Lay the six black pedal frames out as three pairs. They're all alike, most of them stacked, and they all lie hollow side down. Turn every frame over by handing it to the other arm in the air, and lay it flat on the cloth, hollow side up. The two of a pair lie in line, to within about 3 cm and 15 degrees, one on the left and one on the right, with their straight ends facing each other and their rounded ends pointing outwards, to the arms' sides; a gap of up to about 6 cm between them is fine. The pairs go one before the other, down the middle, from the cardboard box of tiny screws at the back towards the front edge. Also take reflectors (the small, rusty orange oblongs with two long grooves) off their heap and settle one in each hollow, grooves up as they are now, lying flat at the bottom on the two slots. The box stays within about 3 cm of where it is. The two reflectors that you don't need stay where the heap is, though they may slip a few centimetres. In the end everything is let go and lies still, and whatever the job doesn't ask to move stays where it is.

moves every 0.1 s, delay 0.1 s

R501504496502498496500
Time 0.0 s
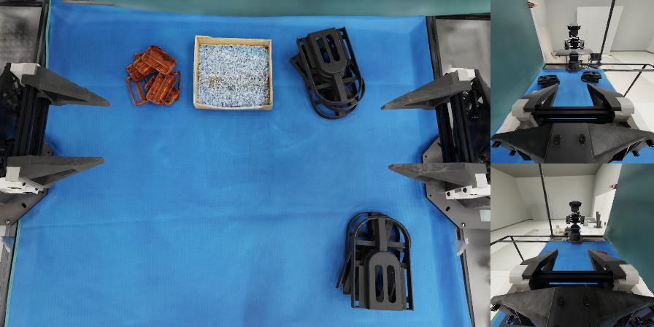C577 R540595283400500498498500600068 L456598285600506500500498400068

R503508491505496492500
R505511484508493486500
R507512478511490483500
R508513472514486480500
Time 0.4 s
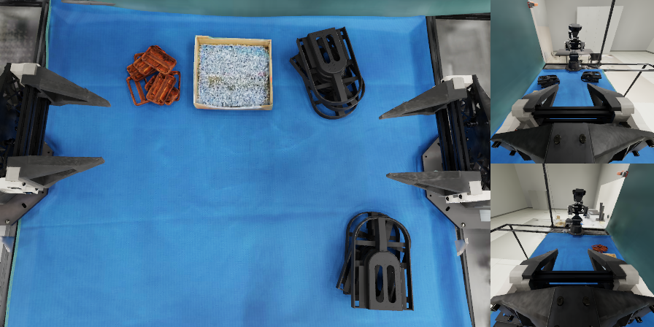C577 R541602279402518493492492599068 L456598285600506500500498400068

R509515470516484478500
R511518467517481475500
R511521465518480474500
R512521463519477474500
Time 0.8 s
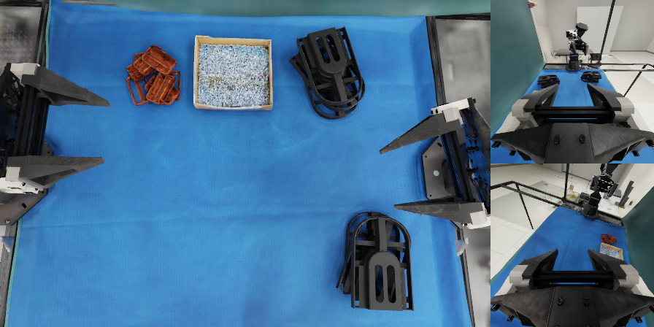C577 R546612267418554480462475589068 L456598285600506500500498400068

R512522463521475474500
R512522464521474474500
R513522464521473474500
R513521464521472476500
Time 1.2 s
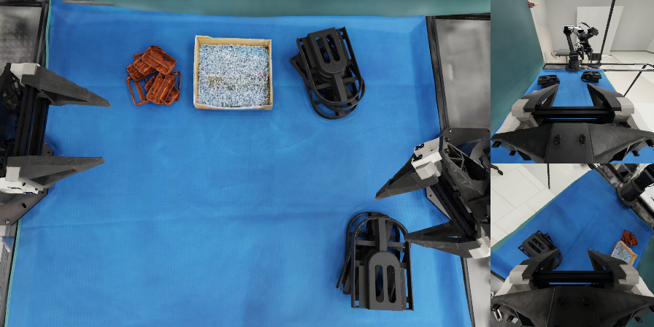C577 R550621257445580477432472567068 L456598285600506500500498400068

R513521465520472477500
R512519466519472478500
R512517468518473479500
R511517471515476481500
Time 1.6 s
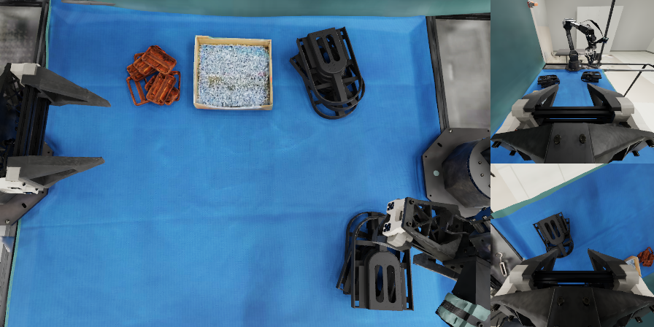C577 R555632246482598489405486529068 L456598285600506500500498400068

R511518473513479483500
R511520478510483487500
R512521482508486490500
R508515488503492495500
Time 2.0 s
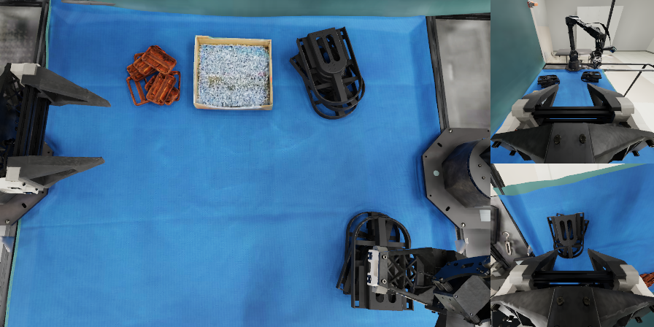C577 R559640240499600501401499511068 L456598285600506500500498400068

R506511493500496499500
R504504495
R504503497
R504501497
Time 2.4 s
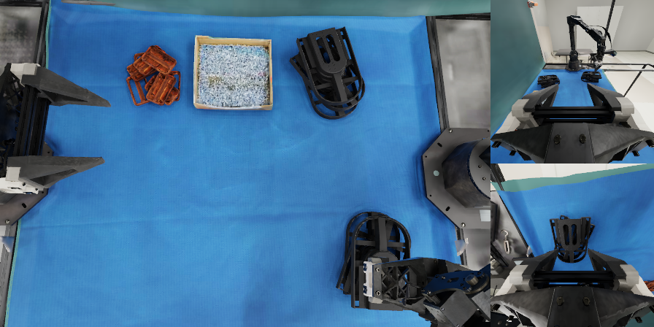C577 R559644239500600501400500508068 L456598285600506500500498400068

R504498497
R504498498
R504498498
R504497498
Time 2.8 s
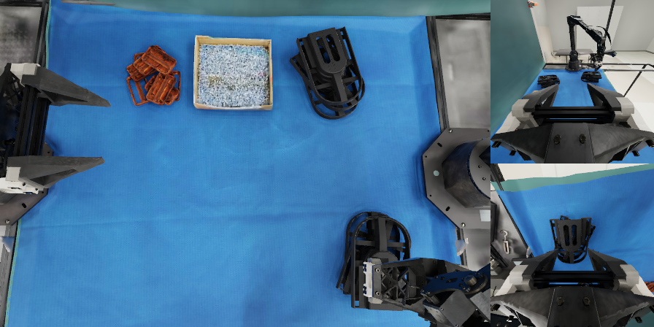C577 R560644239501600501400500508068 L456598285600506500500498400068

R503497498
R502497499
R501498500
hold
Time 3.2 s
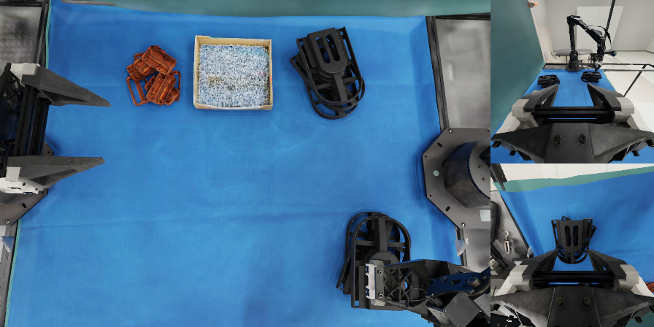C577 R560644238500600501400500507068 L456598285600506500500498400068

hold
hold
R502508499
R504518499
R503525498500499499500
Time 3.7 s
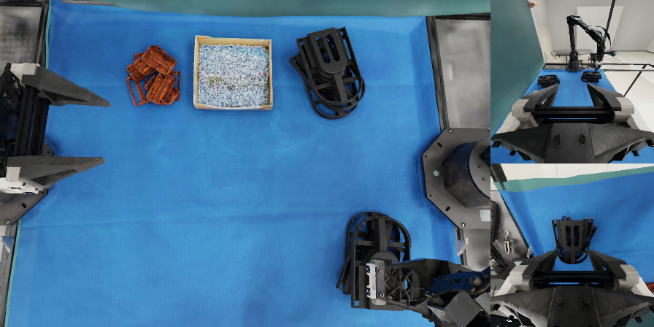C577 R561646238500600500400500507068 L456598285600506500500498400068

R502529497
R501527498
R499523499
R499517499
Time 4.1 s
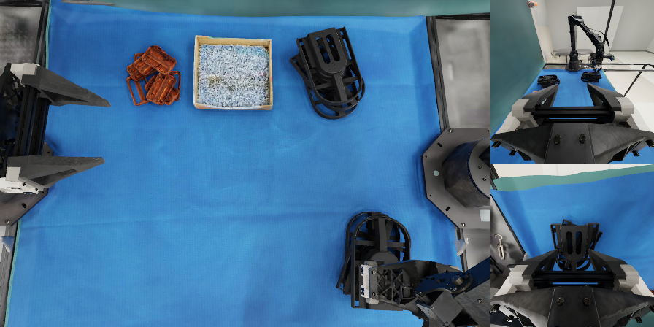C577 R561654237501600500400501506068 L456598285600506500500498400068

R499512500
R500507500
R500505501
R500504501
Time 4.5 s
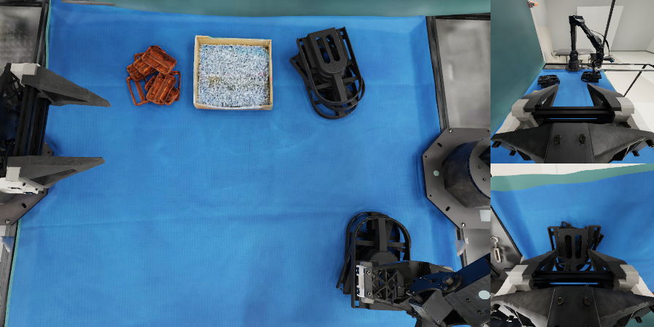C577 R561656237501600500400501506068 L456598285600506500500498400068

R500503501
R500503501
R500503501
R500503501
hold
R500501500500500500460
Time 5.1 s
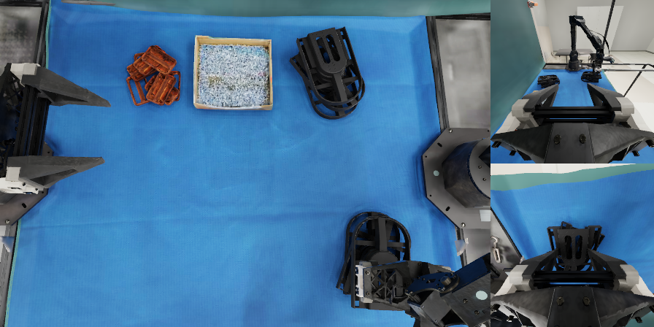C577 R561657237501600501400501506068 L456599285600506500500498400068

R500500500500500500460
R500500501500500500460
R500500501500500500460
R500500501500500500460
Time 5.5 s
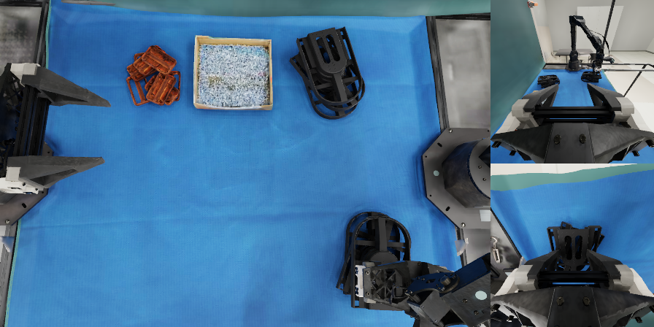C577 R561657237501600501400501506057 L456599285600506500500498400068

R498494499
R496488496
R489474501497506503490
R481461505493511508490
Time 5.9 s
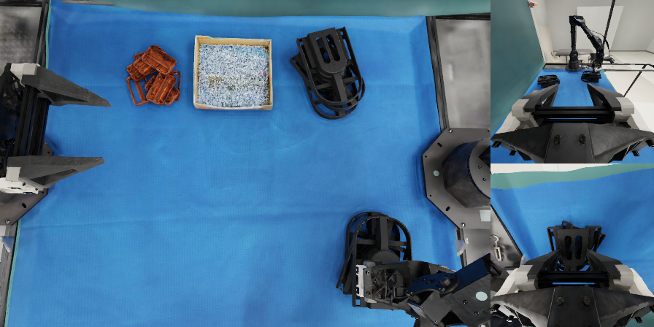C577 R561655237502600501400502506057 L456599285600506500500498400068

R474456515489519514490
R470456523487524517490
R464465529485528521490
R460473531483530523490
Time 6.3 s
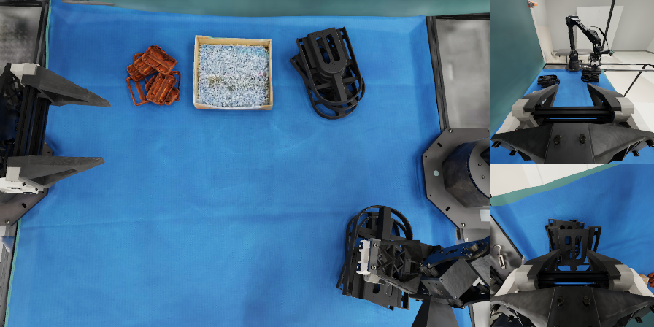C577 R552642244483598489407487533057 L456599285600506500500498400068

R456476533482532525490
R453476535481532526490
R451475536481531528490
R450474538481530530490
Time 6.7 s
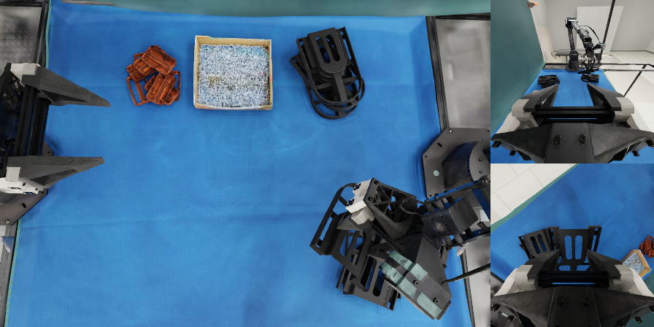C577 R535634258444581482438474574057 L456599285600506500500498400068

R450472539481528531490
R450471539480526532490
R451471539481523532490 L509504498
R452473539481521531490 L518507496500501498500
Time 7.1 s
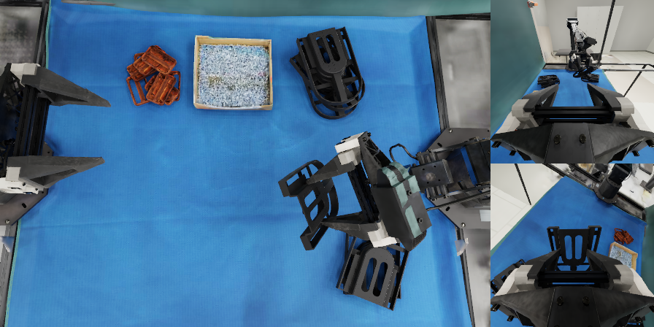C577 R520626270417555488470476592057 L456599285600506500501497400068

R455475536482517530490 L530513493500501497500
R457474534484514529490 L538516490500502496500
R462476531486510527490 L542517489501501496481
R464477528487508526490 L544512489502500494481
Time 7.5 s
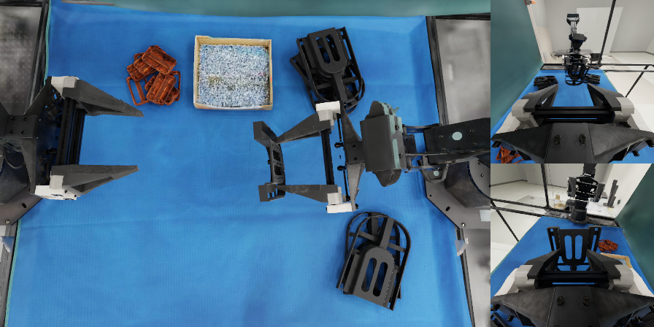C577 R506621282403524497494491599057 L468606283600504500500498400059

R470477522490506522490 L538508490502500494489
R475478518493504518490 L532505492501500495500
R484483509496502512490 L519499495501500496500
R491486505498501507490 L509495496501500497500
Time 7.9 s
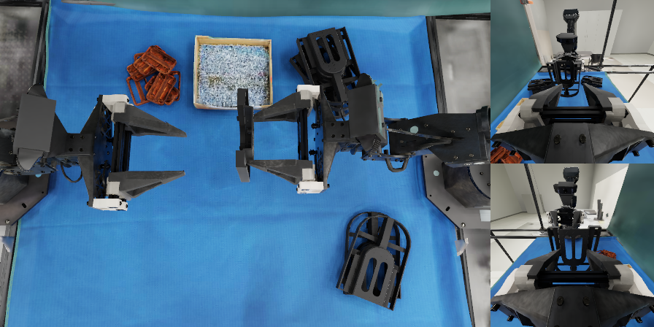C577 R498617288400505501501500600057 L479611281600501501501499400049

R495488503499500504490 L503493498
R495489501499500503490 L501493498
R495488502500500504490 L501493497
R496489502500500504490 L501494498
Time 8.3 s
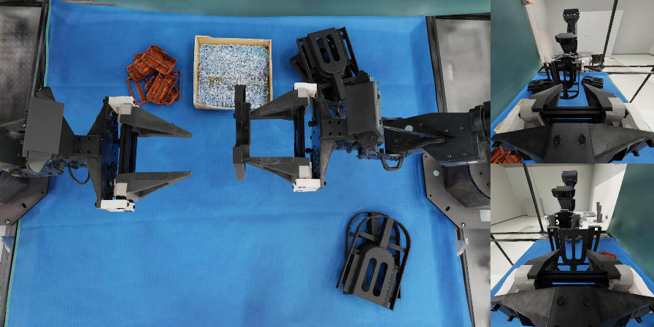C577 R497616289400504501501500600057 L480611281600501501501499400049

R497492501 L501494498
R498494501 L500495498
R499497500 L500497499
L500497500
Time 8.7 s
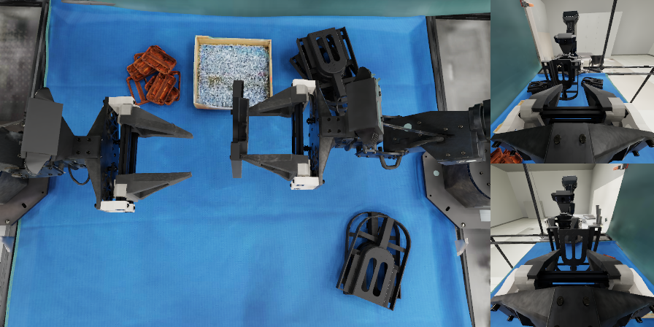C577 R497615289400502501501500600057 L480610280600500501501500400049

L500497500
hold
hold
hold
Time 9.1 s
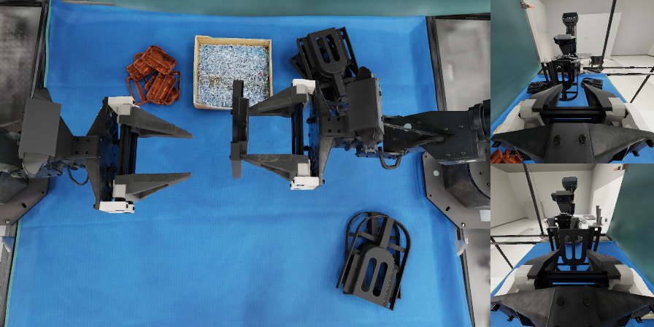C577 R497614289400501501501500600057 L480609280600499500500500400049

hold
L511502499
L523502498500501500500
L531504497
L534504498499501501500
L528504501
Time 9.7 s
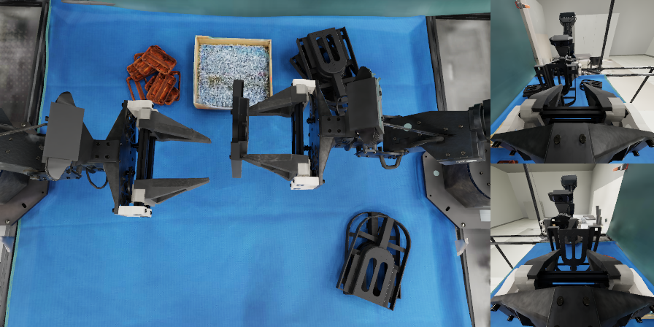C577 R497614289400501501501500600057 L491609277600499498498500400049

L522504503
L514504504
L509503504
L505502504500499501460
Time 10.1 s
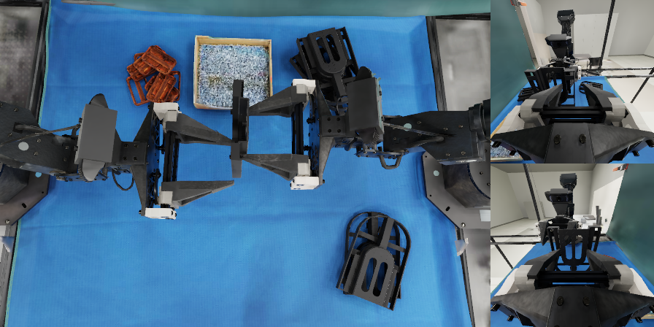C577 R497614289400501501501500600057 L495609277600499497497500400049

L502502505500499501460
L501502504500499501467
L501502502499499501477
L501502501500500501477
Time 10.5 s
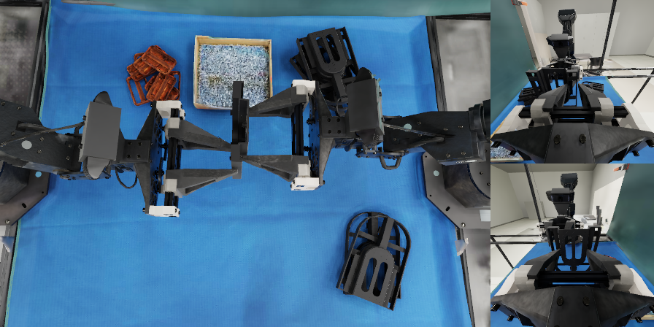C577 R497614289400501501501500600057 L496609278600499498498500400025

L501502501499500501477
R500500501499501500514 L500501502
R500500502499501500511 L501502502
R500500501500501500509
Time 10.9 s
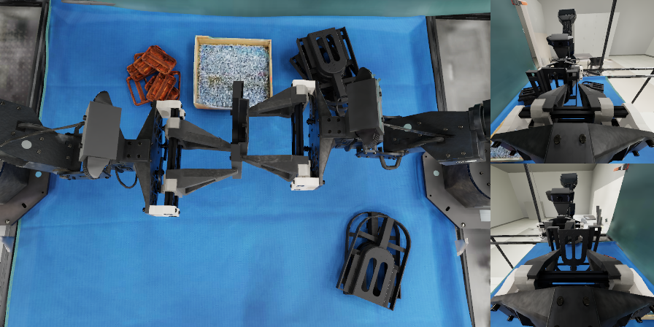C577 R497614289400501502502501600065 L496609278600500498498499400025

L500502501
L500502501
hold
hold
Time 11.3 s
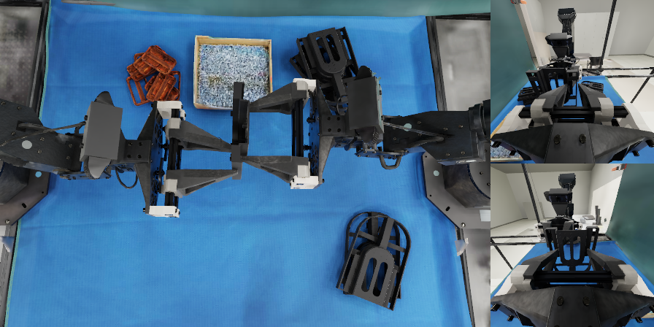C577 R497614289400501502502501600066 L496610278600500498498499400025

R507500499
R514500499
R525501498500499498500 L500502501500499502490
R533502496501499497500 L500503502500500503490
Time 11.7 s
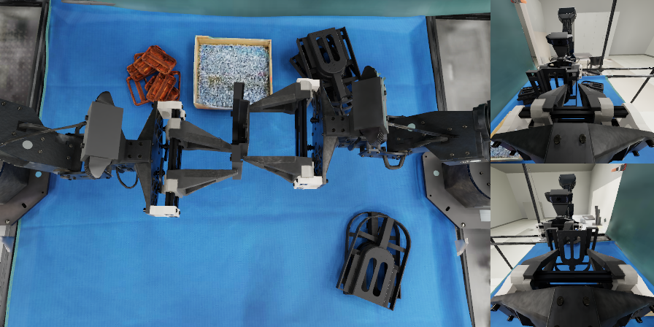C577 R500614289400501502502500600066 L496610278600501498498498400025

R538508488503497490500 L500508502501500511490
R541514483506496484500 L499511505501500517490
R538519473508492477500 L498514507501500524490
R534522467510490474500 L498516509501500528490
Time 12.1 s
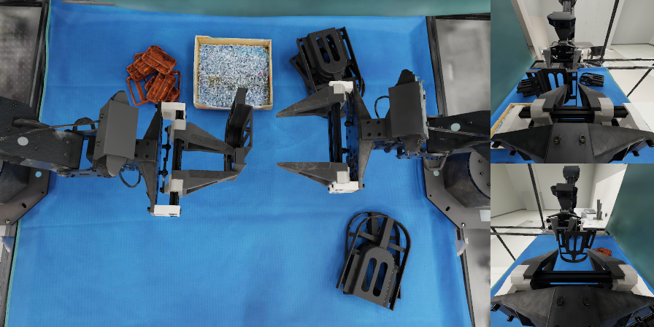C577 R512615285401516499498494600066 L496616279598521498498498400025

R534525464512488470500 L498519510501500532490
R535527462512486468500 L498521509501500534490
R536525460513483468500 L497521509501500536490
R536523460514481468500 L497525510502500539490
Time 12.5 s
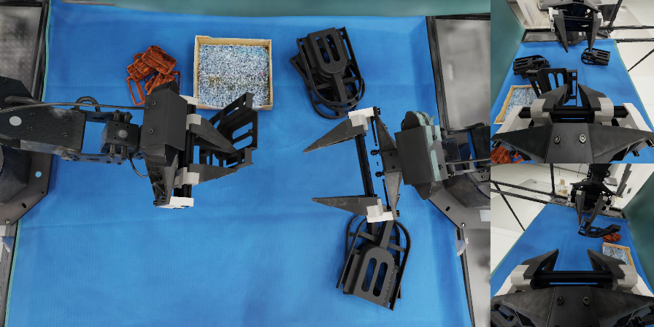C577 R526625271418556488474482595066 L495626282577564498498498400025

R536522459516478467500 L496527510501500539490
R537521459516477467500 L496526511501500539490
R537522459516475468500 L495525511501500537490
R537522460516475469500 L495521510502500535490
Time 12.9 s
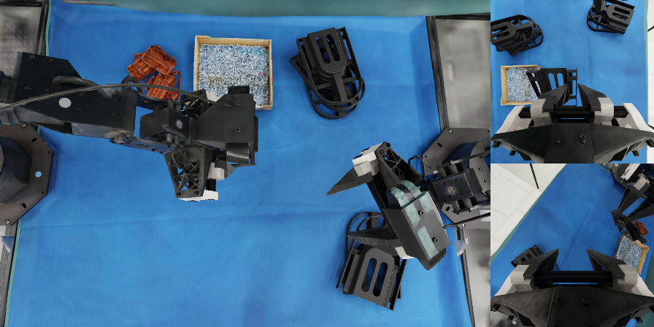C577 R539632257451585483441481578066 L494637285539592498499498400025

R536521463517475470500 L495524509502500532490
R534519465517474472500 L494527510501500529490
R532520468515476474500 L491532510501499522490
R530520471514478477500 L490534511501499516490
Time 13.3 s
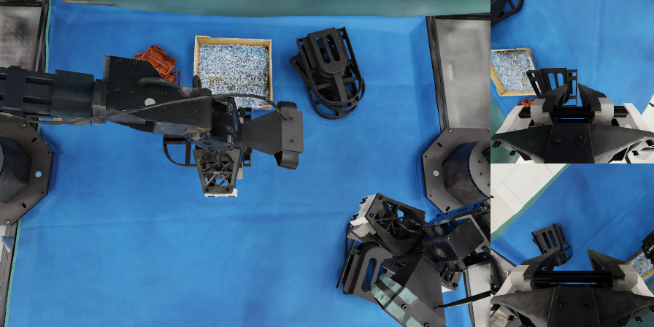C577 R550639245485599492416492553066 L492649288506600499500500400025

R527523478511483482500 L491529508501500509490
R525525483509486486500 L494521506500500503490
R517521491505492492500 L495512504
R512517496503496495500 L493507503
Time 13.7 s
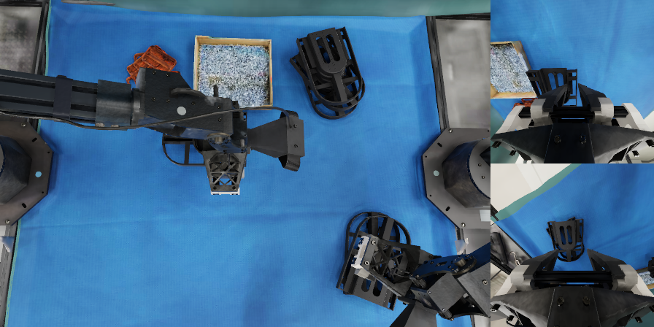C577 R556645240499600499409500541066 L491656289502600500500500400025

R508512499501499498500 L493503502
R508511502502499498500 L494501502
R508508502502499498500 L494500501
R508506502502499497500 L494500501
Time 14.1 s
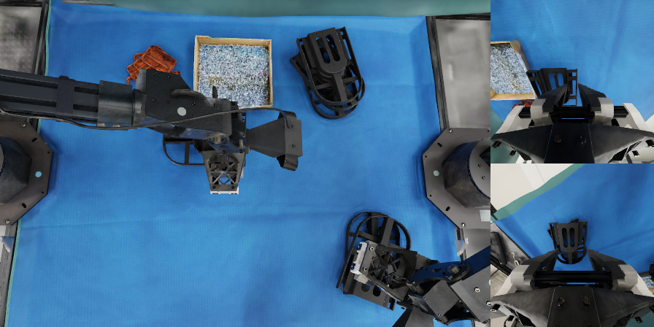C577 R557647239499600499408500540066 L490658290502600500500500400025

R507506502502499497500 L496499501
R507505502502499498500 L498497500
R507505502 L499497500
R506503502 L499497500
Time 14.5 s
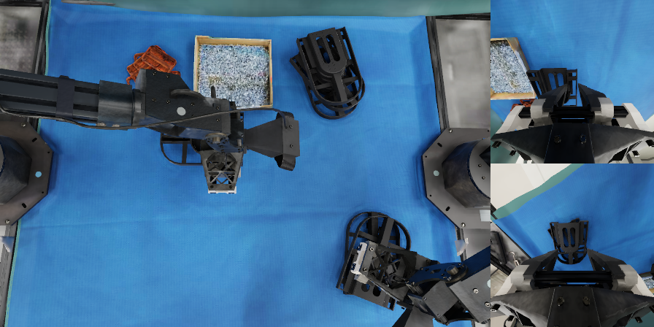C577 R558648240500600500408500539066 L489658290501600500500500400025

R503502501 L500497500
L501496500
L501496500
L501497500
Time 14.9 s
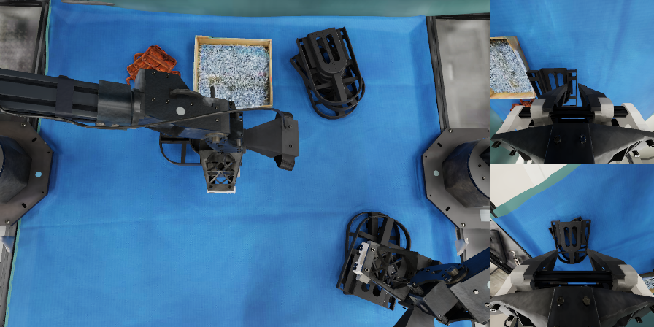C577 R558649240501600500408501539066 L489658290501600500500500400025

hold
hold
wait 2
R502509500 L500507502
R504519500 L500512504
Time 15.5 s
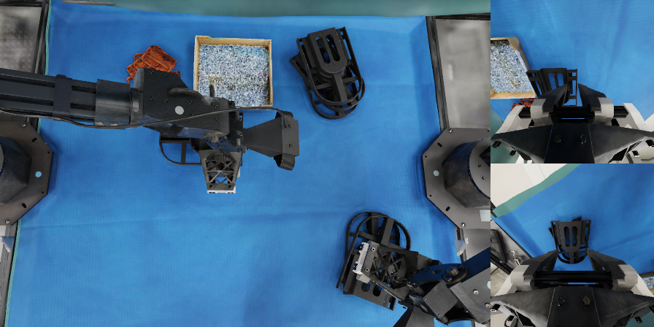C577 R559650240501600501408501539066 L490657290502600500500500400025

R505525498499499499500 L500520505499499500490
R505527497 L500526506
R502524497 L499528504
R500521498 L499526501
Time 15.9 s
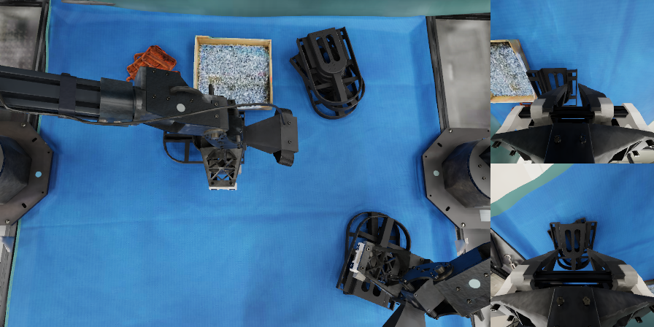C577 R560659240502600500408502539066 L491662292504600499501499400025

R499514498 L499521499
R499509498 L498517499
R499504499 L498513500
L497512500
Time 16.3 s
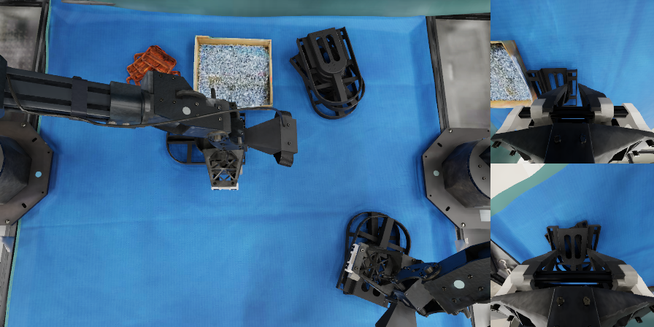C577 R560662239502600500408502539066 L491665292504600499501499400025

R500501500500499500460 L498510500500500502516
R499500499500500501460 L497510499500500502516
R500500499500500501460 L497511499500500502513
R500500499500500500460 L497510499
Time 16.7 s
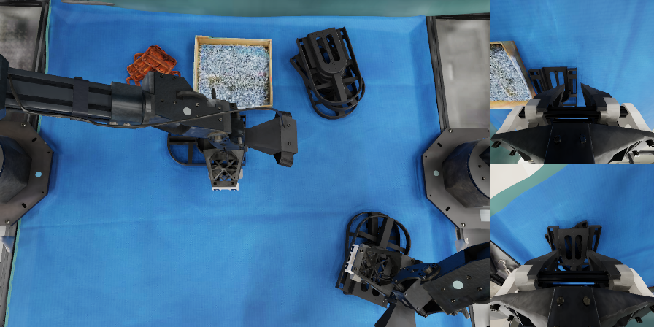C577 R560663239502600501408501538057 L491666292504600499501499400039

R500500500500500500460 L497508498
L498505499
L498503499
R498495498 L503495499
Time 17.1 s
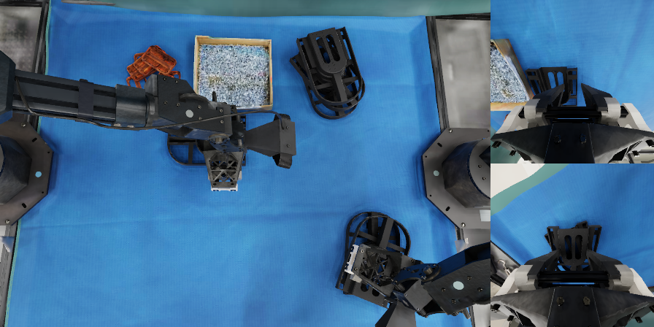C577 R560663239502600501408501538057 L490668292502600499501499400039

R495489496 L506489500
R489475501497504503490 L507479499
R483463505494508508490 L507469500
R476455515490515514490 L504462499500500494500
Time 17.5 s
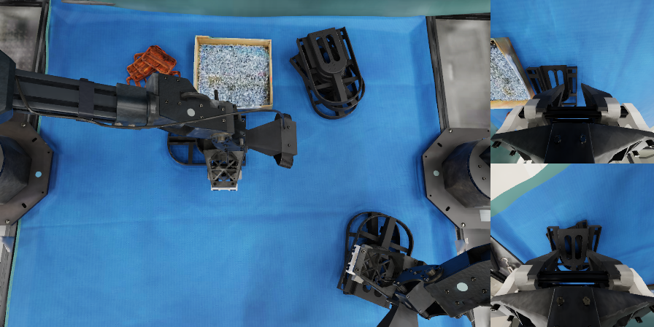C577 R559657240500600499409501541057 L490665292498600499500499400039

R471453524488520518490 L501456497500499490500
R465461529486523521490 L499458495500500483500
R462470532485525523490 L497464493500500478500
R457474535485526526490 L497465491499500471500
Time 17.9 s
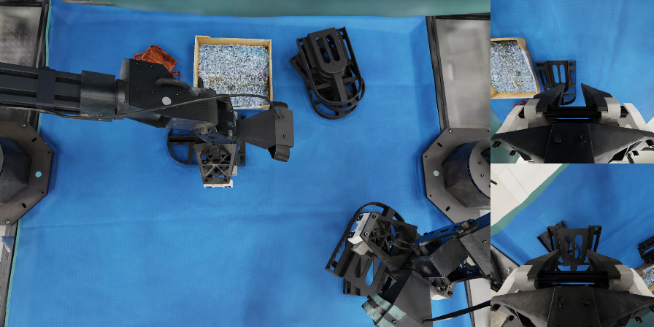C577 R546643249471594485427488567057 L489652291519598499501499400039

R454473537484527527490 L497463489499500467500
R452471538484526529490 L496461487500500464500
R451471539484526530490 L496459486500500463500
R450469539485524532490 L495458485500501462509
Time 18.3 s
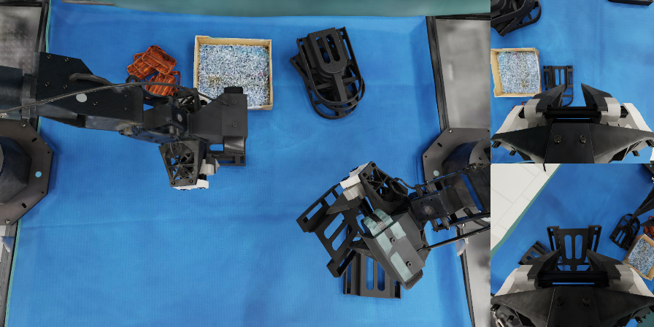C577 R532635260440578483453483587057 L487641289553585500501499400039

R451469540485522532490 L495457485500501461509
R452469540486520532490 L493459485500501461505
R453471541487519531490 L493460486500500462500
R456472538488515530490 L493462486500501464500
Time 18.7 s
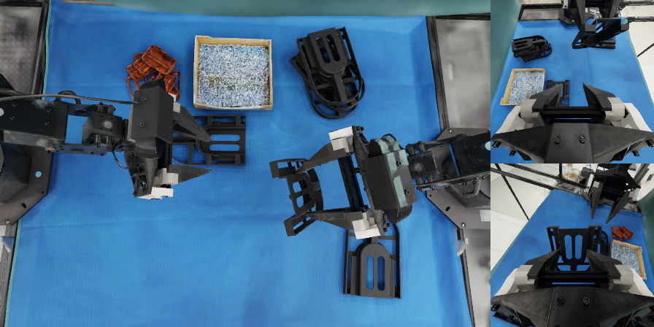C577 R515626273412547490483487598057 L484627284585552500501499400048

R459473537489512530490 L493462487500501465500
R464476533491509527490 L494466488500501468500
R466476530492508525490 L494469489500500471500
R472477524494506521490 L495476490500500477500
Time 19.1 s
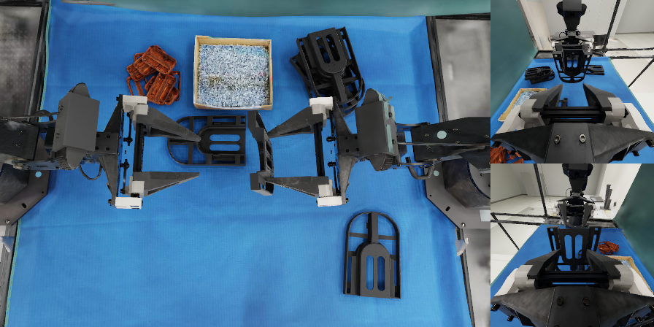C577 R503620284402517498498497600057 L481614281599515500500499400048

R477477520495505518490 L496483492500500482500
R485483514497503511490 L498493495500500490500
R491488508499502506490 L500499497500501496500
R495490506500501504490 L500503496
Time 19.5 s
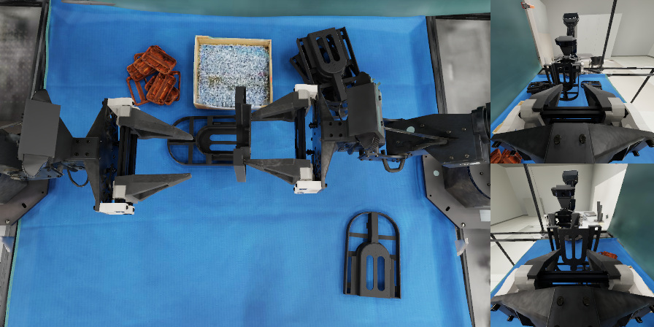C577 R498617288400505501501501600057 L480609280600498501501499400048

R496490505500501504490 L501505497
R496491505500501503490 L501503498
R497490504500501503490 L501504499
R498492503 L501503499
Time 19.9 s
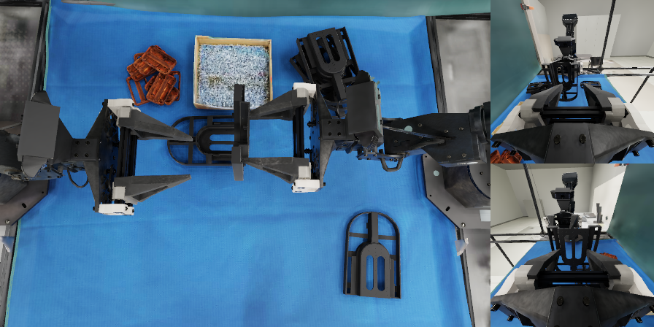C577 R497616288400503502502501600057 L480609279600498500500499400048

R499495502 L501502499
R499497502
R500498502
R500498500
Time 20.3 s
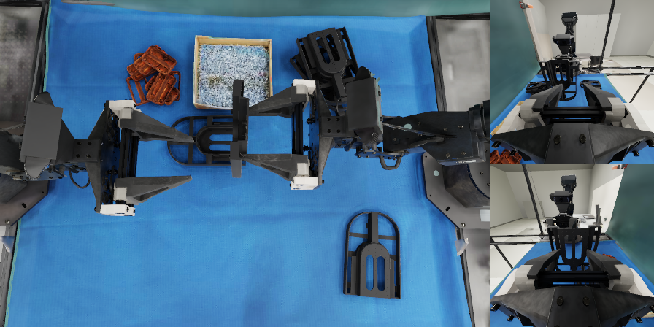C577 R497615289400502502502501600057 L480610279600499500500499400048

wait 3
L511500500
L522500500
L531497500500501500500
L535495503
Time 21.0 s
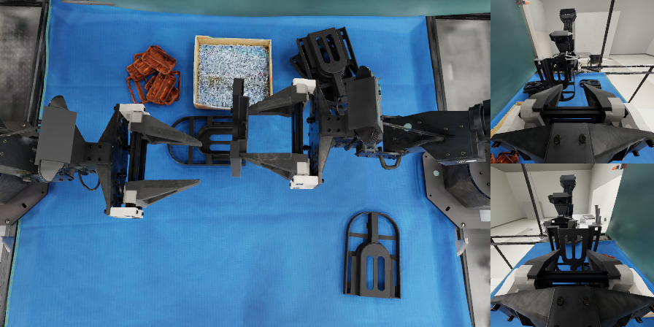C577 R497615289400502502502501600057 L487612277600500498498499400048

L530495505
L524495504
L516493503
L511494504
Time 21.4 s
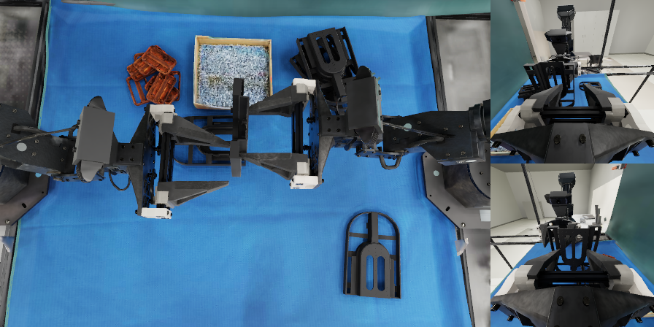C577 R497615289400502502503501600057 L494612278600501497497500400048

L507492504500499498460
L505493505500499499460
L503493504500499499467
R500500502 L503493502500499498477
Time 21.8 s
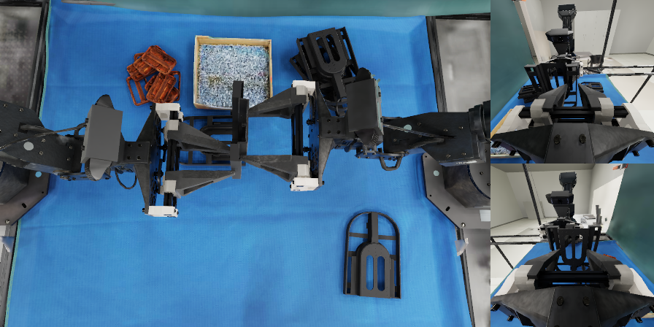C577 R497615289400502502502501600057 L495612278600501498498500400025

R500500502 L503492502500500498477
R500499503 L503492502500500498477
R500500503500500500514 L503493502
R500499503500500500511 L503493501
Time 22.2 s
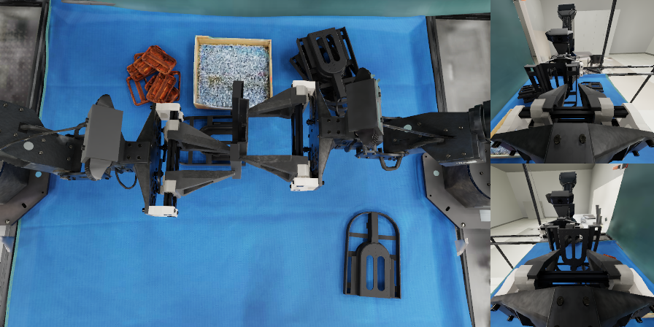C577 R497615288400502501501501600061 L495612279600501498498500400025

R500500503499501500509 L503493501
R501501503 L503494501
R500500503 L502494500
R500502501 L502495500
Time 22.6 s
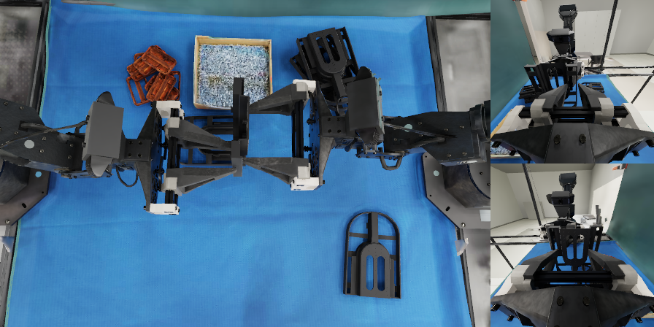C577 R497614289400502502502501600065 L495612279600501499499499400025

L502494500
R507501501 L502494499
R513502502 L502495499
R524503500501500499500 L501497499500500501490
R531506498502499497500 L500501499
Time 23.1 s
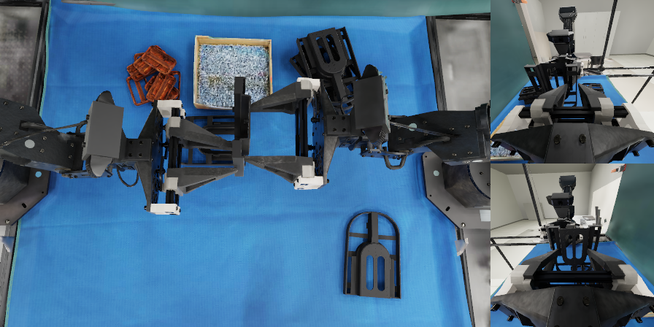C577 R500613289400501502502501600066 L496611279600501498498500400025

R537511490505497491500 L499506497499501509490
R540518486507496485500 L499509494498502516490
R536523478510494480500 L498512491497503523490
R532528471513491476500 L498515490498503526490
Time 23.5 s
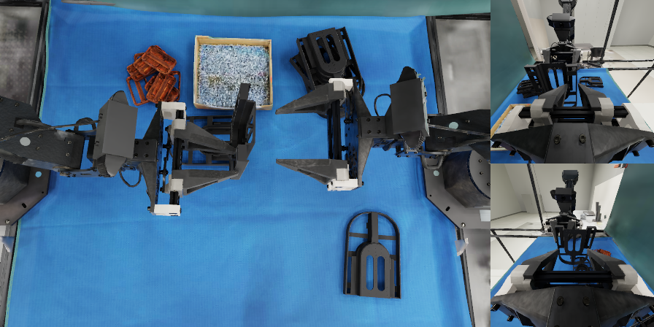C577 R512614287401513500500493600066 L496616278598519497497497400025

R531531467515488473500 L497518489498503530490
R533533466515486470500 L497521487498503533490
R534534465517483469500 L497520487499503535490
R534530464519481470500 L496524487500503536490
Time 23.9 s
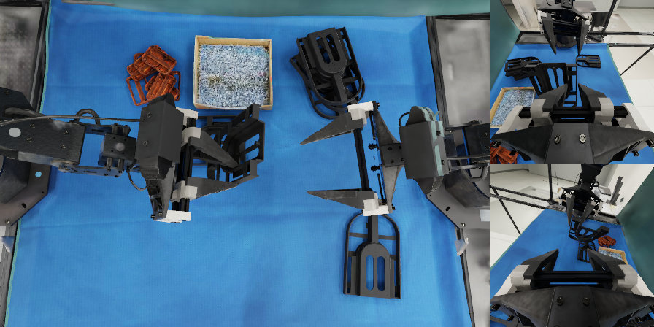C577 R523623276411545491480479596066 L496624275583555493496492400025

R534528463519478470500 L496527488502502537490
R535528462518476469500 L496527488502502538490
R536529463518474470500 L496524487503501537490
R536528463518472470500 L495523488503500536490
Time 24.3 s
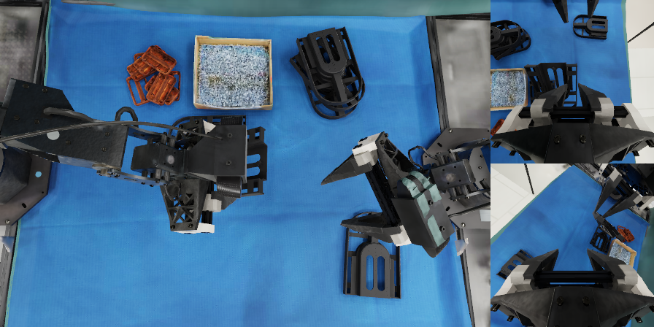C577 R535631263436575484445470578066 L495634271549587493498493400025

R536528464518472471500 L495521488504501532490
R536527465518471472500 L495521489505501530490
R534526467517471474500 L492529489505500525490
R532524469517472475500 L490535489504500521490
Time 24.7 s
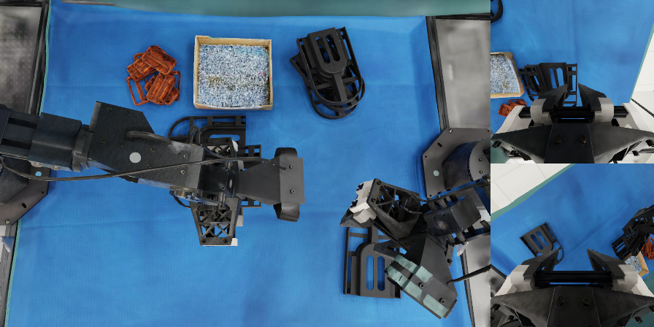C577 R547639251469594485414479547066 L494644268513599497500497400025

R531525473515474477500 L489535491503500513490
R530525476514476479500 L490529494501500507490
R526526483511481484500 L492518495
R523528488508486488500 L491515497
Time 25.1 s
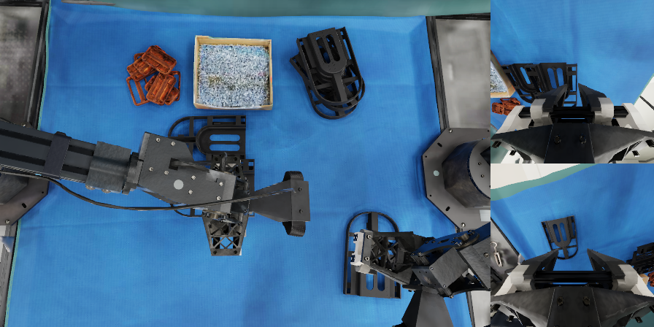C577 R556647243495600496402496519066 L492655265502600499501499400025

R517523495505492492500 L492508497
R513520499503496495500 L492504498
R510515502503498497500 L493501498
R511513503503498497500 L493501498
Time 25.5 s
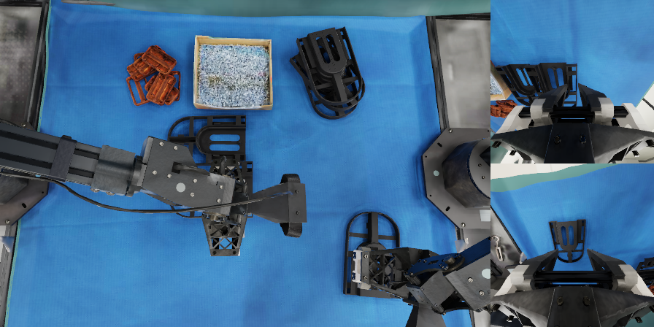C577 R558652241499600498401499513066 L491657265502600499501499400025

R510510503503498497500 L493501498
R509509503502498497500 L493499498
R509508503502499497500 L495499499
R508508503502499497500 L497498499
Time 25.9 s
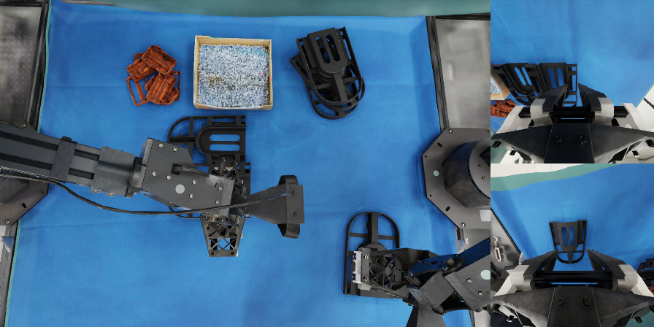C577 R558652241499600498401499512066 L490658265501600499501499400025

R508507504503499497500 L499497499
R507506502502499497500 L500496500
R505504501 L500497500
R503502502 L500497500
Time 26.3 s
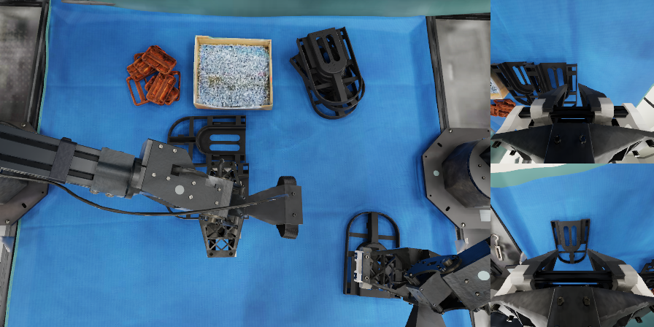C577 R560654241501600499401501512066 L489659265500600499501499400025

L501496500
L501498500
hold
hold
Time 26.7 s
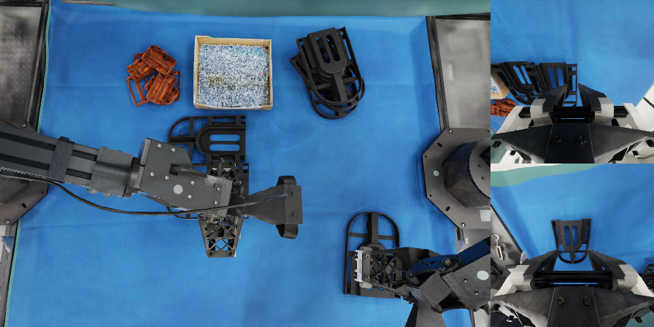C577 R560654242502600500401502512066 L490658265500600499501499400025

R502507500 L497501498
R504514499500499500500 L494503496
R505520498 L492509494
R505523496500498500500 L492514493501501501490
R502522497 L495516496
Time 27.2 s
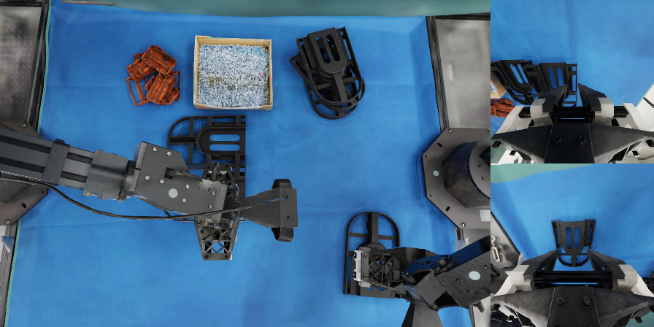C577 R562660241502600500401502510066 L488660263501600499500499400025

R500520498 L497518499
R500516499 L498519501
R499513499 L498519502
R499509499 L498517501
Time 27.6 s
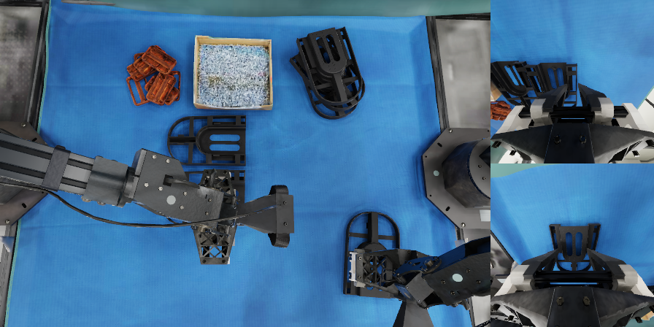C577 R562667241502600500400502510066 L488662262502600499499499400025

R499505499 L498515502
R499503499 L498512501
L497512502
R500500500500500501460 L497511502500499502516
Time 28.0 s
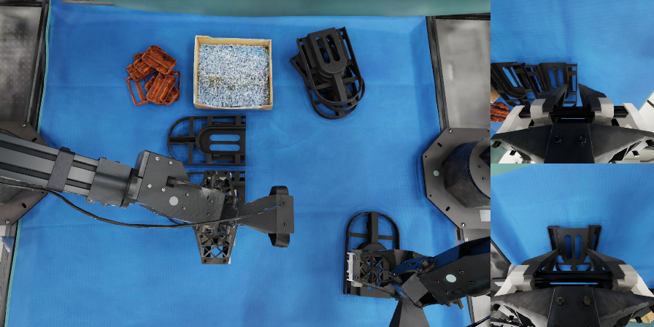C577 R562668241502600500400502510066 L488663262502600499499499400025

R500500500500500501460 L497511501500499502516
R500499500500500501460 L498507501500500501513
R500500500500500500460 L499505501
R499499500500500500460 L499503501
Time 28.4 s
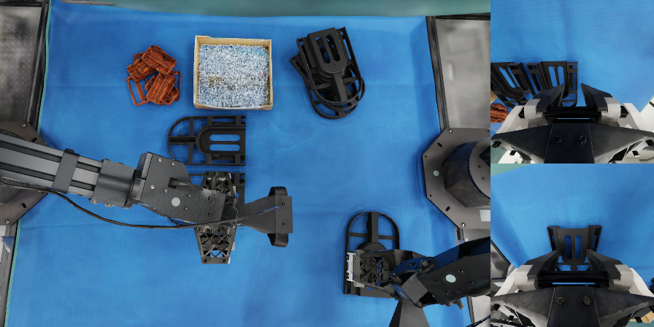C577 R562668241502600500400502509057 L487665262501600500500500400039

R500499500
hold
R497493498 L503495501
R496488496 L506489499
R488473500497505504490 L507477499
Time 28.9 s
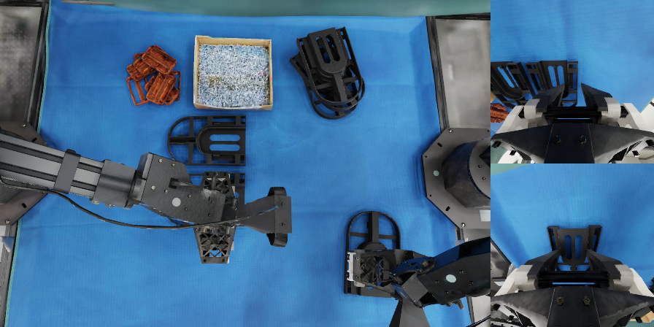C577 R562667241504600501400503509057 L487665262499600500500500400039

R480459503494510509490 L507467498
R474454514490518514490 L504463500499500496500
R469454522487524517490 L502460502498500493500
R463462528485529520490 L502462504496500485500
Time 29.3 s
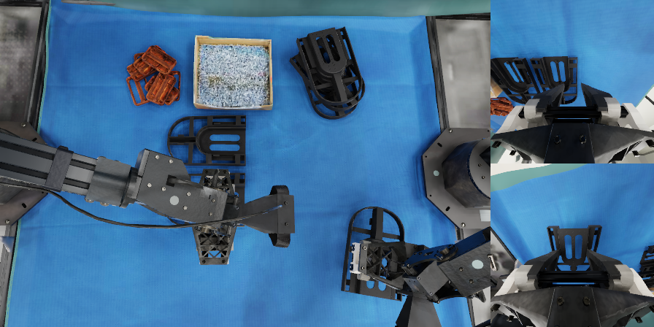C577 R556653244489599492404492527057 L487657262500600500500500400039

R460469531484531522490 L500467507495500479500
R455471532483531525490 L500466512494500473500
R453470534482532527490 L500465513493500469500
R451469535482531528490 L499461515493499464500
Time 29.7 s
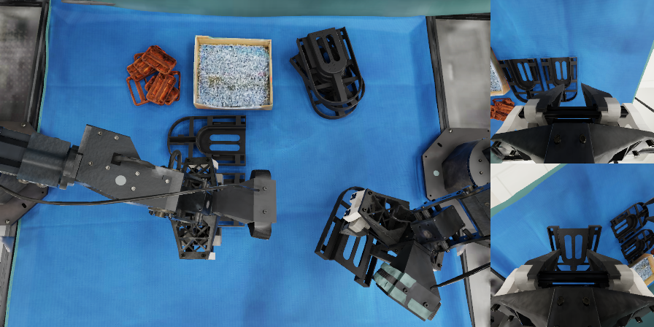C577 R542643255457589483426476563057 L485647264527596493498493400039

R449468537481530529490 L498461516494499462500
R449467538481527530490 L498460516496498461509
R449466538481525531490 L498459516498498460509
R450466539481524531490 L497460516499497459505
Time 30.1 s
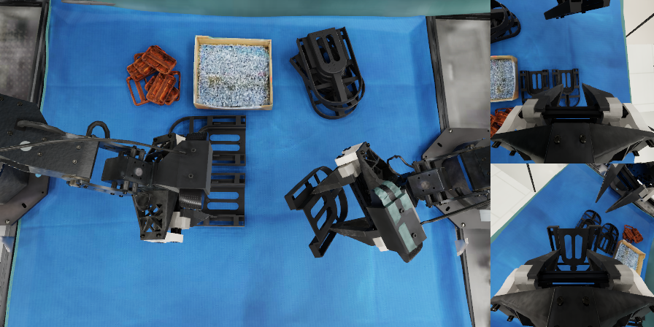C577 R524632267424563486462474589057 L484634269567573489495489401047

R451468538481521530490 L496460517500497459500
R454470536483517529490 L496462517501496461500
R456470535485514529490 L496463517503495463500
R460471532487511527490 L496467515503494467500
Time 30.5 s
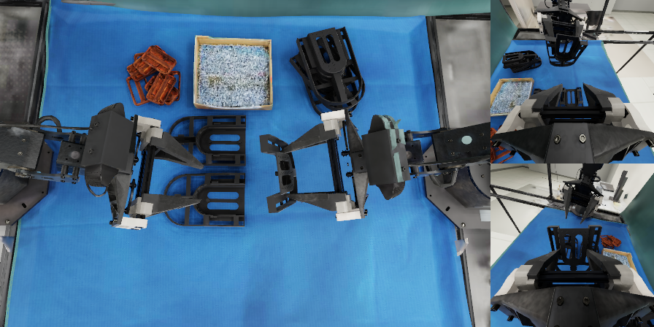C577 R509623279405531495491487599057 L482621274594534492494493400048

R462470530487509526490 L496470514503494470500
R468473525490506521490 L496477510504496476500
R474477520493505518490 L497483507504497481500
R483483513496503511490 L499493504503498490500
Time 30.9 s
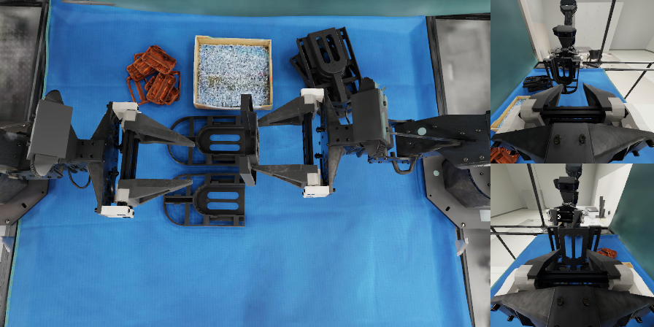C577 R498617288400506501501500600057 L480610279600500500500498400048

R491488508498502506490 L500499501502499496500
R494491505500501504490 L501503499
R495491505500501504490 L501505498
R495492505500501503490 L501505498
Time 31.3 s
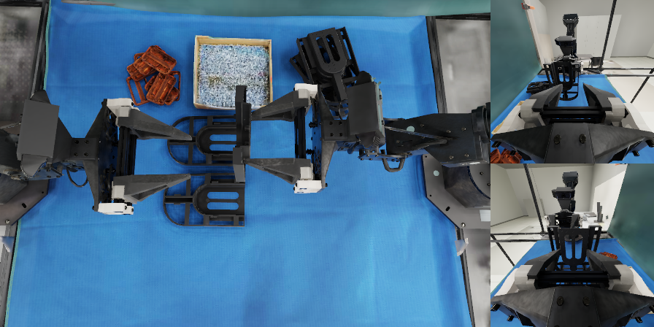C577 R498616288400504501501501600057 L480609280600498501501499400048

R496492505 L501504497
R497494504 L501503498
R498496502 L501502498
R498498501
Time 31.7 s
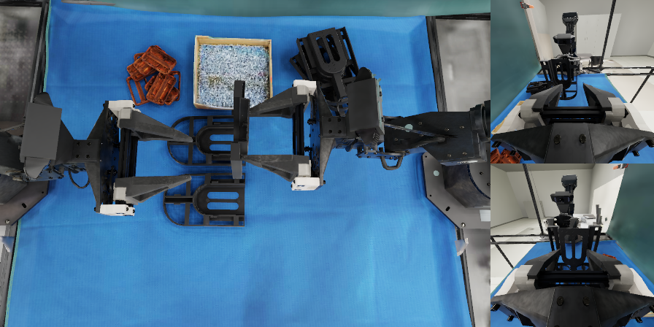C577 R497614289400502502502501600057 L480610279600499500500499400048

R499498501
hold
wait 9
L511499500
L523498500499501500500
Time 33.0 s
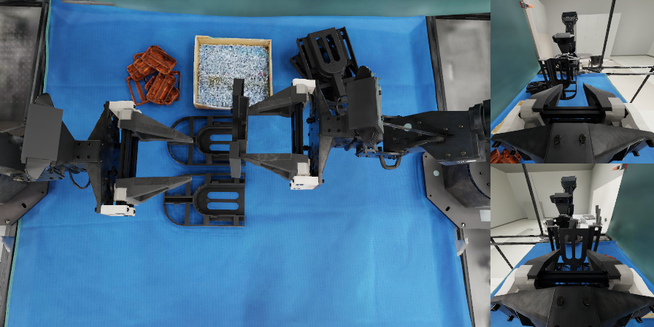C577 R496614289400502502502501600057 L482611278600500500500500400048

L532496499
L535494501499501500500
L530495504
L524493505
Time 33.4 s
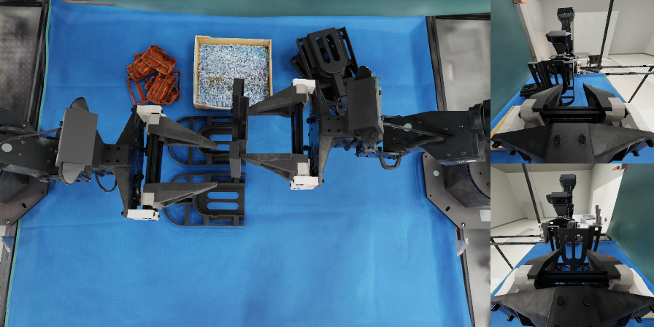C577 R496614289400502502502501600057 L491611277600501497497500400048

L516494504
L511494504
L507494504499499499460
L505494505499499499460
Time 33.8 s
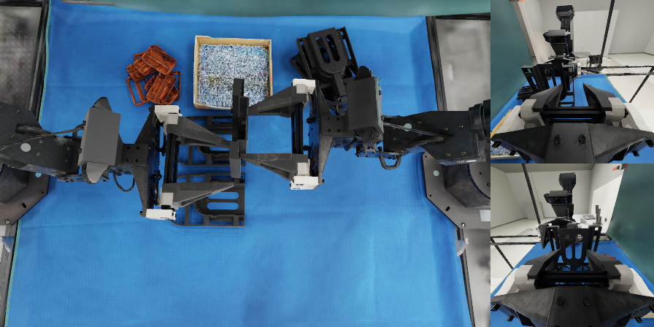C577 R496614289400502502502501600057 L495612277600501497497500400034

L504493504499499498467
R500500502 L503493502499500498477
R500500502 L503493501499500498477
R500500502 L503494501499500498477
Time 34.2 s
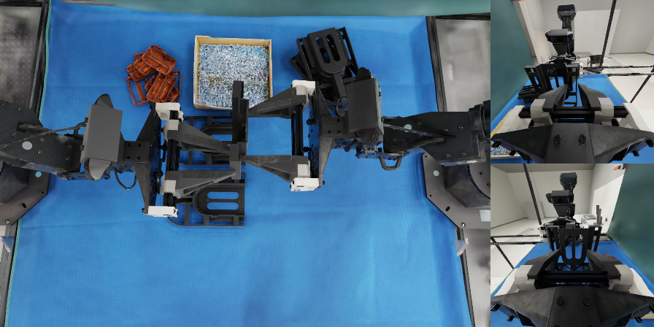C577 R496614288400502501501501600057 L495612278600501498498500400025

R500500502500501500514 L503493501
R500501502500501500511 L503494501
R500500503500501500509 L503494501
L503492501
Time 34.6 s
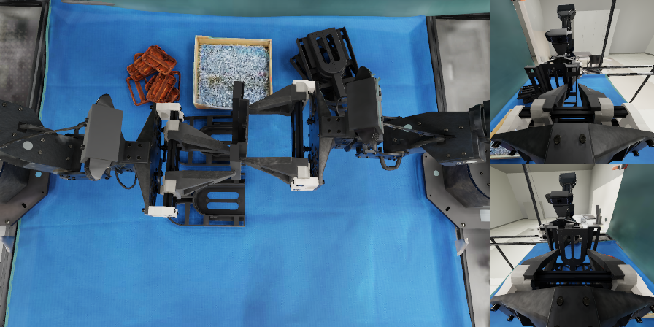C577 R496614289400502502502502600065 L495612278600501498498499400025

L502494501
L502494501
R507500499 L502494500
R514501499 L501496500
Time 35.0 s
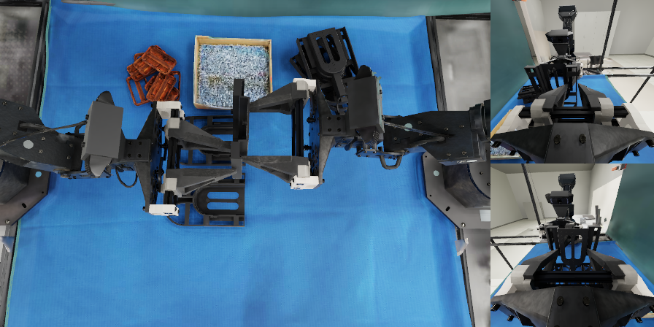C577 R497614289400501502502501600065 L495611279600500498498499400025

R525503500502500498500 L501498498500500501490
R532506502504500496500 L499503497499501504490
R533508508511502491500 L499508489498503512490
R532511514518504487500 L498511481496505518490
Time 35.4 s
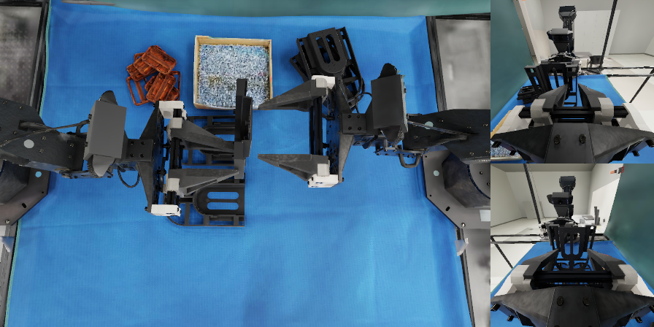C577 R507613291400505504504491600066 L496612277600509496496497400025

R526515518524503481500 L497515473495507525490
R520519522527503476500 L497517468494507529490
R518520527530501472500 L496519465495507533490
R516517529531500470500 L495521463496507536490
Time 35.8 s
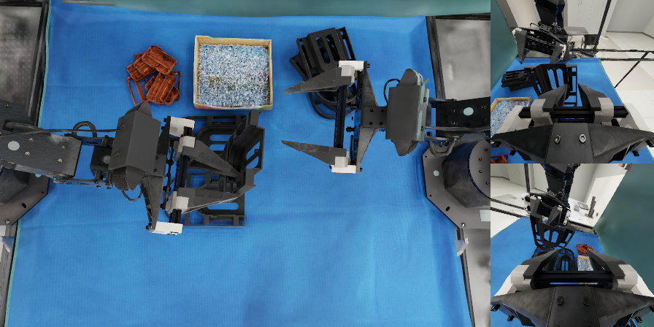C577 R514618300406530513498455589066 L496619266589543487491488401025

R516514532531497469500 L495523462498505538490
R516515531529494467500 L495526461500504540490
R517515534527490465500 L494527461504504540490
R518515535525487463500 L493527462505503539490
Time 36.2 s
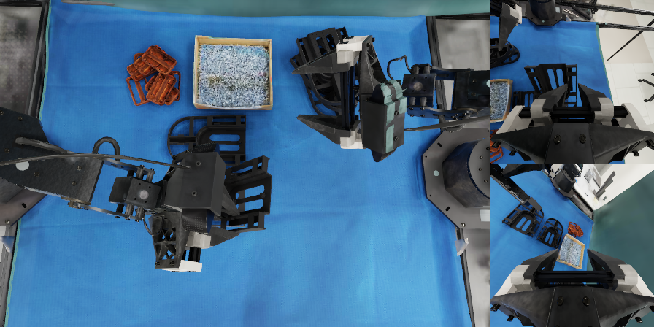C577 R520622312422559523466430562066 L496628253559579483494484402025

R518516534519485462500 L494524464507502537490
R518517533516483462500 L493522465508501536490
R518517533512480463500 L492524468510500532490
R519517533509478463500 L491524471510500529490
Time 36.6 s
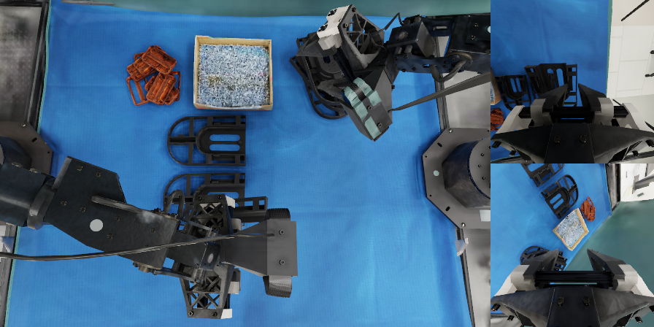C577 R526626323446580524428441537066 L496636243525596490499490401025

R518516532504476466500 L488533475509500523490
R518515530500475468500 L486542480508500518490
R517514528496475471500 L487539488505500511490
R517514526494476474500 L488531494502500505490
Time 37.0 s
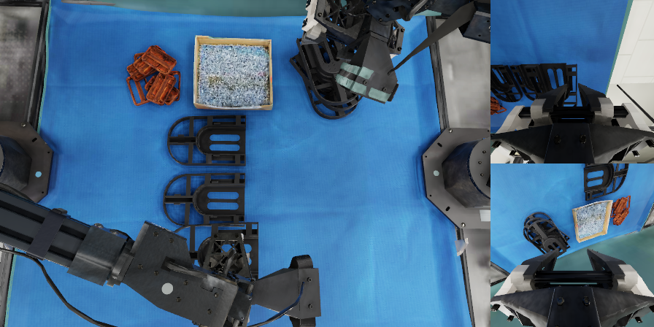C577 R533630336478597514403477503066 L493652235502600499500499400025

R515514523492478478500 L491518498
R515516520491479481500 L490513500
R514521515491484486500 L490506500
R514525511491488490500 L491502500
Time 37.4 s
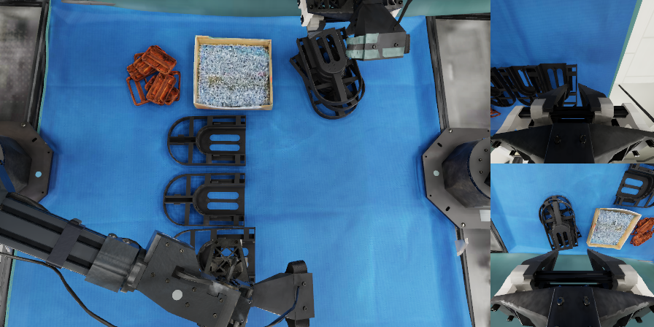C577 R537635344494600503402495481066 L492656234503600499500499400025

R511524505494493493500 L491500500
R509520500497497496500 L491501500
R506515496498499498500 L492500501
R506512495498499498500 L492500500
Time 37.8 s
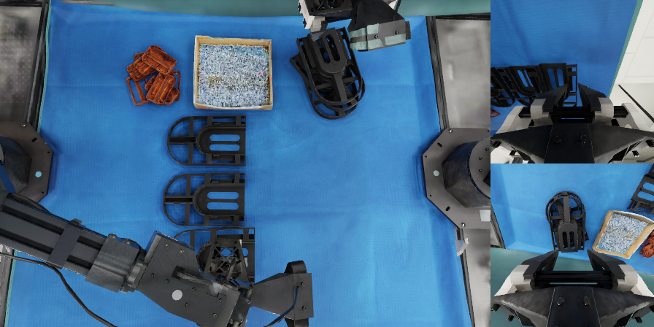C577 R539641346498600500403498476066 L492657234502600499500499400025

R505509495498499497500 L493498500
R505508494498499497500 L496497500
R505506495498499497500 L498496499
R506506494498499497500 L500496500
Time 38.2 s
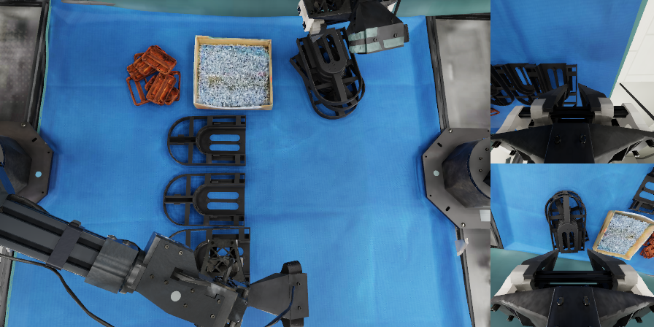C577 R539642346498600500403498476066 L490658234500600500500500400025

R505506494497499497500 L501496500
R504505495 L500496499
R503504497 L501496500
R501501498 L500498500
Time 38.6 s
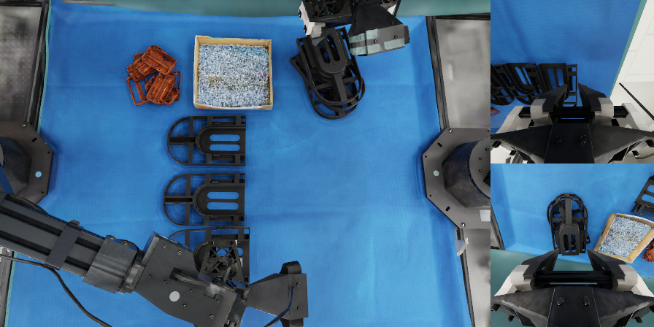C577 R541643345500600498403500475066 L490657234501600499500499400025

hold
hold
hold
hold
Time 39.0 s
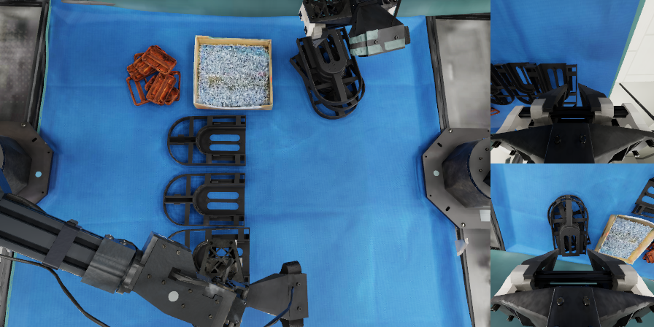C577 R541643345500600497403500475066 L490657234501600499500499400025

R502509500 L496505498
R504518500 L493511498
R505525502501500500500 L491516494
R505527504 L491520493501501500490
R504525503 L495519495
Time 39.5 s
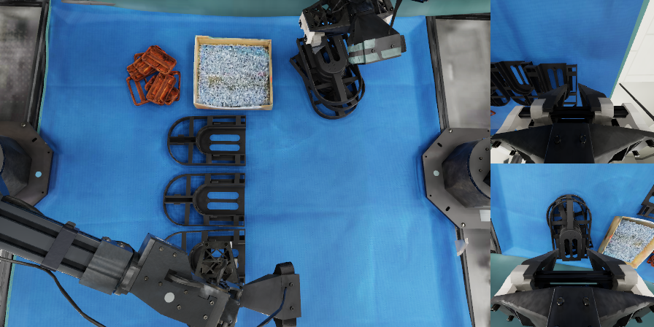C577 R542651345500600498403500475066 L488661233501600499501499400025

R502521503 L498520498
R500515503 L500518500
R499509502 L499518501
R500505502 L499514502
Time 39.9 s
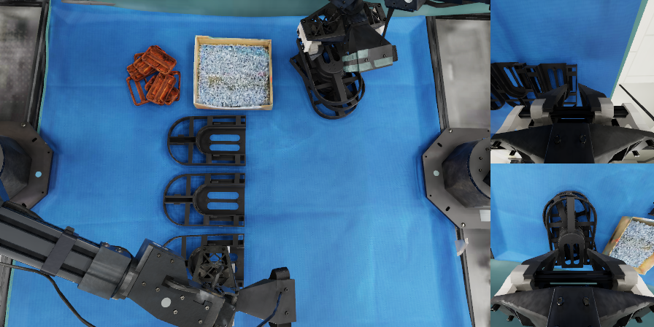C577 R542656345500600498403500475066 L488663232503600499500499400025

R501503501 L499512501
L498512502
L499511502
L498510502
L498512503
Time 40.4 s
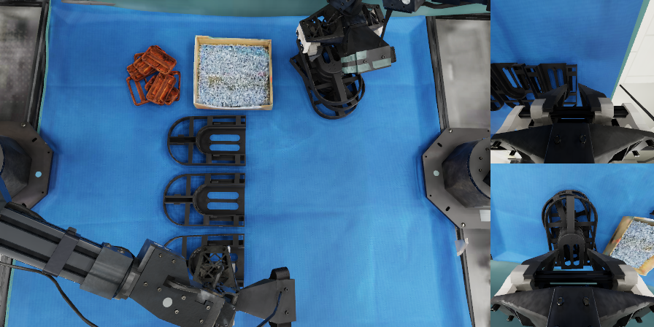C577 R542657346500600498403500475066 L488665232502600499500499400025

L499508501
L500505500
R501499501501500500460 L500502500500500501516
R500500500500500500460 L500500500499500500516
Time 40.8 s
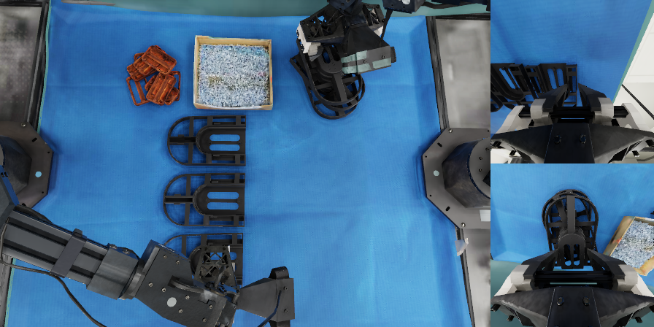C577 R542657346501600498403500475057 L487666232501600500500500400026

R499499500500500500460 L502499499499500500513
R499499500500499500460
R500500499500500500460
L501498500
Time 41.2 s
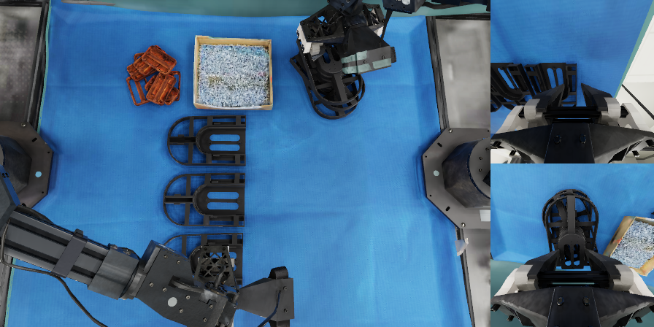C577 R542657346501600498403500475057 L487667232500600500500500400039

hold
R498494502 L504493499
R495487504 L507487497
R492475501502503502490 L506478498
R489465496505507505490 L503472499
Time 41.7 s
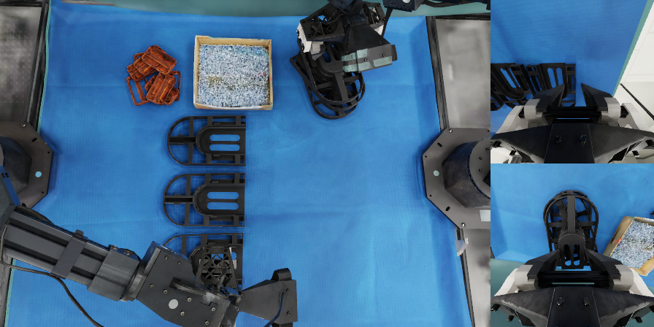C577 R542655346502600497403501476057 L488663231500600500500500400039

R486458488508512511490 L499470502
R483457479510515514490 L497467502
R481468473509518518490 L499473501499500497500
R477476472509520521490 L500482500499500497500
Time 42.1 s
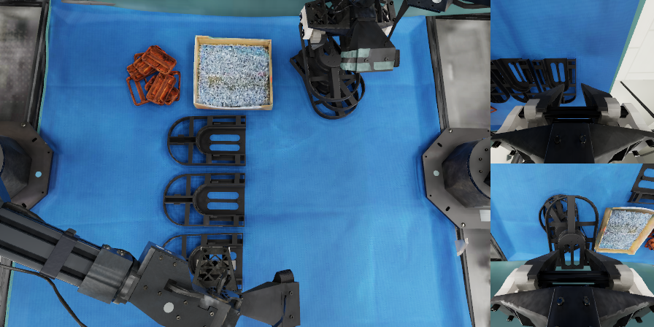C577 R537641339486598510401486499057 L487657232498600500500500400039

R474481470506522524490 L500485505497501494500
R472481469504522527490 L500483509495501490500
R471480467499522531490 L498479519492500484500
R471479466496523533490 L498477526490500479500
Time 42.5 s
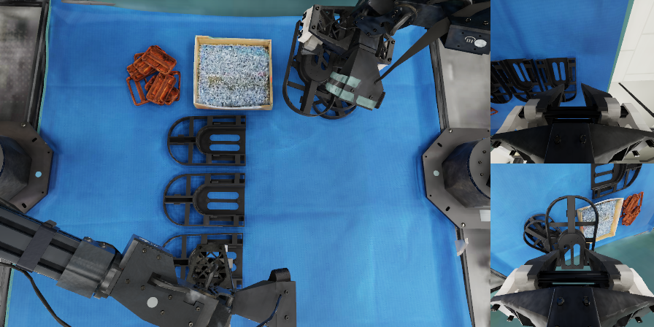C577 R529636330463591520412459524057 L486653233508600495497495400039

R469478465491522535490 L498473532489499473500
R468478463488520536490 L497472536488499470500
R469478463483519537490 L495471538490499467509
R469477463480517538490 L494471540491498465509
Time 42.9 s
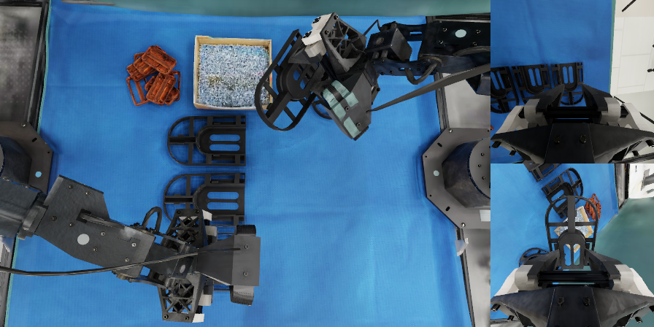C577 R520630319435572524447434554057 L486643245542589482493484402043

R469477463476513537490 L494470541494497463505
R470477463473510537490 L493471542496495463500
R471477465470508535490 L493471541499494463500
R472478465469505534490 L493474541501494463500
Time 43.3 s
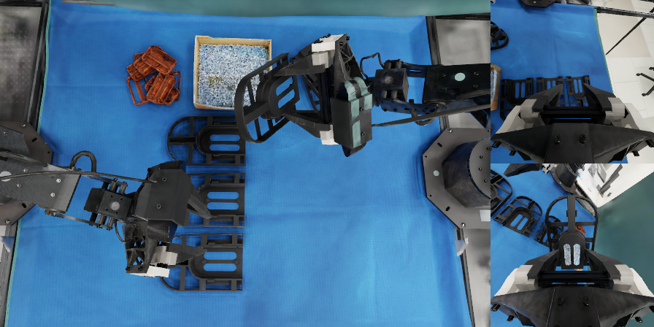C577 R510623307413545518488443581057 L484631258578559480489483402048

R474482466469501530490 L492476540503492465500
R476482467469499528490 L492477539504491466500
R479485471471497524490 L492480536505491470500
R481486473473496521490 L492482534506491472500
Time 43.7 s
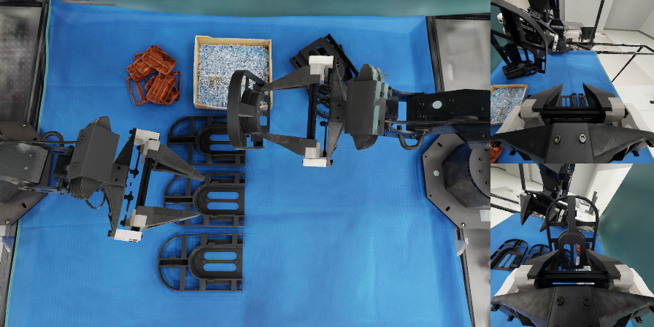C577 R501617297402518509504477597057 L482620271597521491492491401048

R485488478478496516490 L493487527506492478500
R487490481483496513490 L494495522506493485500
R492492489490497508490 L496503513504496493500
R494494493496498505490 L497508507502498499500
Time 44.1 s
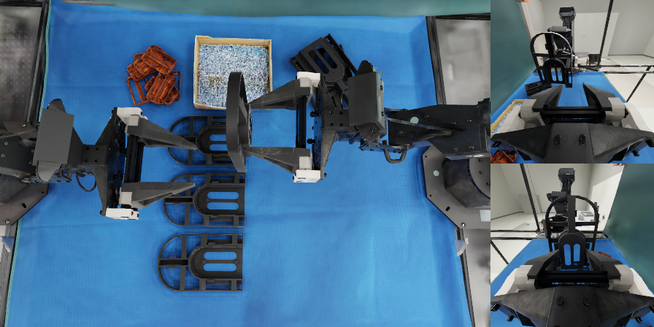C577 R498615291400505503503499600057 L481614279600497499499499400048

R496494496499499503490 L497510503
R496493497499499503490 L497511503
R496493496499499503490 L497511503
R496493497499499503490 L498511503
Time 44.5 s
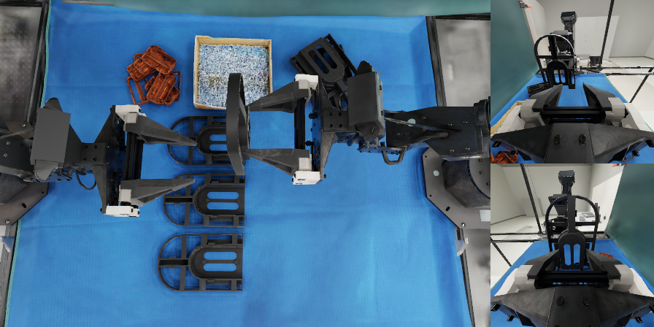C577 R497615291400504503503500600057 L481614279600497499499499400048

R497494496 L499508502
R498497498 L499505501
R498498498 L499502501
hold
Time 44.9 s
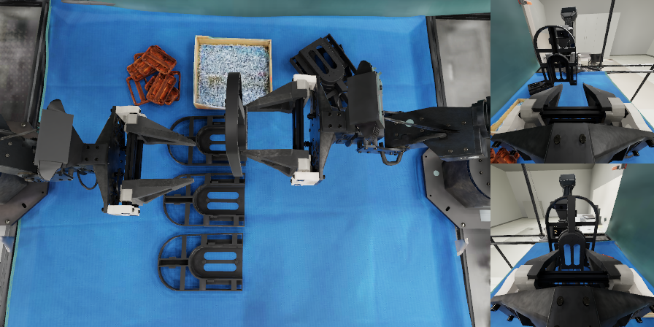C577 R497614290400502502502501600057 L480616279600499500500500400048

hold
hold
hold
L512501500499500499500
L523501500
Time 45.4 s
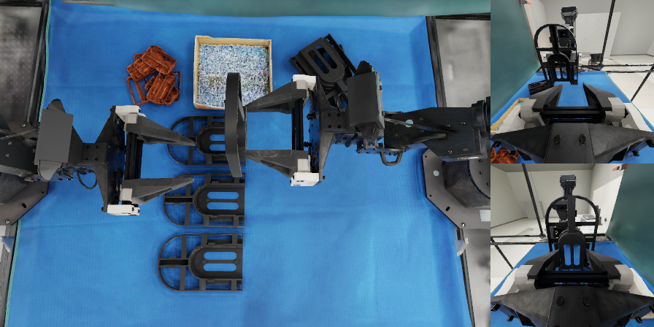C577 R496613290400502502502501600057 L481617280600500500500500400048

L532497501499501497500
L536494501498501497500
L531494501499500497500
L525493499
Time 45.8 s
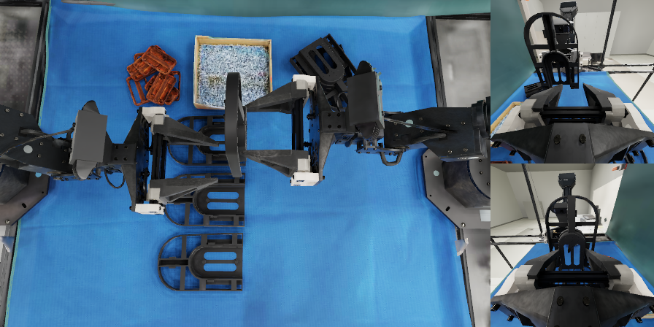C577 R496613290400502502502501600057 L491619280600499499499499400048

L517492498
L511492500
L507492499499500498460
L505492500499500498460
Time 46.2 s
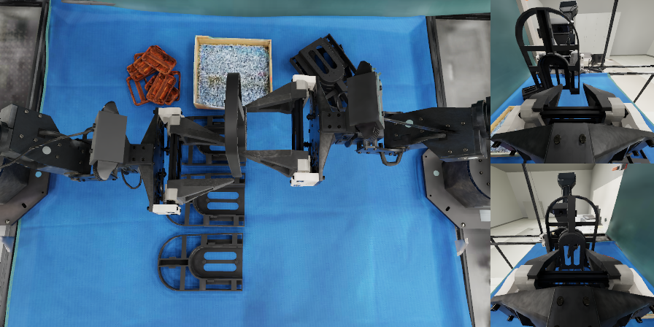C577 R496613290400502502502501600057 L494618280600498499499499400029

L504493500499500498467
L504492500499500498477
L504492501499500498477
L504492500499500498477
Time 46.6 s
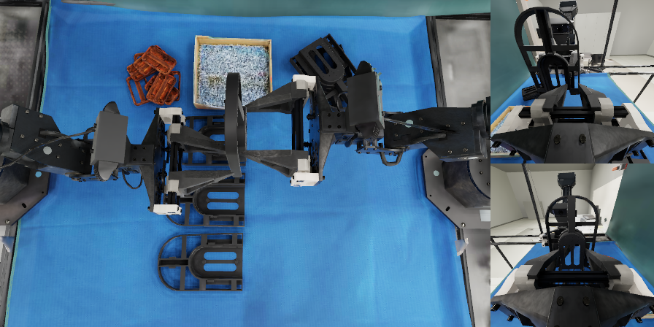C577 R496613290400502502502501600057 L494619280600498499499499400025

R501501500500500500514 L504493500
R500500500500500500511 L504492500
R500500501500500500509 L504493500
L502495500
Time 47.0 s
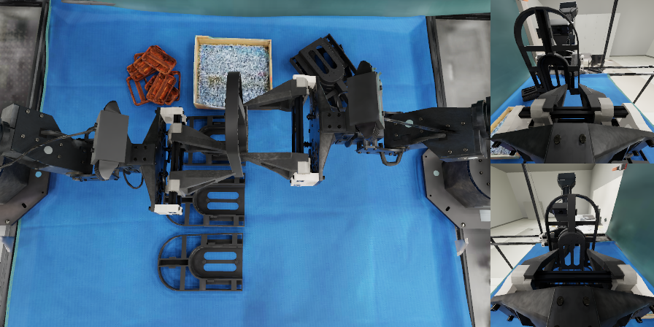C577 R496613290400502502502501600065 L495618280600498499499499400025

L502495500
L502494500
R507501501 L502495500
R514501500 L502495500
R524501501502500499500 L501495500
R531502503503501498500 L500498500
R533505509510503494500
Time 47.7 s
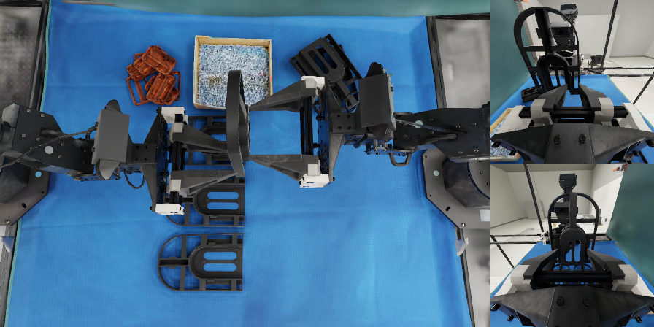C577 R503613289400503501501498600066 L495617280600497499499499400025

R532509514517504490500 L500498500
R526512520523505485500
R519515523527504481500
R517517526530503477500
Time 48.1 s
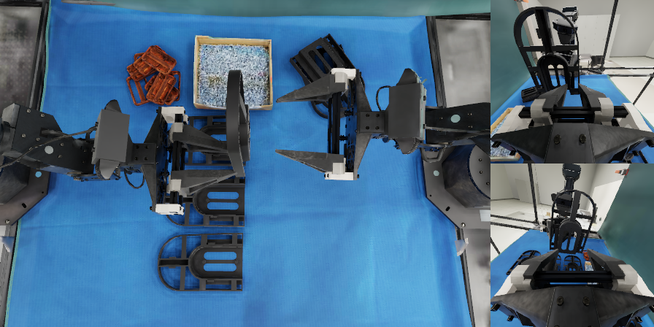C577 R511615294402516507502472596066 L495617280600497499499499400025

R516518528531502475500
R515513530532498474500 L500499500500500501490
R515514531531496472500 L500499500
R515513534532493470500 L503502501500500507490
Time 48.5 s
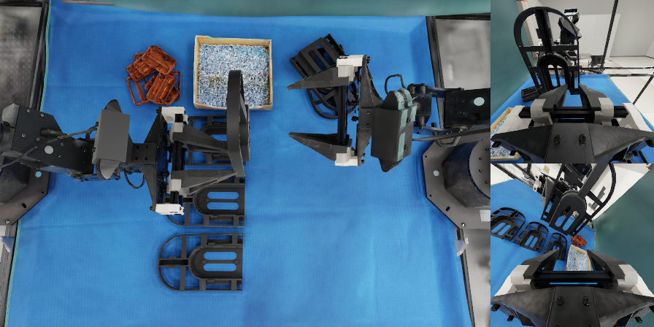C577 R516621303411542516484437576066 L496617280600498499499499400025

R516515534532491468500 L506505502500501512490
R517513533528486467500 L508507504500500517490
R518516534523485466500 L510509504501500521490
R518517534518483466500 L511510504501500525490
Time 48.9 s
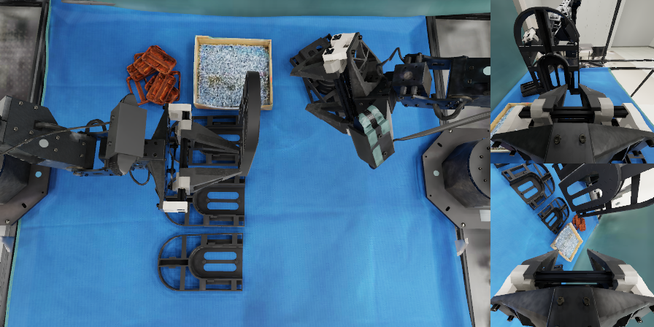C577 R522626314430567523444427540066 L498620281599517499499498400025

R517517533516481465500 L512511505501500527490
R518517532512479466500 L513513505501500529490
R518516531510477467500 L513512506501500530490
R519516531505476469500 L514515506501500532490
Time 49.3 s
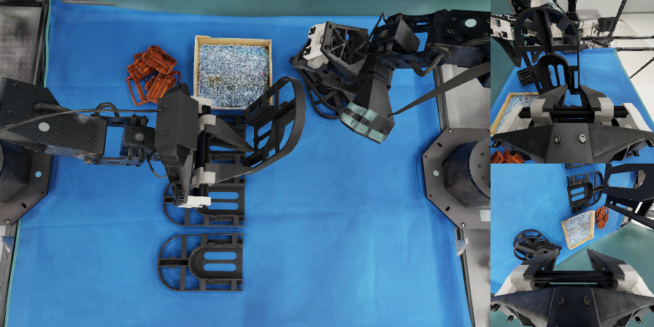C577 R527632324456587522411454505066 L503624282587549499500498400025

R518515530502475471500 L514518507501500534490
R517514528499475474500 L514517508501500534490
R517513526496475476500 L513516508501500533490
R516512523494477479500 L512514506501501532490
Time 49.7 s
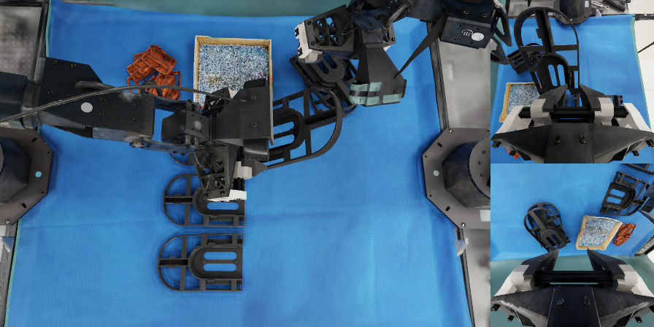C577 R532636334481597513405485471066 L508630284561580499501498400025

R516512521492479482500 L512514506501501532490
R516516518492482486500 L511512506501501530490
R518521515492485488500 L510511506501501528490
R516521511495491492500 L508515507501501525490
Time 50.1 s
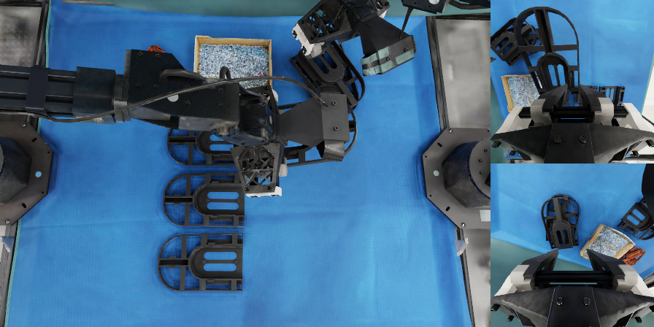C577 R536642340497600501414498448066 L513635286527596499500498400025

R513519506497496495500 L506520508501500523490
R510514503498499498500 L502532508501500518490
R510511500 L499540509501500514490
R510508498 L498537507500501508490
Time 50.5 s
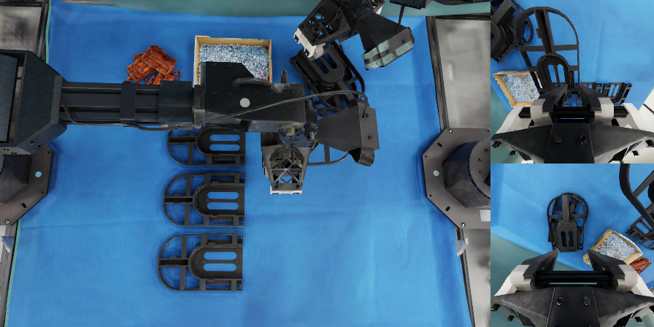C577 R538647342499600500416499445066 L515647288504600499501499400025

R510506499498500497500 L497531507500501503490
R509504499498500497500 L497519504
R509503498 L496513503
R508503498 L495506501
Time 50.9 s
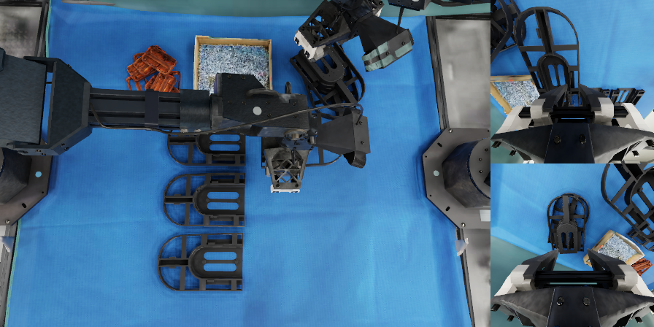C577 R538648342499600499416499445066 L515655290503600499500499400025

R509503499 L495503501
R507502499 L495502501
R505501499 L495501501
R502500499 L495501501
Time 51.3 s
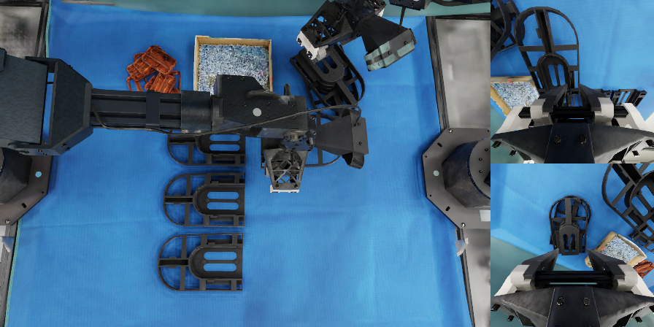C577 R540648342501600498416500445066 L515656290503600499500499400025

L495500501
L496499501
L498498500
L499498500
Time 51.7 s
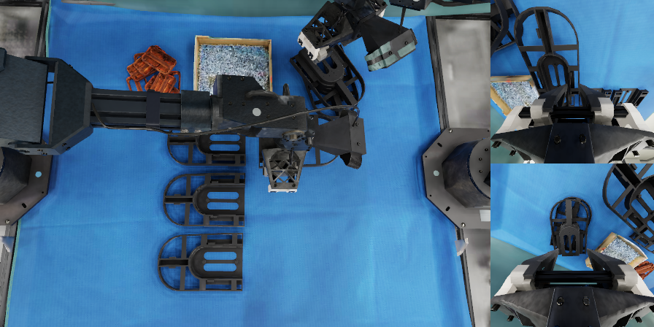C577 R540649342501600498416500445066 L514657290501600499500499400025

L499497500
L500497499
L500497500
L501497500
L501497500
L501497500
L501497500
L501497500
L501497500
L501497500
L501497500
L501498500
hold
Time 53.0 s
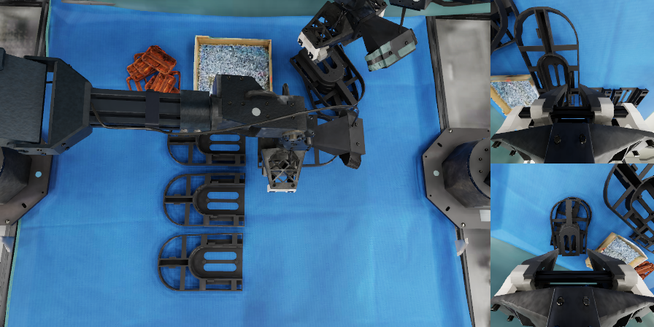C577 R540649342502600498416500445066 L514657290501600499500499400025

hold
R502511500 L497506502501500501490
R504520501 L493513505
R505528502 L491520506502500502490
R507535503500500500500 L491524507502500503490
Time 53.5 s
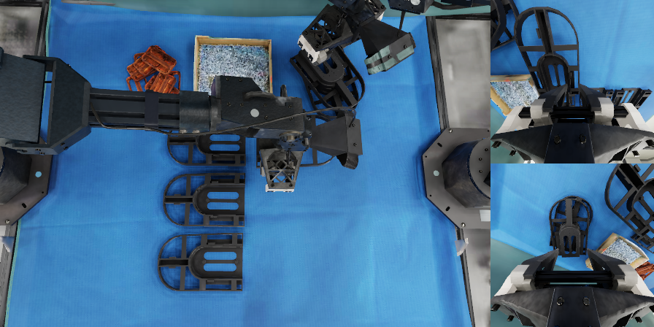C577 R541654342500600499417500445066 L512660292501600501500501400025

R505533502 L494522505
R503529501 L496523503
R501521500 L497522502
R501516500 L496521500
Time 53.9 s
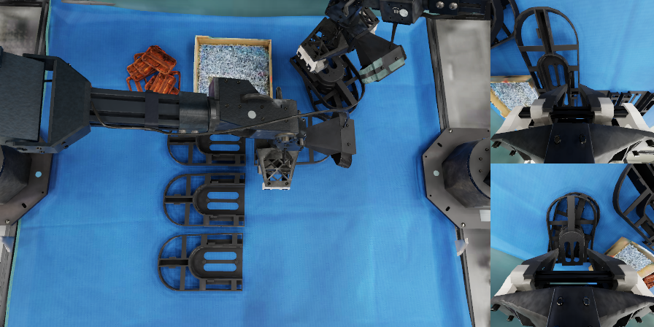C577 R541661343499600500417499445066 L513662293502600502500502400025

R502510499 L494520500500500504490
R502507498 L494518500500500503490
R503506499499500498460 L494518500500500504516
R502506499499501498460 L495516500500500503516
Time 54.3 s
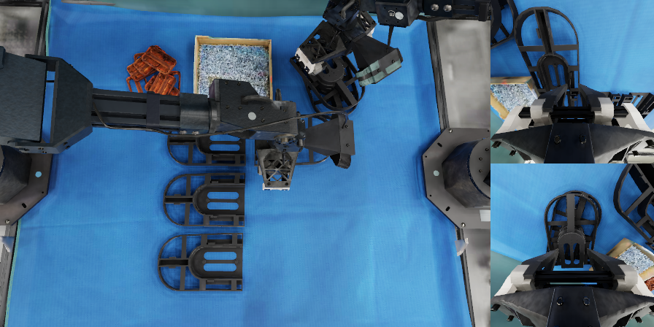C577 R541662343500600500417499445057 L512663293502600502500502400026

R502506499499500499460 L495516500500500504513
R502506498499500499460 L496512500
R503505499499500499460 L498508500
R502505498 L499504500
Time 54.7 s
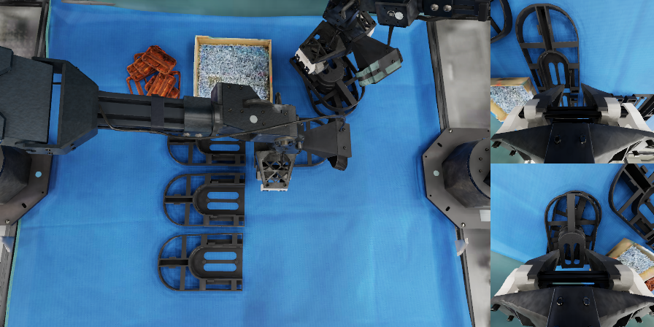C577 R541662343500600500417499445057 L511667293499600502500502400039

R502505499
R499499500 L503494501
R497494502 L506488500
R494481499501504501490 L505476500500500496500
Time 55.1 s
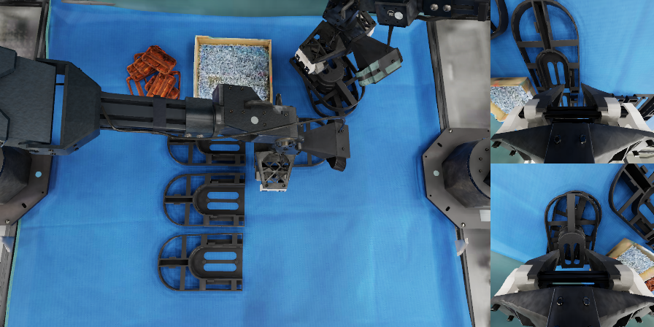C577 R541662343501600499417500445057 L511666293497600502500502400039

R492469497504508504490 L503465499499500492500
R488459490507513509490 L494455496499501485500
R486456483509515513490 L486449494499501479500
R483466476508518516490 L483454493499500473500
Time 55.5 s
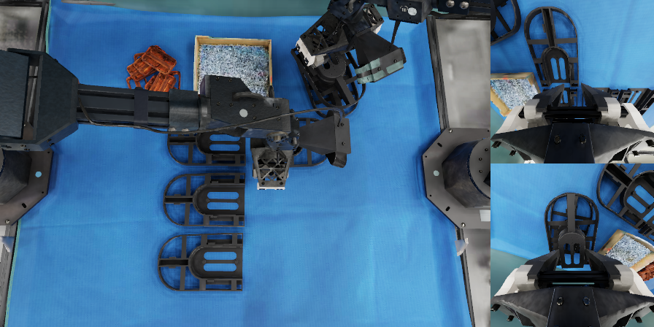C577 R539650340492599506408495462057 L508654292514599501500502400039

R481475475507521518490 L482462491499500471500
R478480475505523522490 L481467490499500468500
R476479474503524525490 L480468489499500466500
R474478472499525528490 L479467488499500464509
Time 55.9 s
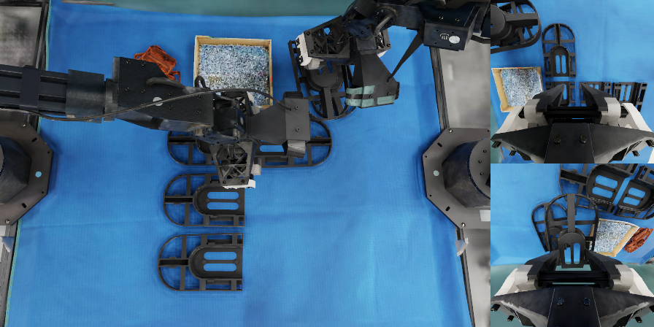C577 R533644333474595516404476487057 L502645291545589502501501400039

R473477470497525530490 L478468485499500464509
R472476469493525532490 L478468483499501463505
R472476468489524534490 L477469483499501464500
R472475468484523535490 L477470484499501465500
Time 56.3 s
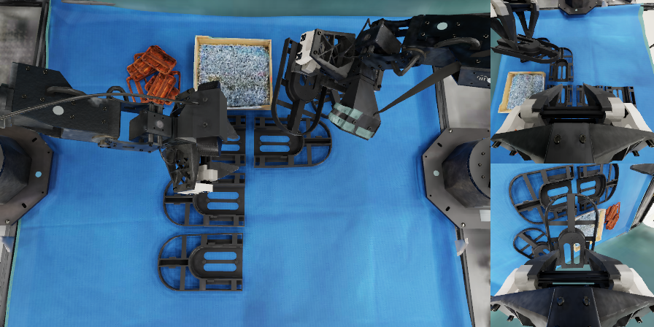C577 R524637323447582523421443522057 L494633287579561502502500400048

R471475468481521536490 L477472486499501466500
R471474468477518536490 L478474487499501468500
R471474467474516536490 L478476488500501469500
R472474468470514535490 L480479489500501472500
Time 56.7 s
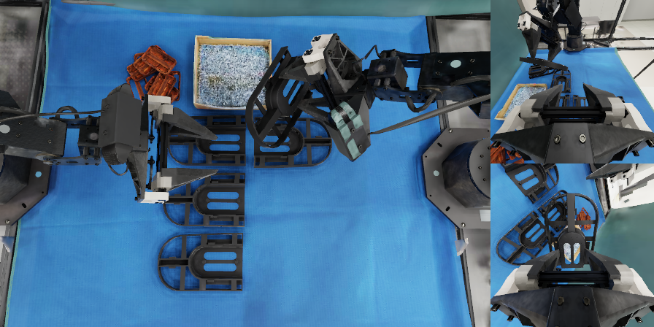C577 R515630312423560521459428555057 L486623284597525502502499400048

R473473469467512534490 L481482488500501476500
R474475468468506531490 L486489491500501483500
R475478469469503529490 L490494493500501488500
R477480471468501527490 L494502495501501495500
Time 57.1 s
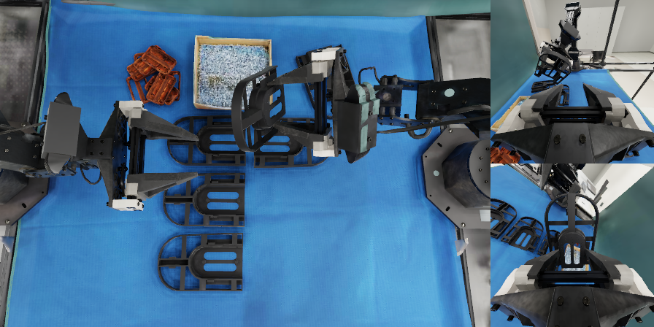C577 R506622302407534514494449586057 L481615281600499501501499400048

R478481472468500525490 L497506496
R481483475470498521490 L499508496
R483484477473497519490 L500509495
R486486481479497515490 L500509496
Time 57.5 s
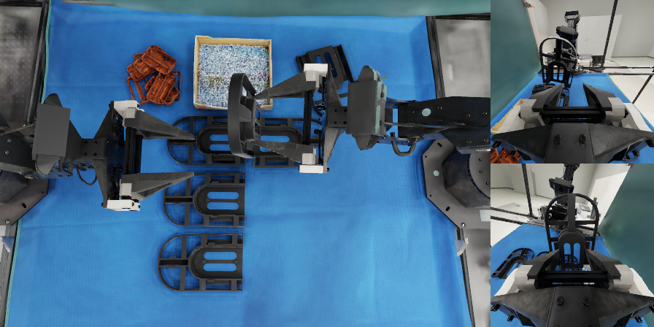C577 R500617294401512506504485599057 L480615281600497501501499400048

R488487485483497512490 L499509496
R492490490490497508490 L500506497
R494490494496498506490 L500504498
R495492496499499504490 L500502499
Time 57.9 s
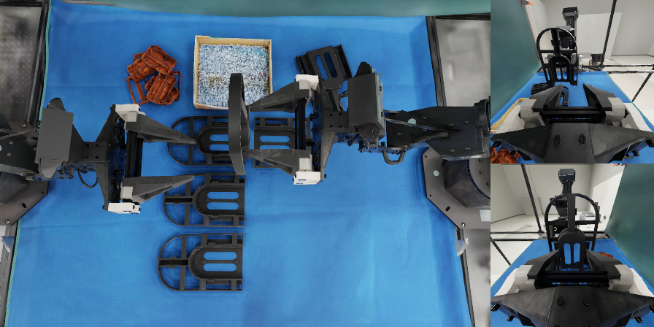C577 R498616291400505502502499600057 L480617280600499501501500400048

R496493497499499503490
R496492496499499503490
R496493497499499503490
R497494497
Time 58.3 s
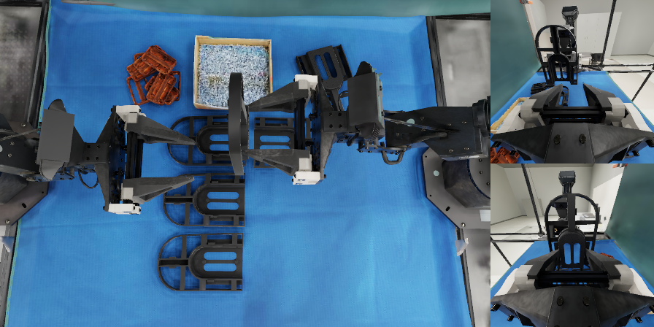C577 R497615291400503502502500600057 L480617280600499500500500400048

R498495498
R499498498
hold
hold
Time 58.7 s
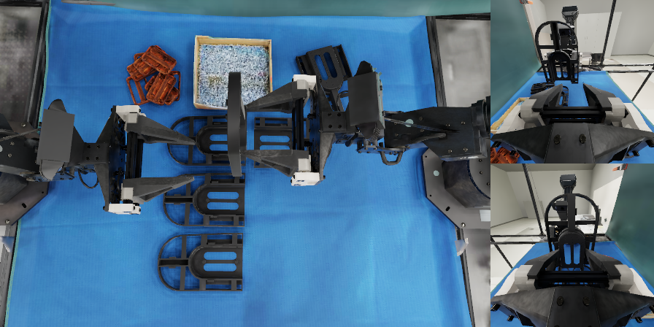C577 R497613290400502501501500600057 L480617280600499500500500400048

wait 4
L511499500
L523499500
L533494500499501499500
L537493500
L531492504
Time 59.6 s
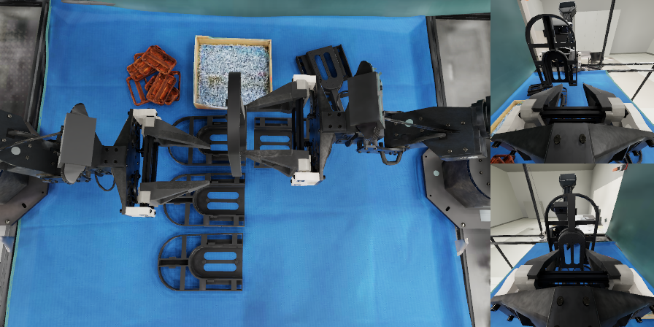C577 R497613290400502501501500600057 L489618279600500498498500400048

L525492503
L517492504
L512493504
L507493505499499498460
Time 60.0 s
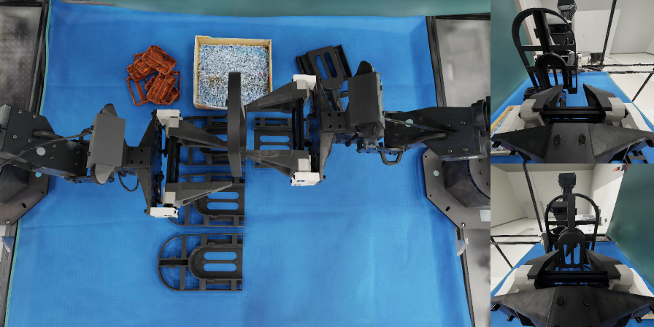C577 R497613290400502501501500600057 L494618279600500498498500400048

L505492505499499498460
L504491505499499498467
R500501502 L504492502499500498477
R500500502 L504492501499500498477
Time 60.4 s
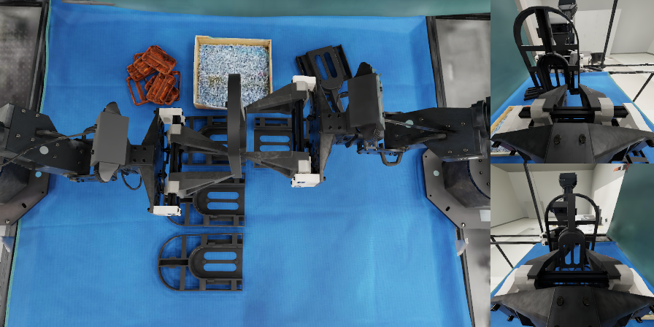C577 R497614290400502501501500600057 L495618279600501499499500400025

R500500502 L504492502499500498477
R500500502500501500514 L504492502
R500501502500501500511 L504493502
R500500502500501500509 L504492502
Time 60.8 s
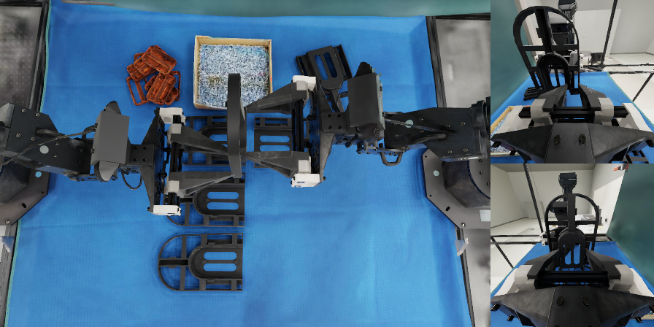C577 R497613290400502501501501600065 L495618279600500498498500400025

L503494503
L502495502
L502494503
L502496502
R507499501 L502495502
R514500501 L502495502
R524501501502500499500 L502495502
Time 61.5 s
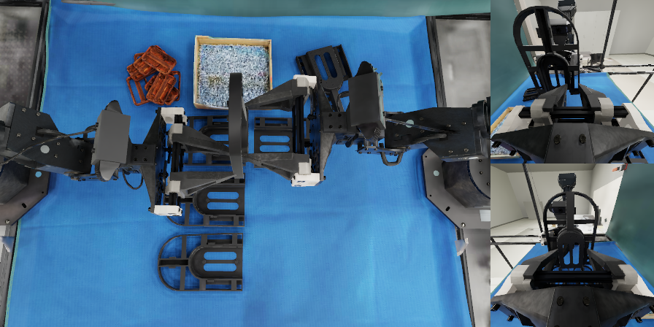C577 R498613290400501501501500600066 L496617279600499498498499400025

R531504502503501498500 L500498502
R533509508510502493500 L499498502
R533512513516504488500
R527517519522504483500
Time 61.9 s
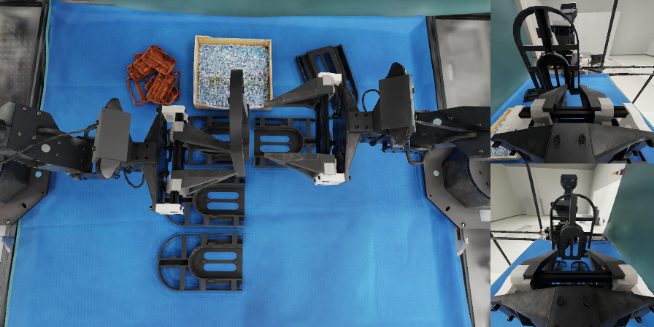C577 R509613292400508504503485599066 L496617280600499499499499400025

R521520522525504479500
R518524526529503475500
R518524527530501473500
R517520529530498471500 L500500500
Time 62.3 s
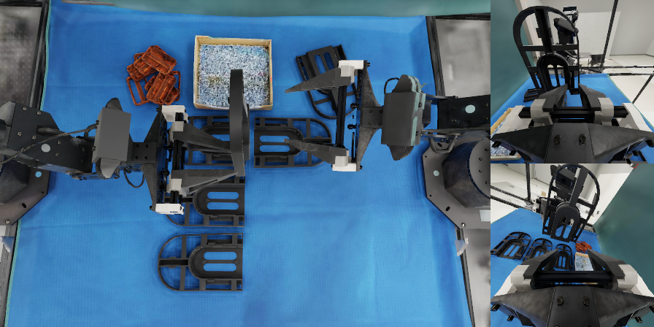C577 R514620300406531513497453588066 L496616280600499499499499400025

R516520530529496469500 L500500500500500501490
R517520532529493467500 L503504498500500507490
R518520533528490466500 L505505497499501511490
R519521533523487465500 L509507495498502517490
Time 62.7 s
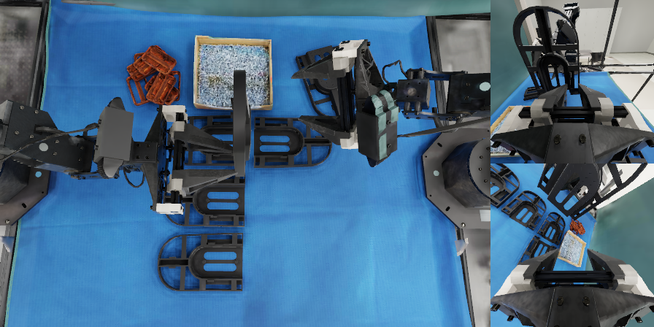C577 R521626312424561523460429557066 L497618279600509498498498400025

R519523533518486464500 L511508493499502520490
R519523532514483464500 L513509492499502524490
R519522531511481464500 L514510491499503526490
R520522530507480466500 L514511490499503528490
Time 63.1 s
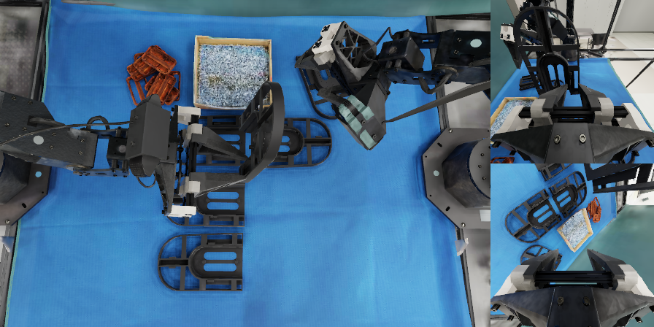C577 R527633322448582524425443532066 L500622277594534496497495400025

R519520529504478467500 L514510490500502529490
R519520528500477470500 L516514491501502532490
R518519526497477472500 L516516489501502533490
R517518524494479476500 L515516488501502533490
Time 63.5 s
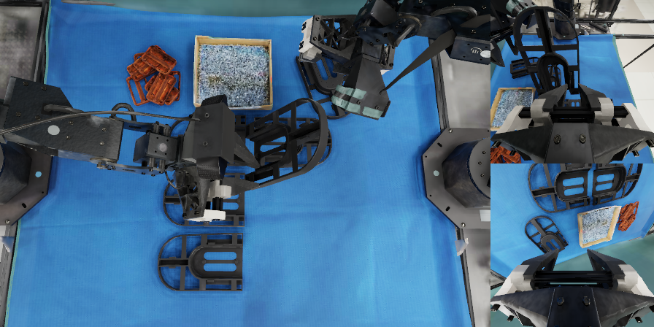C577 R533640334478597515402478499066 L506627276571570494498494400025

R517517521492479478500 L514516488501502533490
R517520518491482482500 L514515486502502532490
R518524515491484485500 L513513485502502531490
R516524509493489490500 L512512485503502529490
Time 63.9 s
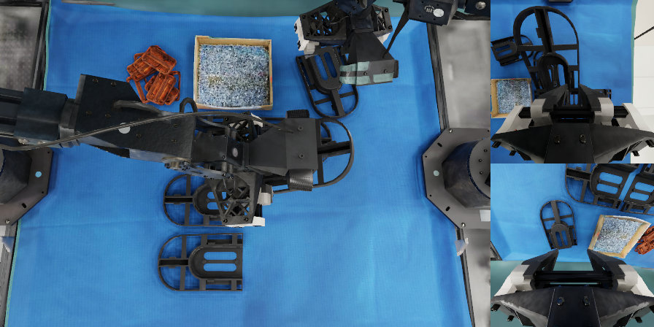C577 R538646340495600504402496479066 L511632273543590495500494400025

R515524505494494493500 L511510487503502527490
R512519501496497496500 L509515487503501524490
R510516498497499497500 L507521487503501522490
R509511496498500498500 L504532485503501517490
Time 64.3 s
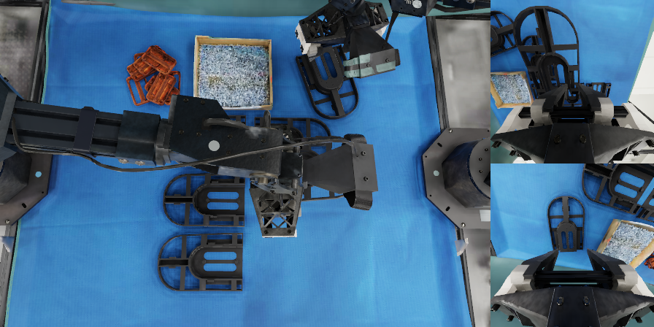C577 R540652342498600501404499474066 L514639271512599498501497400025

R509509495498500497500 L501541485503501513490
R508507495498500497500 L498538486502501507490
R508506495498500497500 L498532489
R507505495498500498500 L498519491
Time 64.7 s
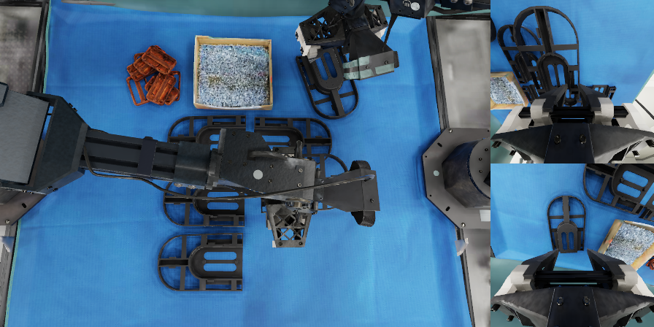C577 R540653342499600501404499474066 L515653268502600499502499400025

R507505495498500498500 L496514494
R508505494498500497500 L496507494
R506503497 L496503494
R504502497 L495502494
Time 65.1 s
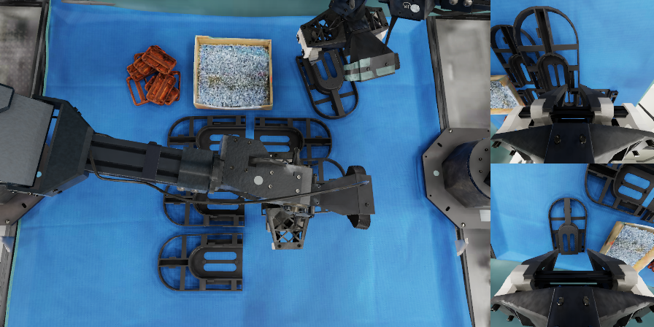C577 R542654341500600500404500474066 L515656268502600499502499400025

R502501499 L496501494
R502501499 L496501495
L496501494
L497501495
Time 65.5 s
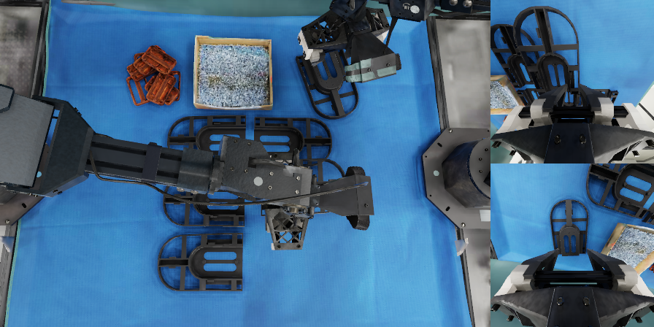C577 R542654341501600499404501474066 L515656267502600500501500400025

L498499496
L499499498
hold
hold
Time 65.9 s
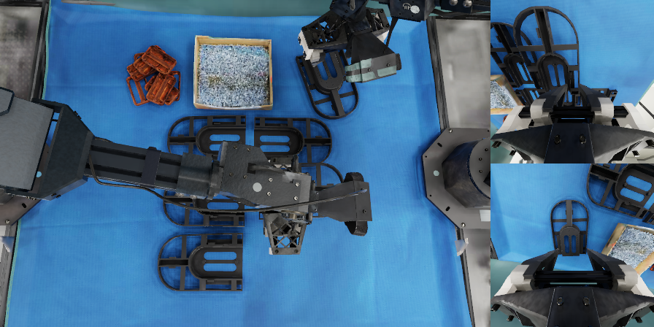C577 R542654341501600499404501474066 L514656266501600500501500400025

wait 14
R502510500 L496507498499501500490
R505521500 L492512496499501501490
R505529502 L490518494
R505531503 L490518491499501501490
R504529502 L493517492
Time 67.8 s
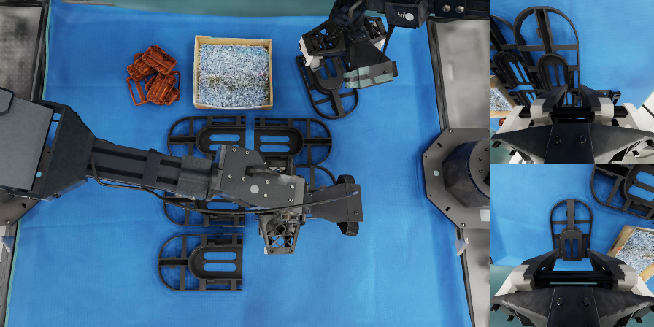C577 R544663342501600499403501474066 L511663265499600499500499400025

R501524501 L497514493
R499517500 L499510496
R499511500 L499510497
R499506500 L497510498
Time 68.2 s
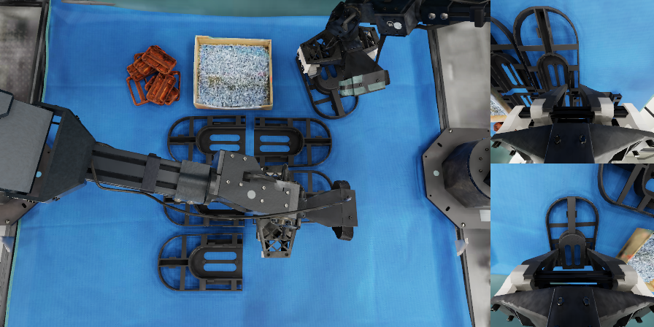C577 R544668342501600499403501474066 L512665264501600499500499400025

R499504499 L497509497
R499503500500499500460 L497508497500500502516
R499503500500499500460 L497507497500500502516
R501503499499499499460 L497507498500500502513
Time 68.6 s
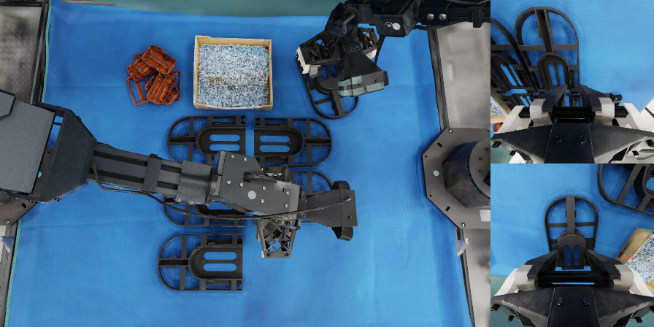C577 R544668342500600499403500474057 L511665264500600499500499400038

R501503499499499499460 L498507498
R501503499500499499460 L498504498
R501503499 L499502498
R500503500
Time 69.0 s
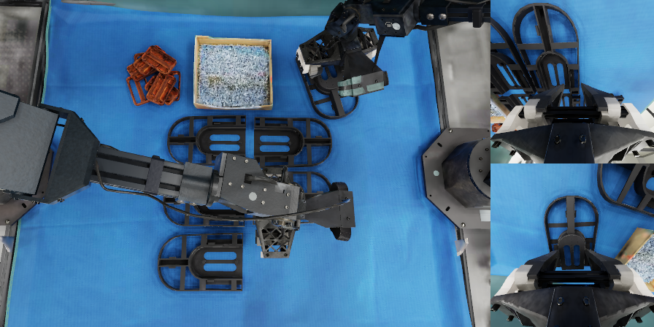C577 R544668342500600499403500474057 L511667264499600499500499400039

R499497502 L503495499
R496491504 L506488499
R494476501501501501490 L505474500499500496500
R491464499503504504490 L501464501498501493500
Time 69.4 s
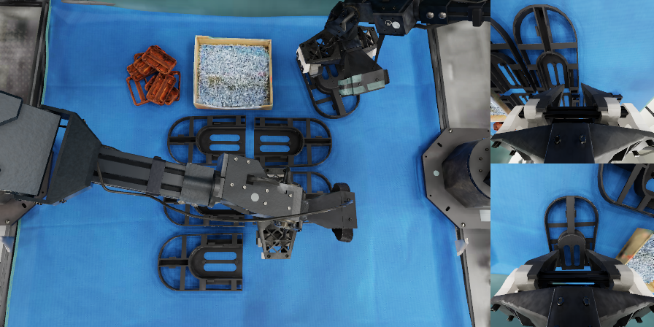C577 R544667342502600498403502474057 L511665264498600499500499400039

R485451493506509509490 L492454505497501485500
R479443487509513513490 L485449509496500478500
R476452478510517518490 L482453512495500472500
R479464472509519520490 L481462514495500470500
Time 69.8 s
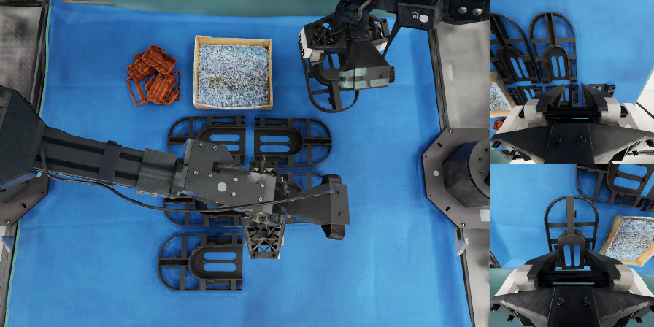C577 R540650339490599508401491492057 L507652264519598494498495400039

R476473470506520523490 L480466518496498467500
R473475470504521527490 L479468520496498465500
R470476469500522530490 L478468519497498463509
R468475467497523533490 L478468519498498463509
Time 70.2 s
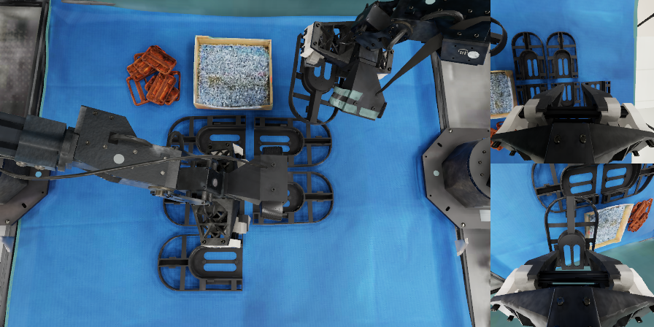C577 R532642329465592519410461520057 L499640268557582490496491400043

R467473467492522535490 L477468520499497463505
R466472465489521537490 L476469520500496463500
R466472465483519538490 L476471520501495464500
R466472464480516538490 L476472519502496465500
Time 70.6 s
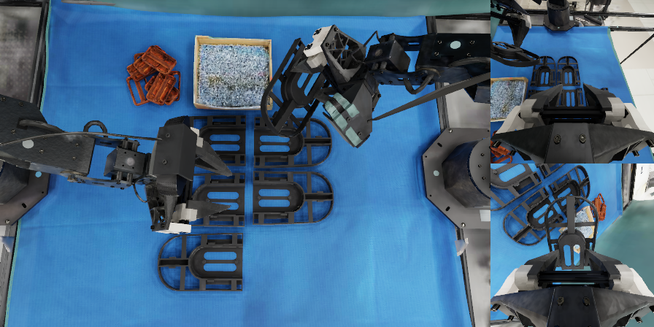C577 R521634317436573523444434550057 L491629273587548492495492400048

R467471466475514537490 L477476518503496468500
R467471465472512537490 L478478517503496470500
R469471465469509536490 L481482515503495474500
R470473465469505534490 L483485514504495478500
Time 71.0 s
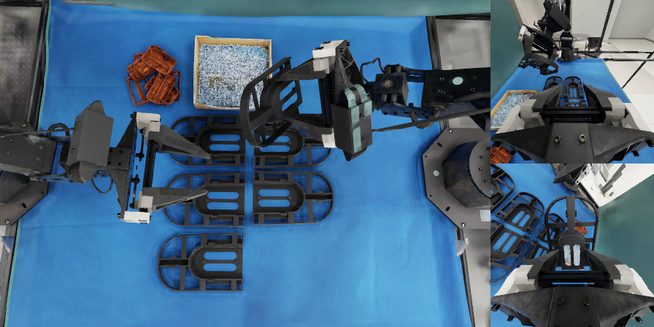C577 R511625306413546518487442580057 L483619277599512496497496400048

R472477467469501530490 L488492510503497486500
R473478468469499528490 L492502507502498493500
R476479472471497525490 L496507505
R478481473473496522490 L497510505
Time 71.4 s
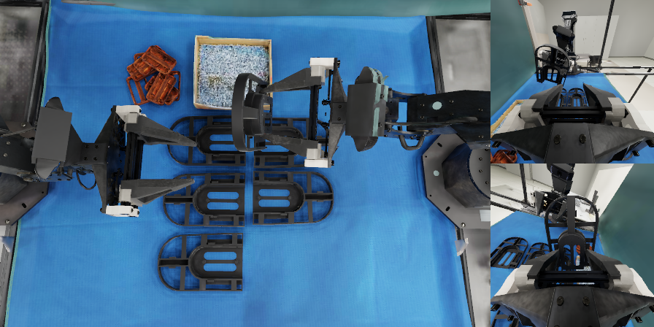C577 R502618297402518508504476597057 L480614279600496499499498400048

R483485477478495517490 L498511504502499502500
R485486481483496514490 L499510504502499503500
R490488488491497509490 L499509504
R492490492496498506490 L499510504
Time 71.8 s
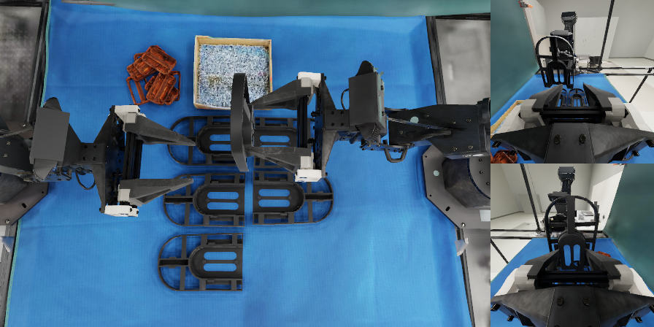C577 R498616291400505503503499600057 L480614279600497499499498400048

R494491495499499504490 L499509504
R495492495500498503490 L500506503
R495492495500498503490 L500501502
R495491495500499503490
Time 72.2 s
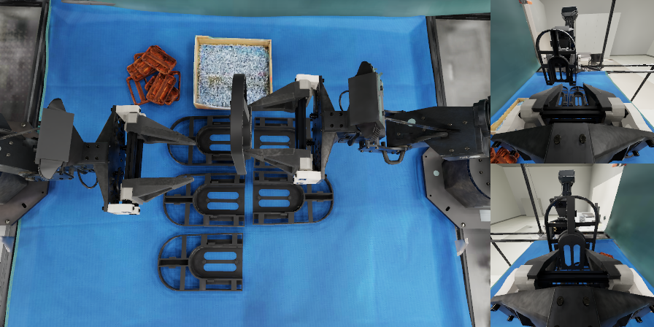C577 R498615291400504502502499600057 L480616280600499500500499400048

R496494496
R498498497
R499498499
hold
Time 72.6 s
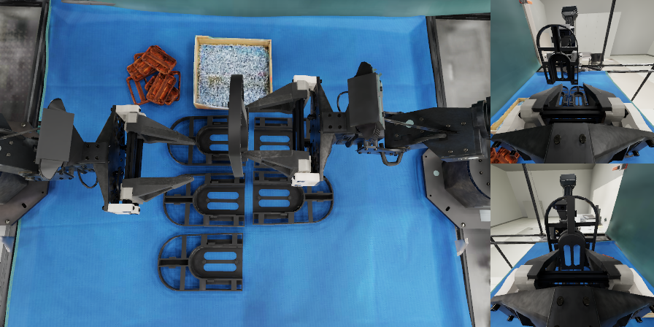C577 R497614290400502502502500600057 L480617280600499500500500400048

hold
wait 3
L512500499
L524501500500501499500
L534498500
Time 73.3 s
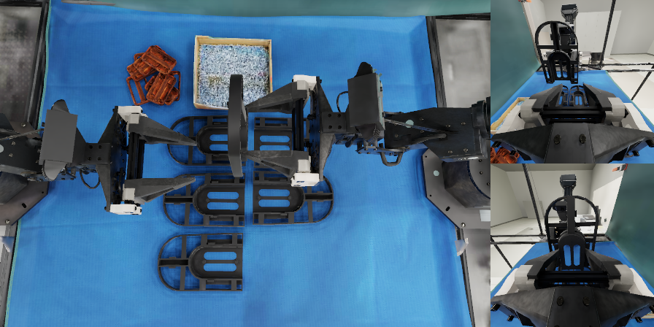C577 R497614290400502502502500600057 L483618280600500499499501400048

L538496502500501497500
L532494501
L526494501
L518493501
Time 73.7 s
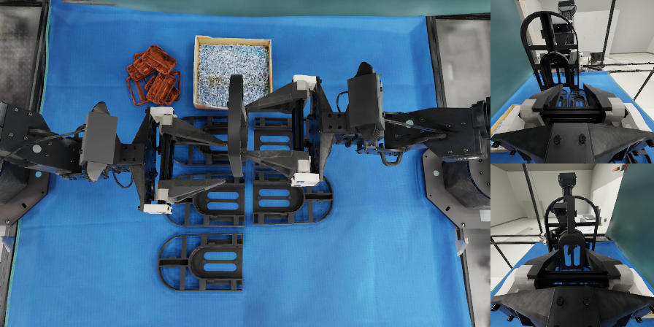C577 R497614290400502502502500600057 L494619280600499498498502400048

L512493501
L508494501499500499460
L505494501498499499460
L504493502499499498467
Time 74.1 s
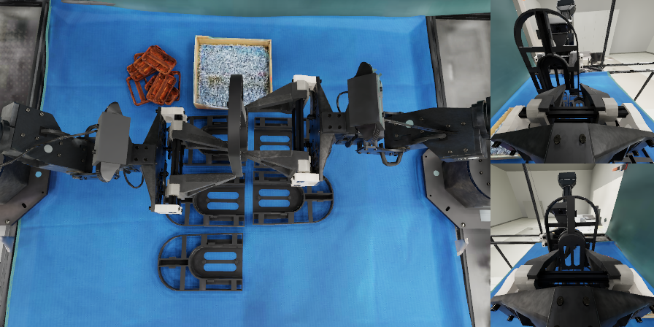C577 R497614290400502502502500600057 L495619280600500498498502400025

L504494500499500498477
L504493501498500498477
L504493501499500498477
R500500500500500500514 L504493501
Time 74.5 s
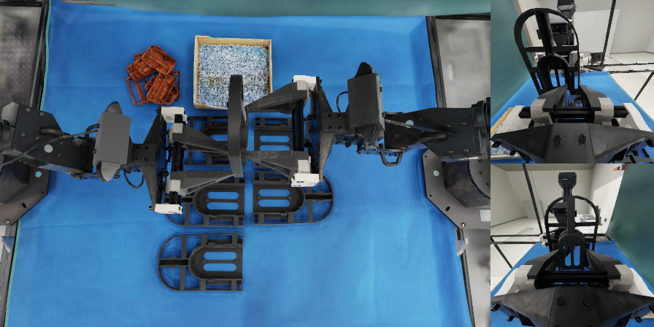C577 R497614290400502502502500600057 L495619280600500498498502400025

R500500500500500500511 L504494501
R500500501500500500509 L504494501
L503494500
L503494500
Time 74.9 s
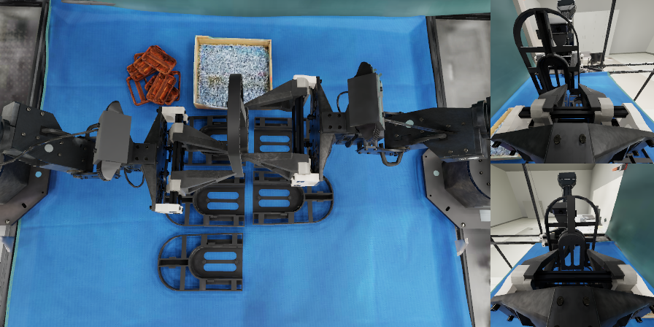C577 R497614290400502502502500600065 L495619280600499497497501400025

L503494501
R508501501 L503494500
R517501500 L503494501
R541503499504505503500 L503497500499500500490
R560507498507509505500 L502502497499500503490
R574510494512511504500 L504508491498502509490
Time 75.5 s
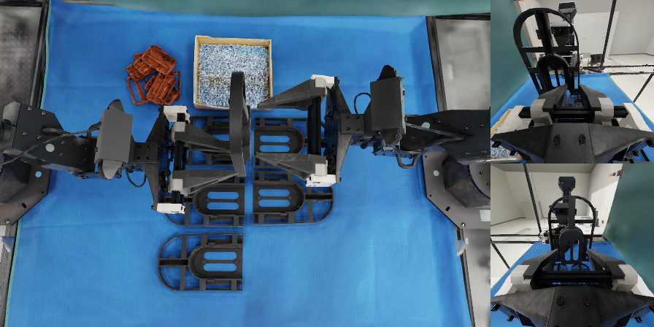C577 R511613289400497508508492599066 L497619280600502498498500400025

R580513493515512501500 L506512483497504515490
R577516494513510496500 L508514475496506521490
R572519494510507492500 L509515469496507524490
R566521495496498490500 L510517466497507527490
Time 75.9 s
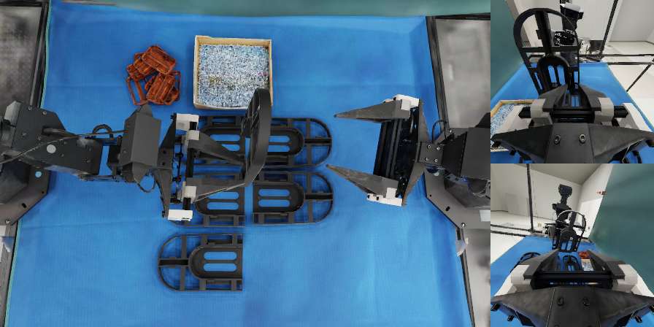C577 R535614286402494518519475595066 L500625275597525493495494400025

R559524495484490489500 L511520463497507529490
R538521498485491492500 L507512474498505519490
R529519494486490497500 L507516475500504521490
R528517493485489501500 L510521470501504527490
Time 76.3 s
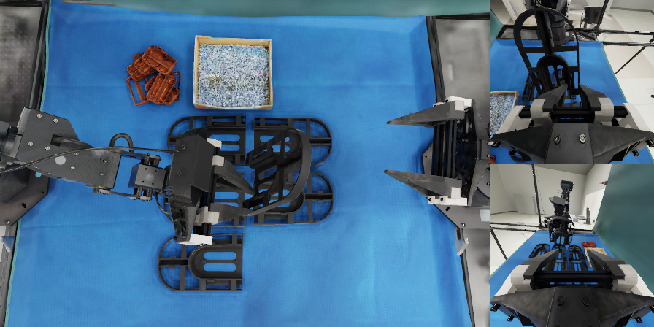C577 R551616285400500508508492599066 L503632266585551487492488401025

R519514493490491500500 L512526462502504533490
R508513497496496498500 L511526458502504534490
R501511500500500497500 L511525460503503534490
R499511499502499496500 L511523462504502533490
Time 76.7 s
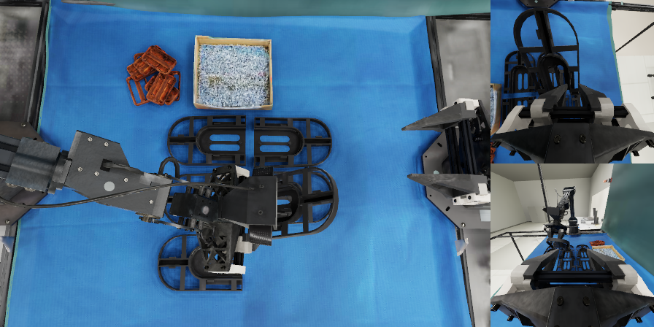C577 R557617284400497501501502600066 L508643254556582486495487401025

R499510498502499496500 L510521464506501531490
R499511499502500496500 L509518465507501529490
R499509501502501497500 L508514468507501526490
R499506500 L506512470507501523490
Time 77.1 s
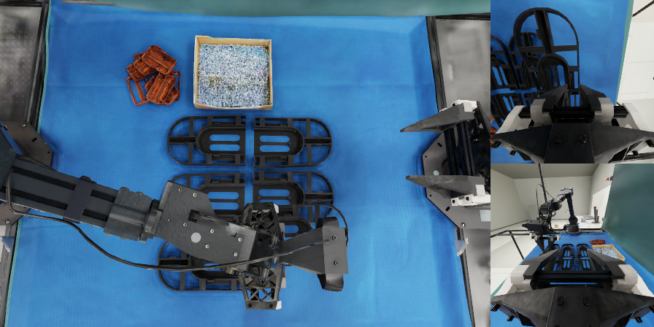C577 R557619284400499501501501600066 L513653243520598493500493400025

R499503498 L505507476506501518490
R500501499 L504501481505500514490
L502495487503500507490
L500491492
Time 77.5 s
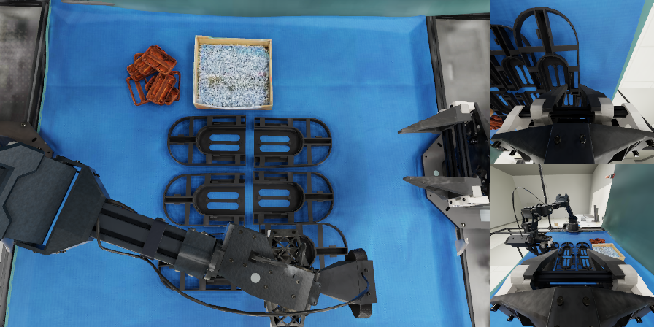C577 R556620283400500501501500600066 L514659237500600499501499400025

L500488494
L500488495
L499487495
L499488496
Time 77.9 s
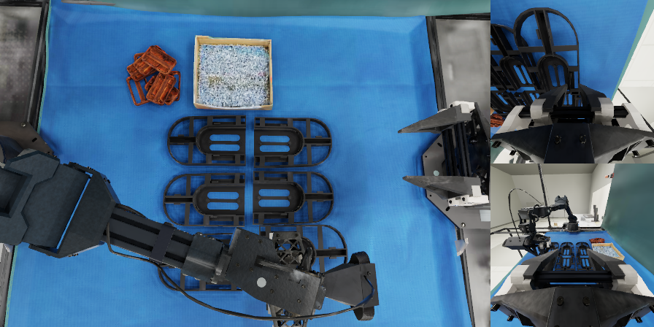C577 R556620284400500501501500600066 L515659237499600499501499400025

L499488495
L500488497
L501489498
L501490499
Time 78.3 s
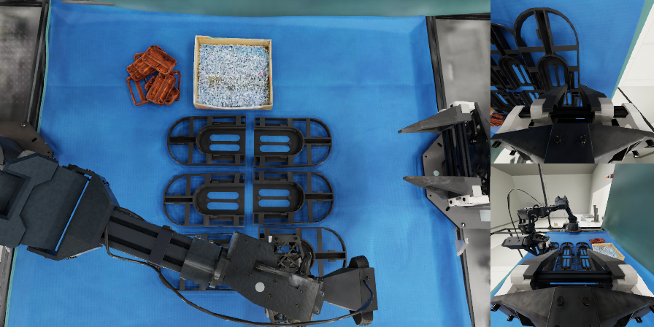C577 R556620284400500501501500600066 L514658236500600499501499400025

L501492500
L501497500
hold
hold
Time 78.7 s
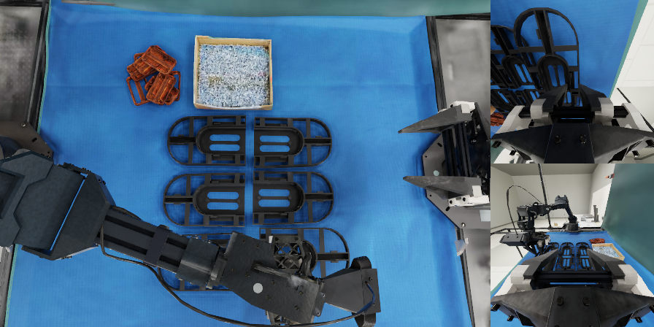C577 R556620284400500501501500600066 L514656236501600499501499400025

hold
L496507499500500501490
L492514496
L488521494500502503490
L487526493500502504490
L490524494500501503490
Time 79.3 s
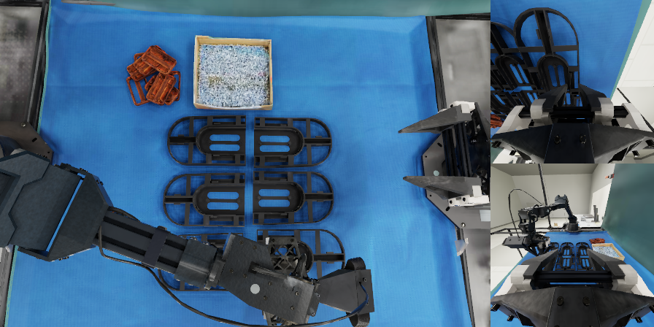C577 R556620284400500501501500600066 L513661234500600499500499400025

L493524497
L496519499
L496517501
L495517501501501503516
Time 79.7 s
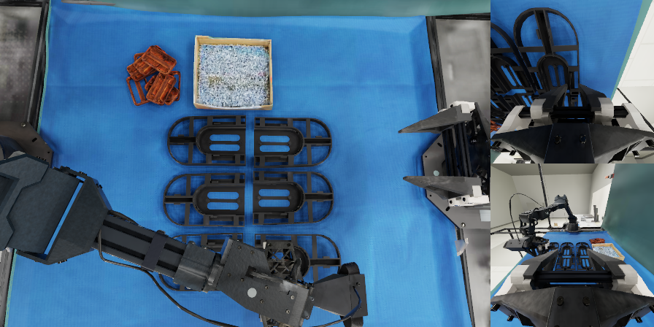C577 R556620284400500501501500600066 L513663233501600498500498400025

L495517501501501503516
L494516501501501504513
L494516502501500504500
L494516501501500504500
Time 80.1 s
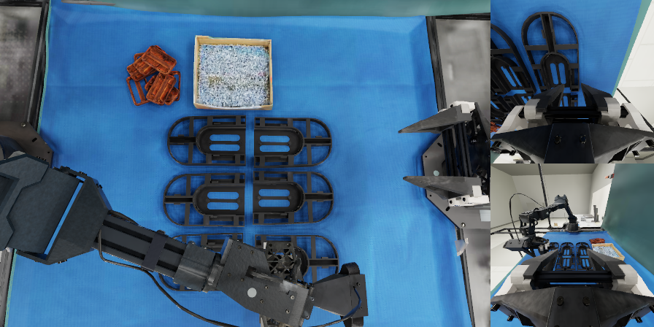C577 R556620284400500501501500600066 L513663233501600498500498400039

L494516501501500503500
L495514502501500503500
L499504500
L504494498
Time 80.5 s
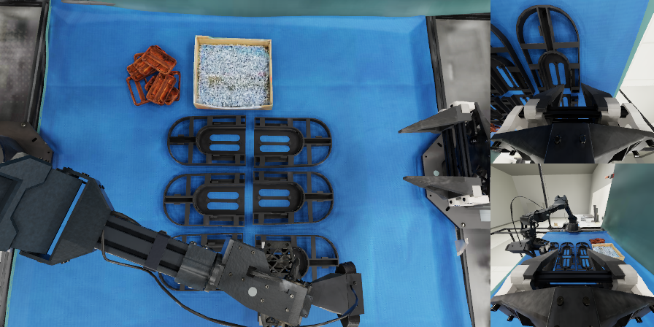C577 R556620284400500501501500600066 L511667233498600499500499400039

L502480503
L499471508500498499500
L489464522499494498500
L480459535499492497500
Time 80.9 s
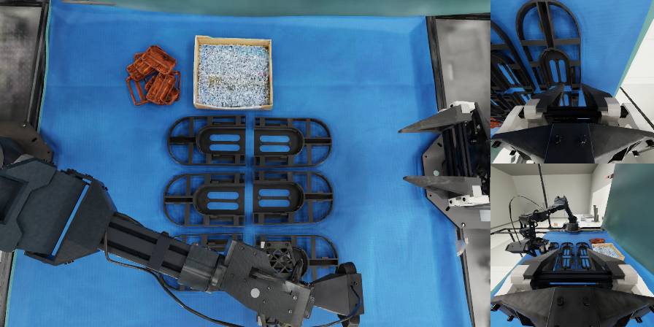C577 R556620284400500501501500600066 L509663235495600499501499400039

L477466549499488497515
L476477557500485497515
L473486562500483498508
L469488564500482498500
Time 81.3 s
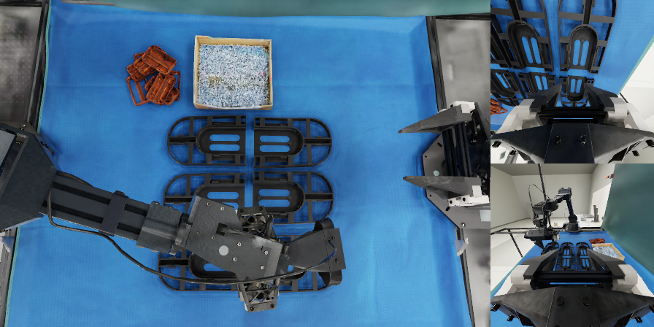C577 R556620284400500501501500600066 L499655251497600499516499401054

L466489566500480498500
L465489568501479498500
L464490569501478498500
L463492571501476499500
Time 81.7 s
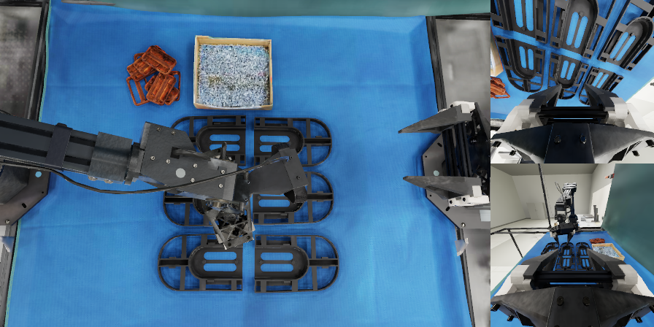C577 R556620284400500501501500600066 L485652277499600499542499409054

L462492570501475499500
L461494570501474499500
L463494567500474499500
L463495565500474499500
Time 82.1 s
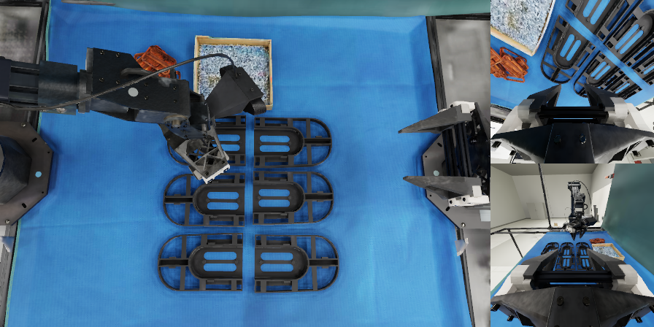C577 R556620284400500501501500600066 L474650298500600499565499424054

L465496560500474500500
L466497557500475500500
L469500552500477500500
L472503548501479500500
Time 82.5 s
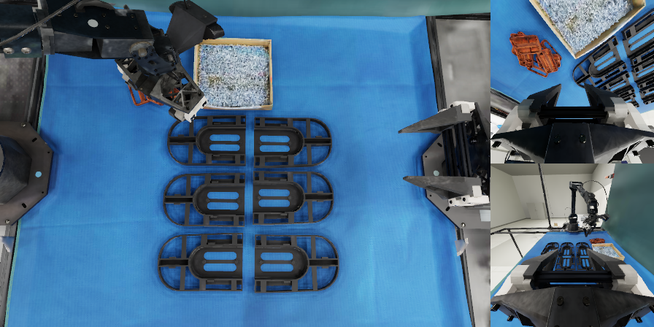C577 R556620284400500501501500600066 L463648318501600499584498446054

L477508539501483501500
L482511530500487501500
L489512519500493501500
L493514511499496501500
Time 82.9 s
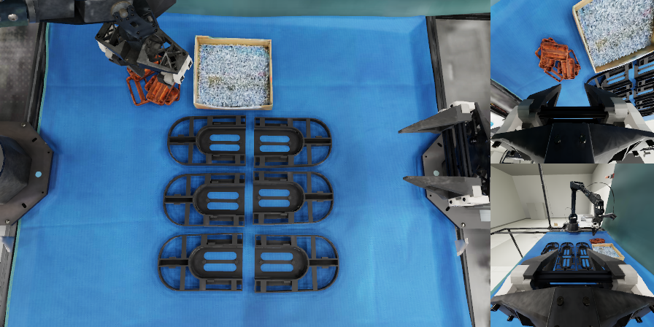C577 R556620284400500501501500600066 L457650330503600501592498461054

L496514504
L496512503
L496509502
L495508502
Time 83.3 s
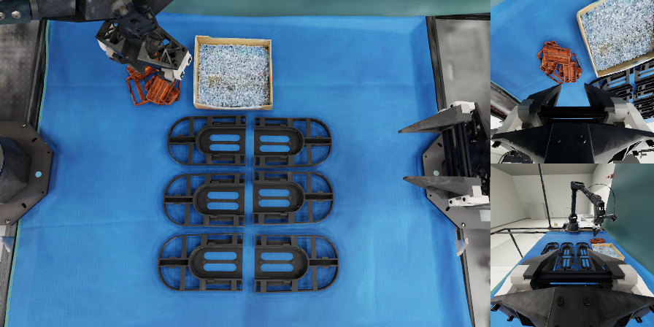C577 R556620284400500501501500600066 L457651330503600501592497462054

L495508502
L495508502
L495507502
L496506502
L497504501
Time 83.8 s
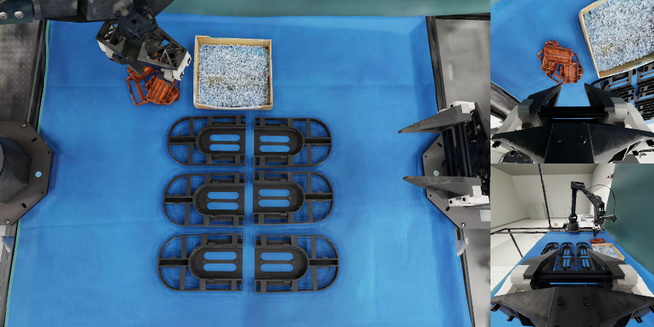C577 R556620284400500501501500600066 L456653331502600500593498462054

L499502500
hold
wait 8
L501498502500509500500
L500497504500517500500
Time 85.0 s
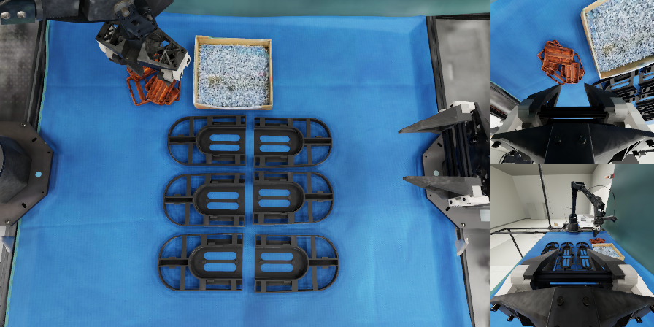C577 R556620284400500501501500600066 L456654331501600499591499459054

L501495508500528500500
L503493512501535499500
L504491515501541498500
L504489516500545498500
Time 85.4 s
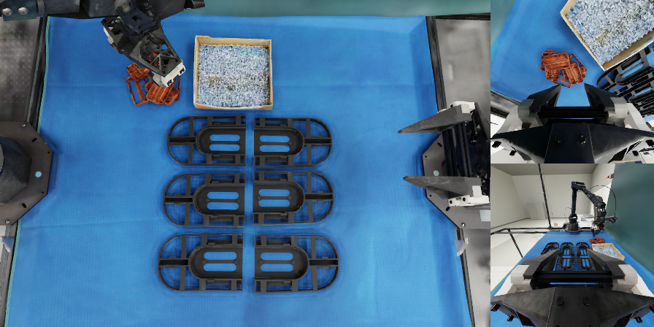C577 R556620284400500501501500600066 L455653333500600499565499424054

L504489517500548499500
L505488517500549498500
L505488517500548498500
L505488516500547498500
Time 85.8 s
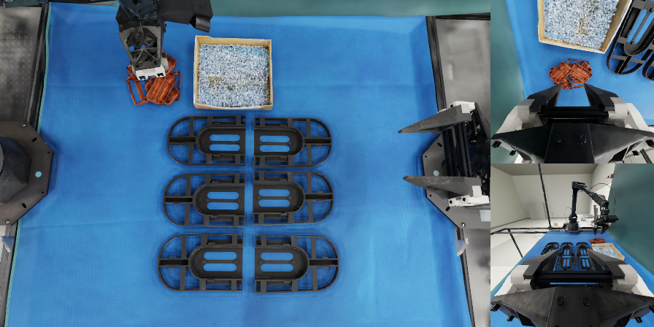C577 R556620284400500501501500600066 L456650338500600499505499400054

L504492516500543498500
L503495514500540498500
L501499512500530498500
L500503510500522499500
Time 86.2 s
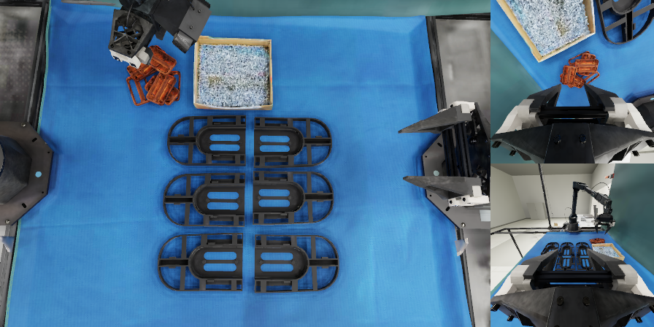C577 R556620284400500501501500600066 L455650343500600499454499411054

L500504508501511499500
L501504505501503498500
L500503502
L499503500
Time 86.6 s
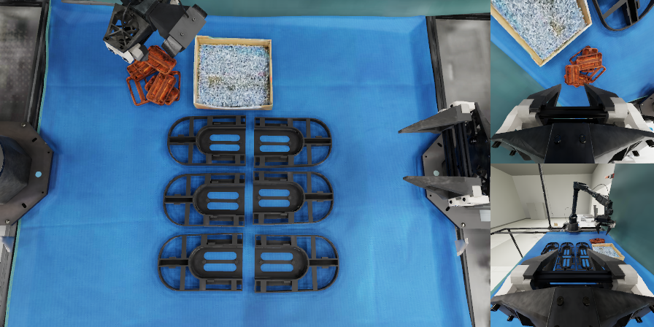C577 R556620284400500501501500600066 L455651345501600501445501416054

L499502499
hold
hold
hold
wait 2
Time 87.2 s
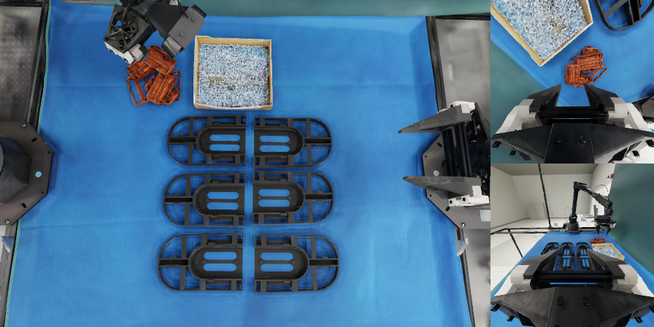C577 R556620284400500501501500600066 L455652345501600500446501416054

hold
hold
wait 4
L498506501
L496514502
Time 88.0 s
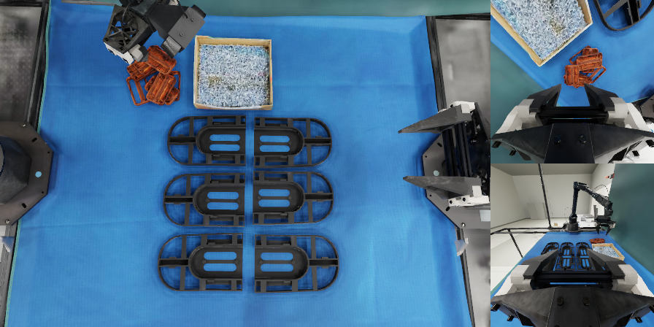C577 R556620284400500501501500600066 L455652345501600500446500416054

L495521503
L495525503
L498524502
L500523501
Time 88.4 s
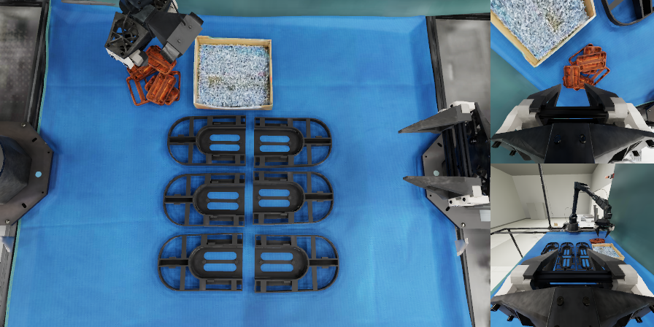C577 R556620284400500501501500600066 L453659346501600500446501416054

L500519500
L500516500
L501511501
L501508501
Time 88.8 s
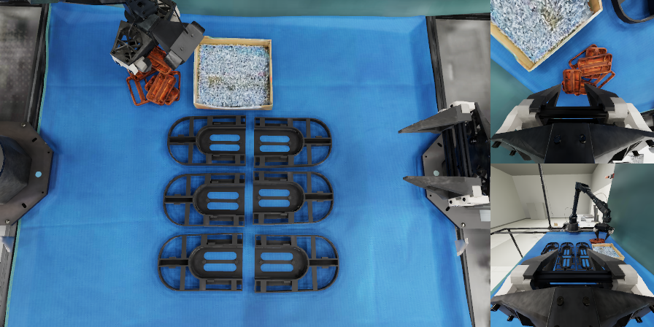C577 R556620284400500501501500600066 L454664346501600500446501416054

L500505500
L500503500
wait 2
L499502499
hold
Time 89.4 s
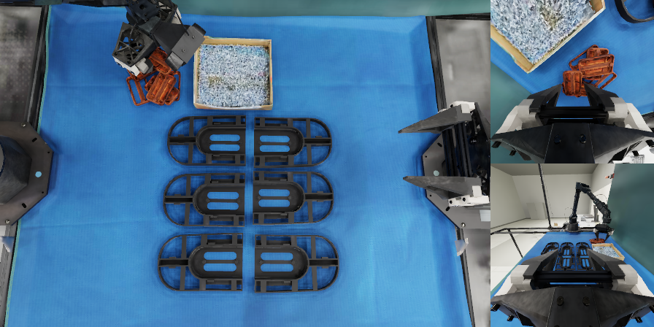C577 R556620284400500501501500600066 L454665347501600500446501416054

hold
hold
L500501500500501500460
L501500500500501500460
L500500500500501500461
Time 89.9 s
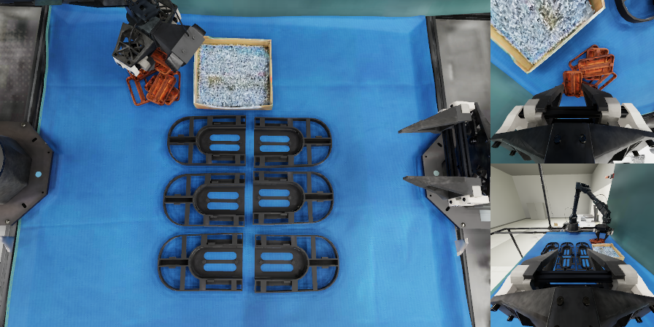C577 R556620284400500501501500600066 L454666346501600500445501416039

L500500500500500500463
L500500500500500500462
L500500500500500500462
L503494502
L504489503
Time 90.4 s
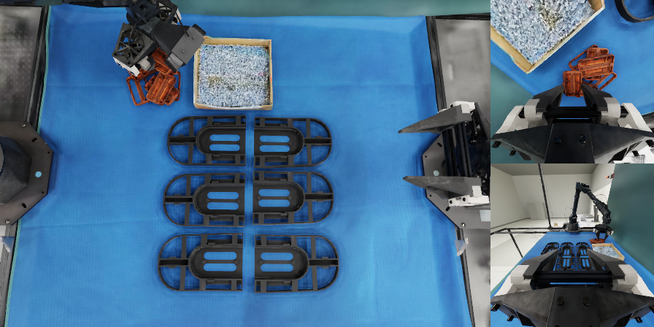C577 R556620284400500501501500600066 L453666346501600500445500416039

L512478497501497500490
L520469490501495499490
L528465473502491498490
L535463460503489497490
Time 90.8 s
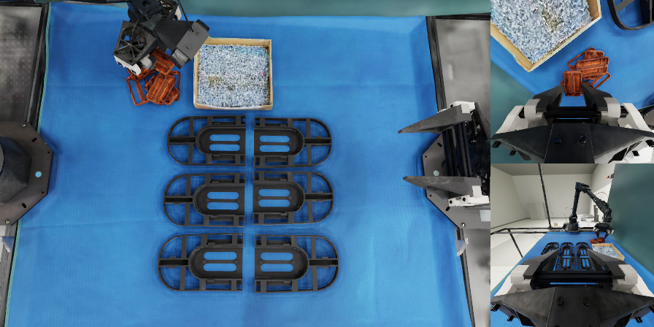C577 R556620284400500501501500600066 L456660342498600498453497412039

L542474452503486497490
L547486450502485497490
L548494449502483498490
L548499449502482498490
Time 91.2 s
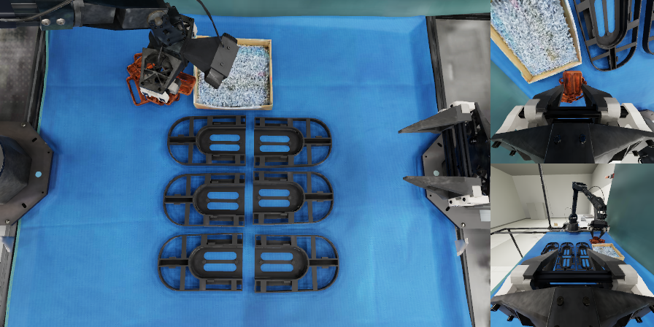C577 R556620284400500501501500600066 L470656325499600499473499404039

L546501451501483499490
L544501453501484498490
L537499463501487498490
L531497470501489498490
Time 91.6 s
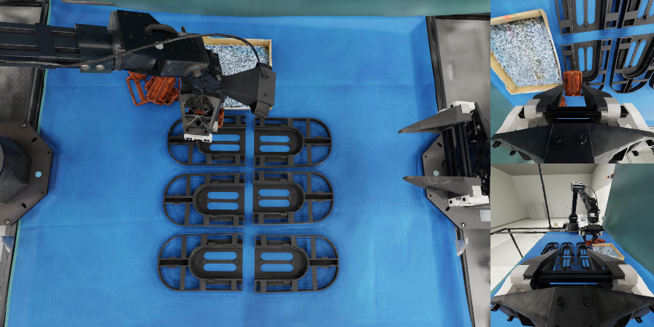C577 R556620284400500501501500600066 L484658308499600499497499400039

L521496483501494498490
L513495492
L508494498
L508493499501501497490
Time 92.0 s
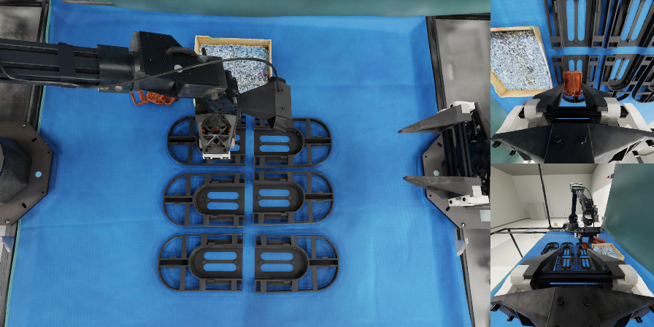C577 R556620284400500501501500600066 L486659305498600499501499400039

L508493499
L508493499
L506495499
L504496499
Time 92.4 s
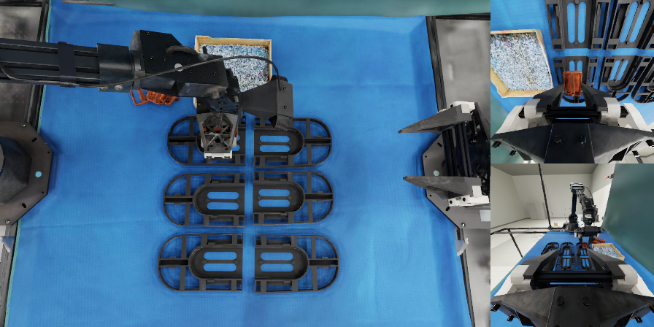C577 R556620284400500501501500600066 L488658305500600499501499400039

L502497498
L501497499
L501498500
L500498501
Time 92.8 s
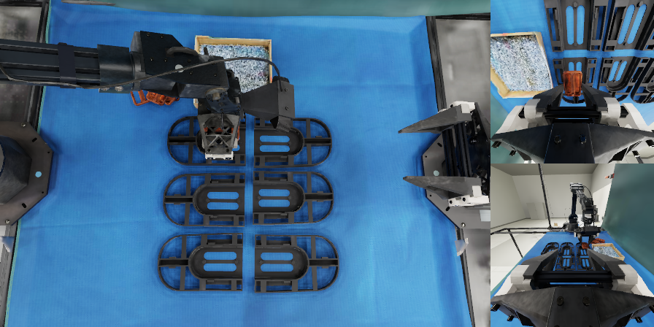C577 R556620284400500501501500600066 L488657304501600499500499400039

L500498501
L500498500
hold
hold
hold
L500498501
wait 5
L499506497
L497512494
L496520493
L496524492
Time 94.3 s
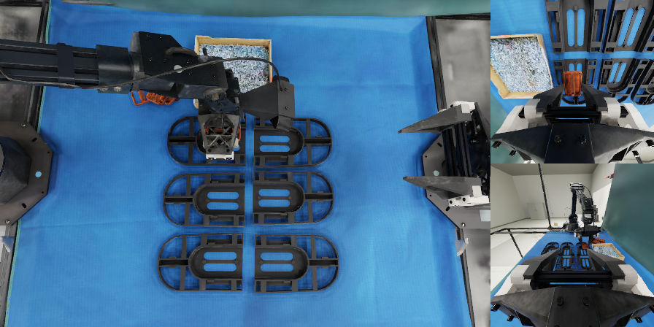C577 R556620284400500501501500600066 L489659304503600500501500400039

L496526493
L495528495500500504490
L494524496499500504490
L494520497499500504490
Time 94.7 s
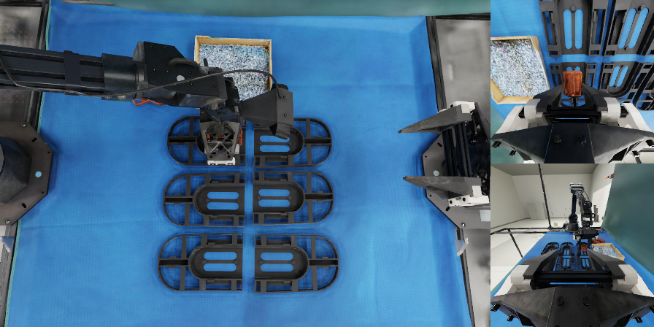C577 R556620284400500501501500600066 L489663303504600500500500400039

L494516497499501504490
L493514497499500504490
L495512497500501503514
L494513497499500504505
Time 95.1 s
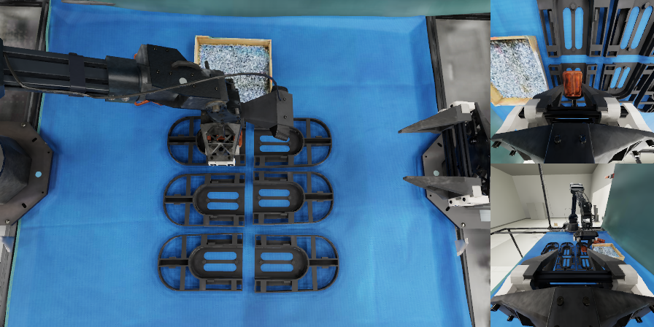C577 R556620284400500501501500600066 L490664303504600500501500400040

L494513497500500503500
L495509497
L496506498
L497505498
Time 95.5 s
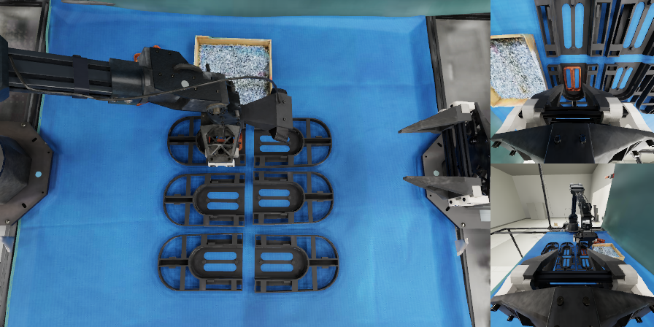C577 R556620284400500501501500600066 L489666303502600500500500400044

L497505497
L500500498
L502494498
L497482506499497502500
L493469513499494500500
L481463529500487498500
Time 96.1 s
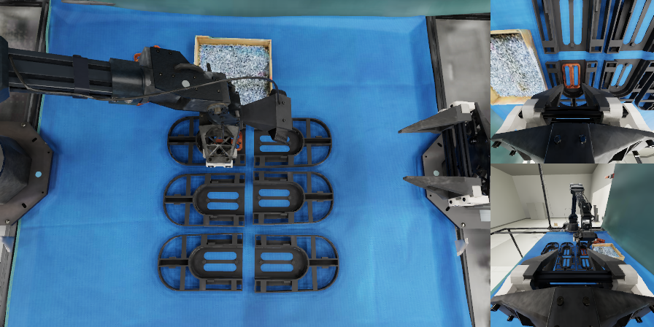C577 R556620284400500501501500600066 L486663303498600499501499400044

L470460544501480497500
L460471554501474498511
L456479558501472499511
L455485558500471499506
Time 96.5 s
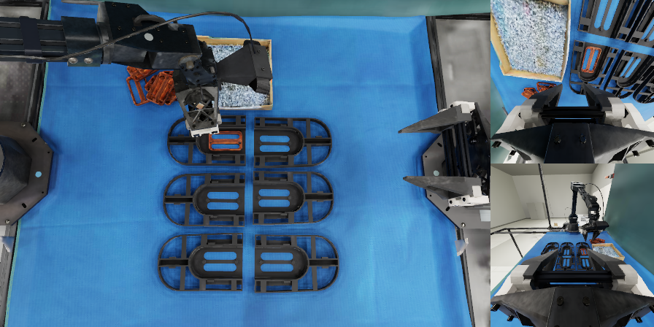C577 R556620284400500501501500600066 L473653321500600499532499405054

L455486558500471499500
L457489556500471500500
L459491553501472500500
L466498544501478500500
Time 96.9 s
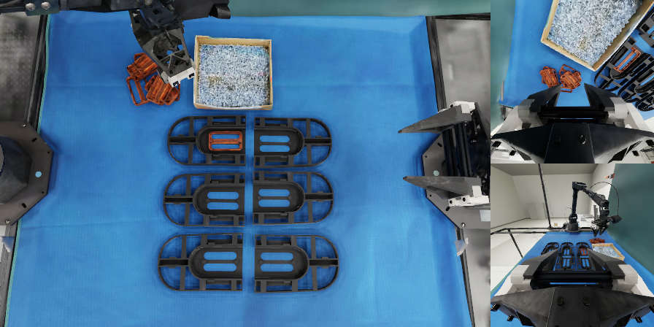C577 R556620284400500501501500600066 L460650338500600499559499419054

L472503538501483499500
L483506524501490499500
L491508514500495500500
L496508506
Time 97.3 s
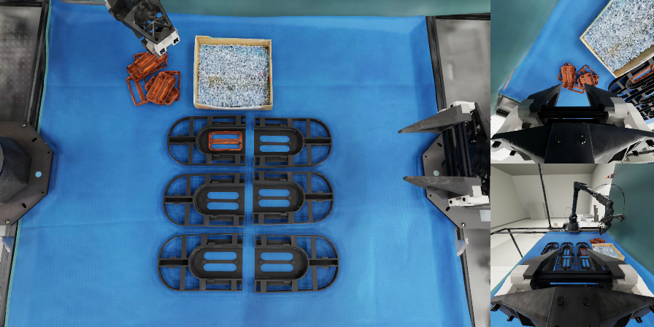C577 R556620284400500501501500600066 L453651347501600500570499428054

L498508503
L498506502
L498504503
L497504502
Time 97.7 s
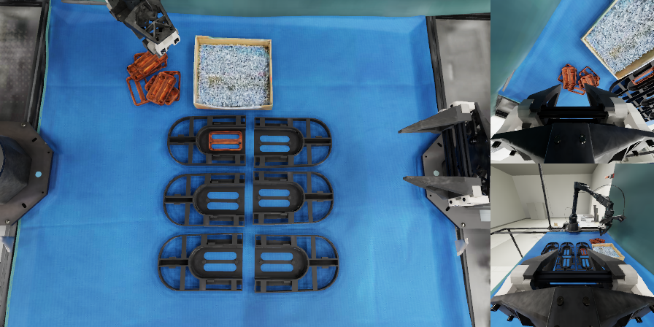C577 R556620284400500501501500600066 L453653347501600500570499428054

L497503502
L498503502
L497503502
L498502502
L498501502
L498501502
hold
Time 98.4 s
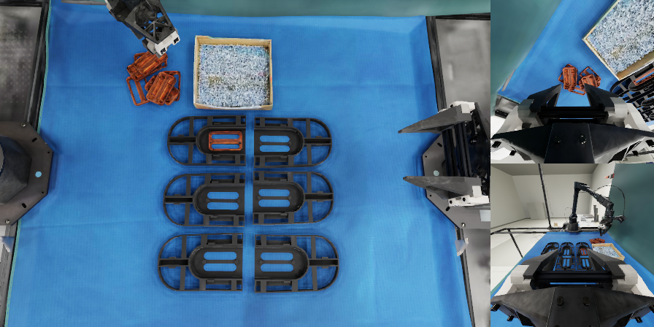C577 R556620284400500501501500600066 L453653348501600500571499429054

hold
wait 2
L498507500
L495514501
L495519503500499499500
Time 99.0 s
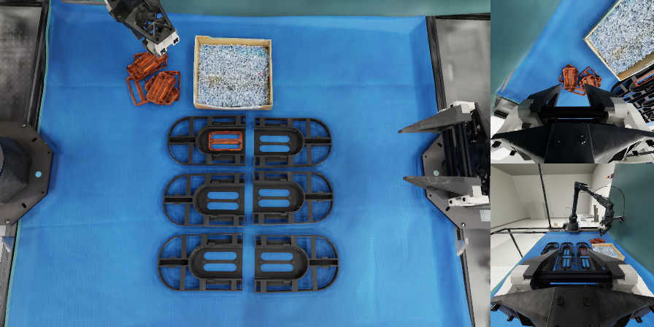C577 R556620284400500501501500600066 L452655348501600500571499429054

L495522504
L497522502
L499521500
L501516500
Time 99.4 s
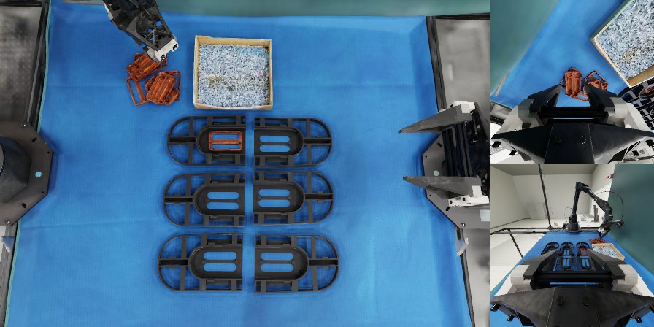C577 R556620284400500501501500600066 L451663349501600500572499430054

L501513500
L502508500
L501506500
L501503499
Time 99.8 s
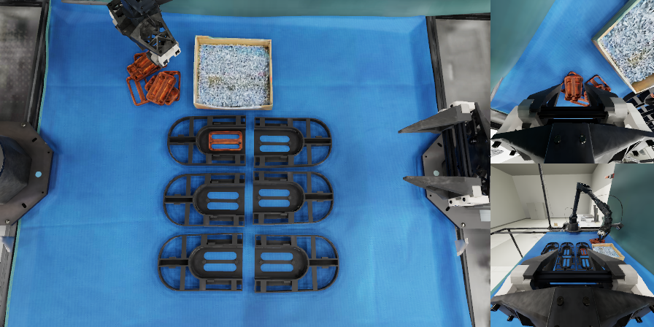C577 R556620284400500501501500600066 L451667350501600500572499430054

L500501498
L500500499500501500460
L500500499500500500460
L500500499500500500461
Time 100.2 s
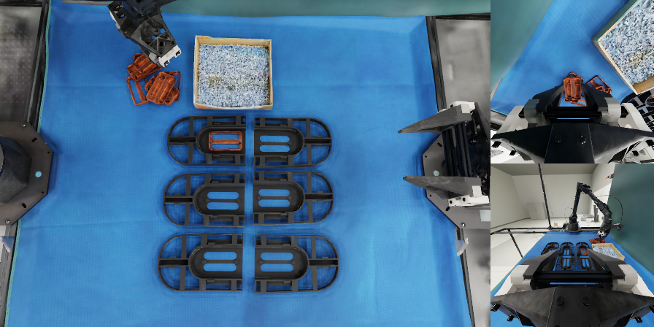C577 R556620284400500501501500600066 L451667350501600500571499430039

L501499499500501500463
L500500499500500500463
L501500500500500500463
L503493502
L505487503
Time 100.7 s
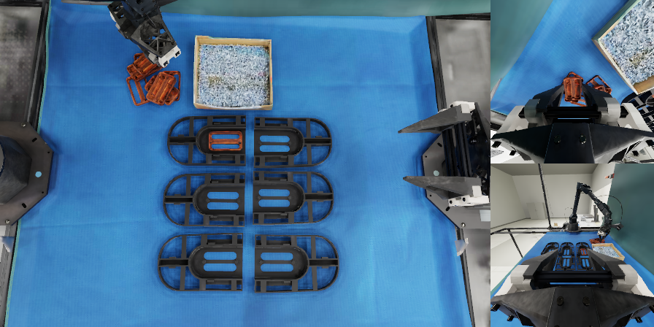C577 R556620284400500501501500600066 L450667349500600499571499430039

L510476497501503500490
L516464490502505498490
L524458472502510498490
L531457460502514497490
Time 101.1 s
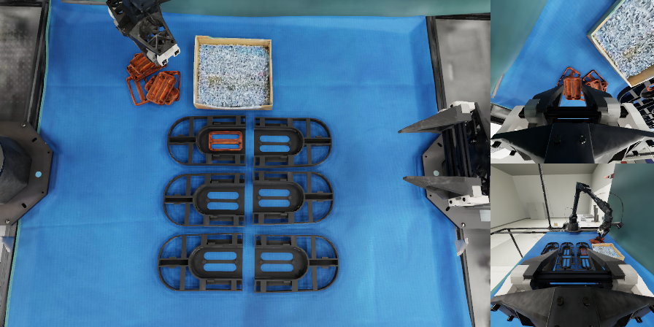C577 R556620284400500501501500600066 L453660345499600498568499427039

L535471445502519497490
L535484438502521497490
L537493433502522498490
L537497430501522499490
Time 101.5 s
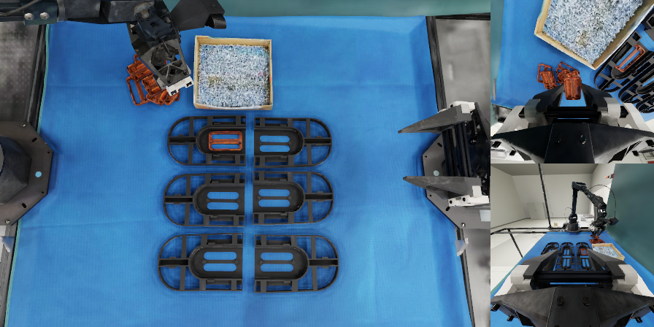C577 R556620284400500501501500600066 L465654325500600499548499412039

L539499429500522498490
L541500429500522498490
L541500432500520499490
L541500433500518499490
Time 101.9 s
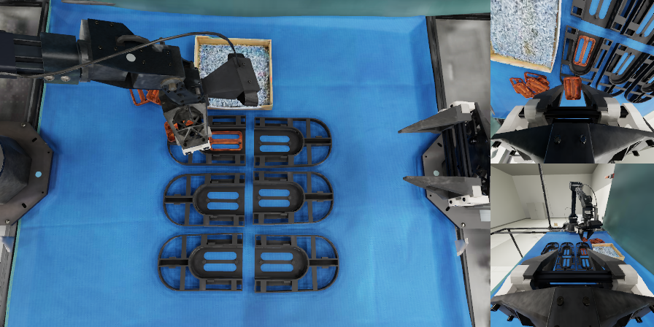C577 R556620284400500501501500600066 L477655300500600499523499403039

L539499439500516498490
L535500443500514499490
L529499454500511498490
L523498463500508498490
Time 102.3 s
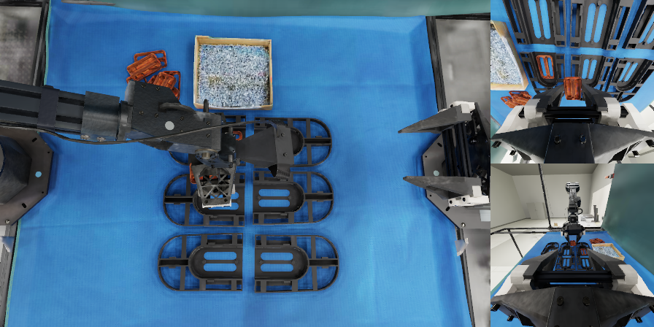C577 R556620284400500501501500600066 L488656280499600499504499400039

L516496479500504498490
L511495490
L507495497
L506495498
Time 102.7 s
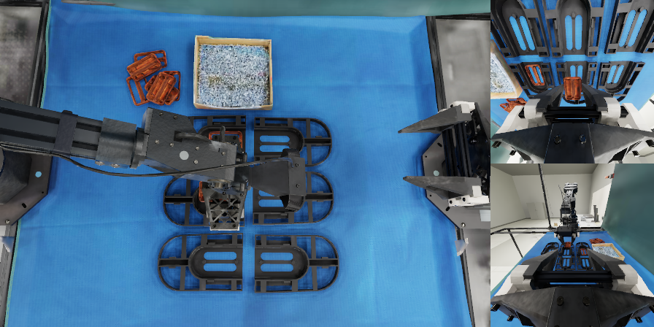C577 R556620284400500501501500600066 L491657275499600499500499400039

L506495499
L506495499
L505496499
L502498499
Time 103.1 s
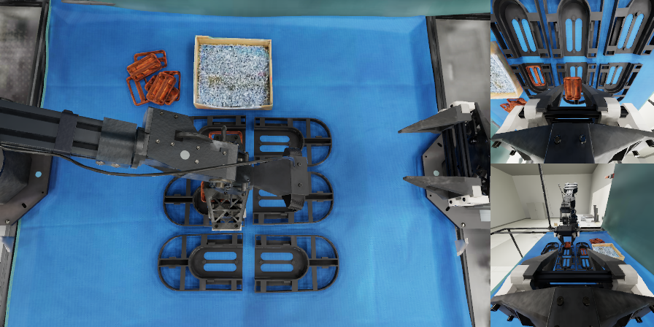C577 R556620284400500501501500600066 L492656275500600499501499400039

L501498500
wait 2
L498508496
L496516495501501500490
L493525493
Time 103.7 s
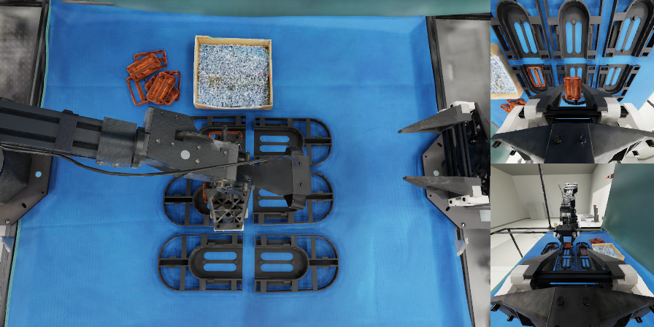C577 R556620284400500501501500600066 L493657274502600499501499400039

L491530492500502502490
L492528494
L495524498
L495517499
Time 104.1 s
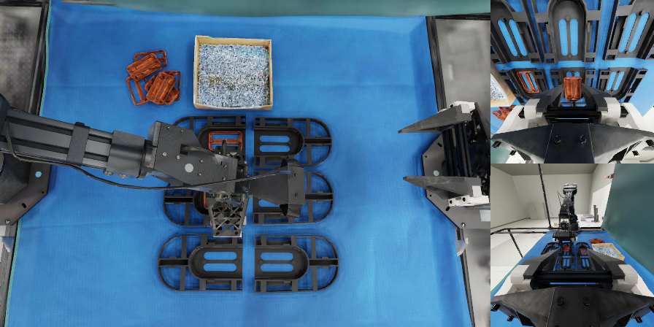C577 R556620284400500501501500600066 L492664272502600499500499400039

L495513499
L495509500
L494507500
L494505500500501501514
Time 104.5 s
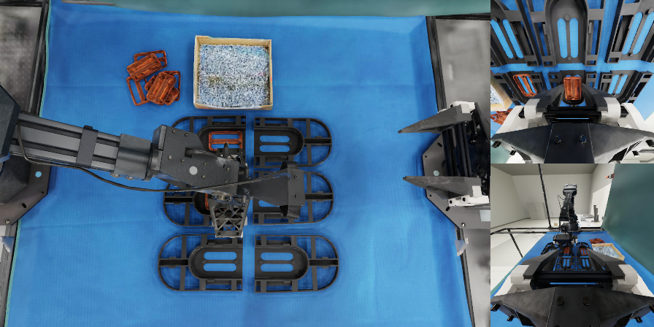C577 R556620284400500501501500600066 L493666272502600499500499400039

L494506499500501501505
L493505500
L493505499
L494503500
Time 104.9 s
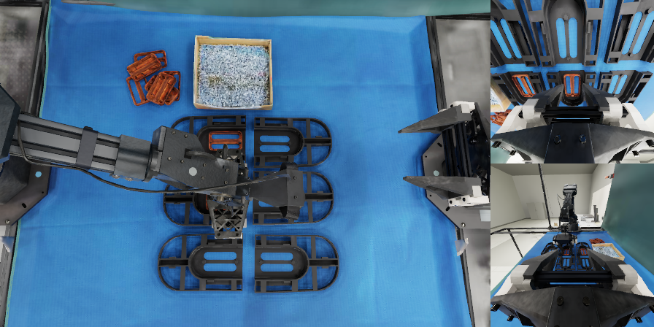C577 R556620284400500501501500600066 L492667272502600499500499400042

L495502501
L496502501
L499497501
L500492500
L497481507501497502500
L496469513500494500500
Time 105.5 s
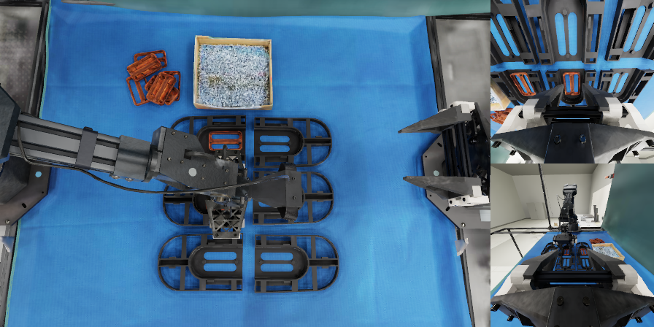C577 R556620284400500501501500600066 L490666272498600499500499400042

L487461528500486498500
L477459542500479497500
L467469555500472498512
L464479561501468499512
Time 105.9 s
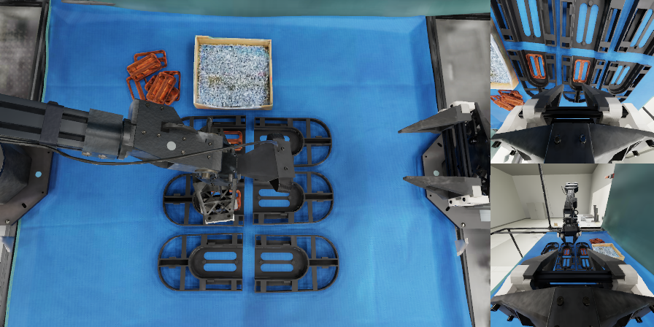C577 R556620284400500501501500600066 L483655283500600499521499402048

L462484563501465499506
L462485563501464499500
L462486564500463499500
L461487562500463499500
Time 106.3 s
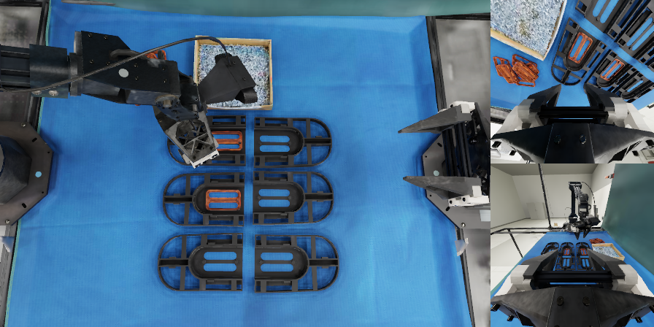C577 R556620284400500501501500600066 L470650305500600499561499421054

L463492558500465500500
L466496554501467500500
L474504543500474500500
L480508535500481500500
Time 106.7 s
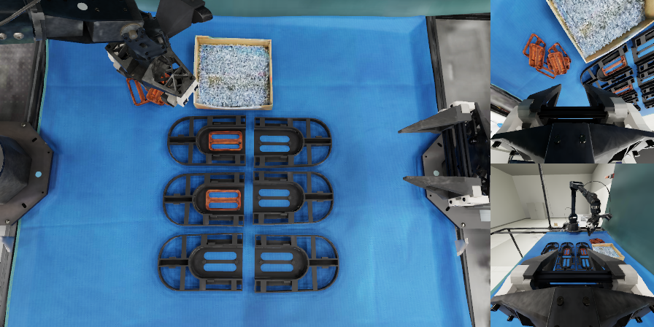C577 R556620284400500501501500600066 L459649324501600500587499451054

L489510521500490500500
L495512511500495500500
L497512505
L497510502
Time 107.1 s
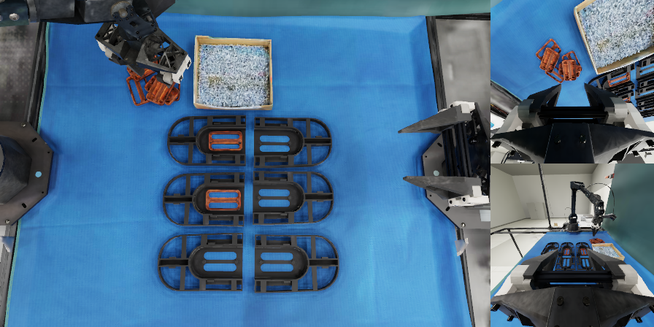C577 R556620284400500501501500600066 L457651329502600501591498458054

L496507502
L496506502
L497505502
L496505502
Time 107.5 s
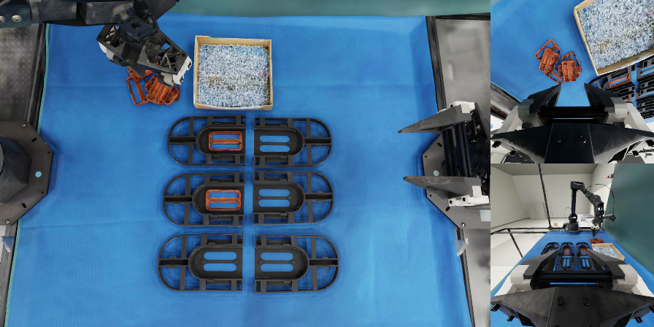C577 R556620284400500501501500600066 L457652329502600500591498459054

L497503502
L498502502
hold
hold
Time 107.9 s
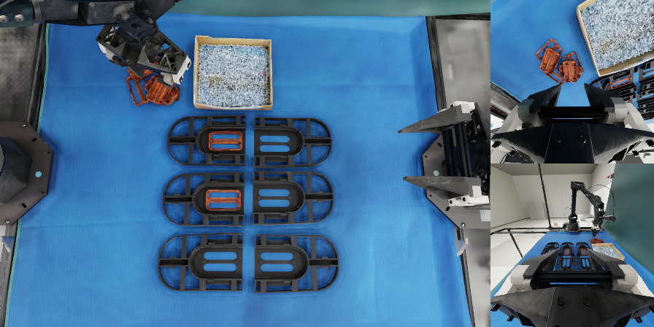C577 R556620284400500501501500600066 L456653329501600500591499460054

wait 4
L498507501
L496515502
L496521502
L496523503
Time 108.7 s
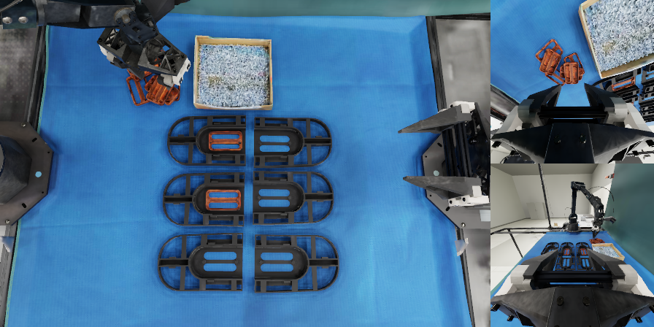C577 R556620284400500501501500600066 L455657330501600500592499460054

L498522502
L499521501
L500517500
L500514500
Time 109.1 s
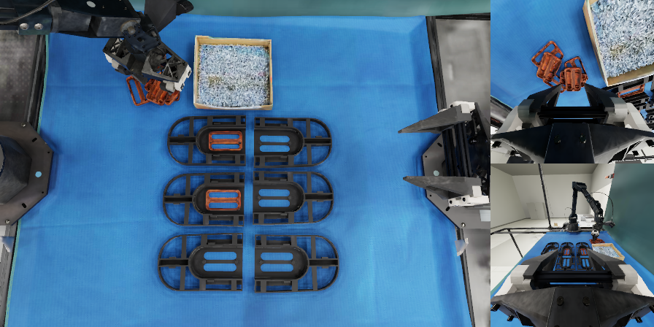C577 R556620284400500501501500600066 L455664331501600500592499461054

L500509500
L500506500
L500503499
L499502499
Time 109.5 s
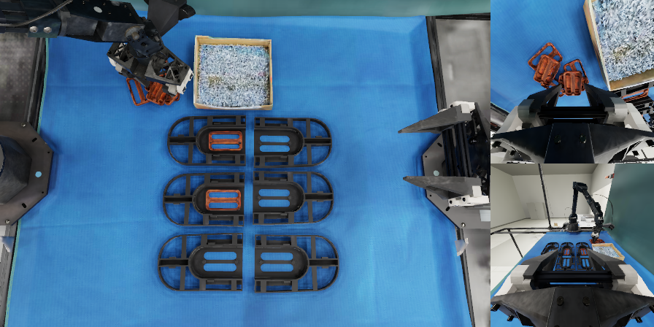C577 R556620284400500501501500600066 L455667331501600500592499460054

L500500499500500500460
L499500499500500501460
L499500499500500501461
L500500499500500500463
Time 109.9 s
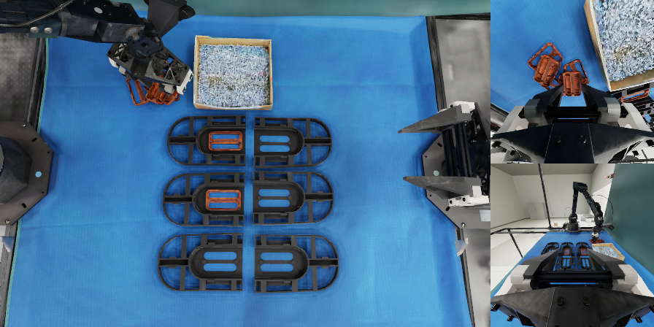C577 R556620284400500501501500600066 L455667331501600500592499460039

L501500499500500500463
L501499499500501500463
L503494501
L506488503
L510476497500503499490
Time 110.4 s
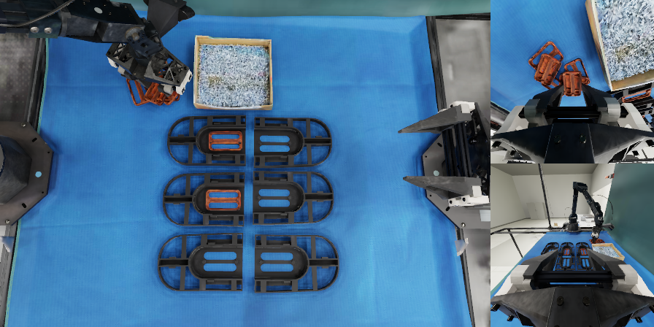C577 R556620284400500501501500600066 L455666331499600499592500460039

L513467489501506498490
L519460473501513497490
L524458460501519497490
L526470447501525497490
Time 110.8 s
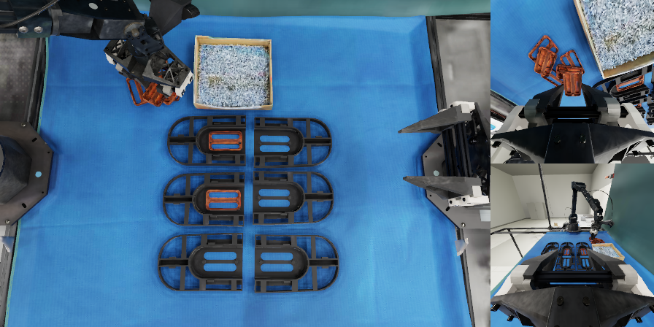C577 R556620284400500501501500600066 L458657323498600499587501450039

L524482438501527497490
L527491433501529497490
L528494430500530497490
L531496428500530498490
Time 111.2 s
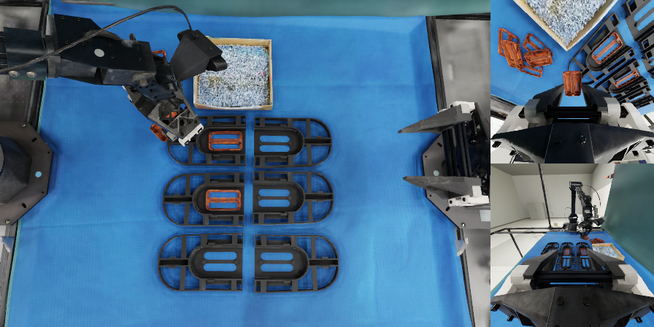C577 R556620284400500501501500600066 L466654300499600499565500424039

L533498427500530498490
L532500427500529498490
L532500426500528498490
L531499429500525498490
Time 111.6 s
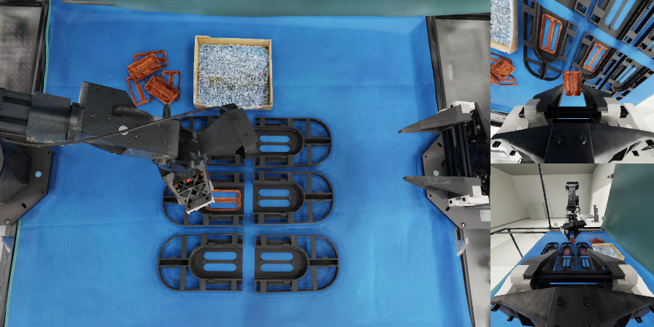C577 R556620284400500501501500600066 L476655275499600499535500406039

L530499432500524499490
L527498438499521499490
L526498442499518498490
L522496453499514498490
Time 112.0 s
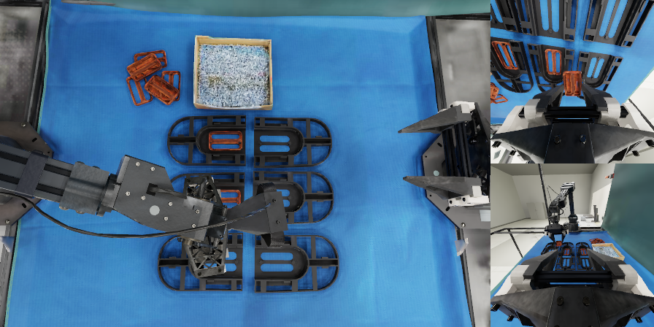C577 R556620284400500501501500600066 L485656254498600500510500401039

L518494461499511497490
L511494477499506498490
L508493488499503498490
L506494495
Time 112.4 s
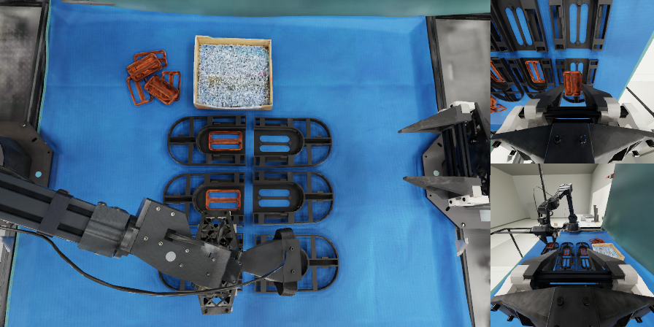C577 R556620284400500501501500600066 L488657245498600500502500400039

L506493497499501497490
L505493496
L505493497
L504493497
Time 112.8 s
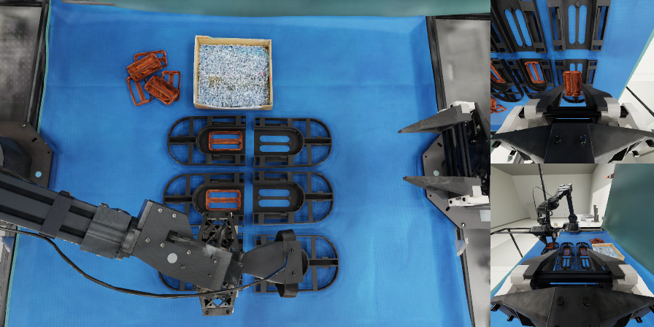C577 R556620284400500501501500600066 L488657245499600500502500400039

L502494497
L502495498
L501495499
L501496498
L501496499
L501496499
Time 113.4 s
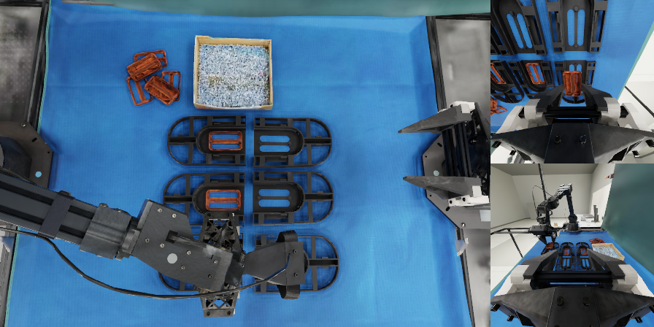C577 R556620284400500501501500600066 L489656244500600499501499400039

L500498499
hold
hold
hold
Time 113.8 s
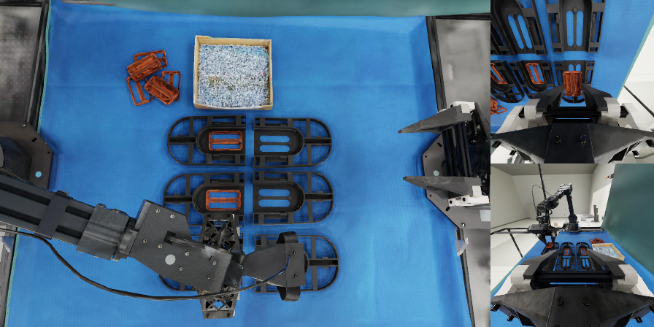C577 R556620284400500501501500600066 L489655244501600499501499400039

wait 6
L496509500
L493517499500501500490
L489525499
L487530497501502502490
L490529498501501502490
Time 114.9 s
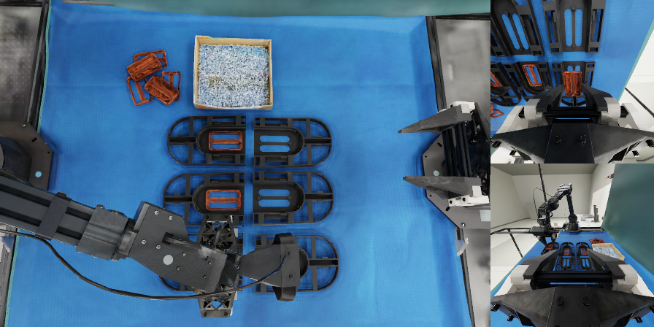C577 R556620284400500501501500600066 L488660243503600498500498400039

L492528499501501503490
L494526501502500504490
L494522502502500504490
L494517502502500504490
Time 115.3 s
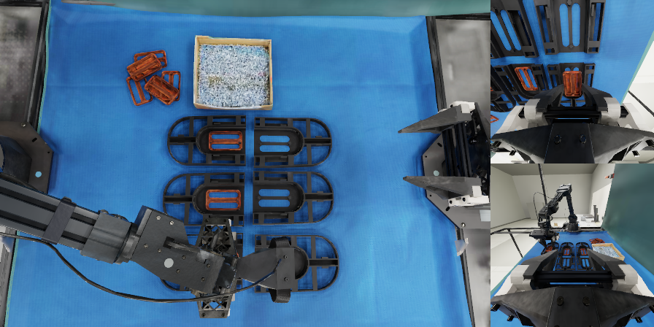C577 R556620284400500501501500600066 L488664242503600498500498400039

L493515502502500504490
L494513502502500503514
L494513501502500503505
L494512502501500503500
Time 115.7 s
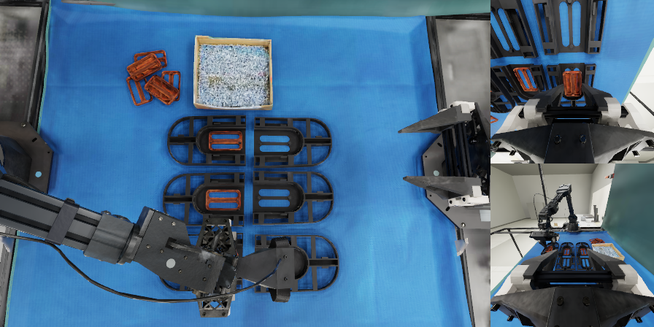C577 R556620284400500501501500600066 L488665242503600498500498400046

L495510502
L496507501
L497505501
L498504502
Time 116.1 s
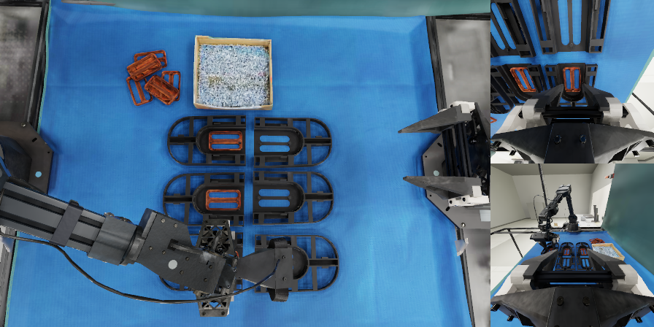C577 R556620284400500501501500600066 L487667242502600499500499400043

L500499500
L503493500
L501482506501502501500
L500471513500504500500
L495463528499508498500
L489460543498510496500
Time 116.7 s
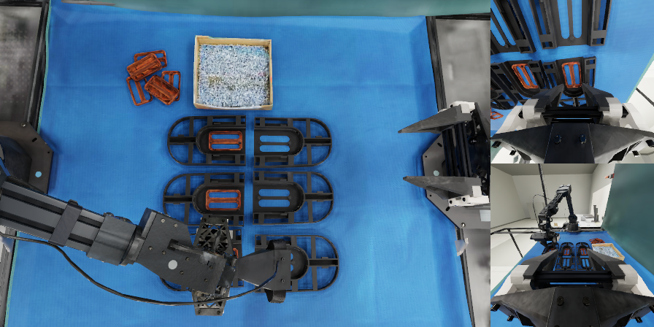C577 R556620284400500501501500600066 L484663245497600500492500400043

L485470557498511497512
L484479563499512497512
L483485568499513497506
L481487570499513497500
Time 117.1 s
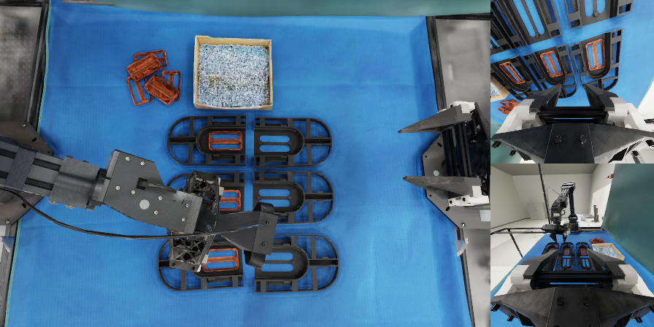C577 R556620284400500501501500600066 L477656266498600500474499403054

L480487572499512497500
L479489574499511498500
L479490574499510498500
L478490573499509498500
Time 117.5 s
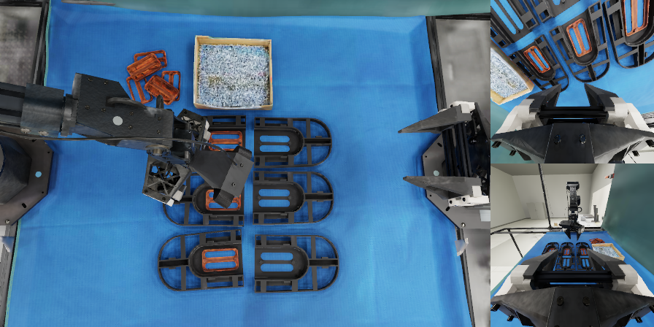C577 R556620284400500501501500600066 L469654292499600500457499409054

L479491570500508498500
L479491567500507498500
L480494561500507498500
L481495557500506498500
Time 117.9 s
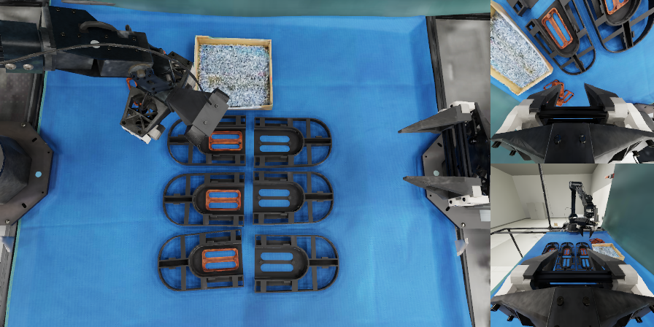C577 R556620284400500501501500600066 L461653315499600500447499415054

L485498545500504498500
L488502535500502498500
L494504521
L497506511
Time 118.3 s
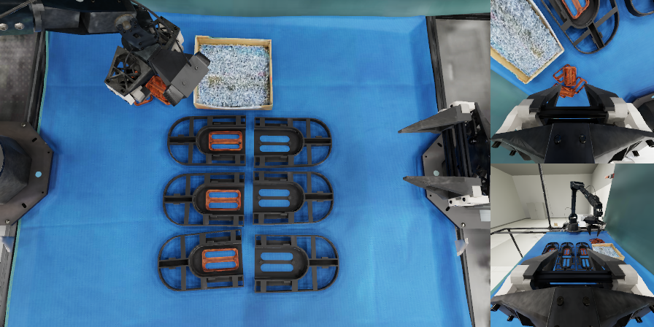C577 R556620284400500501501500600066 L456653329501600500442501418054

L499505504
L499504502
L499502503
L499501503
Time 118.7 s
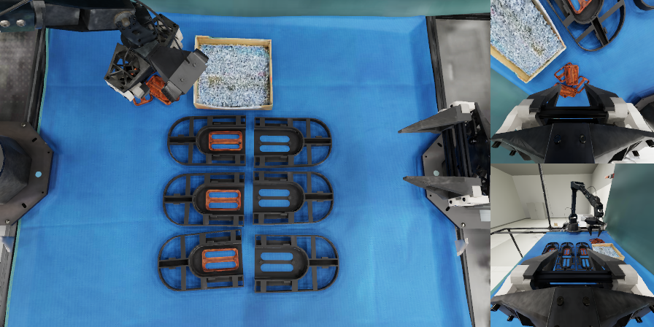C577 R556620284400500501501500600066 L456654329501600500442501418054

L499501502
L499501503
L499501502
hold
hold
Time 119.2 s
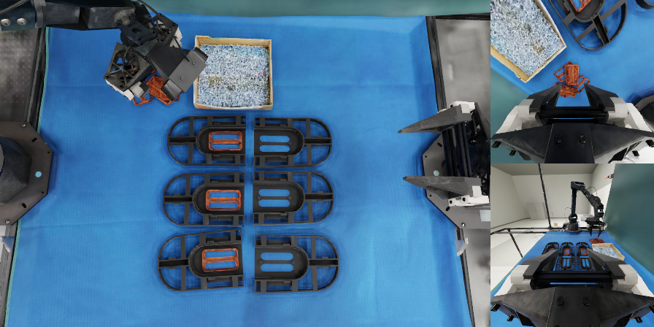C577 R556620284400500501501500600066 L456655329501600500443500418054

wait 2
L499507501
L497514502
L495521503500501500500
L495524503
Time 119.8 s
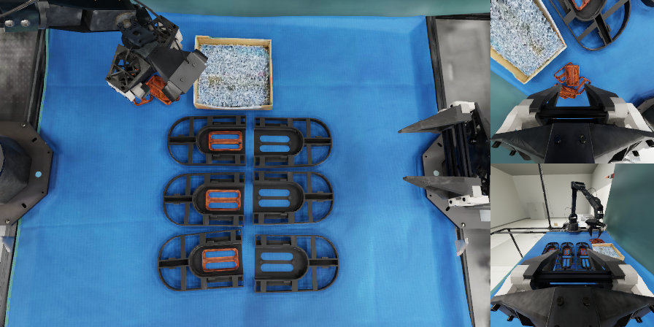C577 R556620284400500501501500600066 L455659330501600500442501418054

L496523502
L499521501
L500518500
L500514500
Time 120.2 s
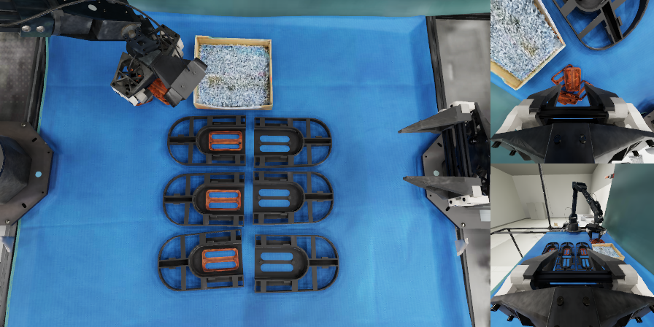C577 R556620284400500501501500600066 L455666331501600500442501418054

L499510499
L499506500
L498504499
hold
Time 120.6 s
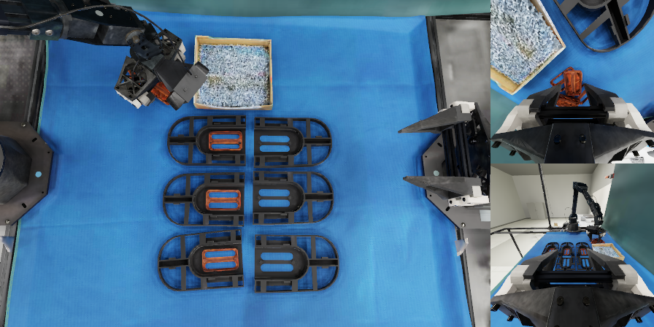C577 R556620284400500501501500600066 L456668331501600500442501419054

L498501499500500501460
L499501499500500501460
L499501499500500501461
L499500500500500500462
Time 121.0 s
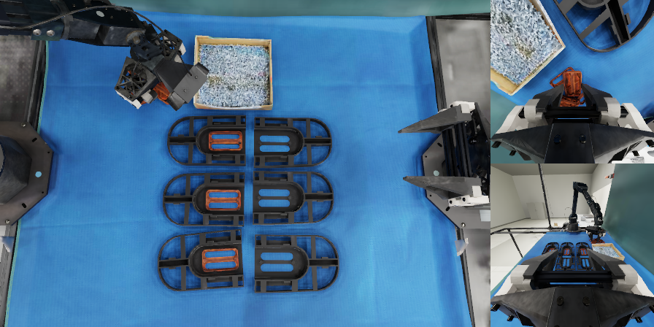C577 R556620284400500501501500600066 L455669331501600500442500419039

L499500499500500500462
L500500500500500500462
L503494501
L505489502
L510477501500499500490
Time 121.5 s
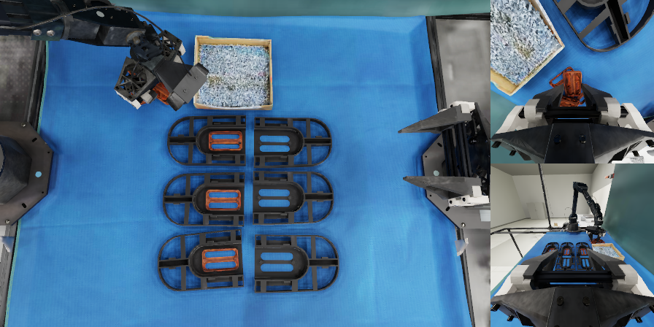C577 R556620284400500501501500600066 L454668330499600499442498419039

L517467500
L532460493502495497490
L546456486502493497490
L557465477502490497490
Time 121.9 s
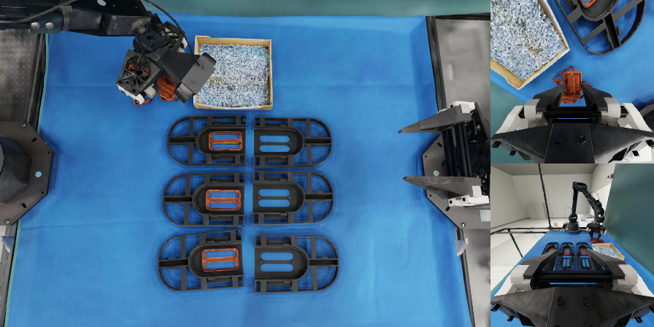C577 R556620284400500501501500600066 L463657328498600498451498413039

L560477473502488497490
L564490470502486498490
L569495470501484498490
L572498471501483498490
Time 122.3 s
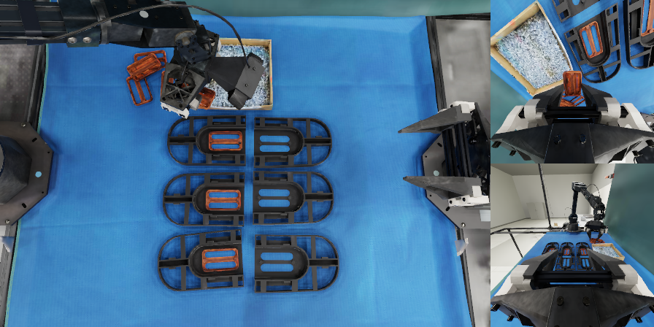C577 R556620284400500501501500600066 L481655319498600499467498406039

L572498471501482497490
L567497472501483497490
L563495473501484497490
L553494478501486497490
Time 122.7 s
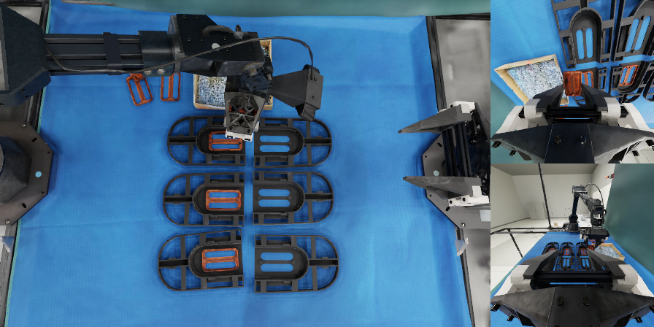C577 R556620284400500501501500600066 L505658310497600499493499400039

L543492482501489497490
L528490489501495496490
L516487495501499496490
L510487498501500496490
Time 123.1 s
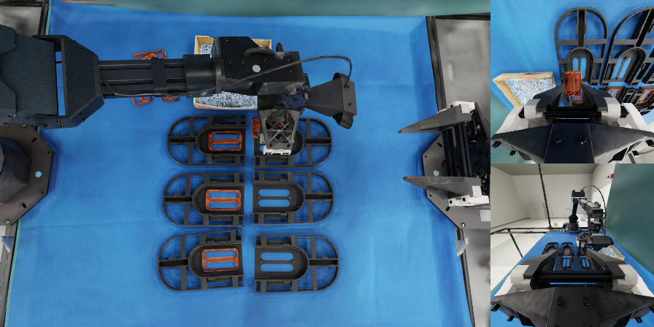C577 R556620284400500501501500600066 L512659307497600499500499400039

L509487497501500496490
L508487498501500496490
L508488498501501496490
L506489497500501497490
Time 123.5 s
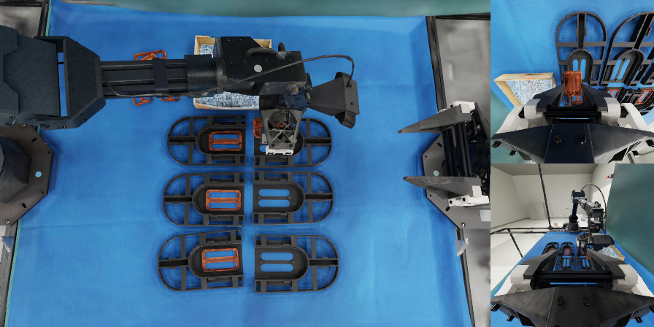C577 R556620284400500501501500600066 L513658307498600499501499400039

L505491498
L503493499
L501496499
L501495500
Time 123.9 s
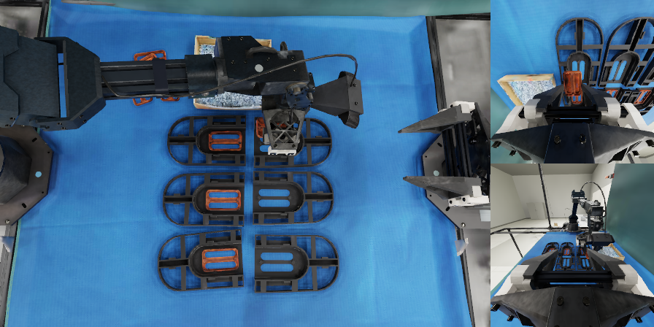C577 R556620284400500501501500600066 L514657306500600499501499400039

L500496500
L501496500
L500497501
L500497501
L500497500
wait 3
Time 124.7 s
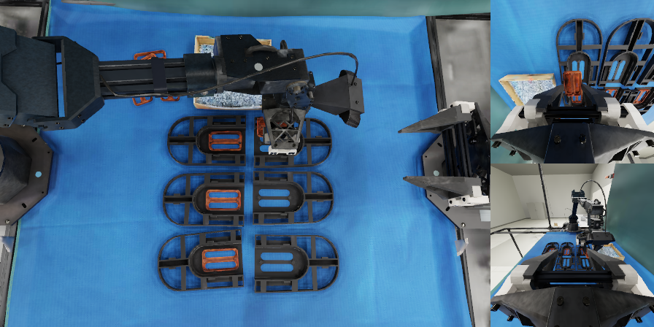C577 R556620284400500501501500600066 L514656306500600499500499400039

L498508496
L497518492
L497525490
L496530488
L496529491
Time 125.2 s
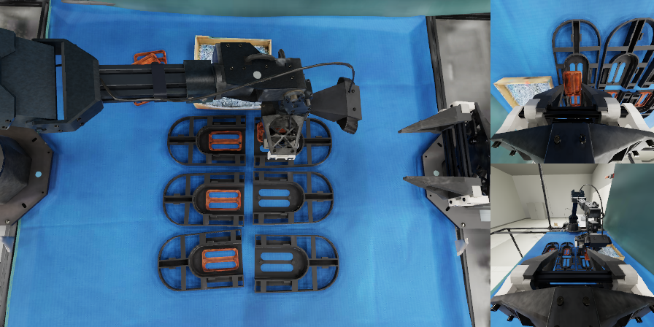C577 R556620284400500501501500600066 L515660304503600500500500400039

L496529496
L496526499500498503490
L494525501500498504490
L493523500500499504490
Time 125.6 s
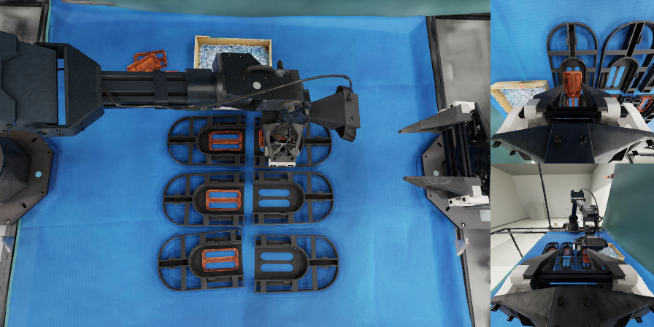C577 R556620284400500501501500600066 L516663303505600500500500400039

L493521499500499504490
L493519499500499504514
L493519500500499505505
L493518499500499505500
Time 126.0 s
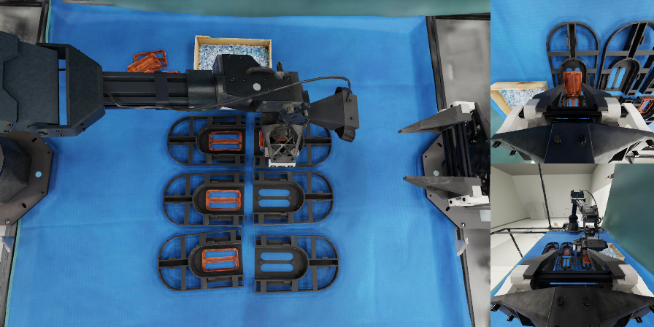C577 R556620284400500501501500600066 L515665303504600500500500400046

L495514500500499503500
L497507500
L498505499
L498504500
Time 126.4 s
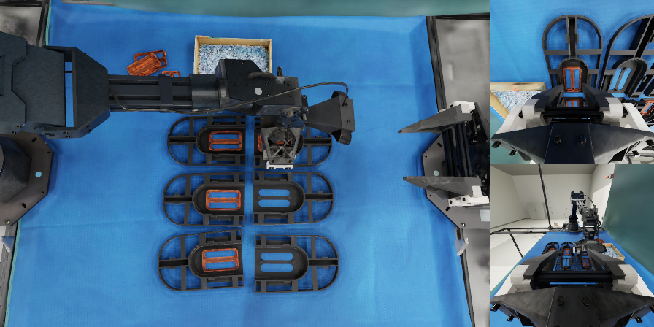C577 R556620284400500501501500600066 L515667303502600500501500400043

L501498501
L504493500
L498482504
L492471508499498500500
L475463516500496498500
L460457523500494497500
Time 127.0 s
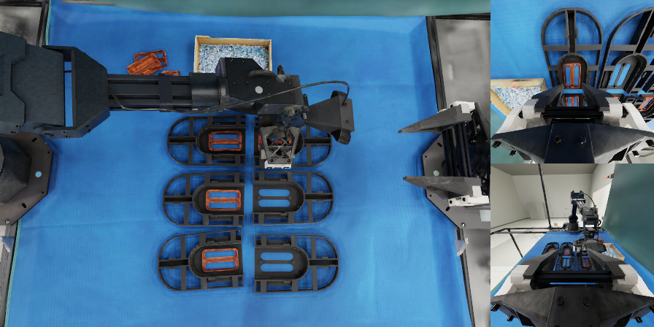C577 R556620284400500501501500600066 L510663302498600499501499400043

L449464535500490497511
L445473540500488498511
L439481541500487498506
L437483540501486498500
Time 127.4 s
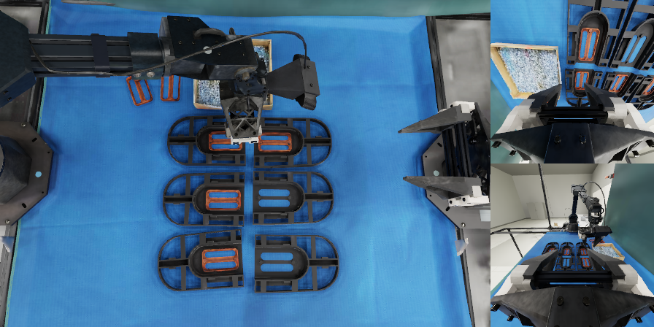C577 R556620284400500501501500600066 L491654314499600499514499401053

L435484540500485499500
L435485540500484499500
L435487539500483499500
L437487538500482499500
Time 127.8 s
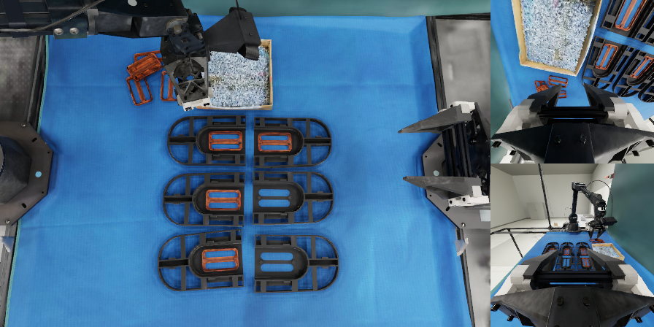C577 R556620284400500501501500600066 L468649327500600500532500405053

L443494534500483500500
L448499533500483500500
L461508528500487500500
L471514524500490500500
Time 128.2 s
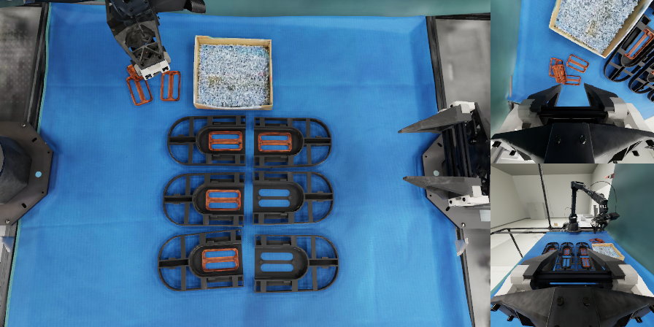C577 R556620284400500501501500600066 L449649339501600500551500414053

L484517516500495500500
L493517511
L497515506
L497512503
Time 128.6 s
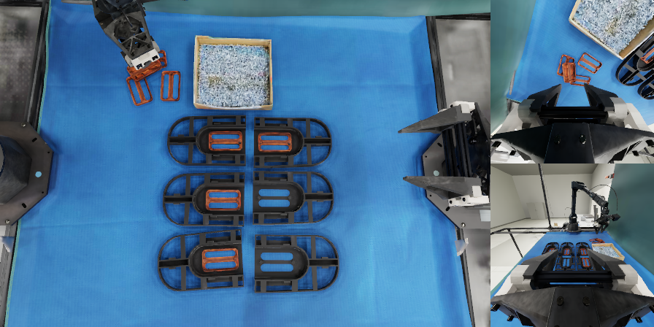C577 R556620284400500501501500600066 L448652342502600501554500416053

L496509502
L496508502
L495506503
L496506502
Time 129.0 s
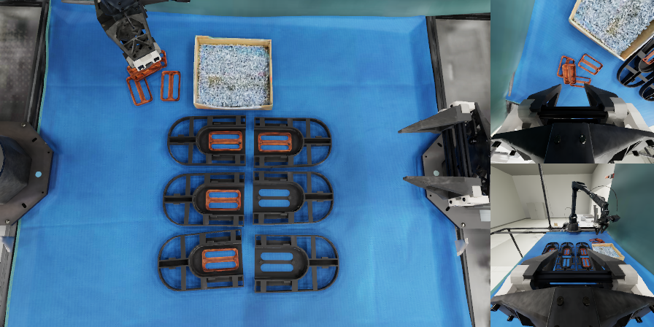C577 R556620284400500501501500600066 L448653342502600501553500415053

L496505502
L498502501
hold
hold
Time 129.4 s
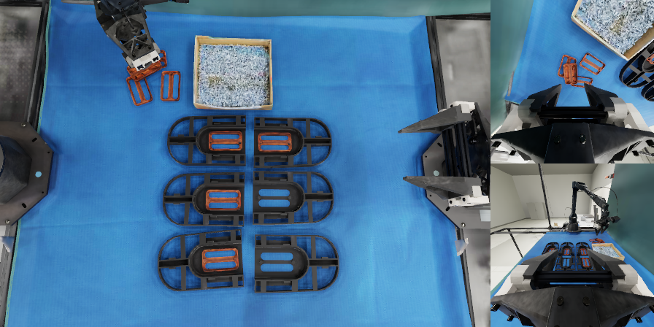C577 R556620284400500501501500600066 L447655343501600500554500416053

hold
L498507500
L495514501500499500500
L494521502
L494524502
L496523501
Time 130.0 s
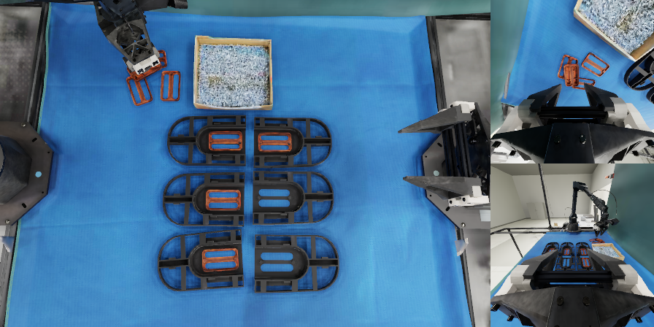C577 R556620284400500501501500600066 L445661343501600500555500416053

L499521501
L500517500
L500514501
L500510500
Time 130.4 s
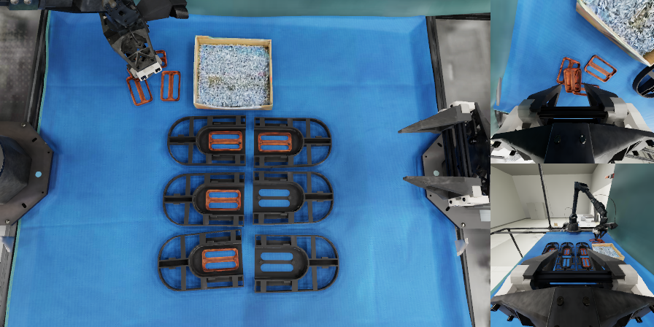C577 R556620284400500501501500600066 L445667344501600500555500416053

L500506500
L500503500
hold
L500501500500499500460
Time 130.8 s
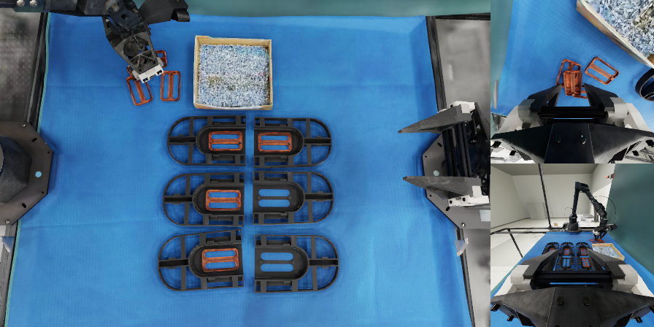C577 R556620284400500501501500600066 L445668344501600500555500416046

L500500500500499500460
L500500500500499500461
L500500499500499500463
L500500499500499500463
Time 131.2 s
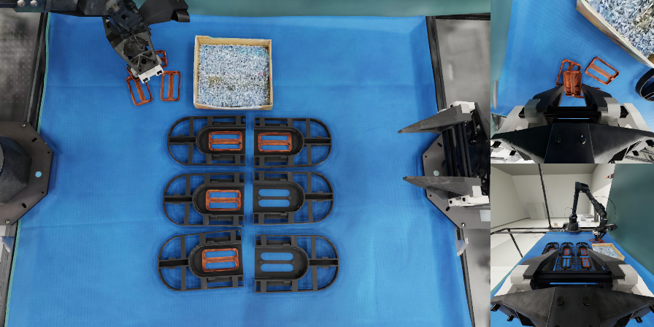C577 R556620284400500501501500600066 L445669344501600500555500416039

L500499500500500500463
L502493501
L504487504
L510474500501502499490
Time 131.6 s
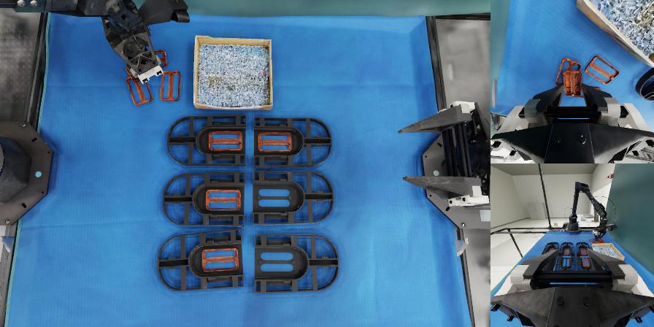C577 R556620284400500501501500600066 L444668343499600498555499416039

L517462496501503498490
L529455484502508497490
L540454472502513497490
L548467458502516497490
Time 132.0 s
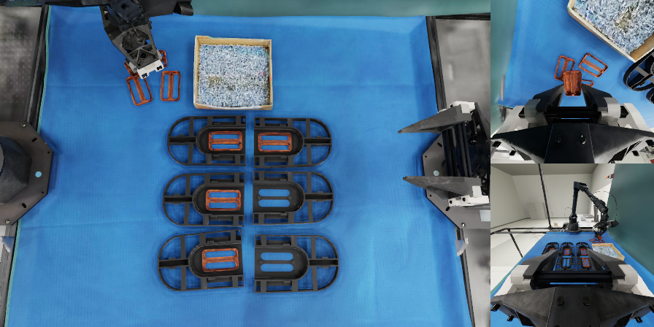C577 R556620284400500501501500600066 L450657339498600498550499413039

L550480451502517497490
L556490447502518497490
L560494445501518498490
L563498443501517499490
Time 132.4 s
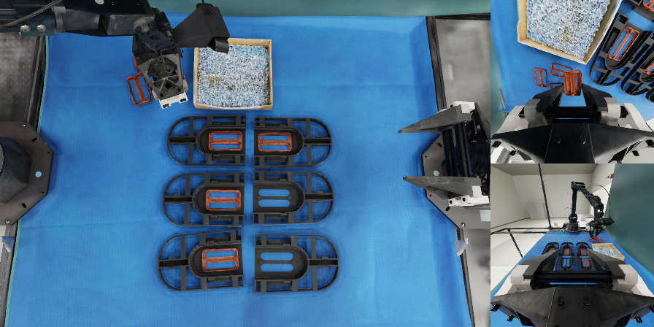C577 R556620284400500501501500600066 L470654318499600499529499404039

L564499442500516499490
L564499441500515498490
L563499441501514498490
L561498443501512498490
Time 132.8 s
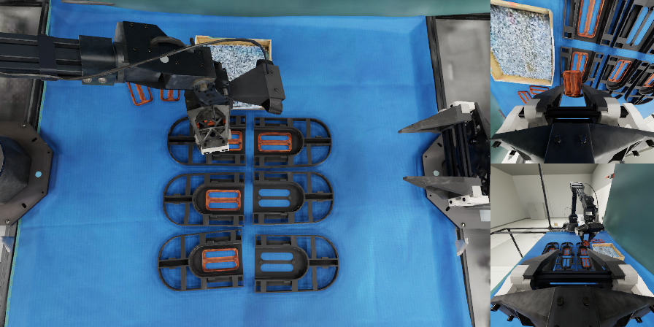C577 R556620284400500501501500600066 L488656301499600499514499401039

L559497444500510498490
L555495449500508497490
L550495453500507497490
L541493461500506497490
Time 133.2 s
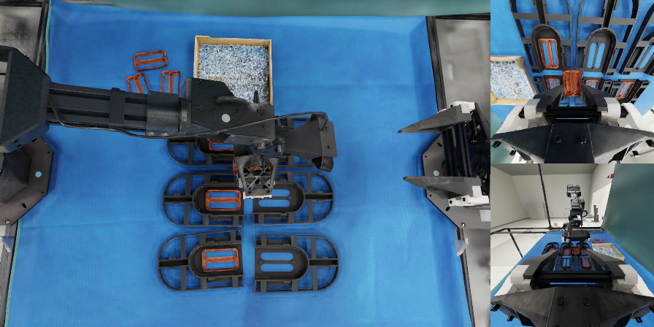C577 R556620284400500501501500600066 L506658284498600499504500400039

L533492467500505497490
L521490480500503497490
L512489489500501497490
L507489494500501497490
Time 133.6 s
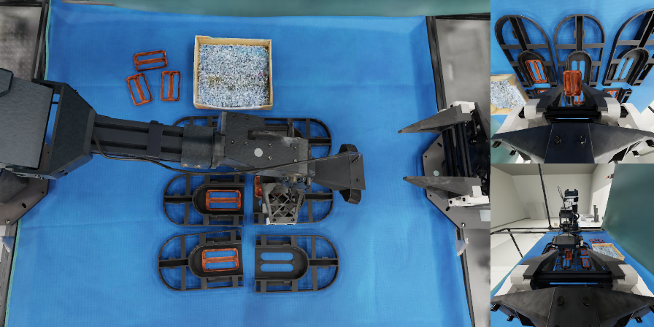C577 R556620284400500501501500600066 L513659277498600500501500400039

L507489496500501497490
L506488497500501497490
L506489496500501497490
L505491497
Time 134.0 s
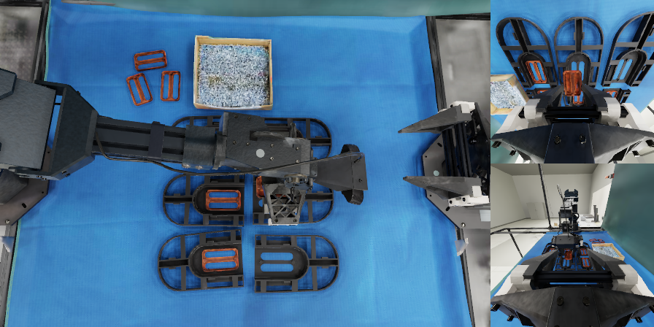C577 R556620284400500501501500600066 L514658277499600500501500400039

L503493496
L502493497
L501494499
L501495499
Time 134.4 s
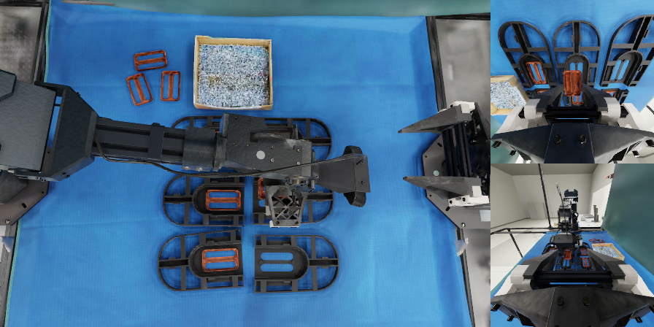C577 R556620284400500501501500600066 L514657276499600500500500400039

L501495500
L501496500
L501496501
L501496500
L500497500
hold
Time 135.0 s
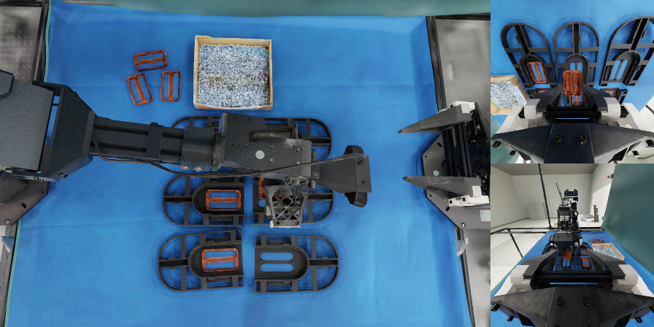C577 R556620284400500501501500600066 L514656276500600500500500400039

hold
hold
hold
L497509498
L494518497500499501490
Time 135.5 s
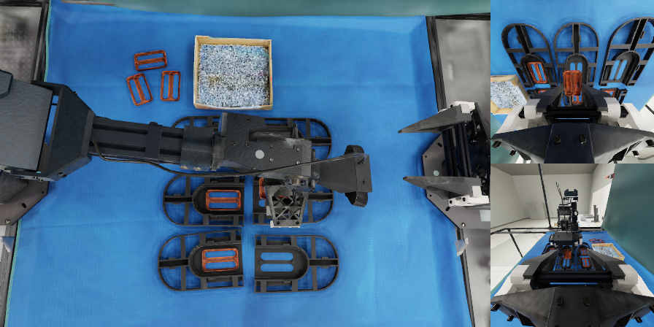C577 R556620284400500501501500600066 L515656276501600500500500400039

L492524494
L491527493500499501490
L493525495
L495524498
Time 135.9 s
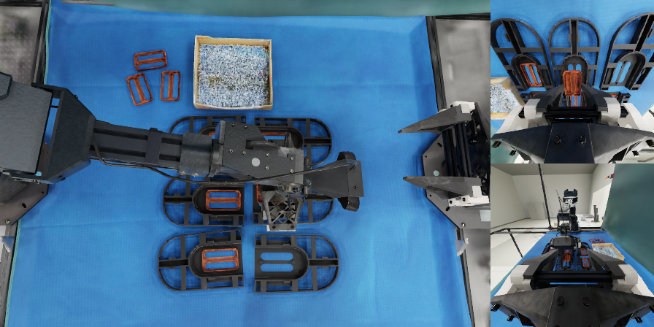C577 R556620284400500501501500600066 L514663274502600499501499400039

L497518500
L497517501
L495516501500499504490
L494516500500499504490
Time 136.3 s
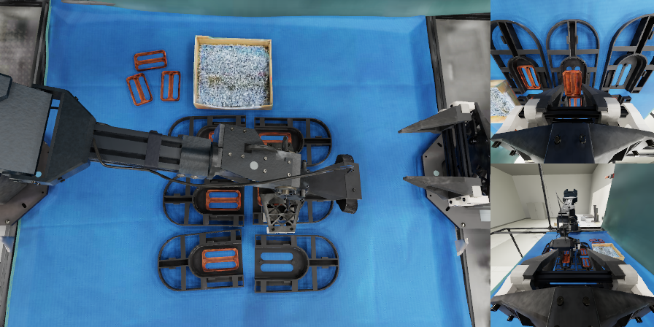C577 R556620284400500501501500600066 L514664274504600499501499400039

L495515500500500504514
L495515501500499504505
L494516501500499504500
L497511501
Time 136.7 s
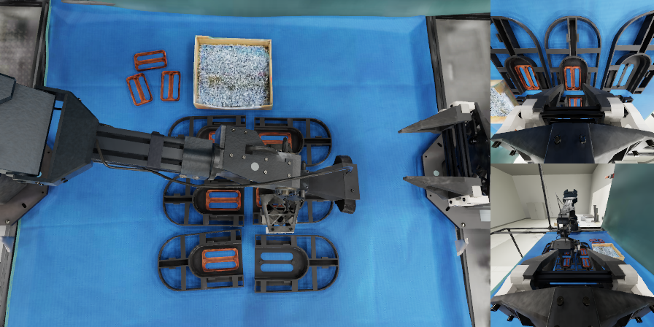C577 R556620284400500501501500600066 L513666274502600500502499400044

L498506500
L498504501
L499502501
L503496501
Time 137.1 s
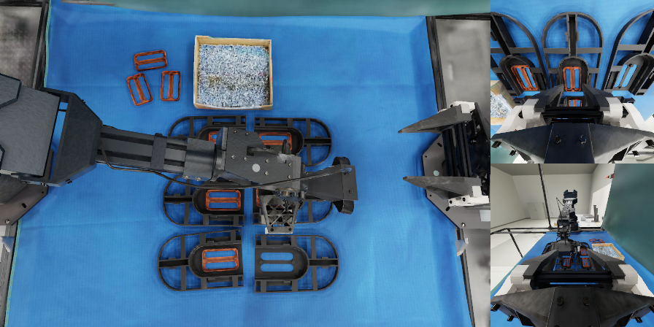C577 R556620284400500501501500600066 L513667274501600499502499400043

L505490501
L505479500
L505467499
L492468506500506498500
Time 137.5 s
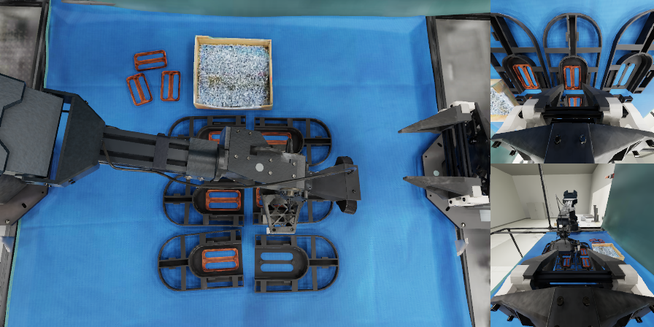C577 R556620284400500501501500600066 L513663274497600499501499400043

L481466513500511497500
L468470525499519497511
L460477536499523497511
L452482547499527497506
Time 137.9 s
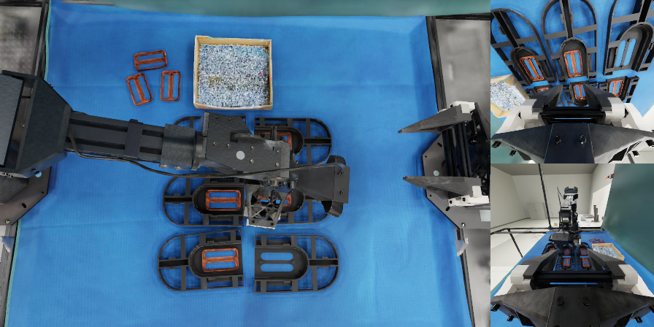C577 R556620284400500501501500600066 L503657280498600499479499402053

L447484550500529497500
L441486550500531498500
L438488551500531498500
L437489551500530498500
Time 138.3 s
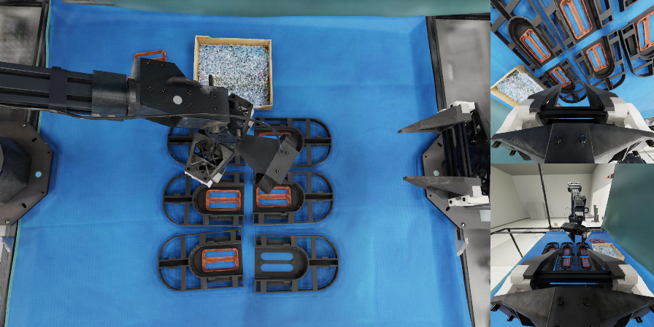C577 R556620284400500501501500600066 L483654297499600500442499419054

L436491551500528499500
L436492550500525499500
L438493547499523500500
L443497543499519500500
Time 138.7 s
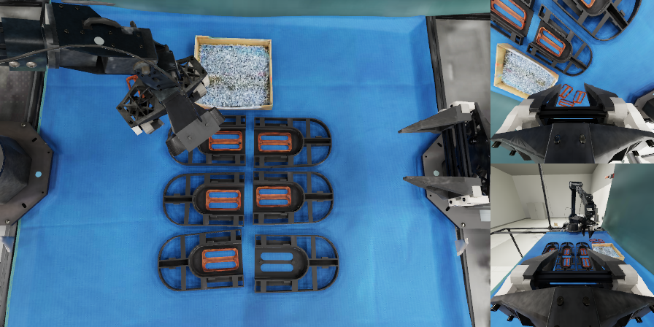C577 R556620284400500501501500600066 L459650317501600500415501447054

L447499540499517500500
L457508534499512500500
L466515529499509500500
L480518517499505501500
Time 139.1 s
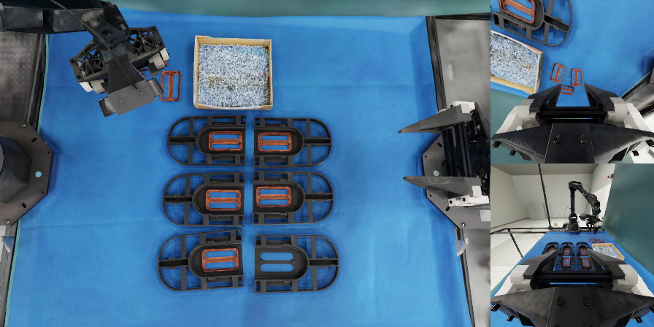C577 R556620284400500501501500600066 L446652328501600501408502461054

L491517508
L496515502
L497513500
L496510498
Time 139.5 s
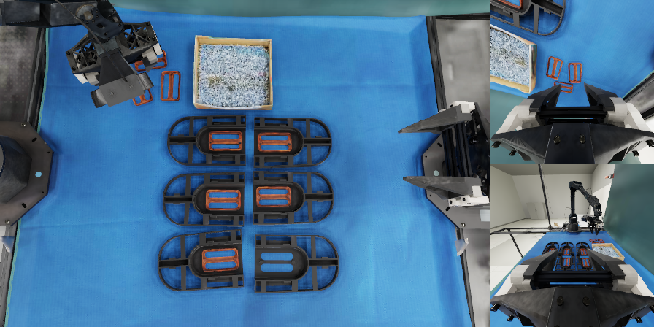C577 R556620284400500501501500600066 L445654331502600501407503462054

L496508498
L495507498
L495507498
L495507498
L496506498
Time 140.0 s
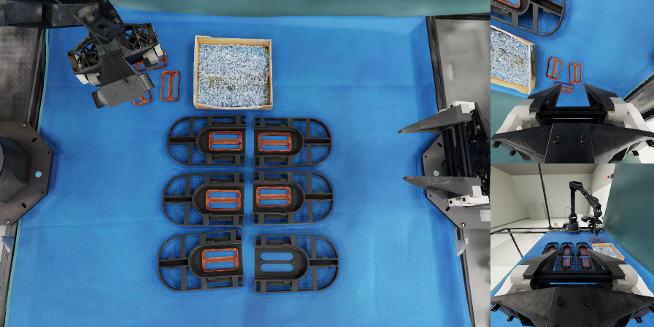C577 R556620284400500501501500600066 L444656331502600501407502463054

L496505499
L498503499
L498502499
hold
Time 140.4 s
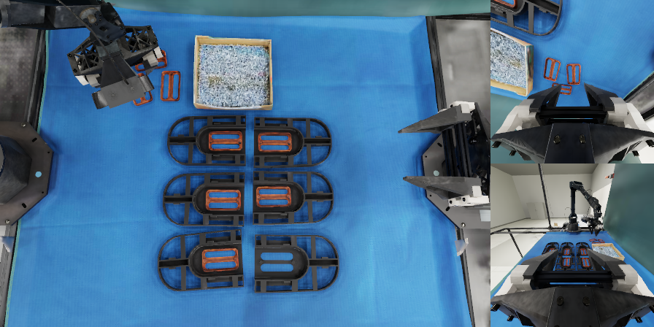C577 R556620284400500501501500600066 L444657331501600500407501463054

hold
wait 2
L499507500
L496515501
L496520502
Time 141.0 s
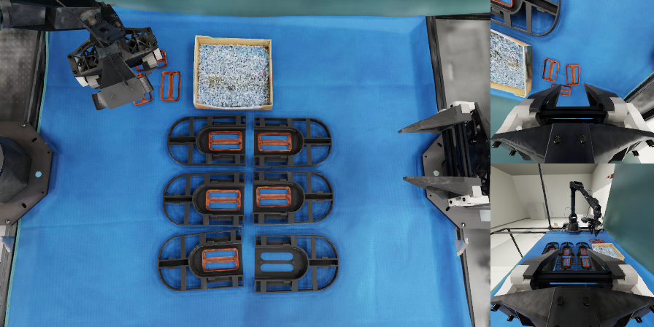C577 R556620284400500501501500600066 L443659331500600500407500463054

L497523502500501500500
L499522502
L500521501
L501517501
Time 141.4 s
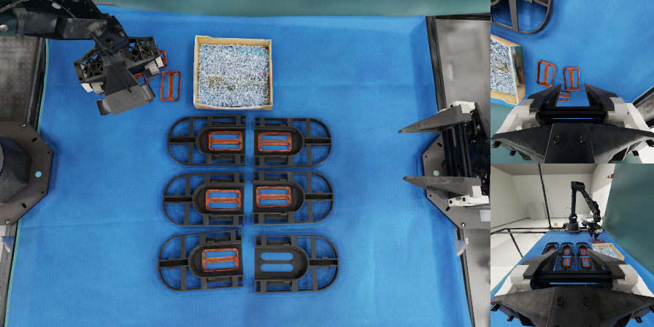C577 R556620284400500501501500600066 L442666331500600500407500463054

L502514501
L501509501
L501506500
L500502500
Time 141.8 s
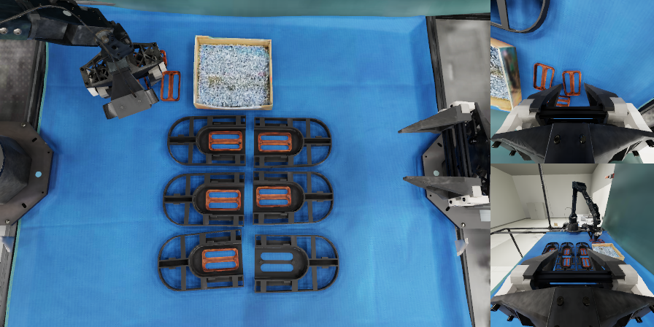C577 R556620284400500501501500600066 L443670332500600500407500463054

hold
L500501500500500500460
L500501500500500500460
L500500500500500500461
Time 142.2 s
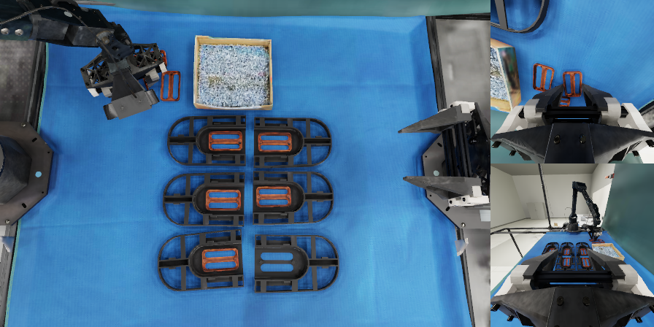C577 R556620284400500501501500600066 L443671332500600500407500463039

L500500500500500500463
L500500500500500500463
L500500500501500499463
L503493502
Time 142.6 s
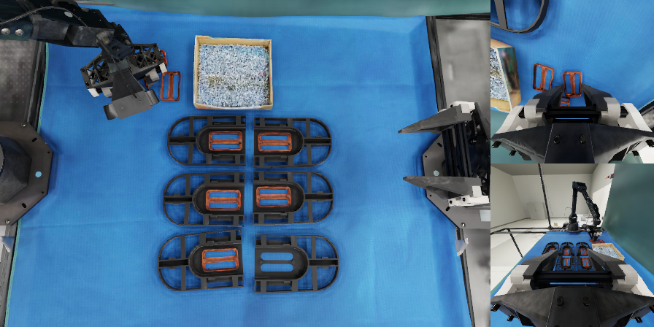C577 R556620284400500501501500600066 L442671332501600500407500463039

L505487503
L507474501
L512462501501499498490
L520456489502497498490
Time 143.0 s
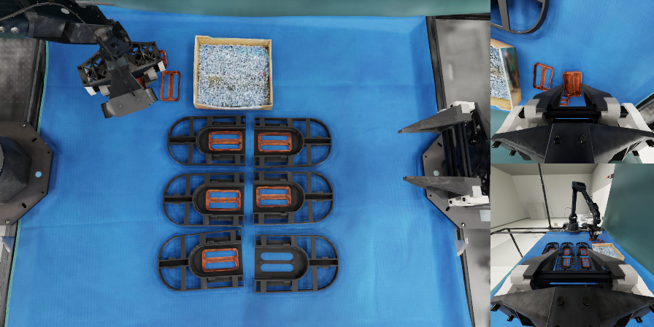C577 R556620284400500501501500600066 L442666331499600499407499463039

L529454479502495498490
L536463463502494498490
L537473455502492498490
L543485450502490498490
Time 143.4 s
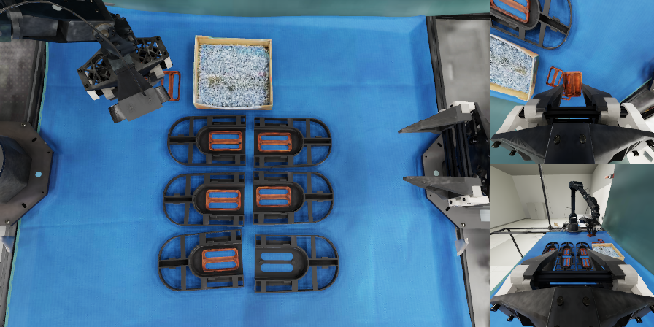C577 R556620284400500501501500600066 L451655320498600499412498452039

L547491448501489498490
L553495445501486498490
L554498443501484499490
L557498439501482498490
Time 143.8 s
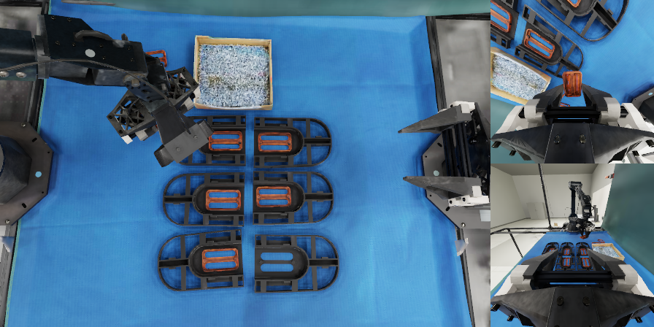C577 R556620284400500501501500600066 L469654299499600499426498433039

L557499437501481498490
L558498437501479498490
L557497436501478498490
L556496438501476497490
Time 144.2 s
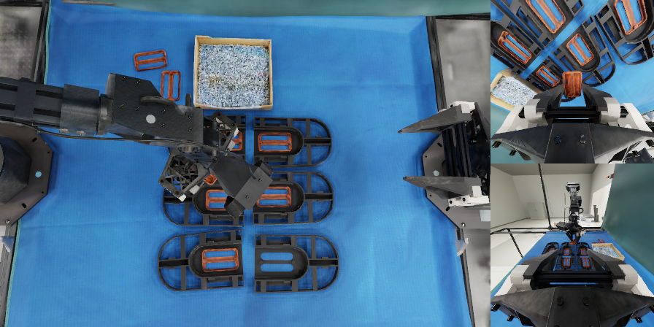C577 R556620284400500501501500600066 L487656278498600499449498414039

L555495439501476497490
L552493441501476497490
L549493443500477497490
L545491448500479496490
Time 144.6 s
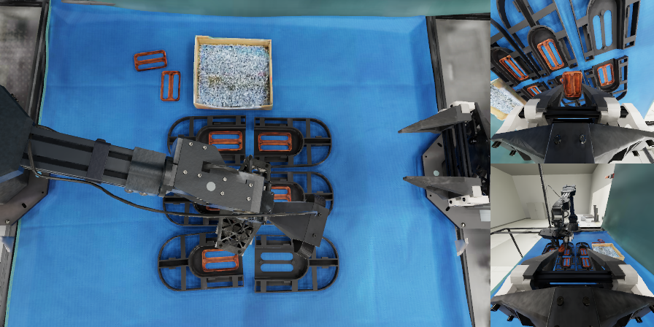C577 R556620284400500501501500600066 L503658260497600500480499402039

L541490452500481496490
L534489461500484496490
L527488468500488496490
L518487479500494496490
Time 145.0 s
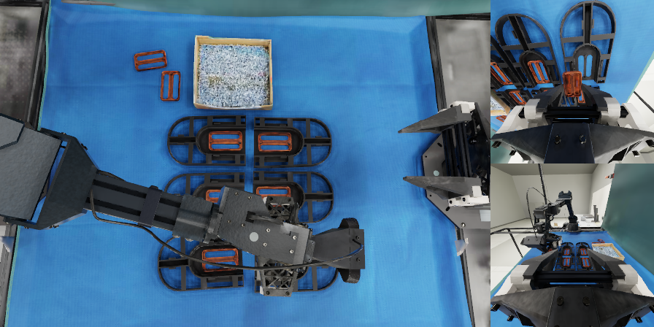C577 R556620284400500501501500600066 L512659249496600500499500400039

L511485488500498495490
L507484493499500495490
L507484494499500495490
L506485494499500496490
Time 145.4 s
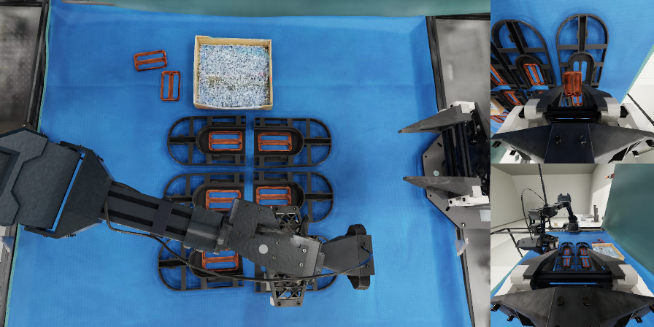C577 R556620284400500501501500600066 L514660247497600500501500400039

L506485495500500496490
L505486495500501496490
L503490496
L502492497
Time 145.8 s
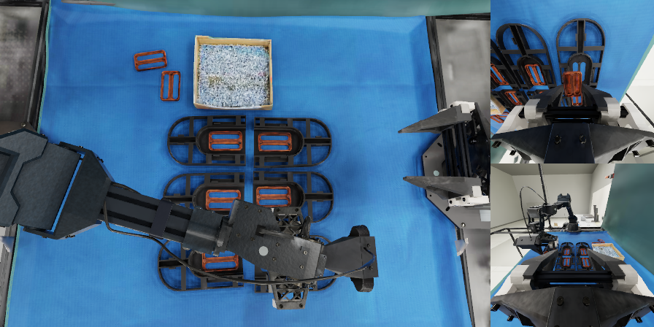C577 R556620284400500501501500600066 L515658246499600500501500400039

L502491498
L501492499
L502493500
L501495500
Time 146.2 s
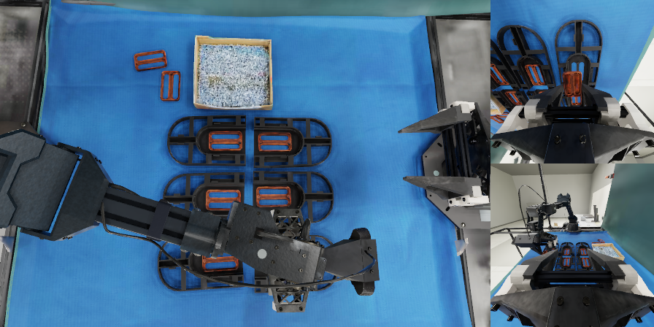C577 R556620284400500501501500600066 L515656246500600500500500400039

L500498500
hold
hold
hold
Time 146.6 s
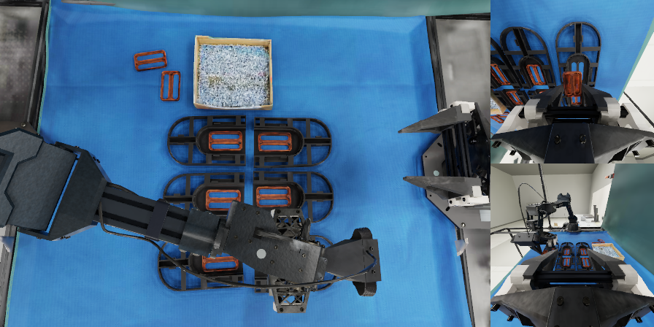C577 R556620284400500501501500600066 L515656246501600500500500400039

hold
L498509498
L496517495
L493526494500499501490
L493529493
L494527495
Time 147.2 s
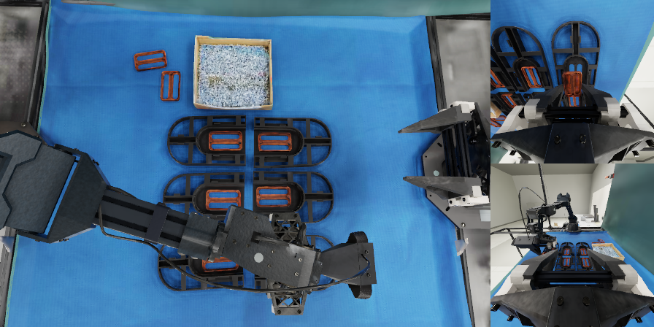C577 R556620284400500501501500600066 L515661244503600499501499400039

L496528500501499503490
L496525501501499503490
L495525502501499504490
L495523503501499504490
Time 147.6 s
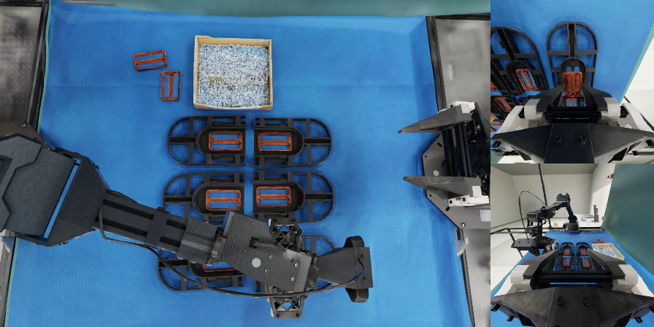C577 R556620284400500501501500600066 L516663242505600498501498400039

L493523503501500505490
L494521504501500505514
L493521503501500505505
L494519503501499505500
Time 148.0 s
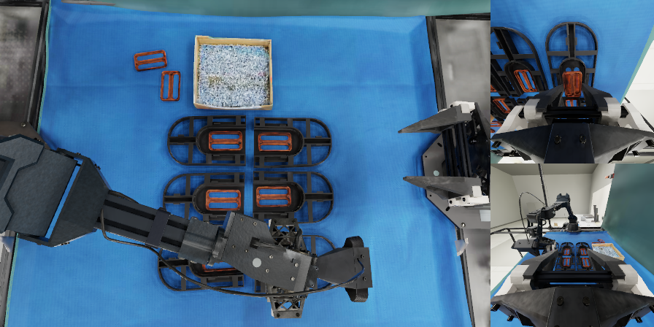C577 R556620284400500501501500600066 L516663242504600498501498400046

L494519504502499504500
L496514503501500503500
L497508502
L498505502
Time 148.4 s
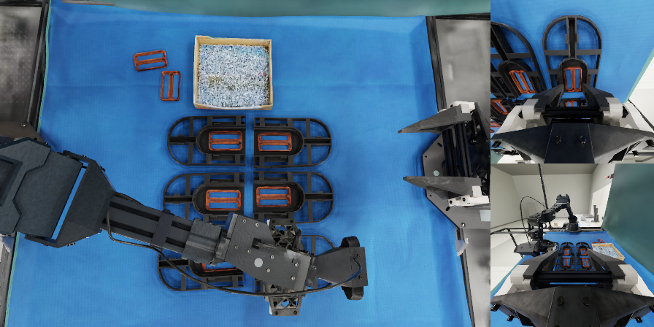C577 R556620284400500501501500600066 L515667243501600499501499400043

L501499500
L504492500
L504480499
L505468499
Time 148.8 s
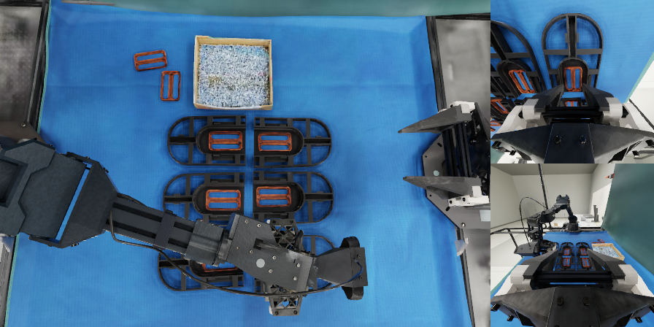C577 R556620284400500501501500600066 L514666243499600500501500400043

L493463504499501496525
L482460510498501493525
L471456520497502489514
L464458526496502487500
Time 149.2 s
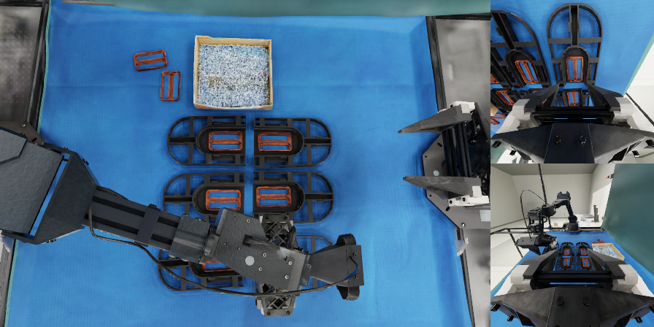C577 R556620284400500501501500600066 L507658245502600499499499400067

L456459534496502485500
L450461539496502484500
L445461540497501482500
L441462541497501482500
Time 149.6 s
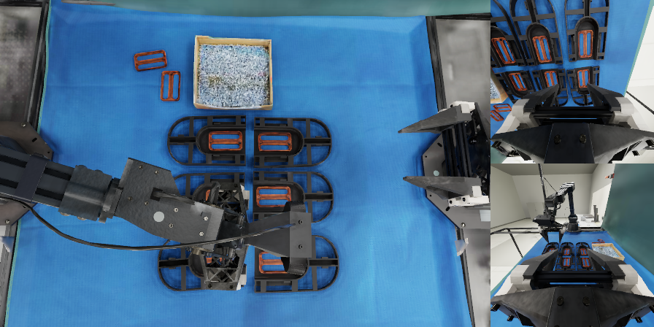C577 R556620284400500501501500600066 L490645257519598495496495400067

L440464540498501482500
L440466541499500483500
L441469540500498484500
L443472539501497485500
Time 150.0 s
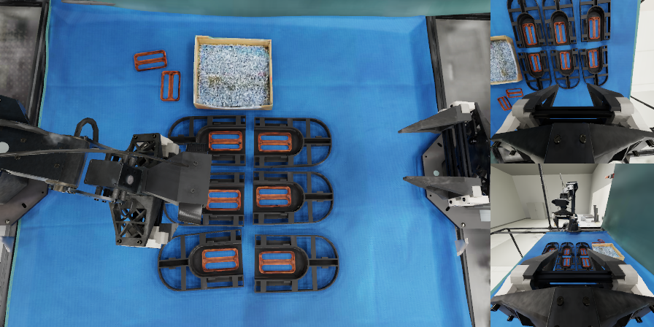C577 R556620284400500501501500600066 L465630272542591493494495400067

L448476535502496486500
L452479532502495488500
L462485526502496491500
L470491521502496494500
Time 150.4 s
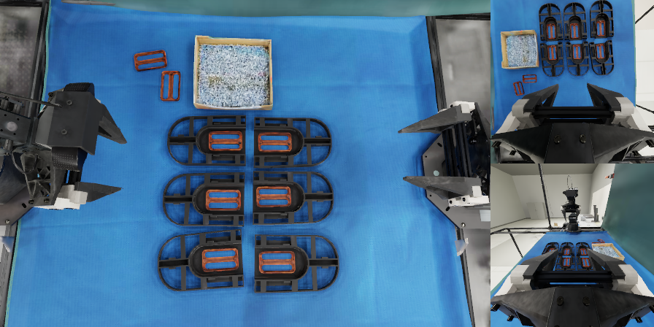C577 R556620284400500501501500600066 L450622282555583497498498400067

L485497512501497498500
L495502505
L500505502
L501506501
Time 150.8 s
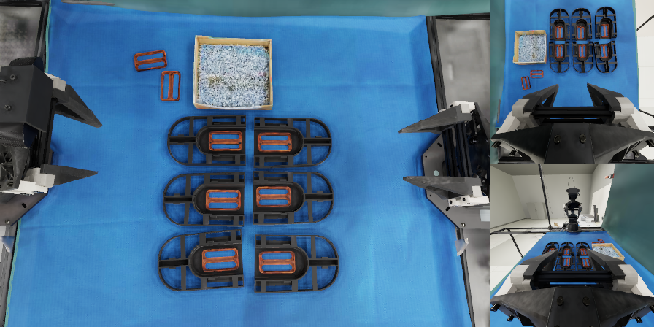C577 R556620284400500501501500600066 L445620285558581500500499400067

L502506501
L502505501
L502504501
L501503501
hold
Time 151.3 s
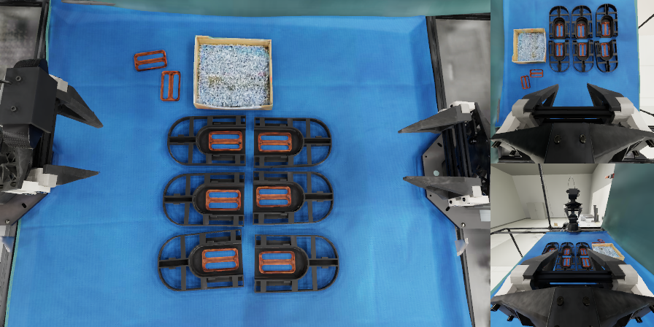C577 R556620284400500501501500600066 L445621285557582500501499400067

hold
hold
hold
hold
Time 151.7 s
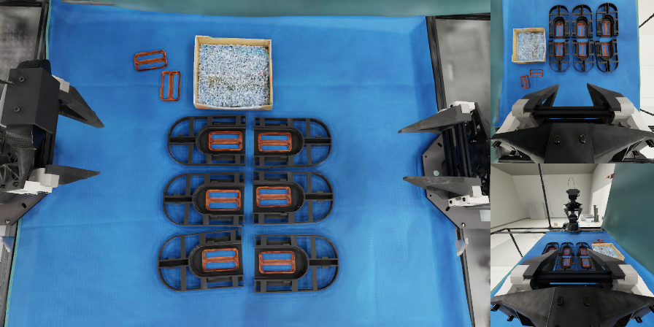C577 R556620284400500501501500600066 L446621285557582500501499400067

hold
hold
hold
hold
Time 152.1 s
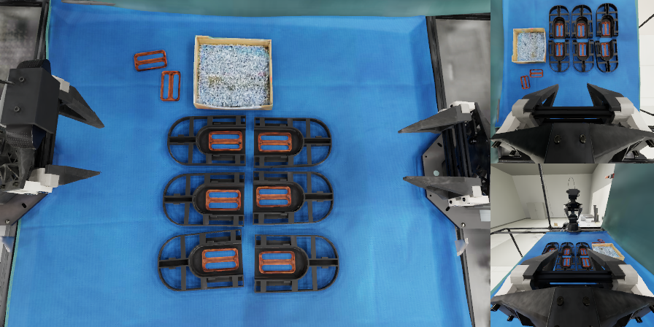C577 R556620284400500501501500600066 L446621285557582500501499400067

hold
hold
hold
hold
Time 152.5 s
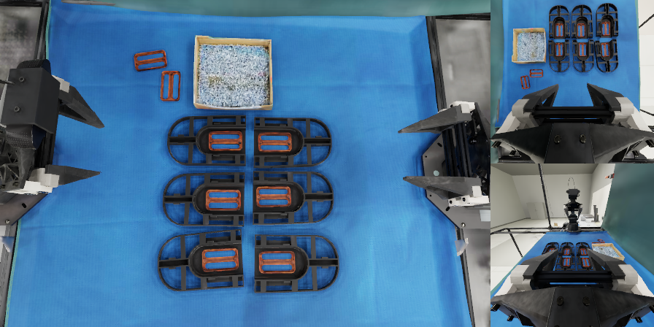C577 R556620284400500501501500600066 L446621285557582500501499400067

hold
hold
hold
hold
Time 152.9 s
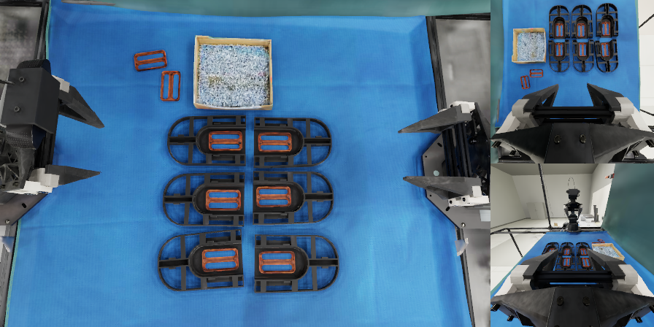C577 R556620284400500501501500600066 L446621285557582500501499400067

done
